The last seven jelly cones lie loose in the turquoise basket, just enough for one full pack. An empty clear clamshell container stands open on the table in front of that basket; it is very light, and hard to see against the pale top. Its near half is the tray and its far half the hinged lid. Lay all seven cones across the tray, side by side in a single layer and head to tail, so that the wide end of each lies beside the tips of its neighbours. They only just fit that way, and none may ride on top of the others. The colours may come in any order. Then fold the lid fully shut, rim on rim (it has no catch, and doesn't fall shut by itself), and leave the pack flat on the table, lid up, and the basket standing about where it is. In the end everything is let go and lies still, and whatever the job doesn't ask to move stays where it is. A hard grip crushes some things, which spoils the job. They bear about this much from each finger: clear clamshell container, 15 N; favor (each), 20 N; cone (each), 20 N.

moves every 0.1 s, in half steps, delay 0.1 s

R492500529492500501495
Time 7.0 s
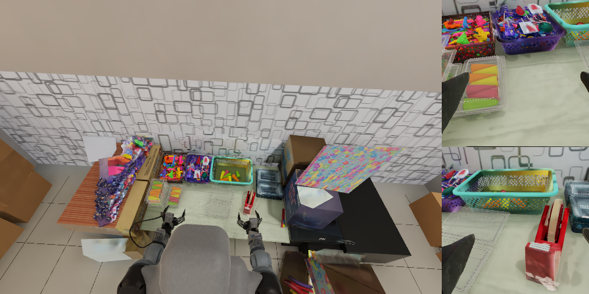C549 R547786370489528595599501511102e568759209 L442785375520529594598503478101e408759215

R486500557482498499495
R480486578484496501490
R488482551494498500490
R488488549492498501490e526530572
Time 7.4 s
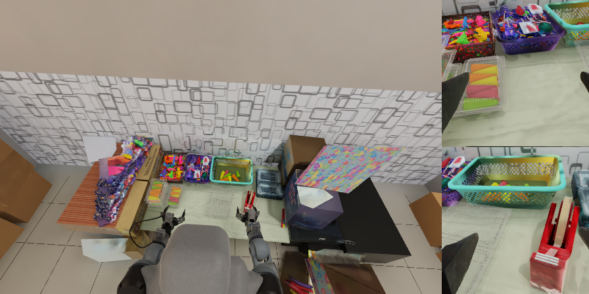C549 R545786381488538592599502512092e571768225 L442785375520529594598503478101e408759215

R482502558482498501490e530536602
R482490578482496499490
R488488551492498499490
R492492549492496495490
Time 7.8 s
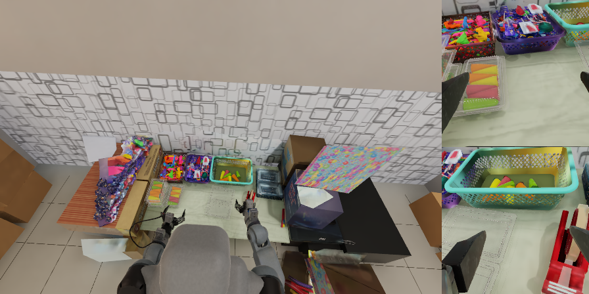C549 R543785392488548587599504512080e583769245 L442785375520529594598503478101e408759215

R478504558482496501490e625440643
R490494577482496495490e615426668
R492494549490496495490
R492494549490496497490
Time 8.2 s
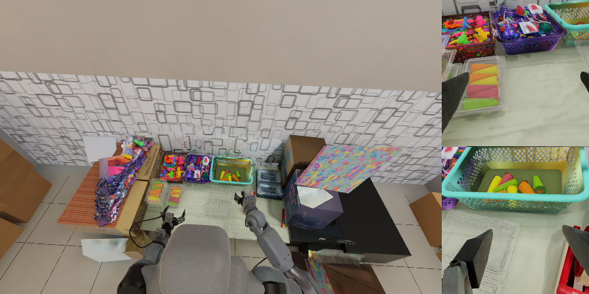C549 R540786403485558580599506514067e601760270 L442785375520529594598503478101e408759215

R484504557482496499490e535442614
R492494579484498497490e535424636
R498492552492500497490
R498498550490498497490
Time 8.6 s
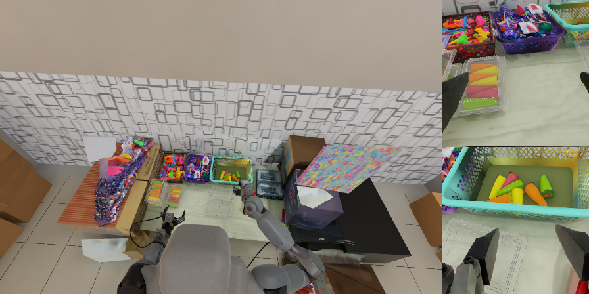C549 R537786413484566573599508514055e606749290 L442785375520529594598503478101e408759215

R486508557482496499490e504434598
R490500577480498498490e501412616
R502496552490500497490
R500508550490500497490
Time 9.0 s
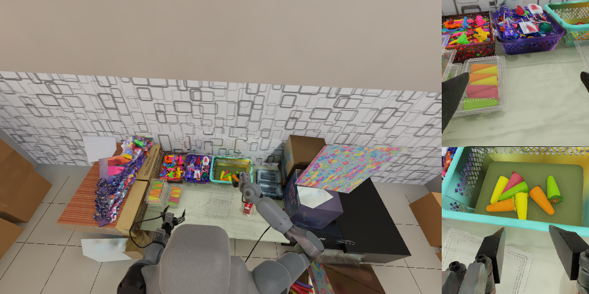C549 R534787423482574565598511516043e606739305 L442785375520529594598503478101e408759215

R488528553482498499490e480436578
R487526569480498500491
R501536564482498497494
R500552554480498498500
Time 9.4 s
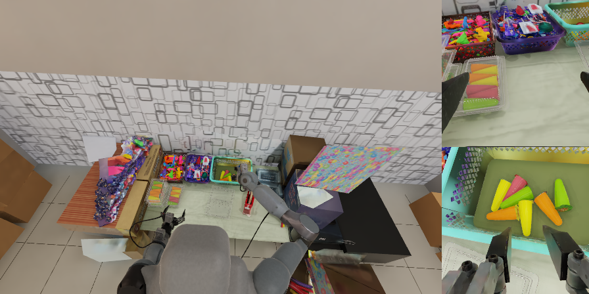C549 R530792433479581554598514516032e601727320 L442785375520529594598503478101e408759215

R503558544480500496500e449426572
R508534531490502495500
R514528521492500497500
R505536510490500501500e472470528
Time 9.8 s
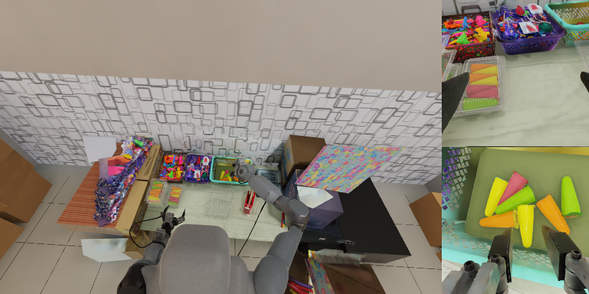C549 R529801440479587545598515516030e593716332 L442785375520529594598503478101e408759215

R505534510490500497500
R507528510492500497500
R505520510
R506518506496500498500
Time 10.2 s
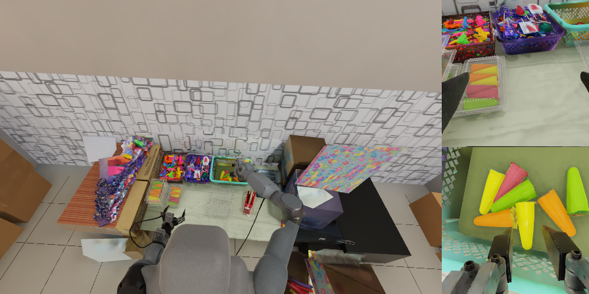C549 R528807442479590539597516515030e587711337 L442785375520529594598503478101e408759215

R502516504e479474518
R502514504496498498500e477474518
R506514506496498498500
R504514506496500498500
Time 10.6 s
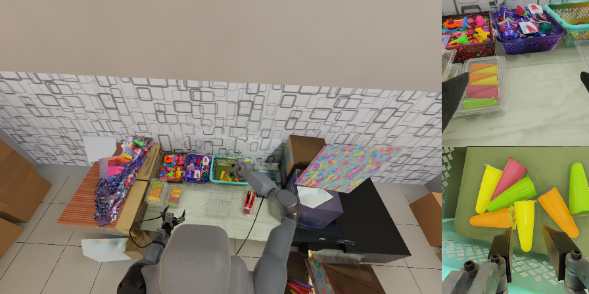C549 R528810442478591536597517516030e583708340 L442785375520529594598503478101e408759215

R502510504
R500506500e490488507
Re496488504
hold
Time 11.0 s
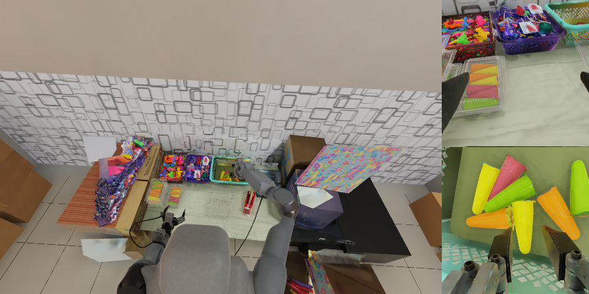C549 R529812442479591535597517515030e581708341 L442785375520529594598503478101e408759215

hold
hold
R495522508
R491546515
R493552511
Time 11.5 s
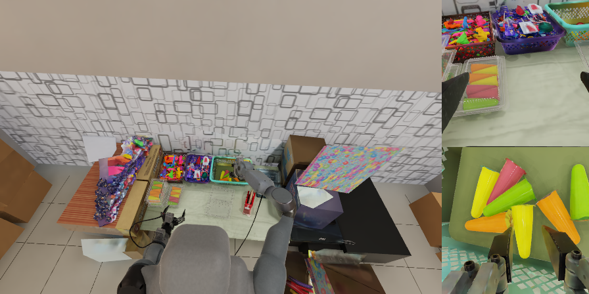C549 R528813444478591535597517516030e579708342 L442785375520529594598503478101e408759215

R501542510e463508513
R503526510e471498512
R505518508
R504508506500500500495
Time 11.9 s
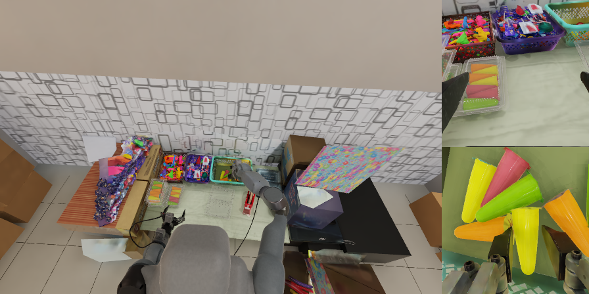C549 R526821446479591535597517516030e572711344 L442785375520529594598503478101e408759215

R502504502500500500495
R504504500500500498490
R502504498500500500490
R500502498500500500490
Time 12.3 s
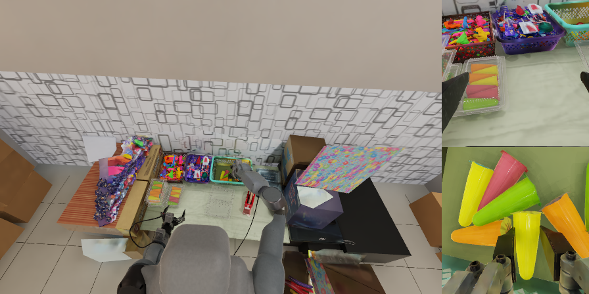C549 R526821446479591535597517515024e571711344 L442785375520529594598503478101e408759215

R502502498500500500490
R502502498500500500495
R502502498498500500495
R502472498498502500495
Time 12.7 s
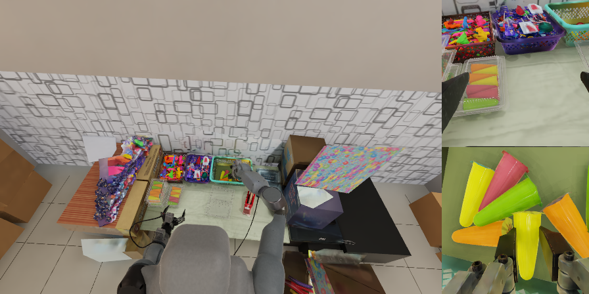C549 R526821446478591535597517515022e573710344 L442785375520529594598503478101e408759215

R500440500500502500505
R490404503503506508500
R484388499503510514500
R472396474503510514500e555430480
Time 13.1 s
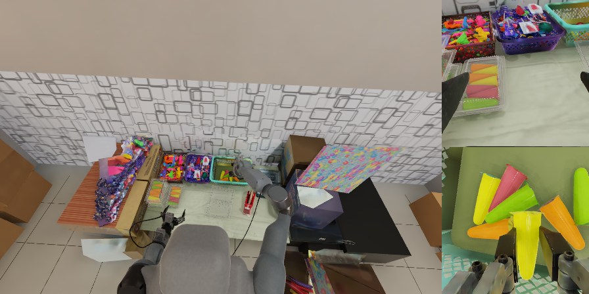C549 R527810445478591535598519511022e578704343 L442785375520529594598503478101e408759215

R460406455503510514500e556430474
R457444437503506510500
R459474433503506508500
R459490431501504508500
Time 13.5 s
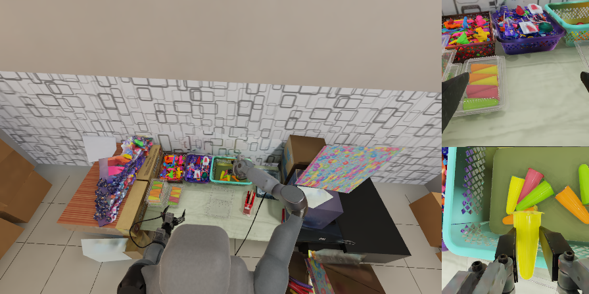C549 R522795437474588539596526503022e588694338 L442785375520529594598503478101e408759215

R455494435501504510500
R459500437501506510500
R459504437499506510500
R459510435499506510500
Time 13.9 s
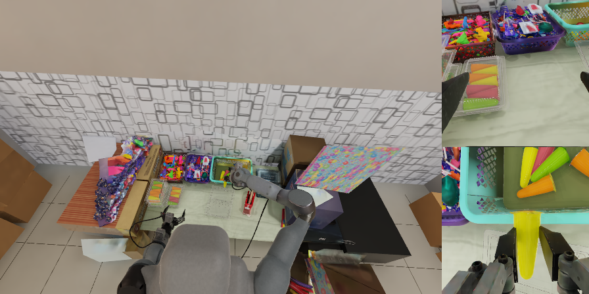C549 R515796424472587541595532499022e595695333 L442785375520529594598503478101e408759215

R461514437501506510500e527536480
R461518435499506510500e525542480
R459518437499506510500
R459518437501506510500
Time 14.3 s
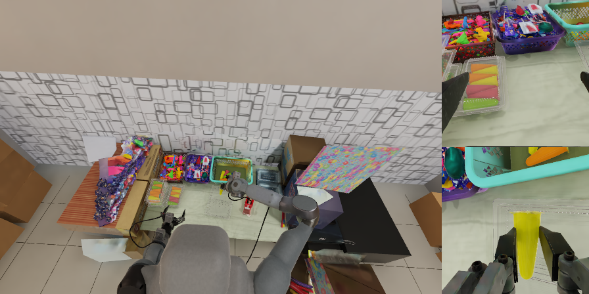C549 R508799412469585543593537493022e599700330 L442785375520529594598503478101e408759215

R463518439501506510500
R465522438499506510500
R467524440499506508500e511542483
R471526442499506508500e509544483
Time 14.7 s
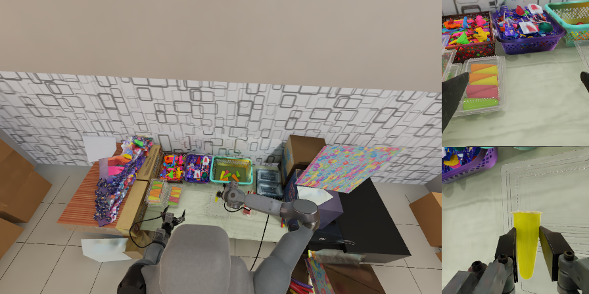C549 R501805399466583545589543488022e601706327 L442785375520529594598503478101e408759215

R477514464501504508500
R482510475500502506500
R484512479500504504500
R484516477500504504500
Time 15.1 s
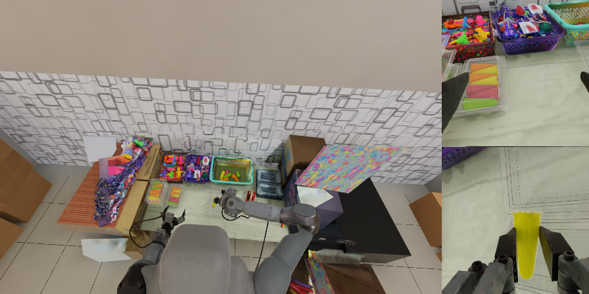C549 R498808393464581546587547486022e602711325 L442785375520529594598503478101e408759215

R484514479
R487510483500500504500
R489508487
R491508489
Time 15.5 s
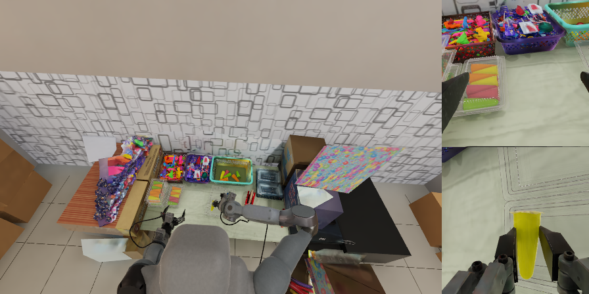C549 R496811388463580546586549485022e602714325 L442785375520529594598503478101e408759215

R493506490500502502500
R491506489e502516494
R489506489500500504500
R492500497
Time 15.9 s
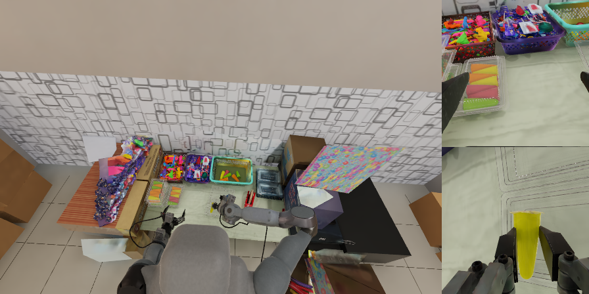C549 R495813386463580546586549484022e602716324 L442785375520529594598503478101e408759215

R498496504
R498492506
R498494506
R498496504
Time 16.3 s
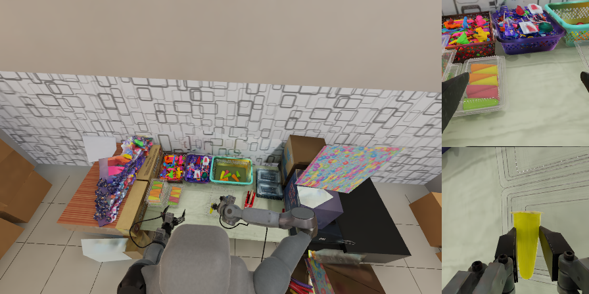C549 R494813386462580546585550484022e602717324 L442785375520529594598503478101e408759215

R500498504
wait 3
R496510504502498498500
R491522509502494496500
R485532507502492494500
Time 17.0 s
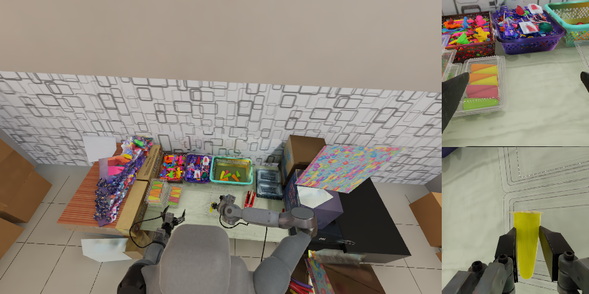C549 R494813387462579547585550485022e601717324 L442785375520529594598503478101e408759215

R487534509504494494500
R492534503
R498534498
R496522498
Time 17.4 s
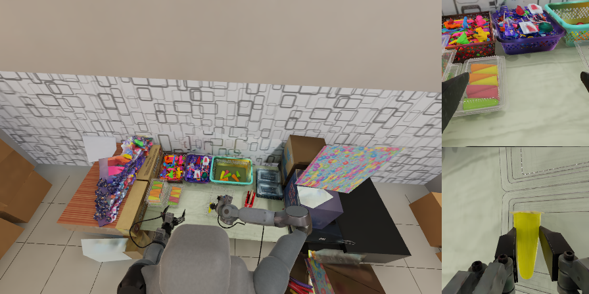C549 R492819389462580548587548489022e597720327 L442785375520529594598503478101e408759215

R490512501
R492504499498498500514e496510498
R498504498e502508496
hold
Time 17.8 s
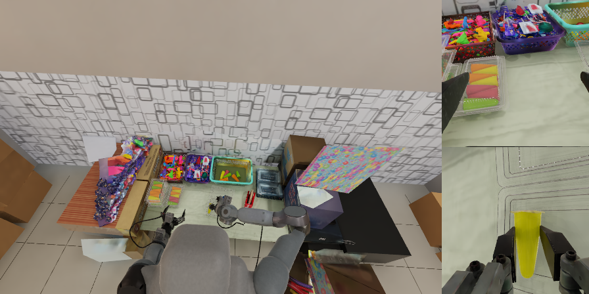C549 R490821389462580547587548489028e596721327 L442785375520529594598503478101e408759215

R502502500500502500494
R500502498500500500492
R500502498500500500493
hold
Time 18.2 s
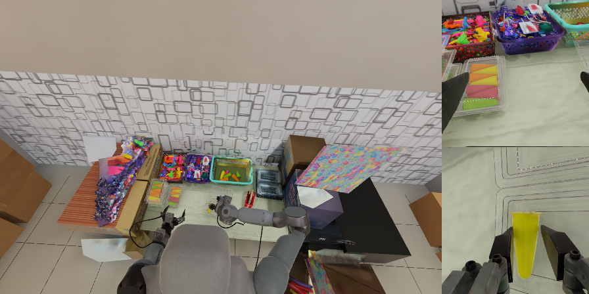C549 R491821389462580547587548489027e597721327 L442785375520529594598503478101e408759215

hold
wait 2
R513472483
R526446470500498498500
R544430499502494494506
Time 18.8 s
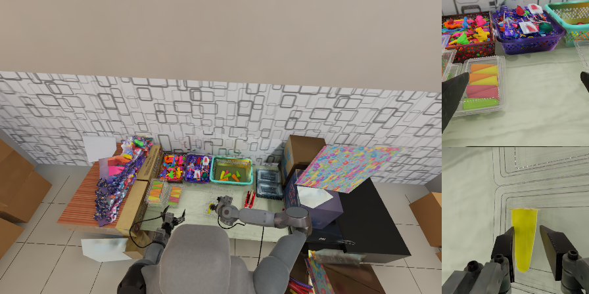C549 R493818387463580547587547489027e599720326 L442785375520529594598503478101e408759215

R554430530501492492506
R557444558503494492505e527468482
R545462563502496494500e515484489
R543472563502498494500
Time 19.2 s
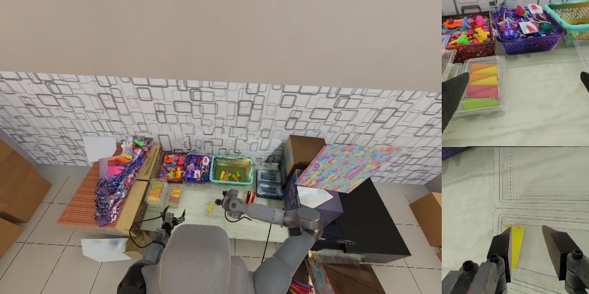C549 R503807392464582545590542494032e605712322 L442785375520529594598503478101e408759215

R529482544
R527480544502498498500
R534480548500494496500
R547472567502498494500
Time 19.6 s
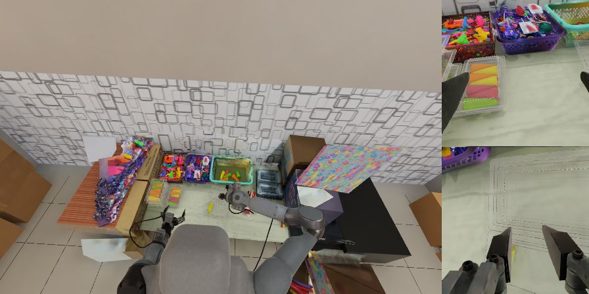C549 R509803401465583544592540497032e606709322 L442785375520529594598503478101e408759215

R530480546
R527482544502498496500e498500502
R530482548500494494500e496500504
R541474565502496494500
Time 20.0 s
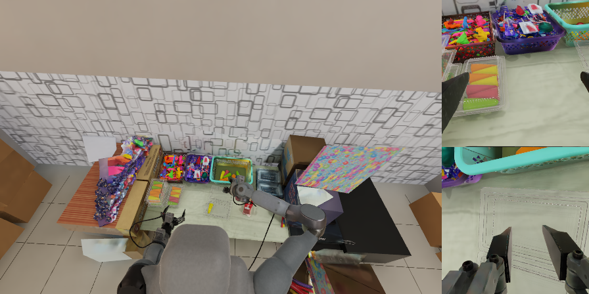C549 R516800410468584543593536499032e606707322 L442785375520529594598503478101e408759215

R525482542
R527488544502500498500
R532494552500496496500
R547492567501496492500
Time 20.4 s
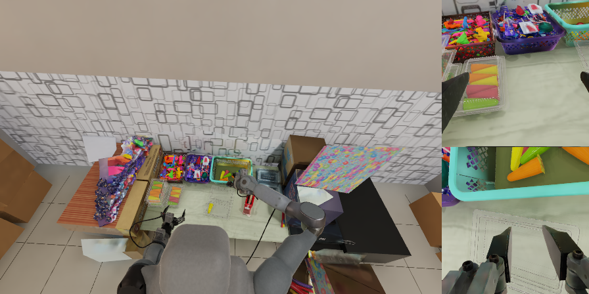C549 R522797419469585542594534502032e605706324 L442785375520529594598503478101e408759215

R529494544
R529508540502498496500
R532520548500494496500
R547524559499496492500e468488531
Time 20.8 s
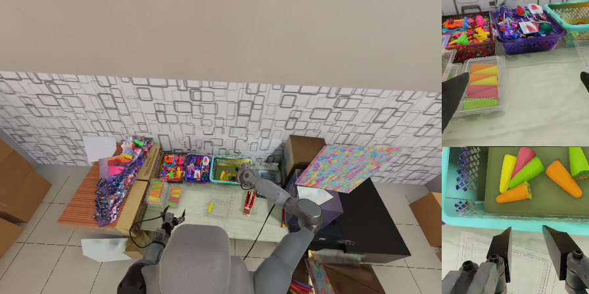C549 R528797428470586542595530506032e602704327 L442785375520529594598503478101e408759215

R533516538e476480524
R531520536500498494500
R532530546500496494500
R540538549500498494500
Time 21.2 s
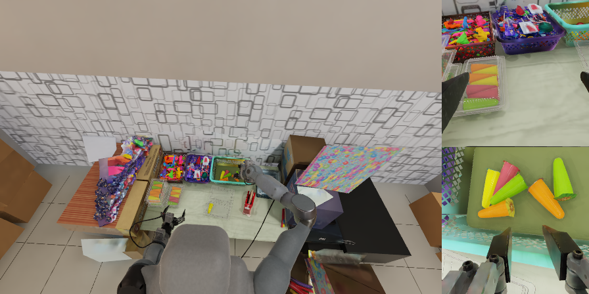C549 R534801437472587541596527509032e597703331 L442785375520529594598503478101e408759215

R531528532
R526524526500500496500e470488522
R518522527500496496500e464482527
R522518526502496494500
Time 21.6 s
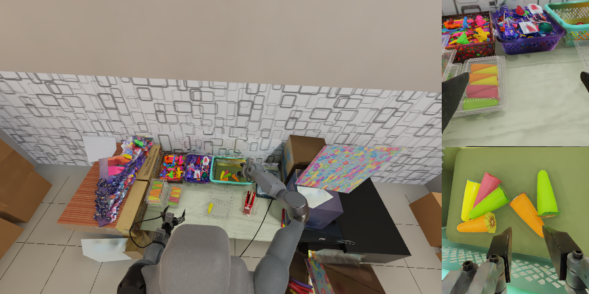C549 R539808444473587540596525511032e590704336 L442785375520529594598503478101e408759215

R524514522
R515514517500500496500
R509514511e473492516
R507510512e473486516
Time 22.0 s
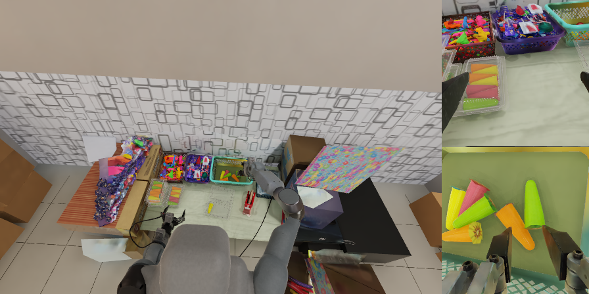C549 R542810447474588540597523511032e586704338 L442785375520529594598503478101e408759215

R515508513500498496500
R513506513
R509506513
R504506506
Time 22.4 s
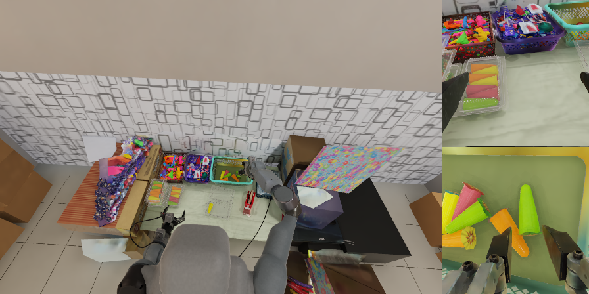C549 R544811450475588540597522512032e583703341 L442785375520529594598503478101e408759215

R502504502e490492507
Re492490505
hold
R498496504
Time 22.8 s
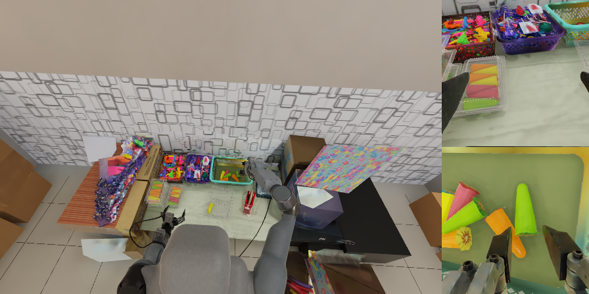C549 R545812450475588540597522512032e581702341 L442785375520529594598503478101e408759215

R496496504
R496498502
hold
hold
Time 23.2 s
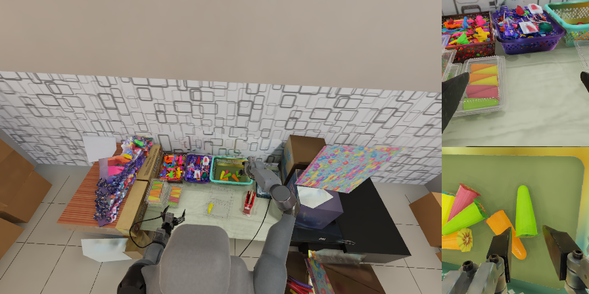C549 R545812450475588540597522512032e580703342 L442785375520529594598503478101e408759215

hold
R495522510500498498500
R490544521502496496500
R491550517
R499540512
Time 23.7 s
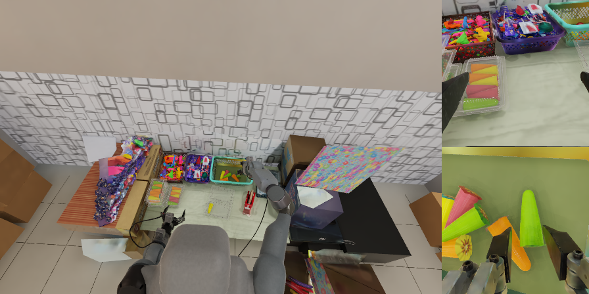C549 R542817453475588540597521514032e575706343 L442785375520529594598503478101e408759215

R505526512
R503522508
R502514504500500500495
R504506500500500500495
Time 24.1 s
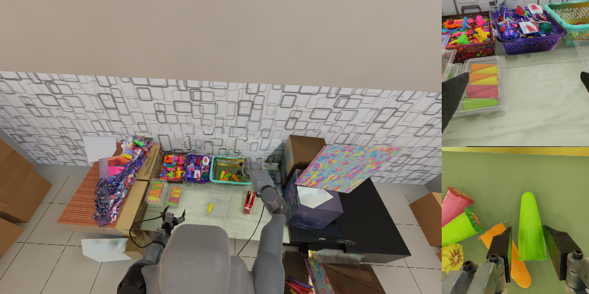C549 R541821455475588540597521514032e570712345 L442785375520529594598503478101e408759215

R506502500500500500490
R504504498498500498490
R506504500498500498490
R502504500500500500490
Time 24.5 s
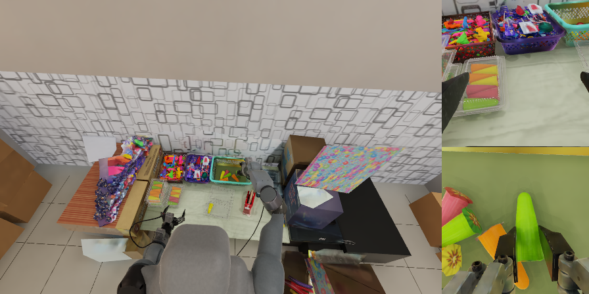C549 R542821455475588540597521514021e569712345 L442785375520529594598503478101e408759215

R502504498500500500492
R502504496500500500495
R502502496498500500495
R505472492498502500505
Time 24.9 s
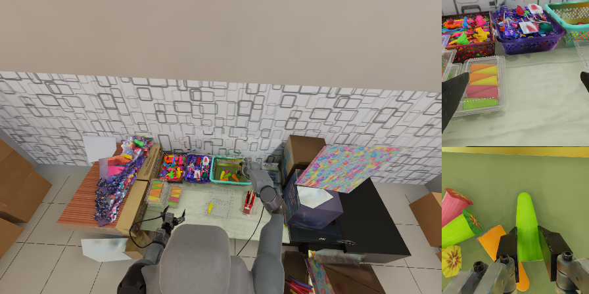C549 R542821455475588540597521514021e570711344 L442785375520529594598503478101e408759215

R507440487500504502500
R494406478503508510500
R480392469505512514500e584408467
R456406443503510516500e581418460
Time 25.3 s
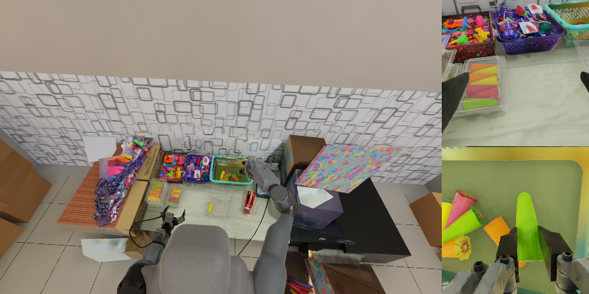C549 R544810451476588542597523508021e581702341 L442785375520529594598503478101e408759215

R444426426503508514500
R442452424501508514500
R441466432501506512500
R447474440503506510500
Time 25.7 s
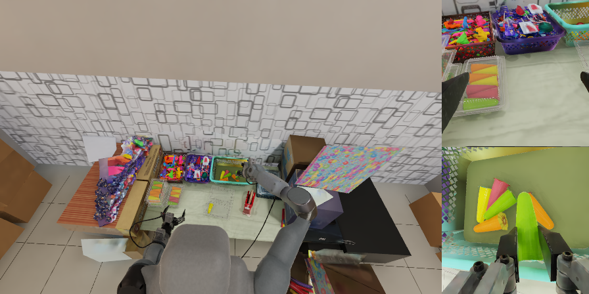C549 R537798438472585545595531500021e595691333 L442785375520529594598503478101e408759215

R449480440503508510500
R449486438501508512500
R449490438501506512500
R453496441501506512500e530526474
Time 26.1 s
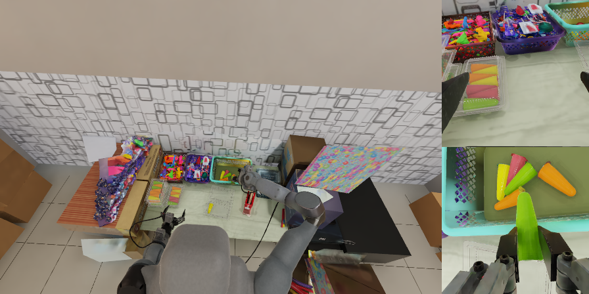C549 R528796426470582548593537494021e601690328 L442785375520529594598503478101e408759215

R453504439501508512500e528536474
R453508439501508512500
R451510438501506510500
R453512439501508510500
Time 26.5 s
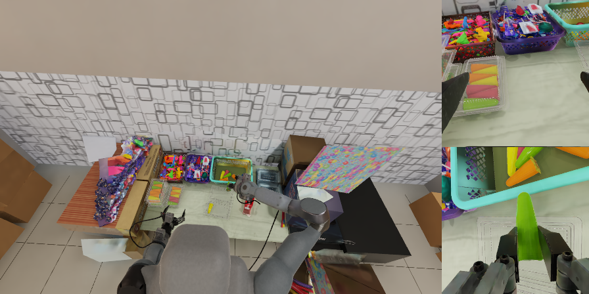C549 R520798414467580550589544489021e606696324 L442785375520529594598503478101e408759215

R455516439501508512500e513538485
R457518439499506512500e513542483
R457518439499508512500
R456514443501508510500
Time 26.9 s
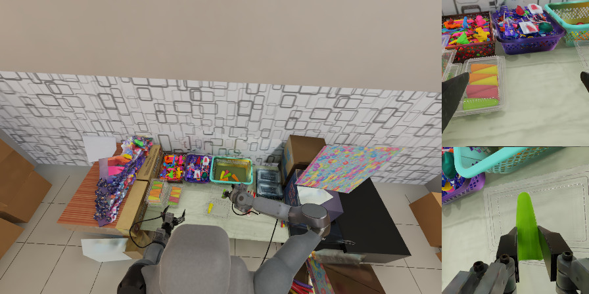C549 R513802402465577552585550484021e608702321 L442785375520529594598503478101e408759215

R457518441501506510500
R457520441501506512500
R461522443499506510500e499544490
R473514462498504506500e499534492
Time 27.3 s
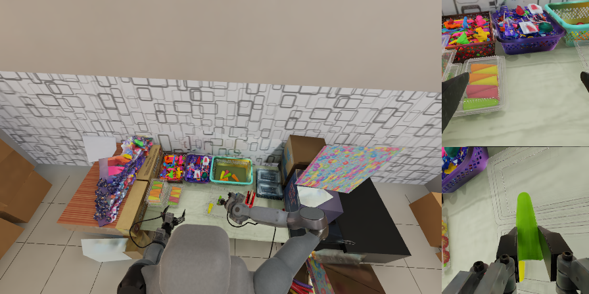C549 R505806391463575555580556479021e608708320 L442785375520529594598503478101e408759215

R478510476500504506500
R483510481502504506500
R480514475500502506500
R484512479500502504500
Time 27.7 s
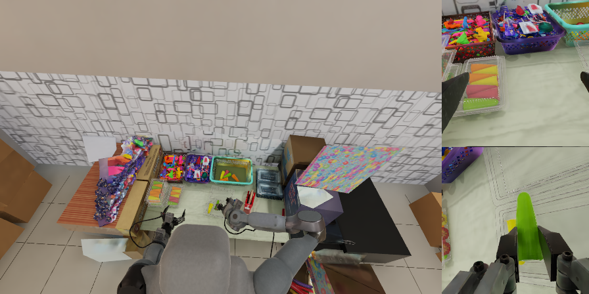C549 R501809385462573556578559476021e608713319 L442785375520529594598503478101e408759215

R487510485500502504500
R487506487
R489506489500502502500
R489504491
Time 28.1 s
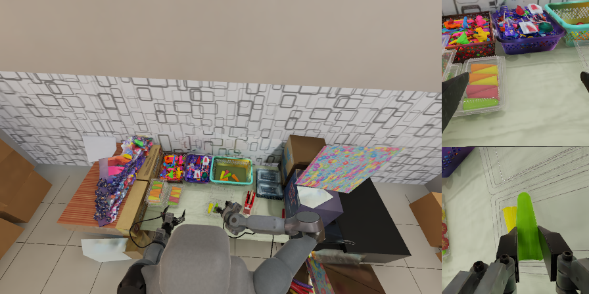C549 R500812382461573557576560475021e607716319 L442785375520529594598503478101e408759215

R489506489500500504500e499520492
R491504491e501522490
R496500498
R496494504
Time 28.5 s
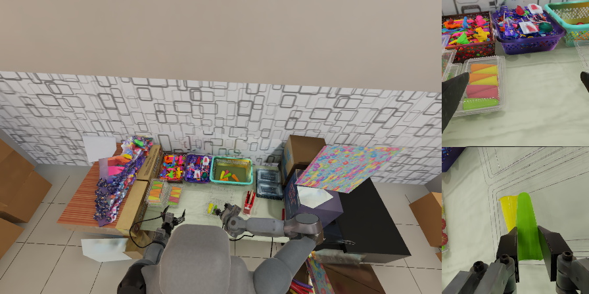C549 R498814379460573556575561475021e607719318 L442785375520529594598503478101e408759215

R498494506
R498494506
R498494506
R498496504
R500496504
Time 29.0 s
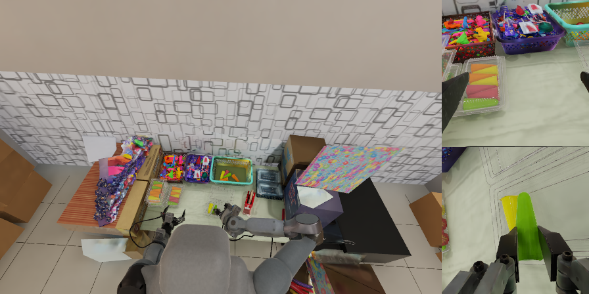C549 R498813380460572556575561475021e607719318 L442785375520529594598503478101e408759215

hold
hold
hold
hold
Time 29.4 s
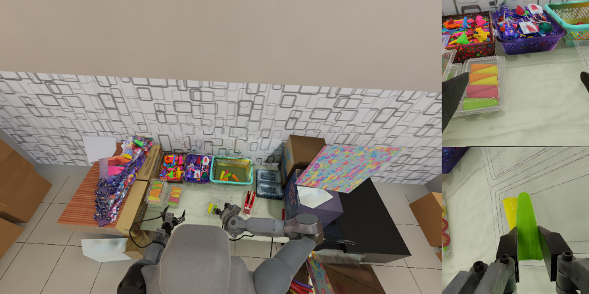C549 R498813380460572557575561475021e606719318 L442785375520529594598503478101e408759215

R492510507500502500500
R487520515500504502500
R483526517498504502500
R487528519498506500500
R491528513
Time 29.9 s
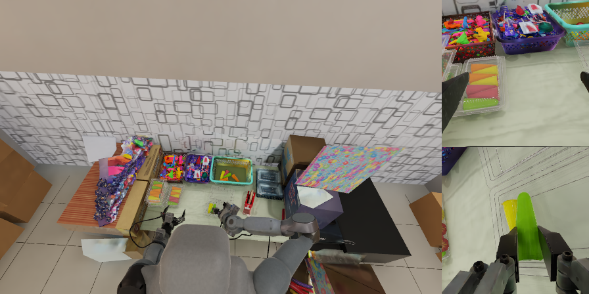C549 R495816383461572557574562473021e604722320 L442785375520529594598503478101e408759215

R494530502e491530493
R496522498e497526490
R492510497
R492502499500500500514
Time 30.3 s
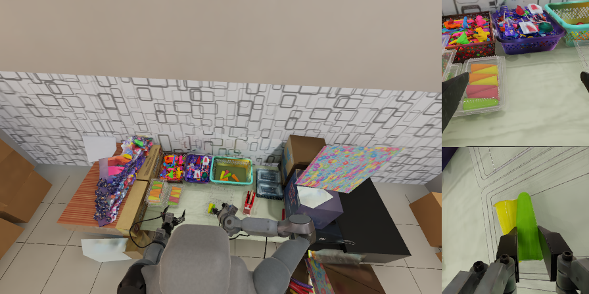C549 R494820384461572558573562472021e602726320 L442785375520529594598503478101e408759215

R496502500500500500505
hold
hold
hold
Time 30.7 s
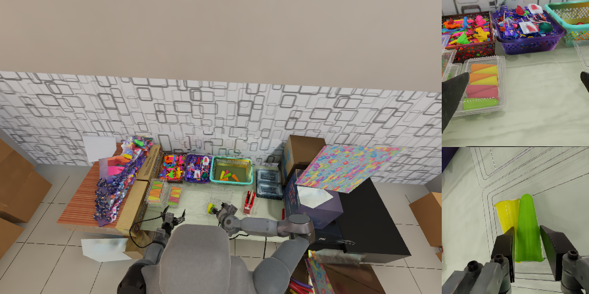C549 R494820384461572558573562472026e602726320 L442785375520529594598503478101e408759215

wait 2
R513476481498500500500
R527452462496502500500
R540432495492506503505
R541428533486510503505e534468473
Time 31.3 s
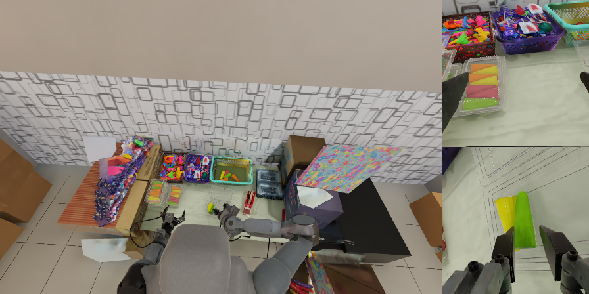C549 R497815380462574556573561469026e605723317 L442785375520529594598503478101e408759215

R537436569490512503500e519482487
R528452572494510502500
R529468570492510501500
R520478547496506500500
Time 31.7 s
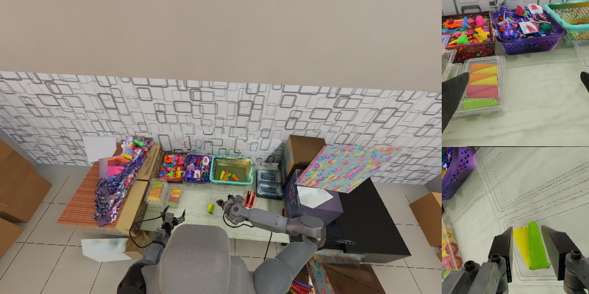C549 R504805390464578552570559459030e609719315 L442785375520529594598503478101e408759215

R518476549496506500500e496510500
R520478553492508501500e492516503
R523468570492512503500
R515480543496506500500
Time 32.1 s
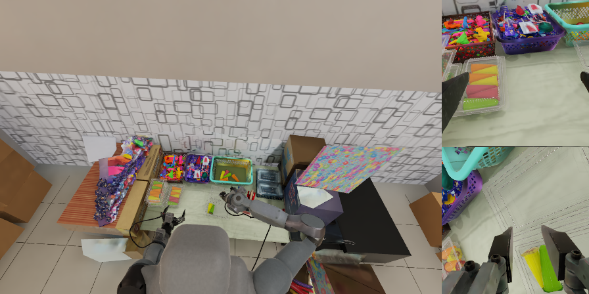C549 R508801400467580549567557453030e608720317 L442785375520529594598503478101e408759215

R518478547496506500500
R520478553492508501500e483522509
R528464574494510500500e477528512
R515480545496508502500
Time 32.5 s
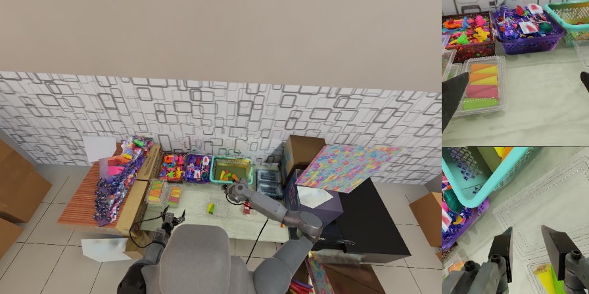C549 R511796410469583547565554447030e605720319 L442785375520529594598503478101e408759215

R518488547494508502500
R522494554490508501500
R530484576492510499500e462528523
R522488548496508500500e471540508
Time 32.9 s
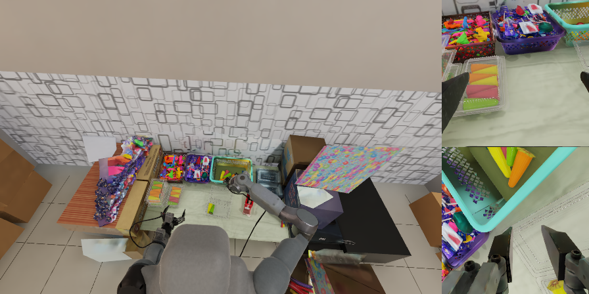C549 R515794421471585544562551441030e600722323 L442785375520529594598503478101e408759215

R515508543496510502500
R524524552492508501500
R527522568492510501500
R533528568492512499500e442532527
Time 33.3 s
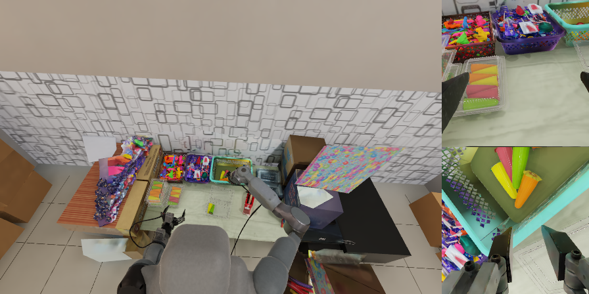C549 R518796431473587541559549436030e593728327 L442785375520529594598503478101e408759215

R527538560490512499500e436540525
R518546549490512503500
R521530533494510500500
R520522529496508498500
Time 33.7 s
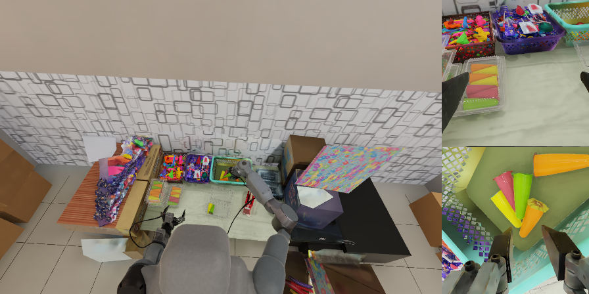C549 R523804442476589538554545428030e581732333 L442785375520529594598503478101e408759215

R514520529496506498500e461510515
R512522527496504500500e461512513
R510520519496506502500
R513516515
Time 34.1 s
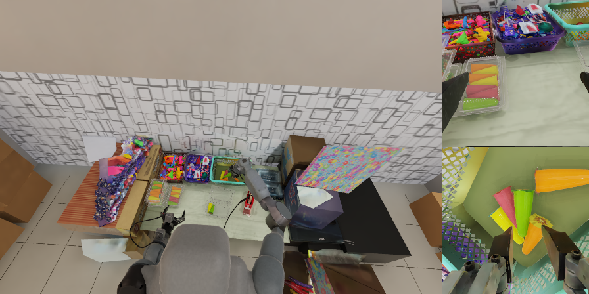C549 R525807447477590536552543426030e575733335 L442785375520529594598503478101e408759215

R507510513498502500500
R505508514
R505508514498504498500
R507508512
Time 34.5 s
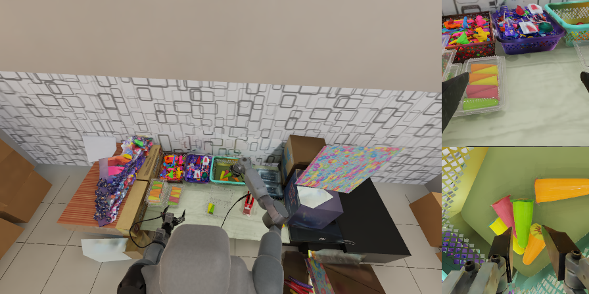C549 R526810449478591535551542425030e572732337 L442785375520529594598503478101e408759215

R505508512
R507506508
R504502502
R502500502
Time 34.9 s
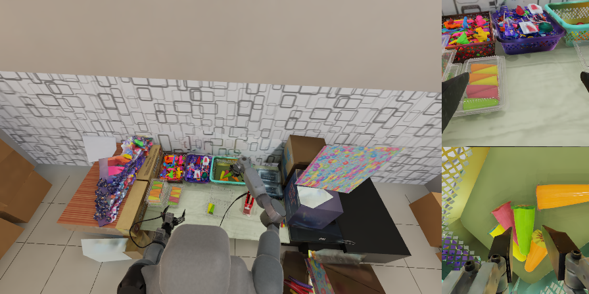C549 R526811451478591535550541424030e569732338 L442785375520529594598503478101e408759215

hold
R486520501500502506500
R468540500501504514500
R472548500499504510500
R488540505
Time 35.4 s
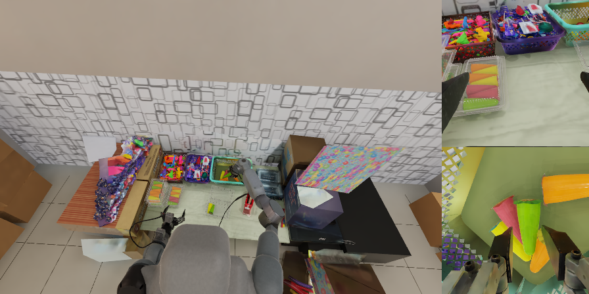C549 R522817451474590536546544423030e566734338 L442785375520529594598503478101e408759215

R495524510
R501520508
R502510504500500498495
R504504502500500498495
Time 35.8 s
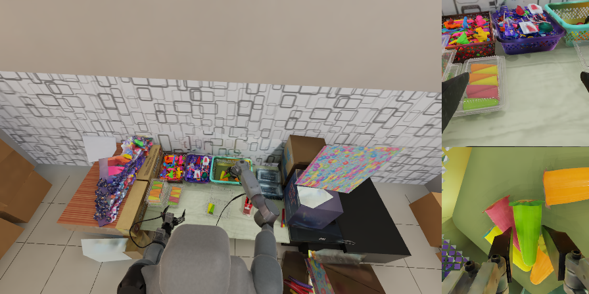C549 R521821452474590536546544423030e562734339 L442785375520529594598503478101e408759215

R502500502500500500490
R502500500500500500490
R500498500500500500490
R500498500500500500491
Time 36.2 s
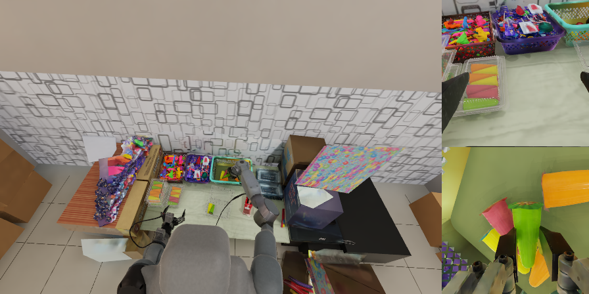C549 R521821453474590536546544423022e562734340 L442785375520529594598503478101e408759215

R502500500500500500495
R502500502500500500495
R506466496502498500495
R507432489502494500505
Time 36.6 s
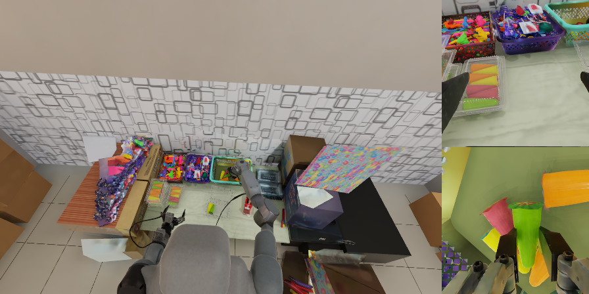C549 R521820452474590535546544423021e563734339 L442785375520529594598503478101e408759215

R496408468506482504500
R484400451508474503500
R479426437508474503500e565526455
R471448438508478503500e547536454
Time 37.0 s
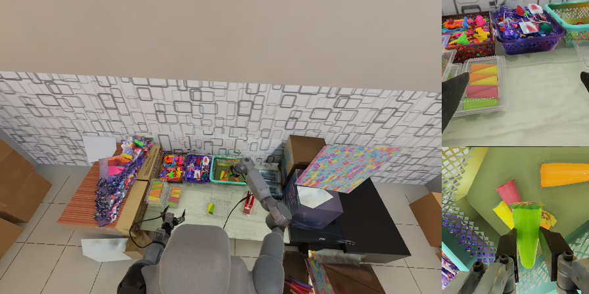C549 R522802443469588535556547432021e578734333 L442785375520529594598503478101e408759215

R469464434506480504500
R483476459504488502500
R483484457506488502500
R479490441506484502500
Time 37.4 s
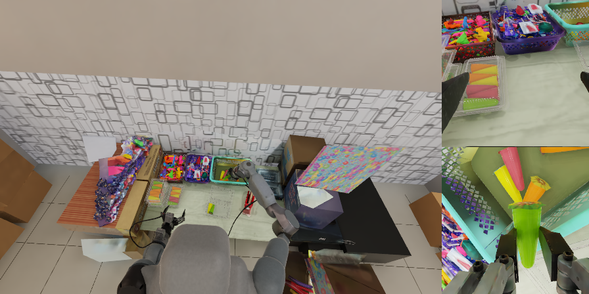C549 R518797434464587534562549439021e585738327 L442785375520529594598503478101e408759215

R478490427506482504500e535530453
R482490453504488504500e518524469
R485502455506488502500
R484508443508486501500
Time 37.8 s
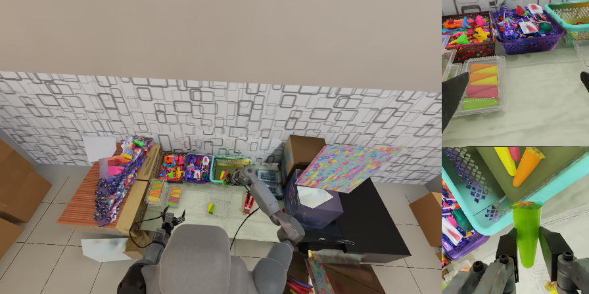C549 R514796423460585534567553447021e591742320 L442785375520529594598503478101e408759215

R480516427506482502500
R484510451504488500500
R485514455506488500500
R482520443508486501500
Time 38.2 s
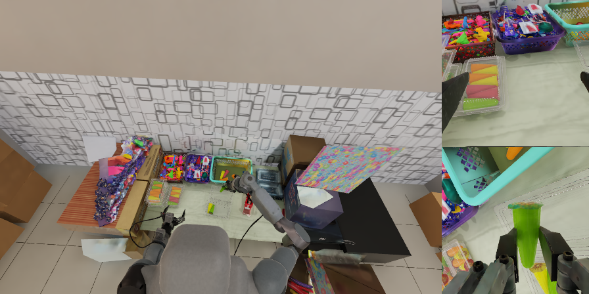C549 R511798413456583534571555456021e596744312 L442785375520529594598503478101e408759215

R482532427506482502500
R486520451504488502500
R486520453504488502500
R484522443508486501500
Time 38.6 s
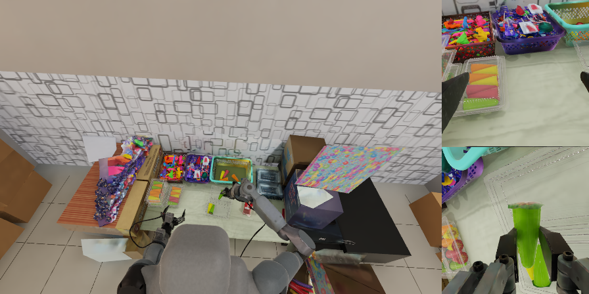C549 R508802402452581533574558466021e600746305 L442785375520529594598503478101e408759215

R483532433506484500500
R484522449504488500500
R489520463504490502500
R492520469504492502500
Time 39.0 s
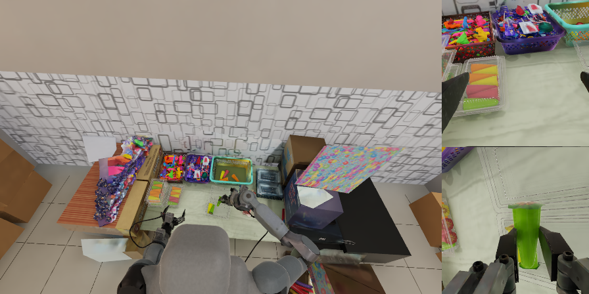C549 R505806392448579533576560475021e604747299 L442785375520529594598503478101e408759215

R493524466504492500500e517490485
R492518473504494500500e515486491
R498514478502494500500
R497510484
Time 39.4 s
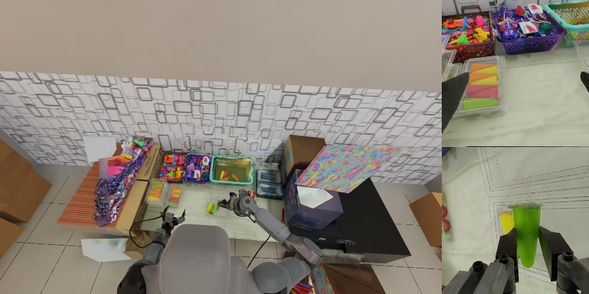C549 R504810387446578532577561481021e606746296 L442785375520529594598503478101e408759215

R499510486502496500500
R497510484
R497510484502496500500
R497510486e510486501
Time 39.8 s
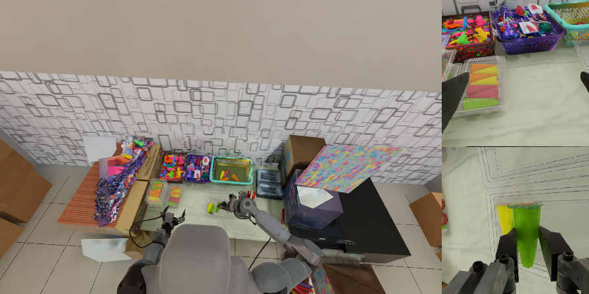C549 R503812384445577532577561484021e607745295 L442785375520529594598503478101e408759215

R499508490e510482505
R500502496
hold
hold
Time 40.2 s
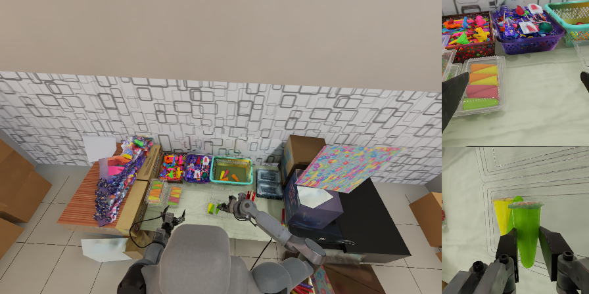C549 R503813383445577532577561485021e608744295 L442785375520529594598503478101e408759215

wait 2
R492510503502498500500
R485522507
R479530508500496500500
R478530506
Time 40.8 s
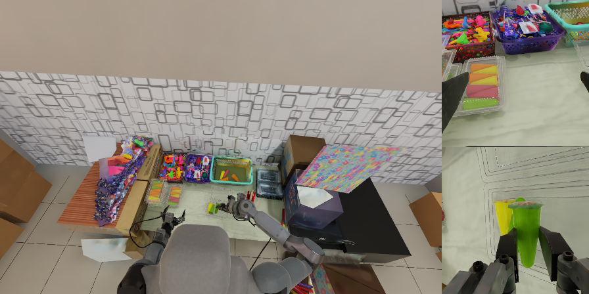C549 R500816384445577532578562487021e607745296 L442785375520529594598503478101e408759215

R488530505
R494530504e495500510
R496522502e497494512
R494510504
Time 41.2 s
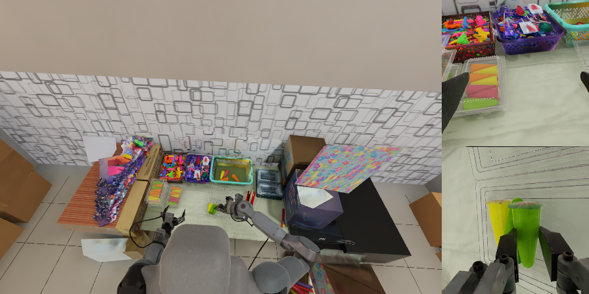C549 R499820385444577532578562487021e605746298 L442785375520529594598503478101e408759215

R492500505502498500514
R496500502
hold
R500502500500500498494
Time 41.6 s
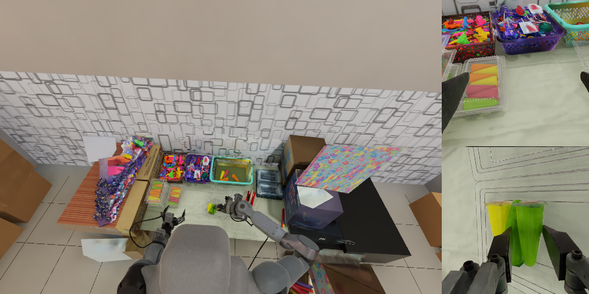C549 R498821385444577532578562488032e604746299 L442785375520529594598503478101e408759215

R500504498500500498492
R500502498500500500494
hold
hold
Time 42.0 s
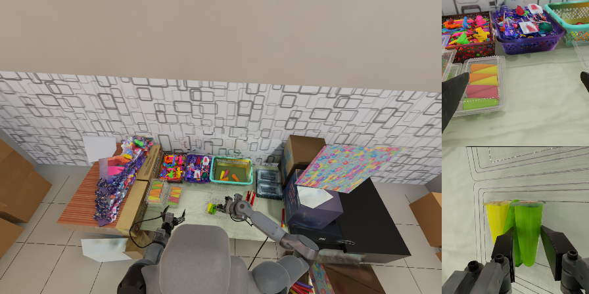C549 R498821385445577532578561488026e605746299 L442785375520529594598503478101e408759215

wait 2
R517476493502498498500
R535452483502496494500
R551434508507488485506
R551426536514480479506
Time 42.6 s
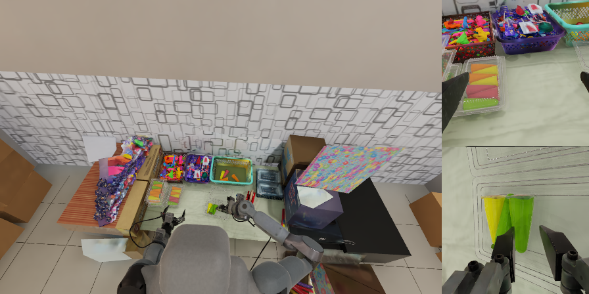C549 R503816383447579530581558490027e607742299 L442785375520529594598503478101e408759215

R545440561514482479505
R535458567511484481500e496454552
R529472564509488483500e494454555
R529474564509486481500
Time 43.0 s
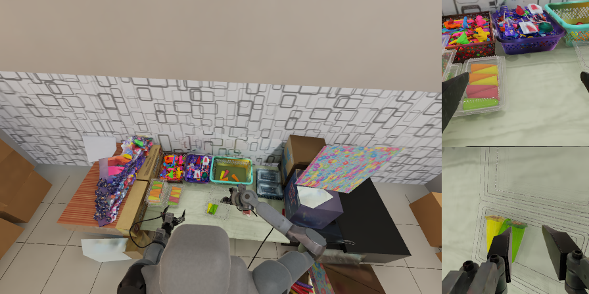C549 R511806393455584530589546505031e609734306 L442785375520529594598503478101e408759215

R529474564507484481500
R527474564507486483500
R533474564507486481500e491386567
R535474564506482479500e482362574
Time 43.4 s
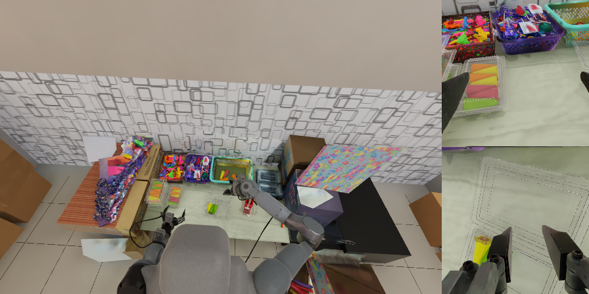C549 R516802405462588529592534519031e605720318 L442785375520529594598503478101e408759215

R539474565508484479500
R543480567506486479500
R539486565504484480500e442380559
R541484567506484479500e436392553
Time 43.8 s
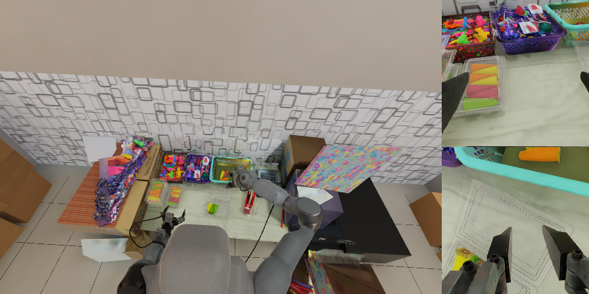C549 R521798416468591528592523530031e600700328 L442785375520529594598503478101e408759215

R548494571506486477500
R548508571504484478500
R539510563503484482500e423460542
R541520563504486480500
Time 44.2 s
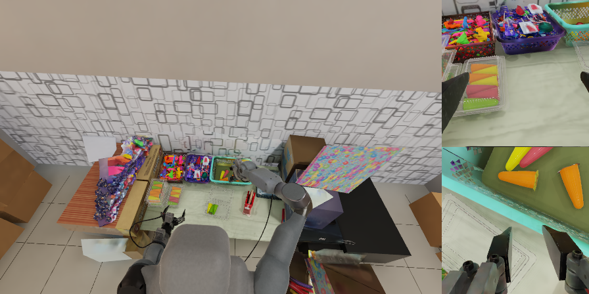C549 R527798428477593527590510543031e586686338 L442785375520529594598503478101e408759215

R541530561504486480500
R530534548501486484500
R523522532501492490500e446500522
R518518527501494492500e449498518
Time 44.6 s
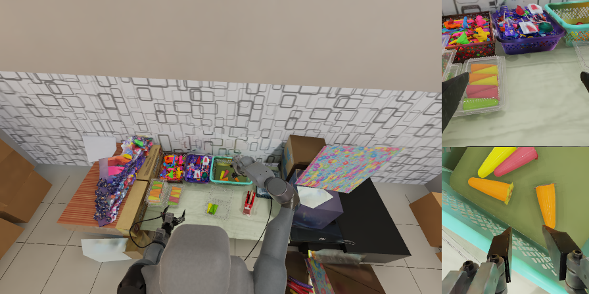C549 R533804439485595527585499553031e573687345 L442785375520529594598503478101e408759215

R520518525501492490500
R516520525501494490500
R511518517501496492500
R507514513500496494500
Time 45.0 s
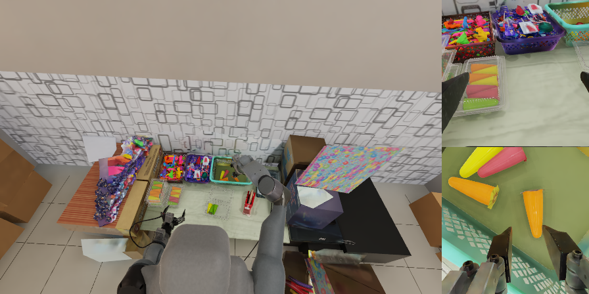C549 R535807442489596527582494556031e566688347 L442785375520529594598503478101e408759215

R507510512500496496500e471508508
R507510513502496496500e472506506
R509510513502496494500
R507510512500496496500
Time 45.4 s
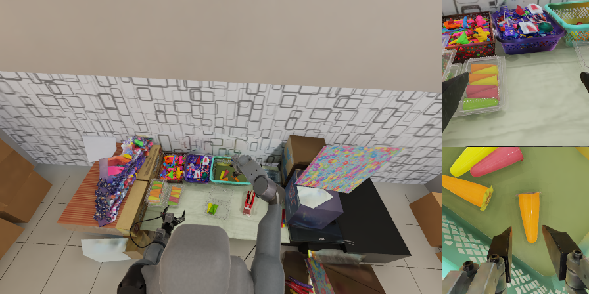C549 R536810444491596526580491559031e561691349 L442785375520529594598503478101e408759215

R503508508
R504502506
hold
hold
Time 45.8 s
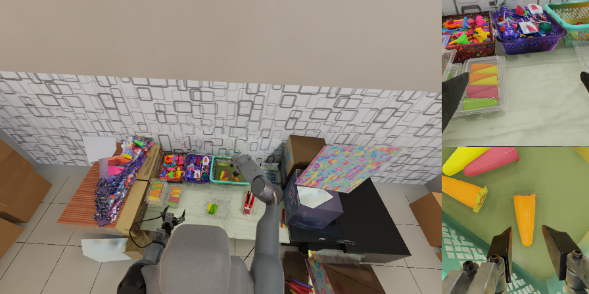C549 R537811446492596526579491560031e559694349 L442785375520529594598503478101e408759215

hold
R499522508502498498500
R497548514
R495554508
R499540508
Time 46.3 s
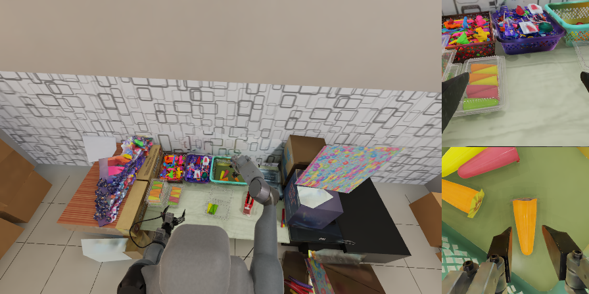C549 R536817447492596526579490561031e556698350 L442785375520529594598503478101e408759215

R501522512
R501518508
R500510504500500500495
R500504502500500500495
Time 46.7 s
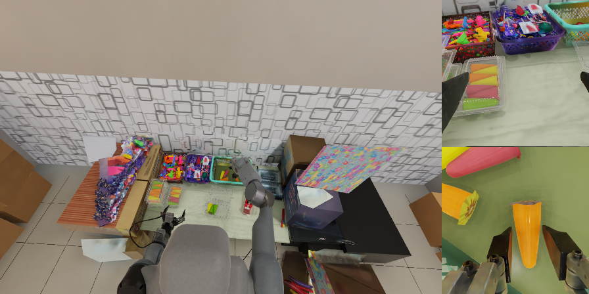C549 R536822448492596526579490561031e553705350 L442785375520529594598503478101e408759215

R500498502500500500490
R500500500500500500490
R500500500500500500490
R498500500500500500491
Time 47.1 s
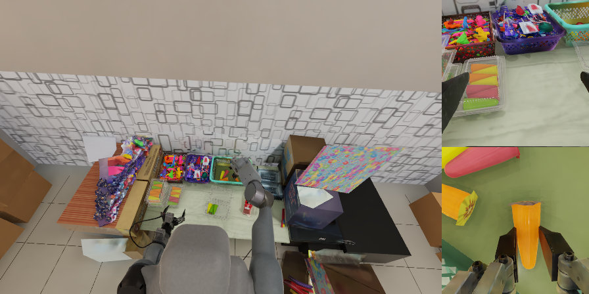C549 R536822449492596526579490561021e553706349 L442785375520529594598503478101e408759215

R498500500500500500492
R500500500500500500495
R500500500500500500495
R502474498500496500505
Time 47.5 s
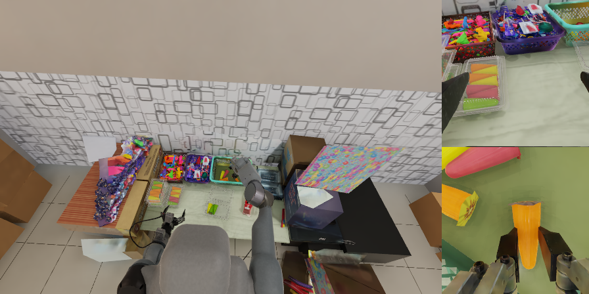C549 R536822449492596526579490561020e553705350 L442785375520529594598503478101e408759215

R502446494500492500500
R504434494500478500500
R501442490498466500500
R498454478498464500500
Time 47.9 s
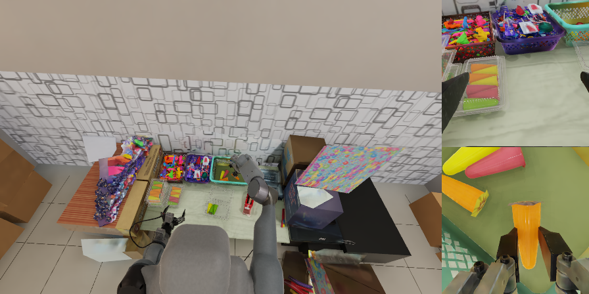C549 R535813447489596525571490570020e556696350 L442785375520529594598503478101e408759215

R498454476500464502500e531452492
R494458468500464502500e537454489
R483460465500464504500
R475466460500462506500
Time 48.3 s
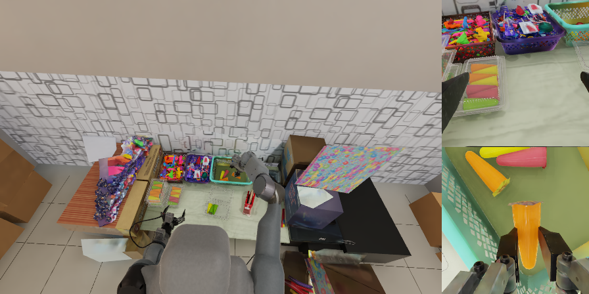C549 R534803441481596520547490588020e562686348 L442785375520529594598503478101e408759215

R481470457502464506500
R487474455502464504500
R482476453502464504500e541474483
R480482453504464504500e545482483
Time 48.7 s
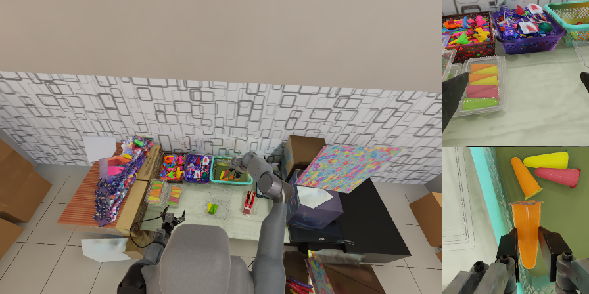C549 R531799434475595517524489596020e566679346 L442785375520529594598503478101e408759215

R472482452505464510500
R468488450505464508500
R476494450504464506500
R478500450507464508500
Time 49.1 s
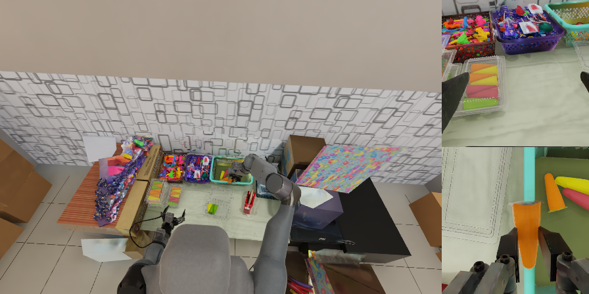C549 R525796423466593512495485599020e573675343 L442785375520529594598503478101e408759215

R482504451507466508500e535498485
R484508449507466508500e535504485
R472508452509466509500
R474514450509466509500
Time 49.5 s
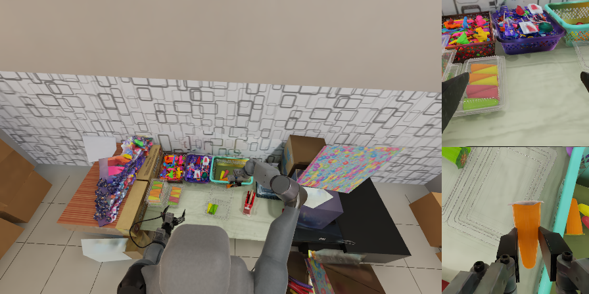C549 R522798415460591509474479594020e578675341 L442785375520529594598503478101e408759215

R478514450509464509500
R484516451511466509500
R480518451511468509500
R480518449511468509500
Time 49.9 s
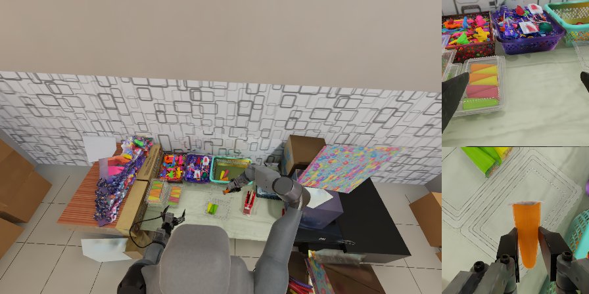C549 R518800406453588505452469582020e581675339 L442785375520529594598503478101e408759215

R480518449511466509500e531522490
R482518449511468509500e537530487
R474516454513470513500
R472516452515468515500
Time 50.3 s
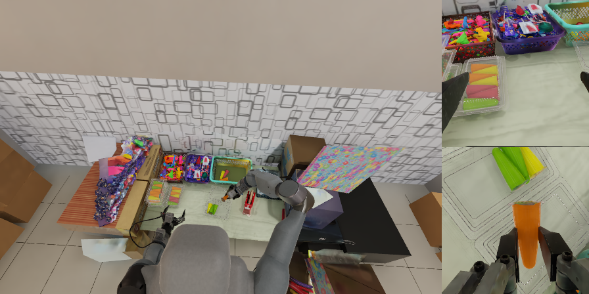C549 R515804397447585501436459565020e585679338 L442785375520529594598503478101e408759215

R476518452513468513500
R486510471507484508500
R484510477507486508500e523530490
R486512477511480509500e527534488
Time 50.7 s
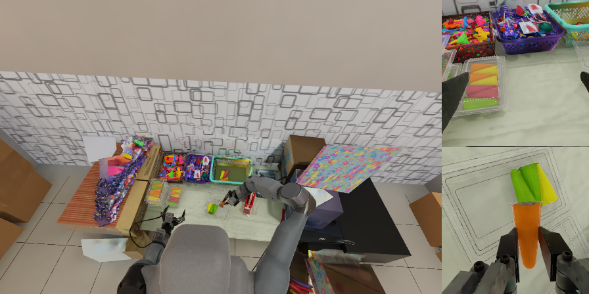C549 R511808389442581498427449546020e589683336 L442785375520529594598503478101e408759215

R484514471509482509500
R489504485504492506500
R491502489504494506500
R491506489506490506500
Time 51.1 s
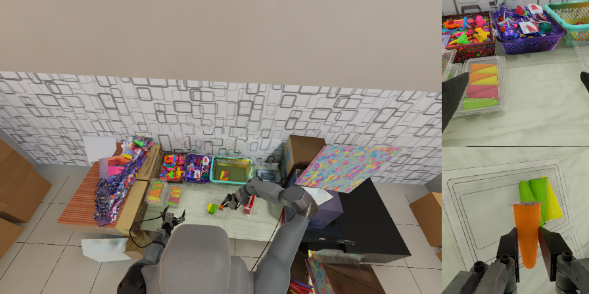C549 R509810386439579496426444538020e592688335 L442785375520529594598503478101e408759215

R491508485504490506500
R491506487504492506500
R495506490504492504500
R495506488504492504500
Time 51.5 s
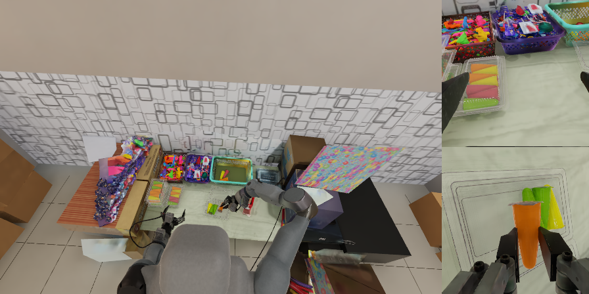C549 R508812383437577495425441530020e593690335 L442785375520529594598503478101e408759215

R493502492504494504500
R496500496
hold
hold
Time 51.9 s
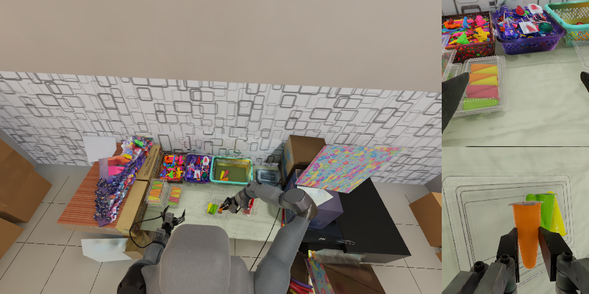C549 R507813382436577494425439526020e593691335 L442785375520529594598503478101e408759215

R498496502
R498496502
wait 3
R490508499
R482518497
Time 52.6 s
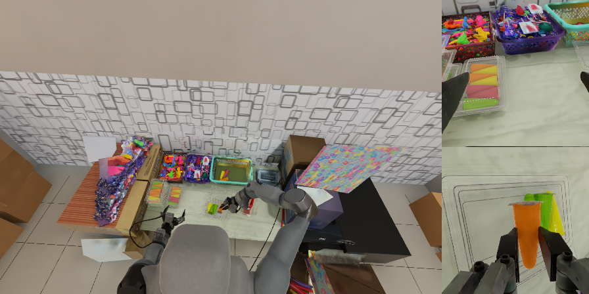C549 R507813382436576495425439526020e593692335 L442785375520529594598503478101e408759215

R474526498
R474526500
R484526501
R492526501
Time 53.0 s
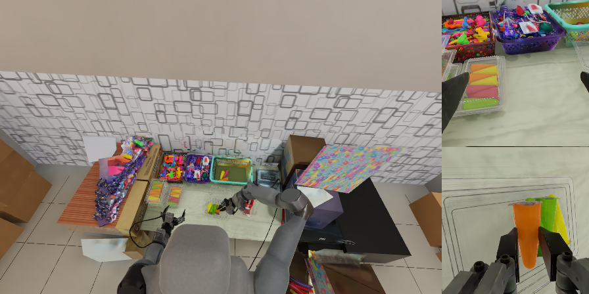C549 R503818381435576494425439526020e590694337 L442785375520529594598503478101e408759215

R494518500
R490508501
R492502503500498502514
R496500502500500502505e488496507
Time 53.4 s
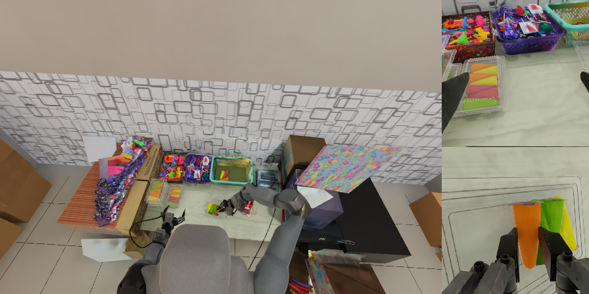C549 R501820381435576494426439526021e589697337 L442785375520529594598503478101e408759215

Re490492507
hold
hold
hold
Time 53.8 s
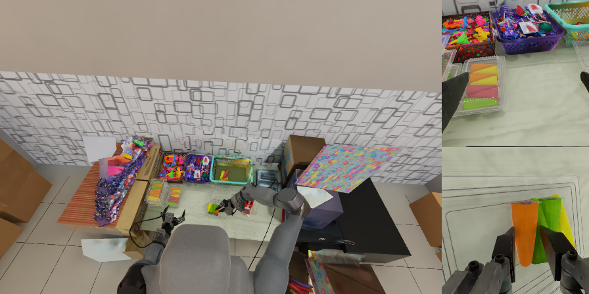C549 R501820381435575494426438526026e588695338 L442785375520529594598503478101e408759215

hold
R520478502500502498500
R540454505500502496500
R551436534501512490509
R546432557503520486509
R527442566503518488507
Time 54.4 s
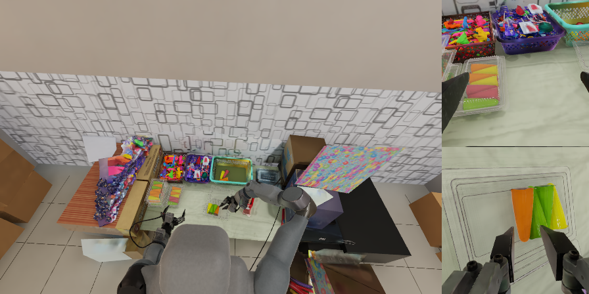C549 R508811385439579498425442531030e591688336 L442785375520529594598503478101e408759215

R517458567503516490500
R513470563503514490500e492488503
R513468565503516490500e496492502
R510462571503516492500
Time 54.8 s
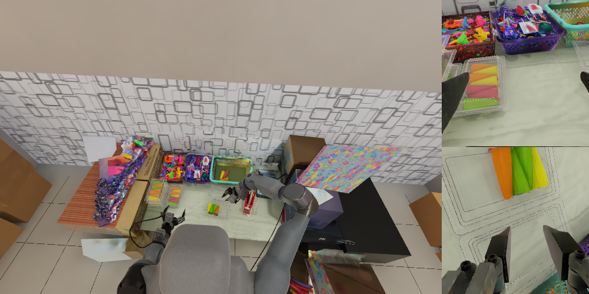C549 R513803399446584507424449541034e589681336 L442785375520529594598503478101e408759215

R507464570505514492500
R508466574506516494500
R510468571506516494500
R512468571505516492500
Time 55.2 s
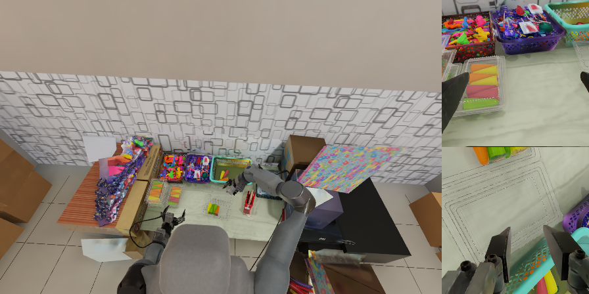C549 R514798411451586513426451547034e586679337 L442785375520529594598503478101e408759215

R508476574505516492500e485512511
R510488577506516494500e483524513
R508496574506516496500
R510508571506518494500
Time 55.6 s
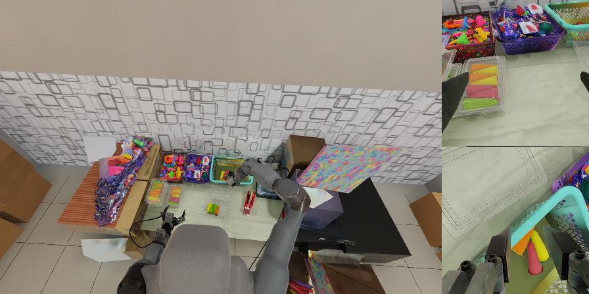C549 R516794425458588521429454554034e582681340 L442785375520529594598503478101e408759215

R510518571506518494500
R511526565506516494500
R511534563506516496500e471550516
R511540561506518496500e471556516
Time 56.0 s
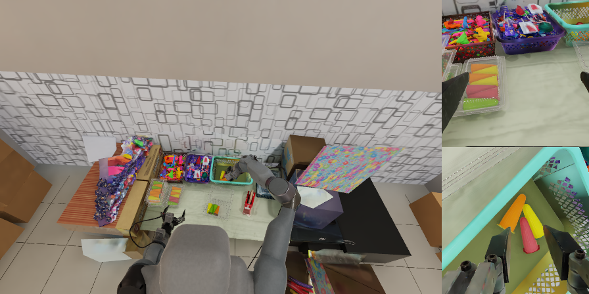C549 R518798438466589529434455560034e575686344 L442785375520529594598503478101e408759215

R508540554506516496500
R505524534504510498500
R506518530504508500500
R506518532504508500500
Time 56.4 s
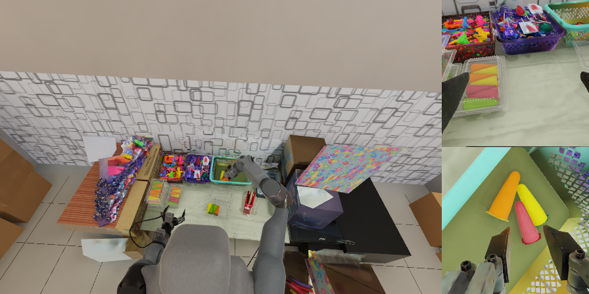C549 R520805447471589535439455565034e570695346 L442785375520529594598503478101e408759215

R502520528504508498500
R502516524504508498500
R504512520502506500500e494528500
R503510516e496528500
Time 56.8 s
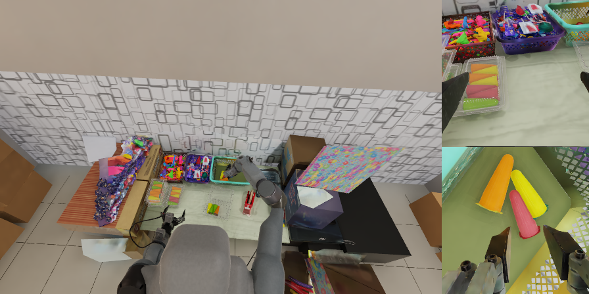C549 R521808452474589538441454567034e566699347 L442785375520529594598503478101e408759215

R501508514502504502500
R501508514502504500500
R501508514502504498500
R501506512
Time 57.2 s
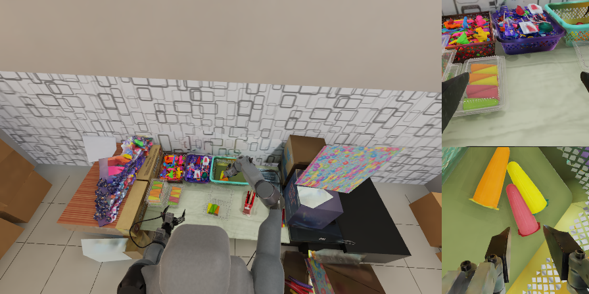C549 R521810455476589540443454568034e564703348 L442785375520529594598503478101e408759215

R501504508
R502502504
hold
hold
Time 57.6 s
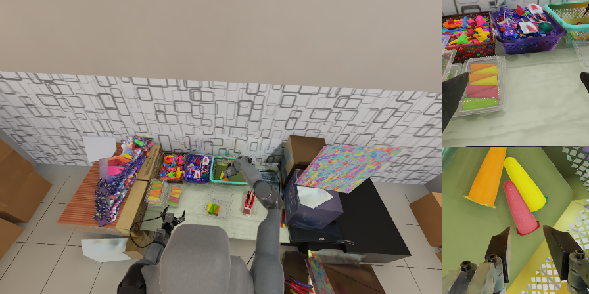C549 R521811456476589540443454568034e562705348 L442785375520529594598503478101e408759215

hold
R493522511
R483544519
R485548517
R495536516
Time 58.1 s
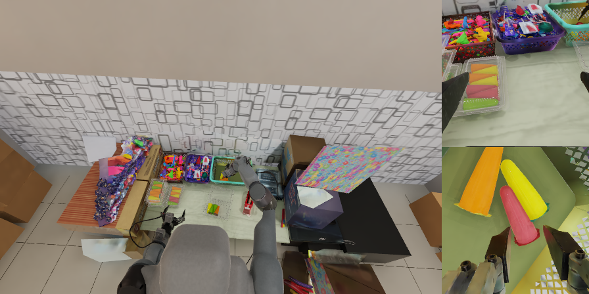C549 R518816458475589539442454567034e556711348 L442785375520529594598503478101e408759215

R505520518
R503516514
R505508508502500500495
R504502504502500500495e502506498
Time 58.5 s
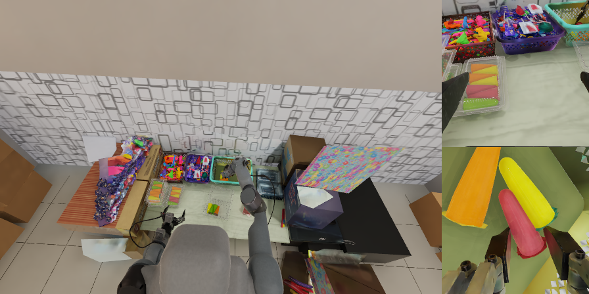C549 R517821460475588540443454568033e547719347 L442785375520529594598503478101e408759215

R506498502500500500490
R502498502500502502490
R502500502500502500490
R502502500500500500490
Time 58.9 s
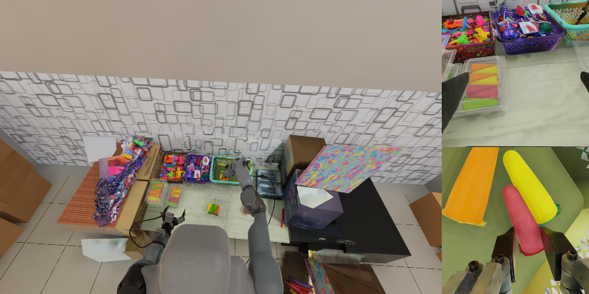C549 R518821460475588540443453567025e547720347 L442785375520529594598503478101e408759215

R502502500500500498490
R502502500500500498490
R502502498500500498495
R502502498500500500495
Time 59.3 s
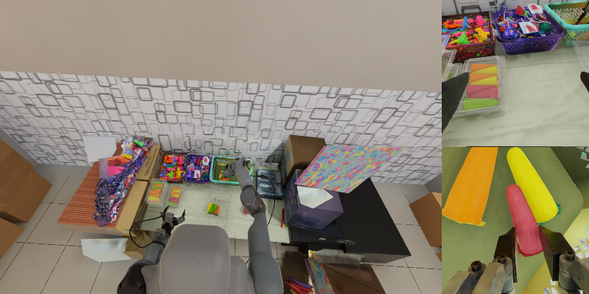C549 R518821460476588540443454568023e548719347 L442785375520529594598503478101e408759215

R509474485500500500495
R516446473500500500505
R513416457
R500408442
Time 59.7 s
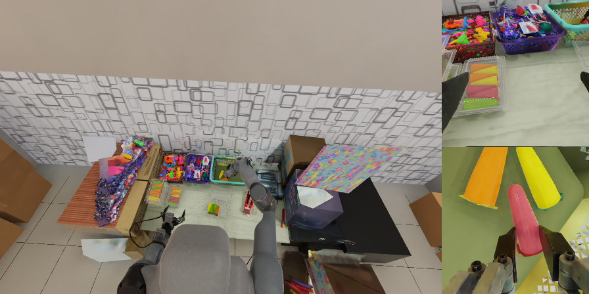C549 R523812456477588541444454569023e563707346 L442785375520529594598503478101e408759215

R488418423500488504500e610422467
R485428413502482506500e605440458
R475446416503484510500
R472460424503486508500
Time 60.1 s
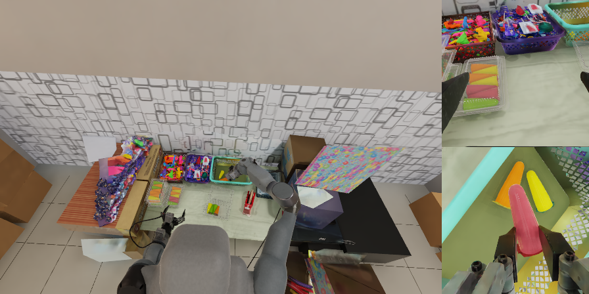C549 R523800443473588540440452564023e581694341 L442785375520529594598503478101e408759215

R475472430502486506500
R481482429504486506500
R484492427504488506500
R484498427502488504500
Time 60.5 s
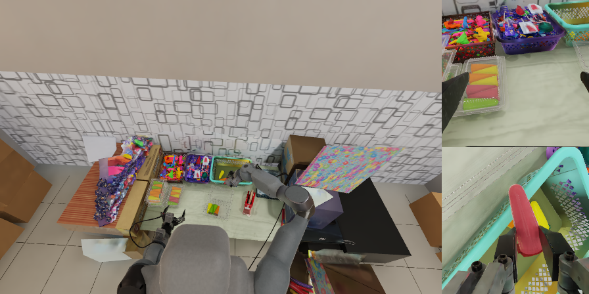C549 R519796429466586539436448557023e593690335 L442785375520529594598503478101e408759215

R482504427502486504500e544510467
R483508429504488506500e545518464
R481512429505490508500
R479514429505488508500
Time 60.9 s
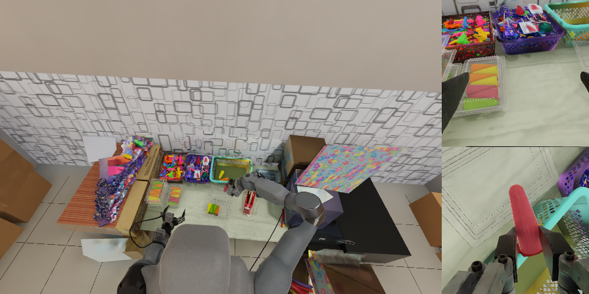C549 R517798415460584538433446550023e601691328 L442785375520529594598503478101e408759215

R483520429504488506500
R487524429502488506500
R485524429502488506500
R489524431504490506500
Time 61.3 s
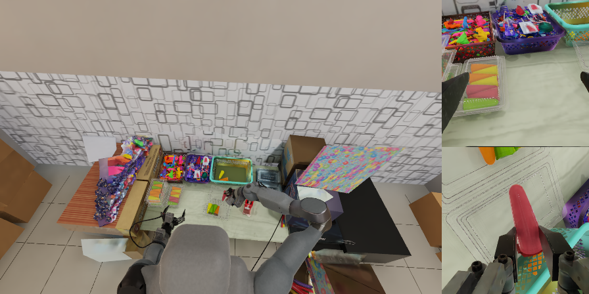C549 R514802401454581537431441542023e607693323 L442785375520529594598503478101e408759215

R487522435504490506500e526524470
R491514457502494504500e518520479
R490510471502496504500
R490508477504494504500
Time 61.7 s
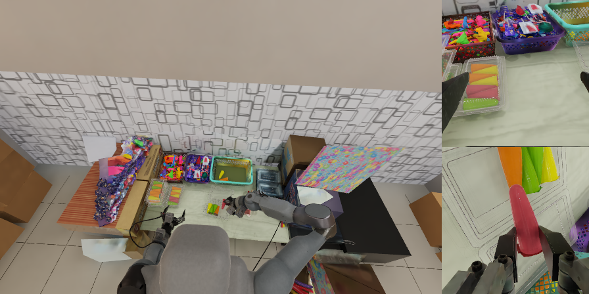C549 R513807390450579535430439537023e611696318 L442785375520529594598503478101e408759215

R494512472502494504500
R496512476
R497508482502498502500
R497506486
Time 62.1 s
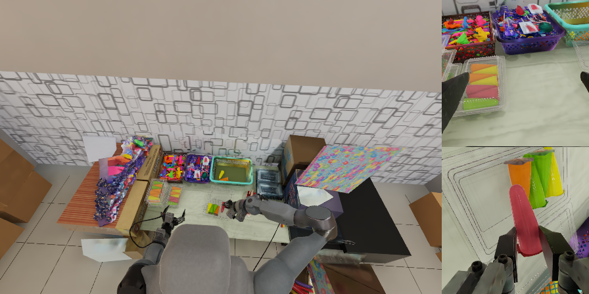C549 R512810386448578535429438533023e612698317 L442785375520529594598503478101e408759215

R497506486502498502500
R497504486
R497504488500498504500
R497502490
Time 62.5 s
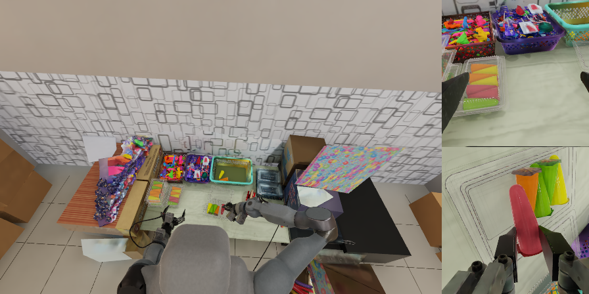C549 R512812383446577534430436532023e612699316 L442785375520529594598503478101e408759215

hold
hold
R498496502
R498496502
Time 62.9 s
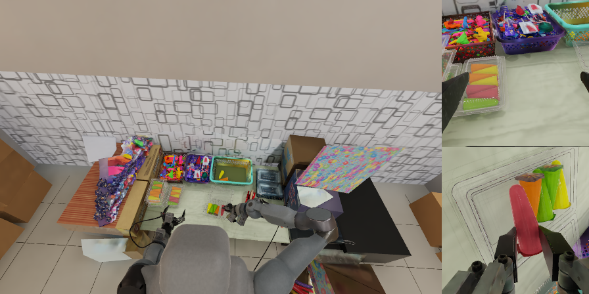C549 R512813382446577534430436532023e612699316 L442785375520529594598503478101e408759215

R498496500
hold
hold
hold
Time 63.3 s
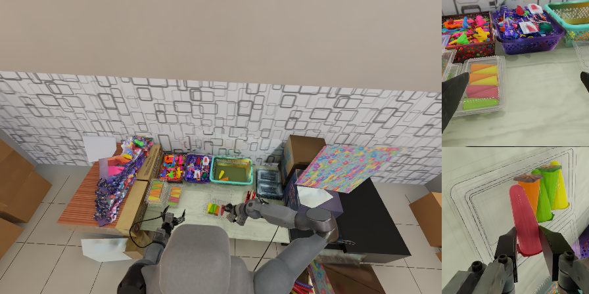C549 R512812382445576534430436532023e612700316 L442785375520529594598503478101e408759215

hold
R492508507
R485518509
R481524510
R481524512
R489526509
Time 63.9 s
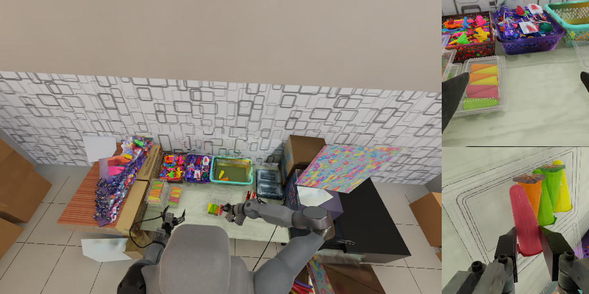C549 R509816383445576535430436531023e610701318 L442785375520529594598503478101e408759215

R494528504
R494520504
R490510505
R492502503500500500514
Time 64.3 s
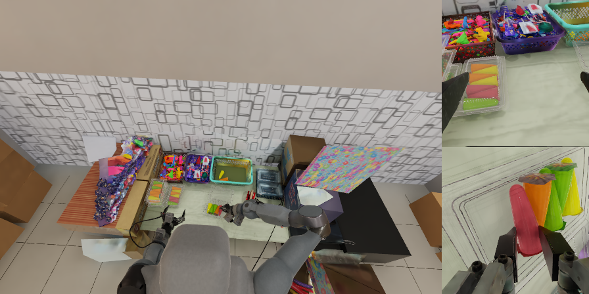C549 R508820385445576535430436531023e608704321 L442785375520529594598503478101e408759215

R496500502498500500505
hold
hold
R496498502
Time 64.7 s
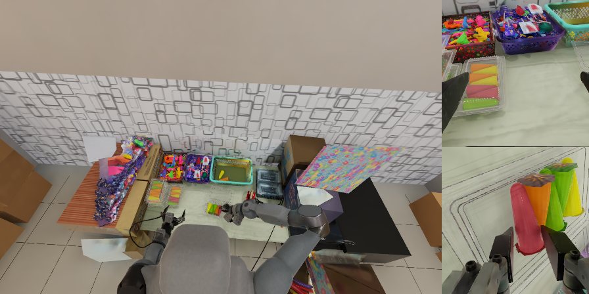C549 R508820385446577534430436532028e607704321 L442785375520529594598503478101e408759215

R496498502
hold
R517476491502498498500
R535452479504496496500
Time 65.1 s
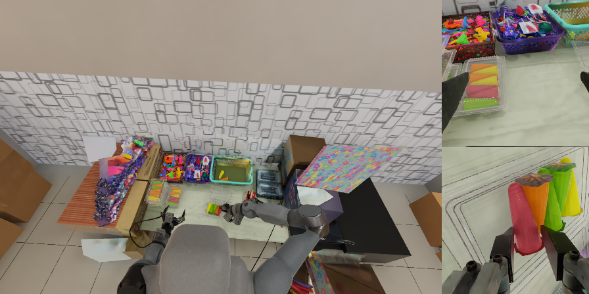C549 R508818384446577534429436531028e608702320 L442785375520529594598503478101e408759215

R546440504505486488495
R545438533509476481495
R537448567513478481490e494470506
R530468572509482481490e483486519
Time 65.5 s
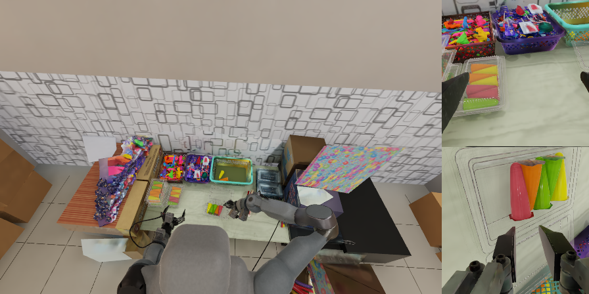C549 R515808387449580531421442520023e611695318 L442785375520529594598503478101e408759215

R517478567507482485490
R518474573507482485491
R524476572507482485492
R522476573507482485494
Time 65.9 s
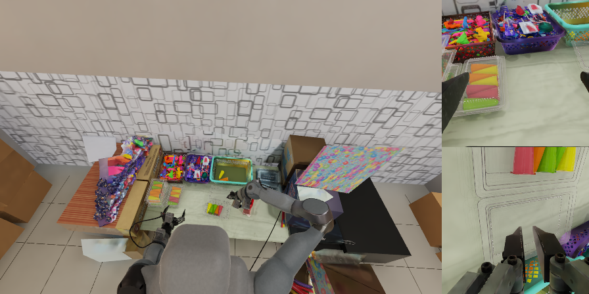C549 R519803400454585527413451506011e606692323 L442785375520529594598503478101e408759215

R521478571507482485495
R520476573507482485495
R521476571505484488500
R522480573505482488500
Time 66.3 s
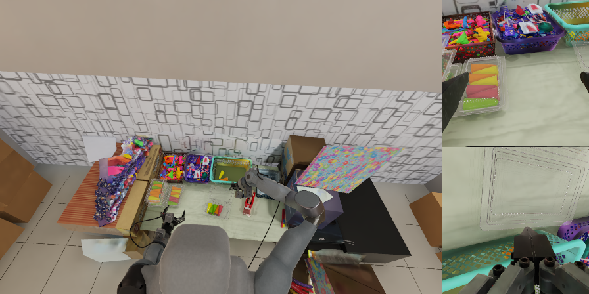C549 R523799412459588524409460491000e599689330 L442785375520529594598503478101e408759215

R522484577507480485500
R520488573505482486500
R513510567503482486505e423492546
R509530565503482486500e408496551
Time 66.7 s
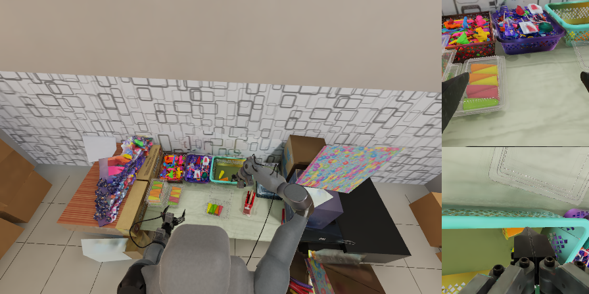C549 R525796426463591521408469476000e588688337 L442785375520529594598503478101e408759215

R514534557503484486500
R519520537503492490500
R515526519501494492500
R501534512500490494500e453510518
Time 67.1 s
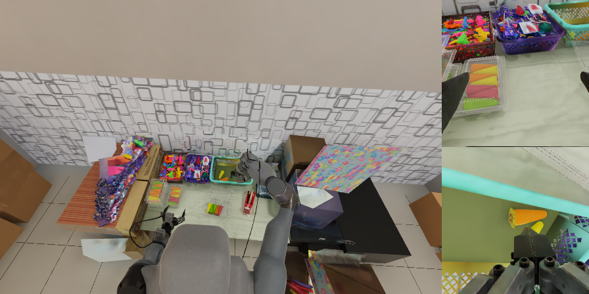C549 R526801436468593520409476465000e572689345 L442785375520529594598503478101e408759215

R495536508500490494500e449510518
R507528510501492492500
R509522507502494494500
R502520504500496496500
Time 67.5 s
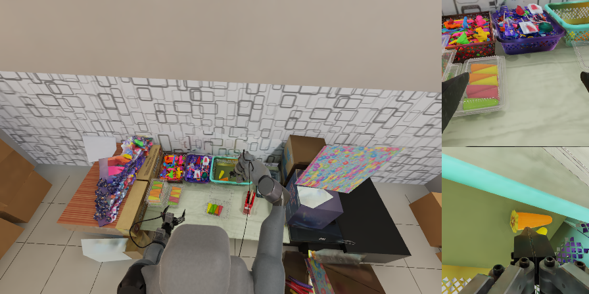C549 R524806437470594518411479460000e566691347 L442785375520529594598503478101e408759215

R498520504500496496500
R502518504500496496500
R502518504500496496500e474508506
R502516502e476504506
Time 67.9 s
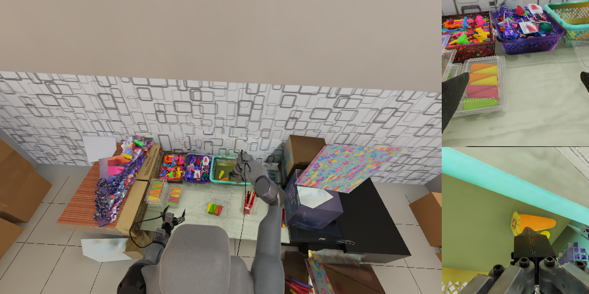C549 R523809438471594517412480457000e562694348 L442785375520529594598503478101e408759215

R506510502
R506506500
R504504500
R502504498
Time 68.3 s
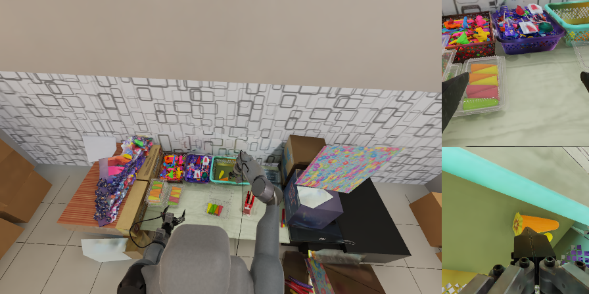C549 R524810439472594517412481457000e560695349 L442785375520529594598503478101e408759215

R502504498
R502502498
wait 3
R486508499498510506500
R470514500495522512500
R461518495491526517500
R462516499493528519500
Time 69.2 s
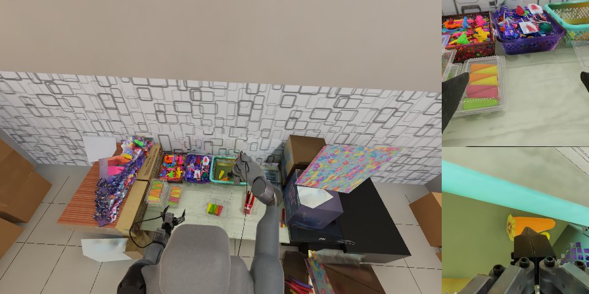C549 R520812439469593518409476466000e560697349 L442785375520529594598503478101e408759215

R468518502493528519500
R470522500491526519500
R476530504493516513500
R485532507498508506500
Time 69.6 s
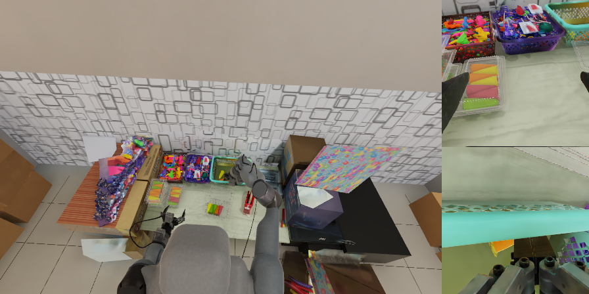C549 R513816439460590519408463485000e560703349 L442785375520529594598503478101e408759215

R491528509
R494522506
R497510516504502498500
R500504526508502497500
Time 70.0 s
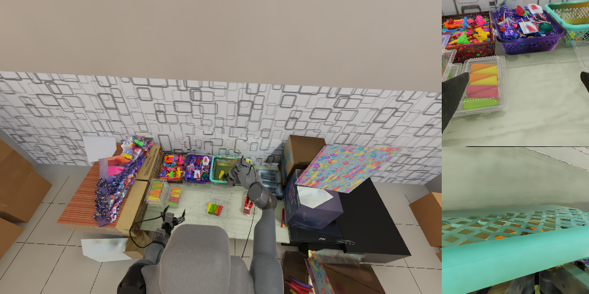C549 R510822441460589521408462487000e556709349 L442785375520529594598503478101e408759215

R500500530510502497500
R500500530510502497500
R502500528510502497500
R502500530510504497500
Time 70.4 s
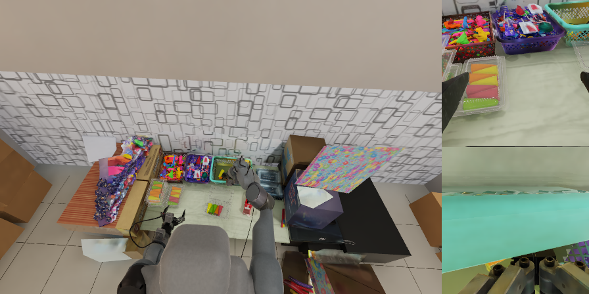C549 R510821446461588527408464486000e554710349 L442785375520529594598503478101e408759215

R502500528510504497500
R496498528512502499500
R505480510508498497500
R513464491502494496500
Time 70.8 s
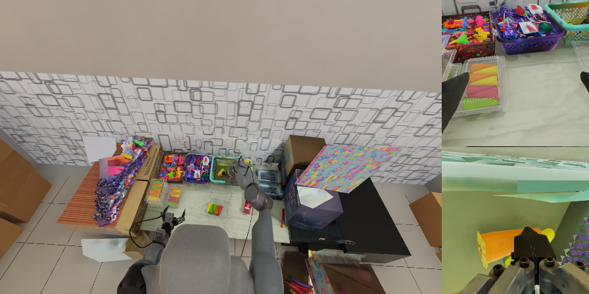C549 R510821451464587534407467485000e553710349 L442785375520529594598503478101e408759215

R517464491503484490535
R515476493505474484535
R511486489505472484527
R512486493505472484509
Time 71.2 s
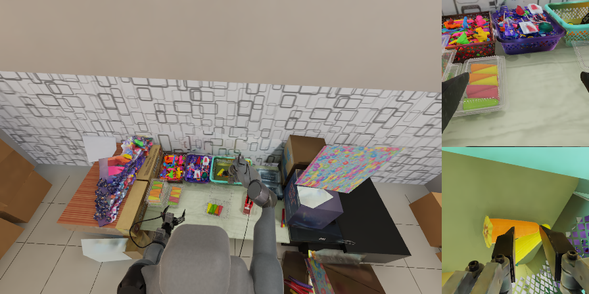C549 R513816449466589531407475471029e556703349 L442785375520529594598503478101e408759215

R515486493505470484500
R516486495505470484500
R518486497505472484500e498486500
R516486495505472484500e498488500
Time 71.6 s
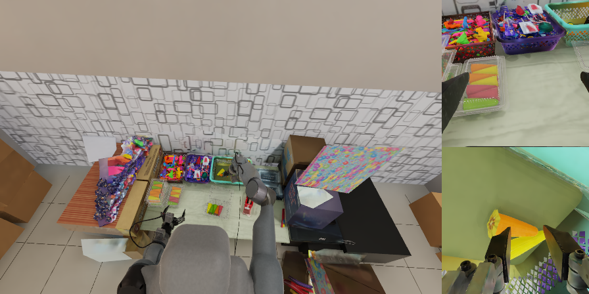C549 R516814447471592527414488451034e554699350 L442785375520529594598503478101e408759215

R510484495503472488500
R516484495503470486500
R510490499501484490500
R504494502
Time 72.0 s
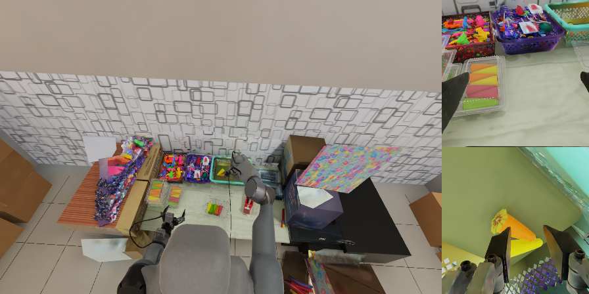C549 R518812446475594524424496435034e552697350 L442785375520529594598503478101e408759215

hold
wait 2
R500502506506484496500
R499504510513470491500
R499506510515466489500
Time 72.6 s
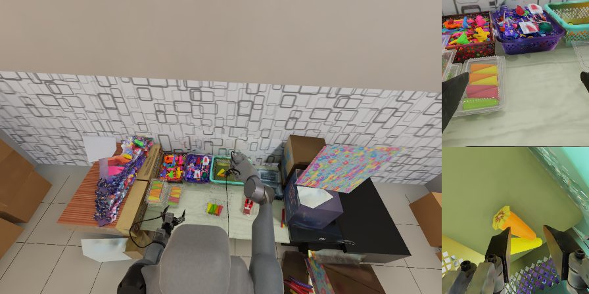C549 R518811447476594525430501428034e551696350 L442785375520529594598503478101e408759215

R498508506513466489500
R497508508513466489500
R497508508513466487500e504512500
R496510506511466487500e508512499
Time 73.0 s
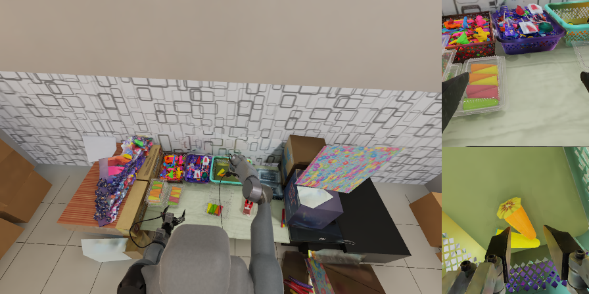C549 R518813449477593529451515414034e549696350 L442785375520529594598503478101e408759215

R487508507512468493500
R495508508513468489500
R496510506513466487500
R496510504513466485500
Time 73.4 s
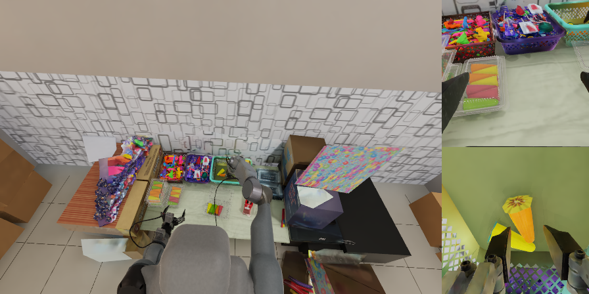C549 R517814451477592532475527407034e549698350 L442785375520529594598503478101e408759215

R498512506513468485500e506508500
R494522506507480491500e506530498
R487530509502494502500
R493528509
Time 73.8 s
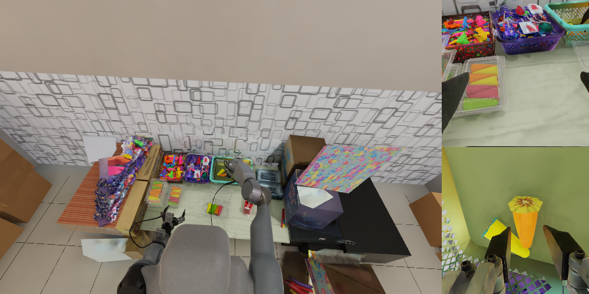C549 R517818452479591535495535406034e549701350 L442785375520529594598503478101e408759215

R493520509
R496508506500500500495
R500502504500500500495
R498500502500500500490
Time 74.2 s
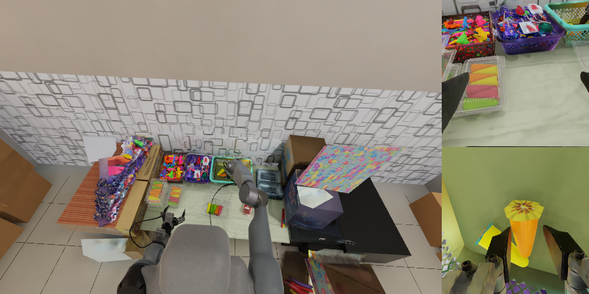C549 R516821453479591535496535406032e546707350 L442785375520529594598503478101e408759215

R498500500500500500490
R498502500500500500490
R500500500500500500490
R500500500500500500491
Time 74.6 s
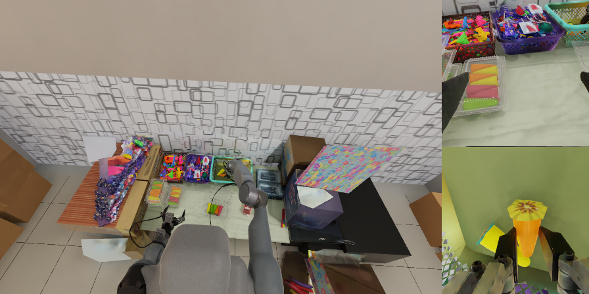C549 R516821453479591535496535406022e546707350 L442785375520529594598503478101e408759215

R498500500500500500495
R498500500500500500495
R505474490500504502495
R510448479498506504505
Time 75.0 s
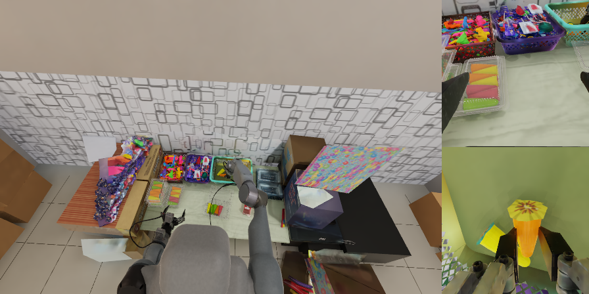C549 R516821453479591535495535406021e548705350 L442785375520529594598503478101e408759215

R514434475495518510500e574426496
R512438475493530515500e579444490
R497444466492532521500
R493444462492530521500
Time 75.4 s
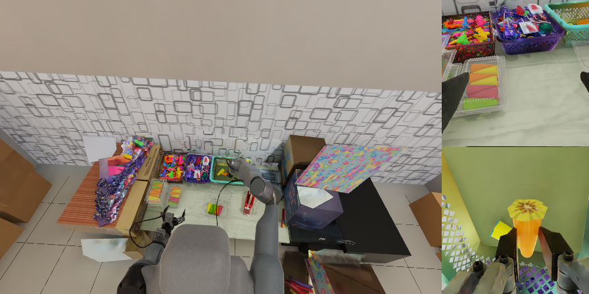C549 R519808448478591535475529408021e561692348 L442785375520529594598503478101e408759215

R499450458491530519500
R499454456491532517500
R494460448491532517500
R490464445491530519500e568480469
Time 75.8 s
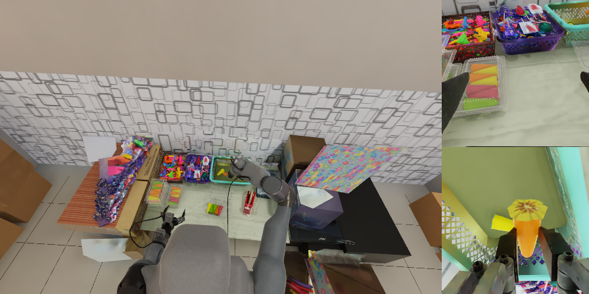C549 R520799439475590536450520416021e574684344 L442785375520529594598503478101e408759215

R489474439491530519500e566488469
R489480437491530519500
R487490433489528519500
R489494435489530519500
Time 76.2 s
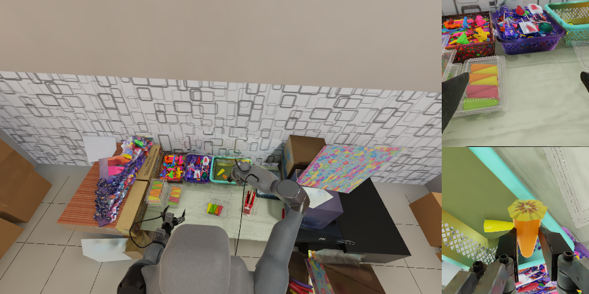C549 R519795427472589536430507429021e585682338 L442785375520529594598503478101e408759215

R491502435489530517500e538494475
R489508433487530517500e532494477
R495512434489530515500
R497514436489530517500
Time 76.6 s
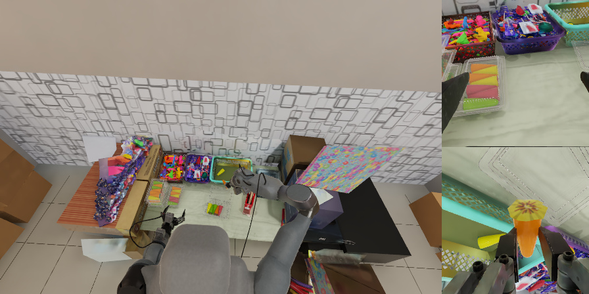C549 R517796417470588536417494444021e593682334 L442785375520529594598503478101e408759215

R491518435487530519500
R493518436487530517500
R493518436487530517500
R491518435487530519500
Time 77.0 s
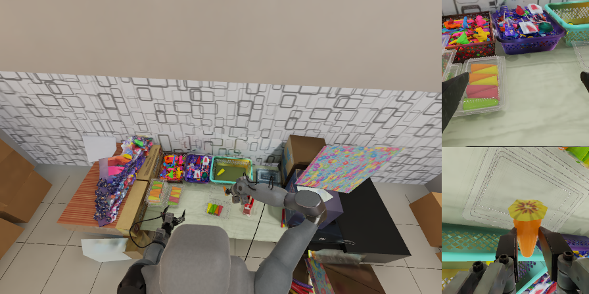C549 R516799403467587536408478469021e601686327 L442785375520529594598503478101e408759215

R493520434487530517500
R495520434487530517500
R493518436487530517500
R495522436485530517500
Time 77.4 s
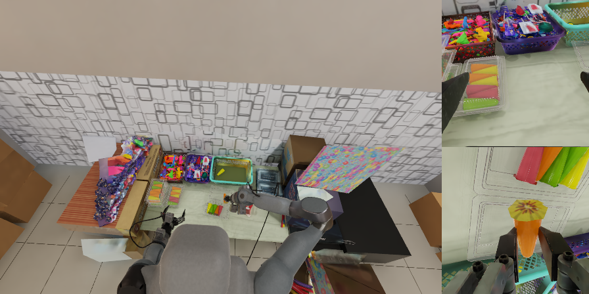C549 R515803393464586537407466489021e606690323 L442785375520529594598503478101e408759215

R495514460491518511500
R497516466493516509500e517526481
R500516468491520511500
R499520460489518511500
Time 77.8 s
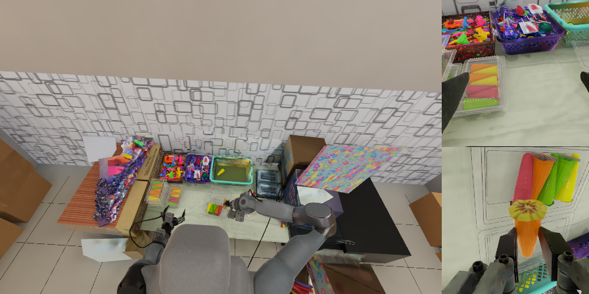C549 R514806385463585537410458506021e610694319 L442785375520529594598503478101e408759215

R500510478494510506500
R501510484496508506500
R501510486496510506500
R501514482494510504500
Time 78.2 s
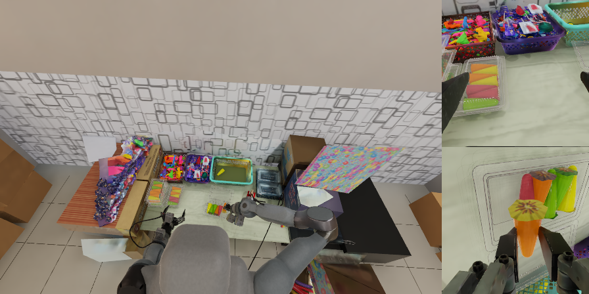C549 R514808380461585536413453515021e612698316 L442785375520529594598503478101e408759215

R501510484494510504500
R501510486496508504500
R501510486496508504500
R501510486496508504500
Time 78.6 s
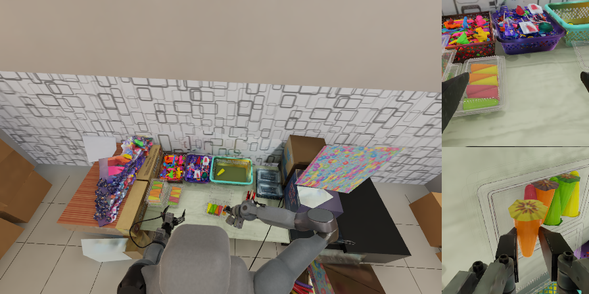C549 R514811377461584536415451522021e613699315 L442785375520529594598503478101e408759215

R501506490496506504500
R502502496
hold
hold
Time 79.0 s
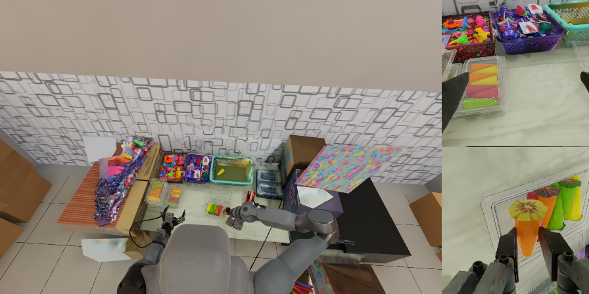C549 R514812376460584536417450525021e613701315 L442785375520529594598503478101e408759215

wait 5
R496512506502500498500
R491522515
R487528517502496498500
R489528519
R495528510
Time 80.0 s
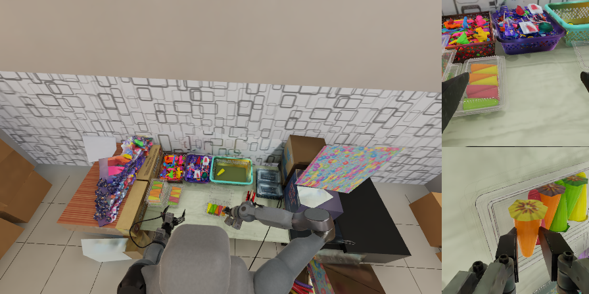C549 R513815378460584537417450524021e611702317 L442785375520529594598503478101e408759215

R496528500
R494520498
R490510497
R494504498500498500514
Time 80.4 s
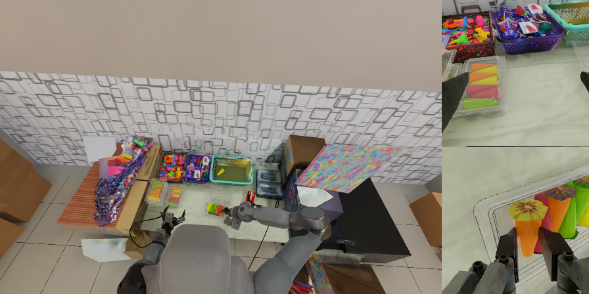C549 R511819379460584537416450524021e609705319 L442785375520529594598503478101e408759215

hold
hold
R500502498500498498494
R500502498500498498492
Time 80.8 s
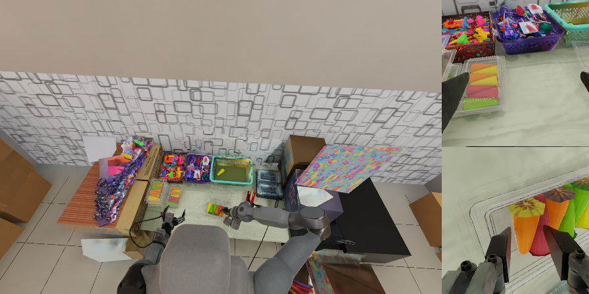C549 R511820379460584536416450523033e609705320 L442785375520529594598503478101e408759215

R498502498500500500493
R500500500
hold
hold
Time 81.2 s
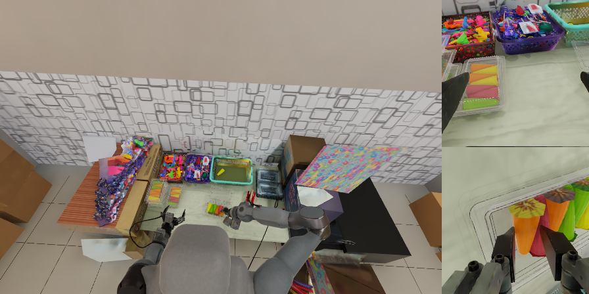C549 R511820379460584536416450523026e609704319 L442785375520529594598503478101e408759215

hold
R515470487
R528440476500504498500
R531418508500510498506
R519412539500514500506e520476474
R508432572504514500500e502492498
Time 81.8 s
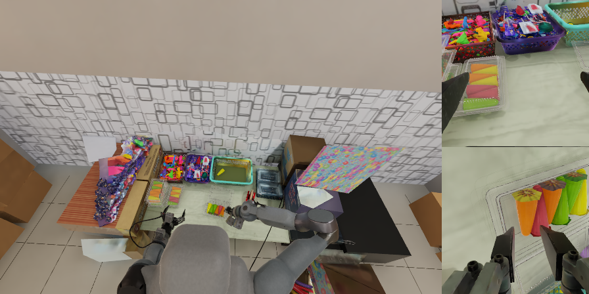C549 R516809378464586537417453528028e613699315 L442785375520529594598503478101e408759215

R496460575502510500500
R494476575502510500500
R498482556502508500500
R498484554502508500500
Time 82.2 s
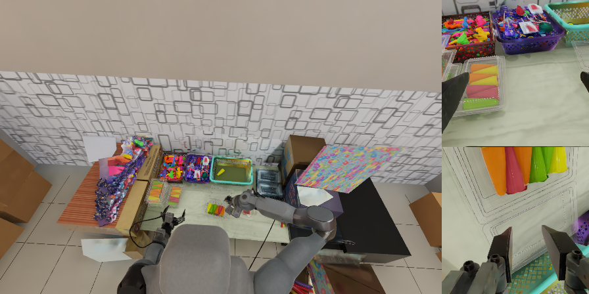C549 R517801393467585540419453534031e610698319 L442785375520529594598503478101e408759215

R497482564500508498500
R496476579502510498500
R498480556502508500500e483508517
R498484554502508500500e483512517
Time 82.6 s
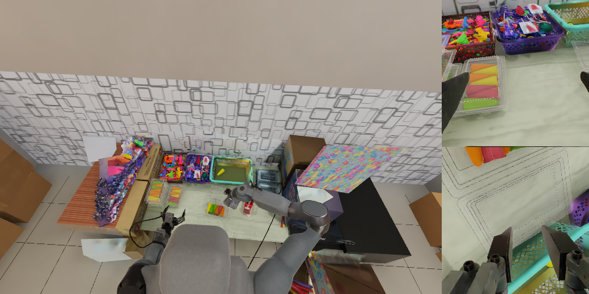C549 R516799403470586542420454538031e606698323 L442785375520529594598503478101e408759215

R495486563500510500500
R492480577502510500500
R498486554502508500500
R500492554502508500500
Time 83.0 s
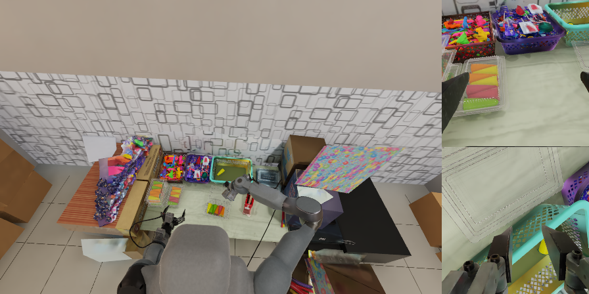C549 R515796414473586544422454543031e601699328 L442785375520529594598503478101e408759215

R497498564500510500500
R494496577500510500500
R500496552502508500500
R502506552502508500500e473522518
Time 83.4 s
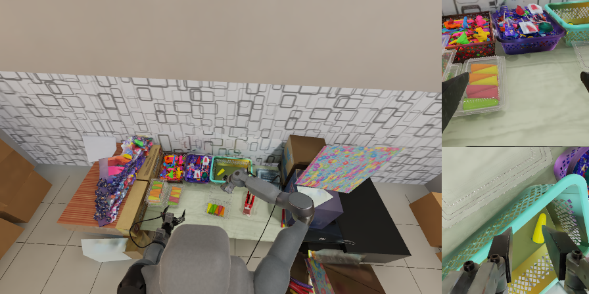C549 R514796426476586545425454547031e594700334 L442785375520529594598503478101e408759215

R497518562500510500500
R494520573500512500500
R500512550502508500500
R502518548502508500500
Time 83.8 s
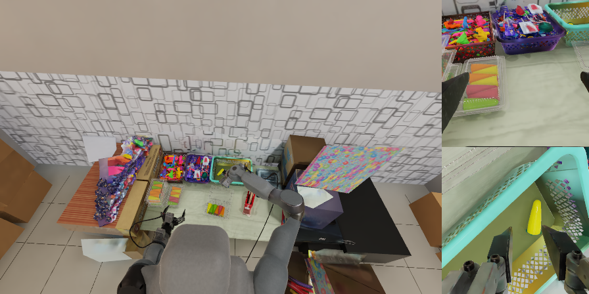C549 R514799438479586547427454551031e586704338 L442785375520529594598503478101e408759215

R500528558500510500500
R495532561500510502500
R502522546502508502500
R505520536502508500500
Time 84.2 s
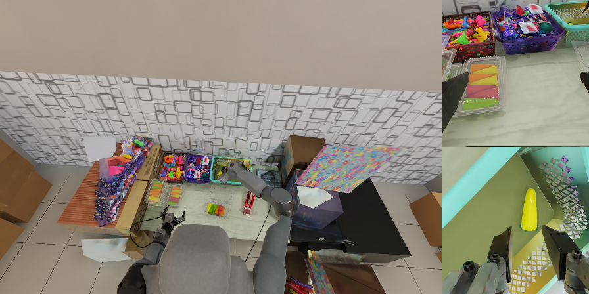C549 R513804448482585549430454555031e577708342 L442785375520529594598503478101e408759215

R500520532500508500500
R496520528
R500516524502506500500
R502514520
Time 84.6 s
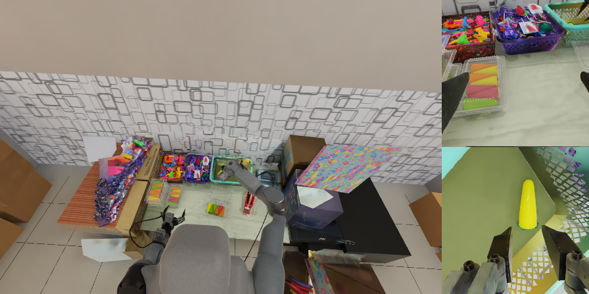C549 R513808454484585550432454557031e571712344 L442785375520529594598503478101e408759215

R497512514
R499510514500502500500
R501508514e484520499
R499510512500504502500e486520499
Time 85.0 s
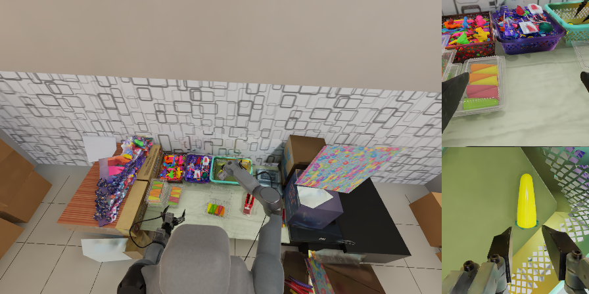C549 R513810457485585551433454558031e567714345 L442785375520529594598503478101e408759215

R497510510
R497504508
R498500504
hold
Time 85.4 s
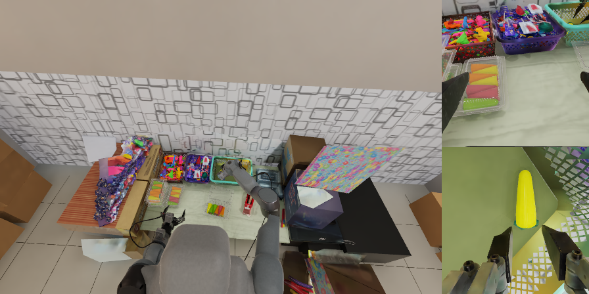C549 R513811459486585551434453559031e563717346 L442785375520529594598503478101e408759215

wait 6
R495518510
R490536521
R492542523
R504540522
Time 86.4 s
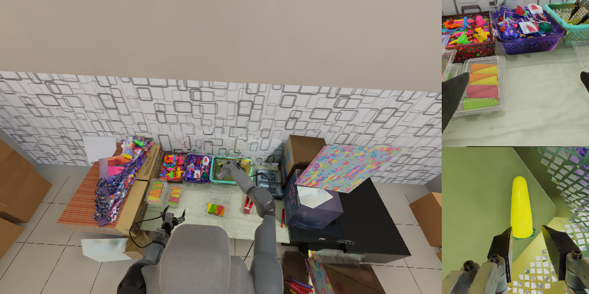C549 R510815461484585551435452559031e558719346 L442785375520529594598503478101e408759215

R512530519
R511522513
R509510507500502496495
R508504503500500496495
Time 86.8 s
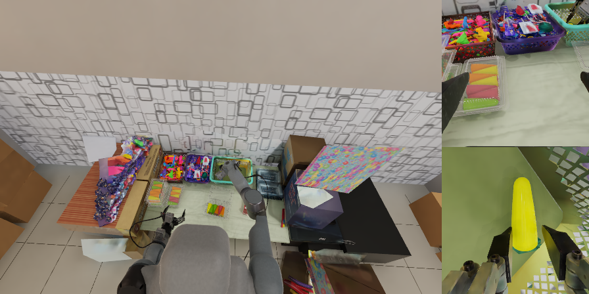C549 R510820464484585551435453559031e549723346 L442785375520529594598503478101e408759215

R506502502502500498490
R506502502502500498490
R504502500500500498490
R504502498500500498490
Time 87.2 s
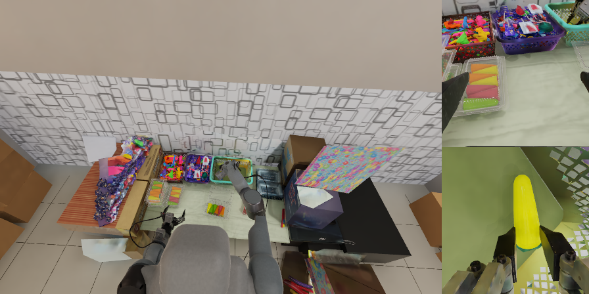C549 R510821465485585551435453559024e548723346 L442785375520529594598503478101e408759215

R504502498500500500495
R504502498500498500495
R505470492498498498495
R507438485498498496505
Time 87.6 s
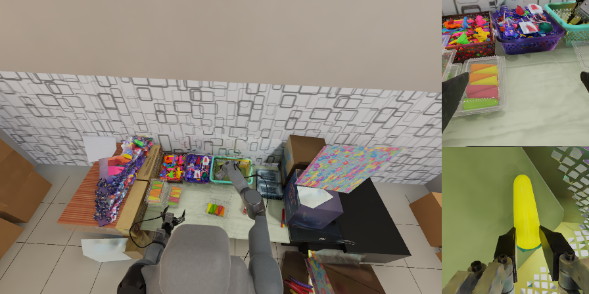C549 R511820464486585551434454559023e550722346 L442785375520529594598503478101e408759215

R502406472499490492500
R490396455497484488500
R487410431495480486500e583448490
R487428415495480486500e581460482
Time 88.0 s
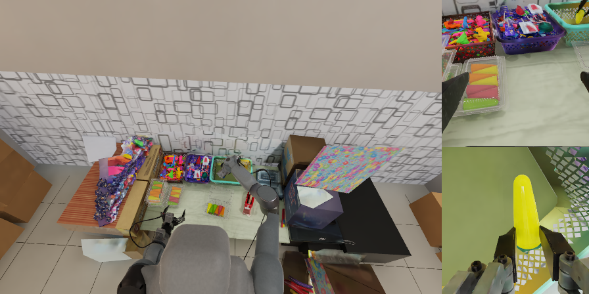C549 R515805456491588547427462557023e565711346 L442785375520529594598503478101e408759215

R485452413495484492500
R484464423495486492500
R490476429495486492500
R496484428497488492500
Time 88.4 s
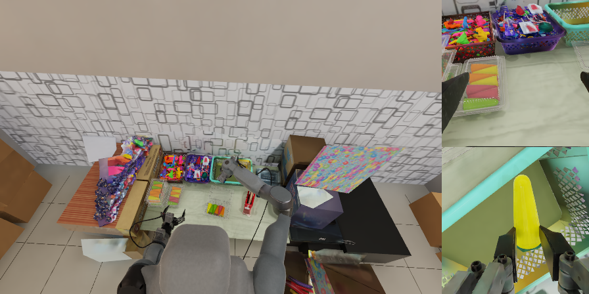C549 R514797440494591542419471550023e577705343 L442785375520529594598503478101e408759215

R500490428497488492500
R496492424495486492500
R496498426495488490500
R496504428495488490500
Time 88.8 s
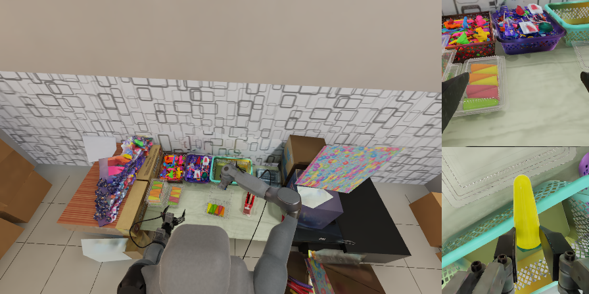C549 R515796425497592538413478545023e584702340 L442785375520529594598503478101e408759215

R496508426495486492500e525506484
R500512428495488492500e525510484
R496516426494488494500
R494518428494488494500
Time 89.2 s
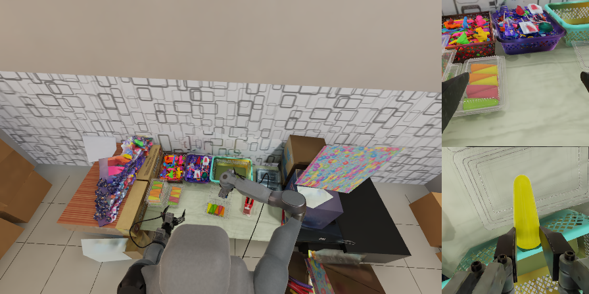C549 R516799408500594534408487537023e589702337 L442785375520529594598503478101e408759215

R501522430493488492500
R500524428493488492500
R499522434495488492500
R499514456498492496500
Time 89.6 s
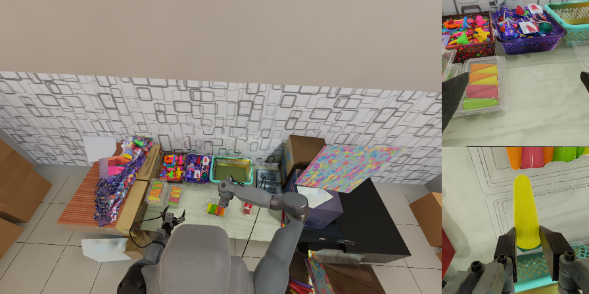C549 R517803396503595530405493531023e591703336 L442785375520529594598503478101e408759215

R497514466496494498500
R500516470498494496500
R500518470498494496500
R498514474
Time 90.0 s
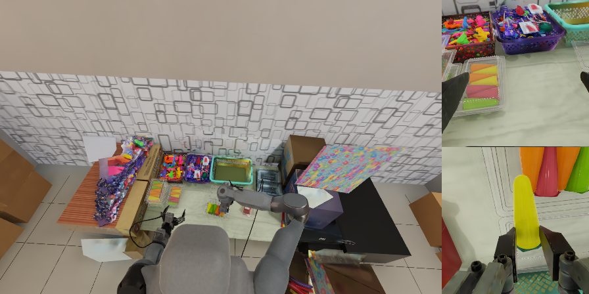C549 R517807389505596528404497527023e591703335 L442785375520529594598503478101e408759215

R496510480498496500500
R499508484e496490504
R499506486498498498500e494488504
R497504488
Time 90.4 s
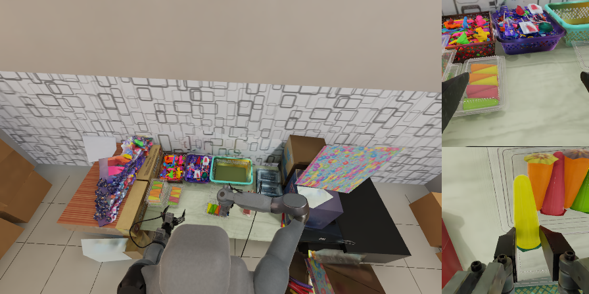C549 R518810386506596527403499525023e591703335 L442785375520529594598503478101e408759215

R493504488500496500500
R495506486
R495504490
R498500496
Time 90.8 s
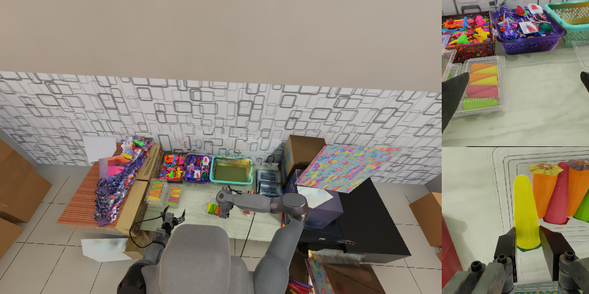C549 R517811383507596527403500523023e591703336 L442785375520529594598503478101e408759215

hold
R496498500
R496498500
R496498500
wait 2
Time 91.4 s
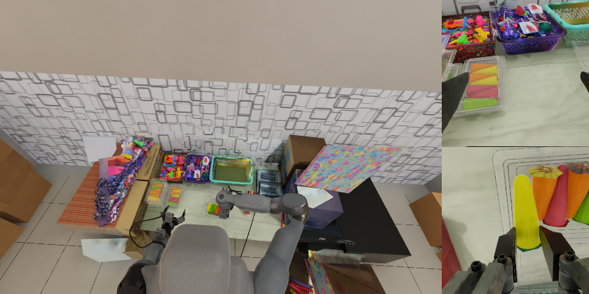C549 R517811383506596527403500523023e591704336 L442785375520529594598503478101e408759215

hold
R502516504500510502500
R505536508500518504500
R502536506498512504500
R496526502
R496516502
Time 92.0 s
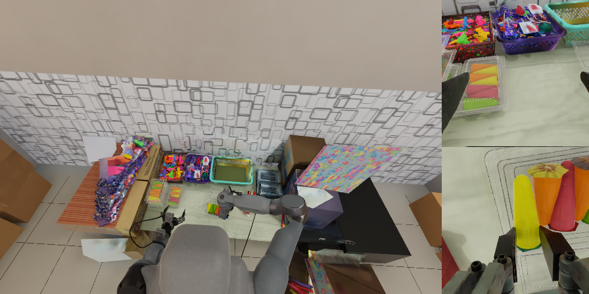C549 R518817384506596526405497531023e591707335 L442785375520529594598503478101e408759215

R496512500
R500508498500500498514
R500504498
hold
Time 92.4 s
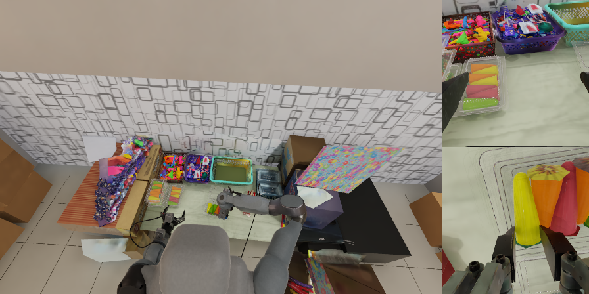C549 R518818384506596526405498531029e590708336 L442785375520529594598503478101e408759215

R500502500500500500494
R500502500500500500492
R500502498500500500493
hold
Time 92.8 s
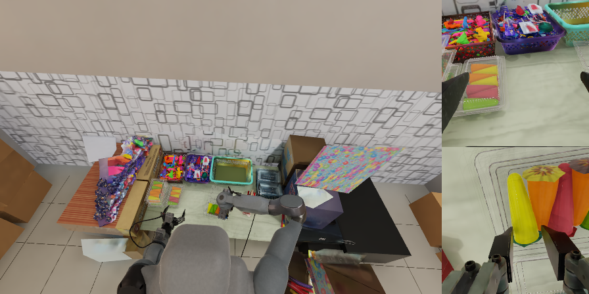C549 R518818384506596526405498531029e590708336 L442785375520529594598503478101e408759215

hold
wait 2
R498486500
R498470500
R481474508500500500509
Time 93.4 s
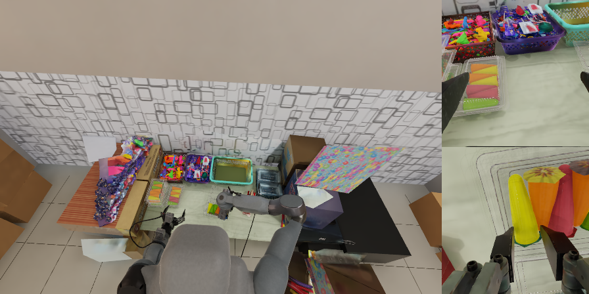C549 R518817384506596526405498531027e589708336 L442785375520529594598503478101e408759215

R463486513502500500509
R471502508502500500507
R490512503
R502514502
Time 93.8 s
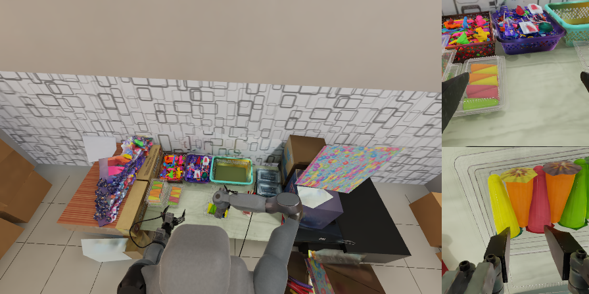C549 R513815385507596527405498531035e586707338 L442785375520529594598503478101e408759215

R500510500
R500506502
R502504502
R504478506498498504500
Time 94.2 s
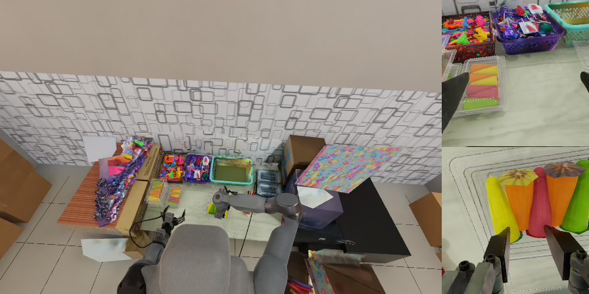C549 R512817385506596527405498531035e587707337 L442785375520529594598503478101e408759215

R509452507497496510500
R517454541497496516540
R521472563495494518540
R531484570495498516533
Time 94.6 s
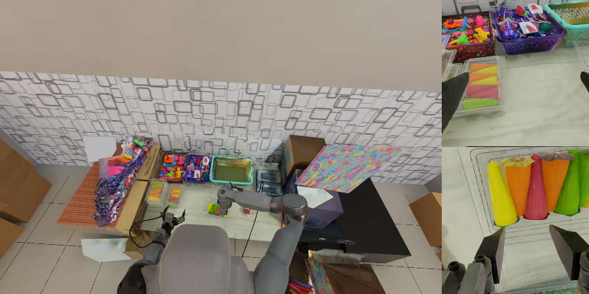C549 R514811389497597524404491526055e592705335 L442785375520529594598503478101e408759215

R534482574495498516515
R532482572495496516505
R533482570497498516500
R524488546499502510500
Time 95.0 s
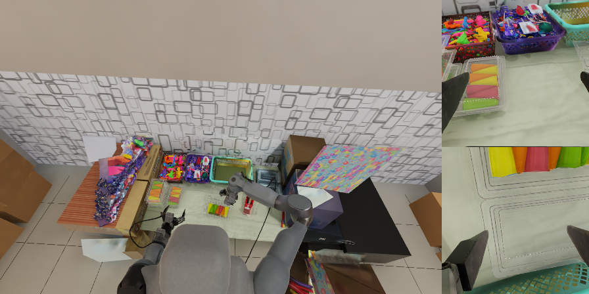C549 R519809401485597519404480522079e595704333 L442785375520529594598503478101e408759215

R521490539499502508500
R511490533499498510500
R515490537499500508500
R512494529498498506500
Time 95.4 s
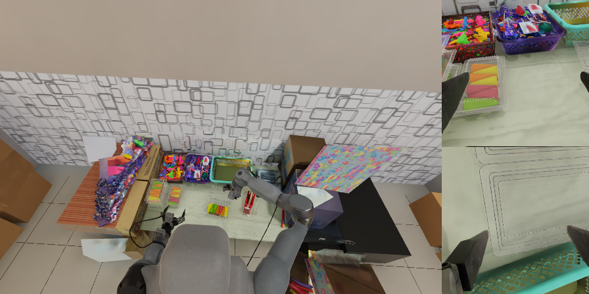C549 R522807409478596518406475522079e596704332 L442785375520529594598503478101e408759215

R508494523
R508494519500500504500
R505494518498500506500
R507494517
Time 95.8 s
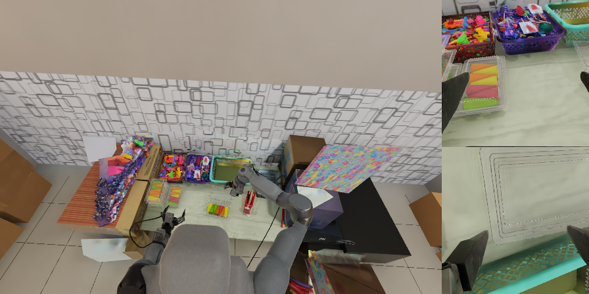C549 R524806412475595516406472521079e595704333 L442785375520529594598503478101e408759215

R505494518500500504500
R501494514
R503496510e494490504
R498496504e494488504
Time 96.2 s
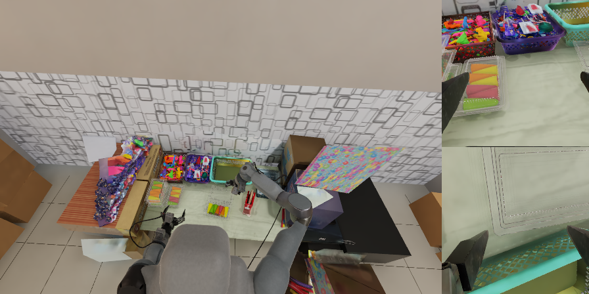C549 R525806415473595516407470520079e594704333 L442785375520529594598503478101e408759215

hold
hold
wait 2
R502506502505502488500
R506512500512504475500
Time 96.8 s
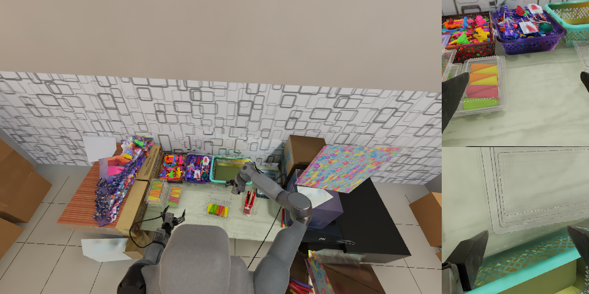C549 R526806416475595517407471521079e594703333 L442785375520529594598503478101e408759215

R493530492512500497500
R489546491510496525500
R508546493507500534500
R504534494507498534500
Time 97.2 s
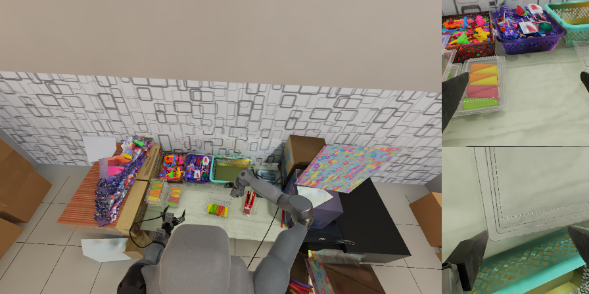C549 R524812416470592525408465518079e597706331 L442785375520529594598503478101e408759215

R488520501509498533500
R488522501507498534500
R484514503507498536500
R488508505509500533500
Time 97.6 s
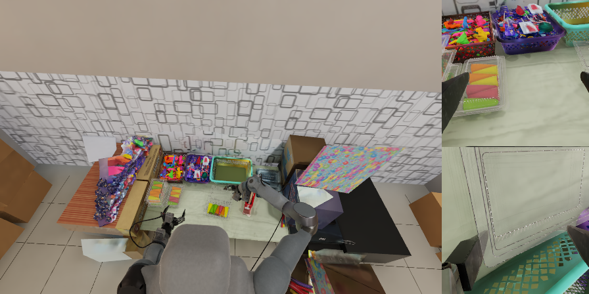C549 R520815416446579529420441513079e602713325 L442785375520529594598503478101e408759215

R498484500505500518500
R504464496e515476493
R496440496e517460493
R495440490
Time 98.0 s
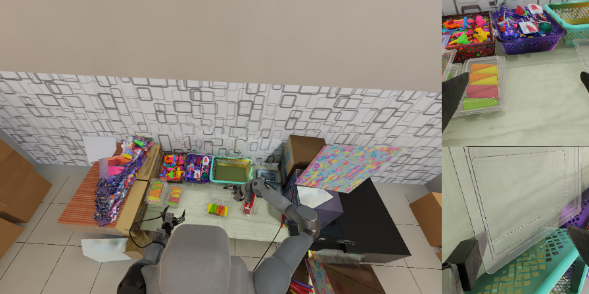C549 R518810416438572531427432511079e604714322 L442785375520529594598503478101e408759215

R494442472
R487440461
R478444448500500500500
R473452440500500498500
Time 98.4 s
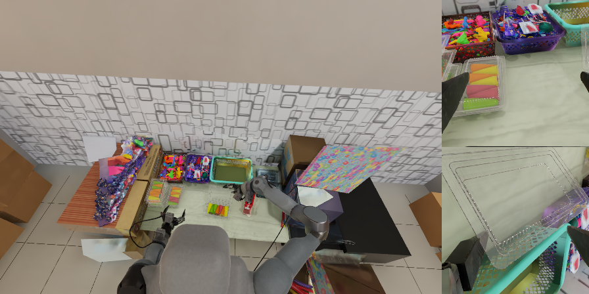C549 R517799410439572532427433512079e609707318 L442785375520529594598503478101e408759215

R473468430497498490500
R472478426495498484500
R478486452497498490500
R480500451497500488500
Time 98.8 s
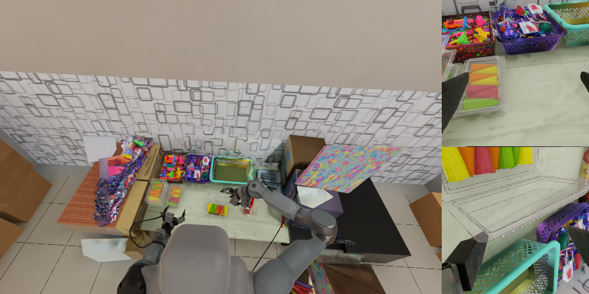C549 R512794398444577530422439513079e613703315 L442785375520529594598503478101e408759215

R487514441494502478500
R482508447495498486500
R474514454497498488500
R480532449494502480500
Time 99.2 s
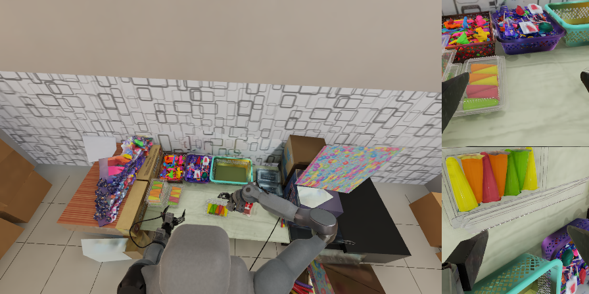C549 R510796389455584530415449517079e612702316 L442785375520529594598503478101e408759215

R474522454495498486500
R475530464495498488500e480518524
R479548467495502482500e468526533
R478534472495500488500
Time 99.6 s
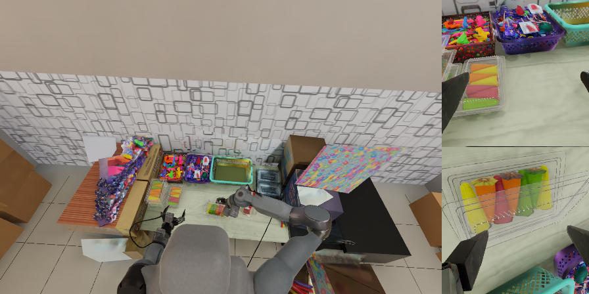C549 R507802382464590527411459519079e608703320 L442785375520529594598503478101e408759215

R482526475497498492500
R490534477497500490500
R488534477497498492500
R497524488
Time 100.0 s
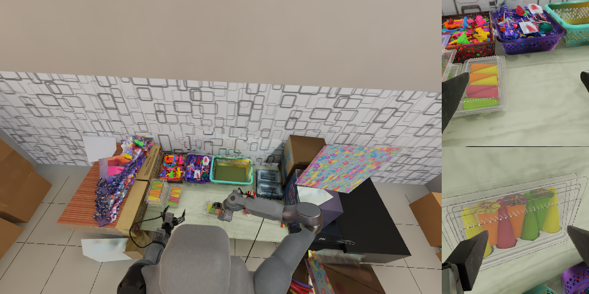C549 R503808377470592525408465519079e603706325 L442785375520529594598503478101e408759215

R504516498
R502512500
R502508500
R502504500
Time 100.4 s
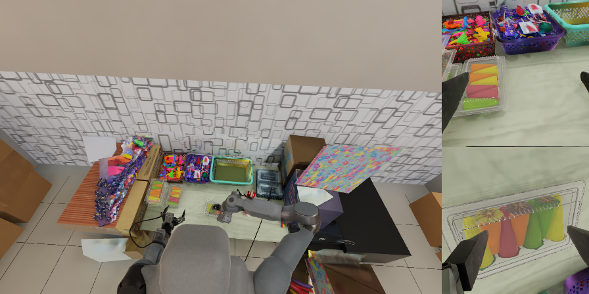C549 R503810377471593525408466519079e602707326 L442785375520529594598503478101e408759215

R502458500
R502414500
R496382506e523464482
R498382506e521470482
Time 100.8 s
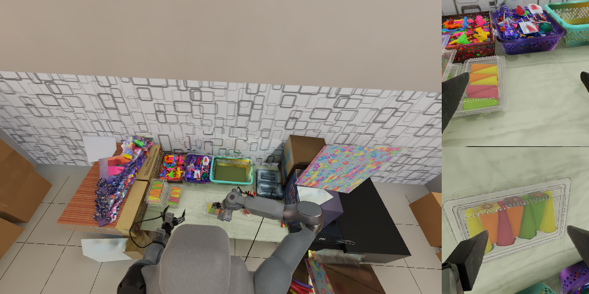C549 R503800376472593524408467519079e604703325 L442785375520529594598503478101e408759215

R496428504
R496474506
hold
R502502498
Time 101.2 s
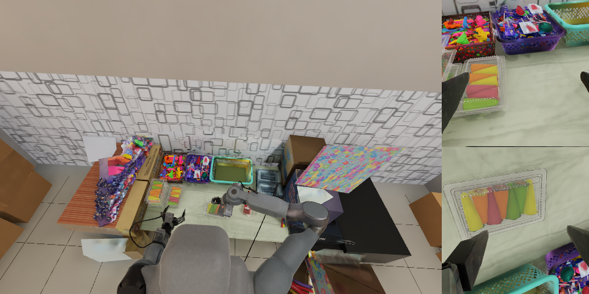C549 R503788377471592525408466519079e606700324 L442785375520529594598503478101e408759215

R502502498
hold
hold
hold
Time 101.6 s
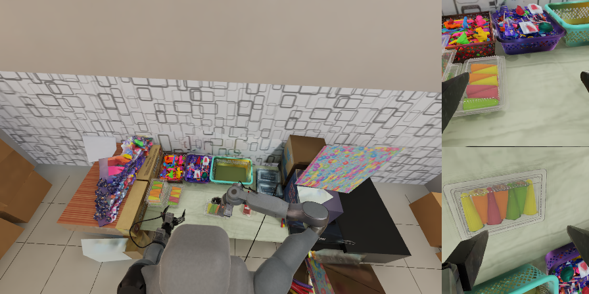C549 R503788377471593525408466519079e606700324 L442785375520529594598503478101e408759215

hold
hold
hold
hold
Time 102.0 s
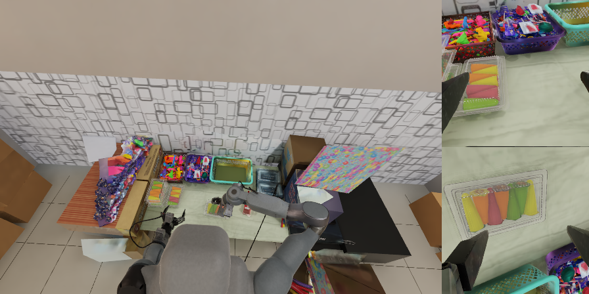C549 R503788377471593525408466519079e606700323 L442785375520529594598503478101e408759215

hold
hold
hold
hold
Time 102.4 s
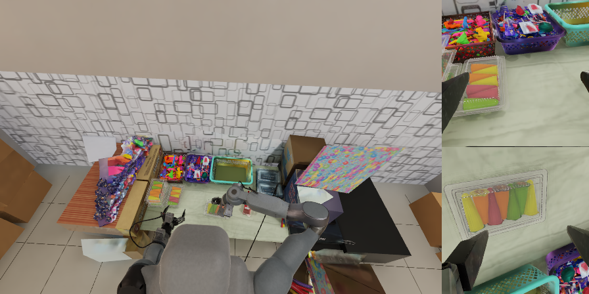C549 R503788377471593525408466519079e606700323 L442785375520529594598503478101e408759215

done
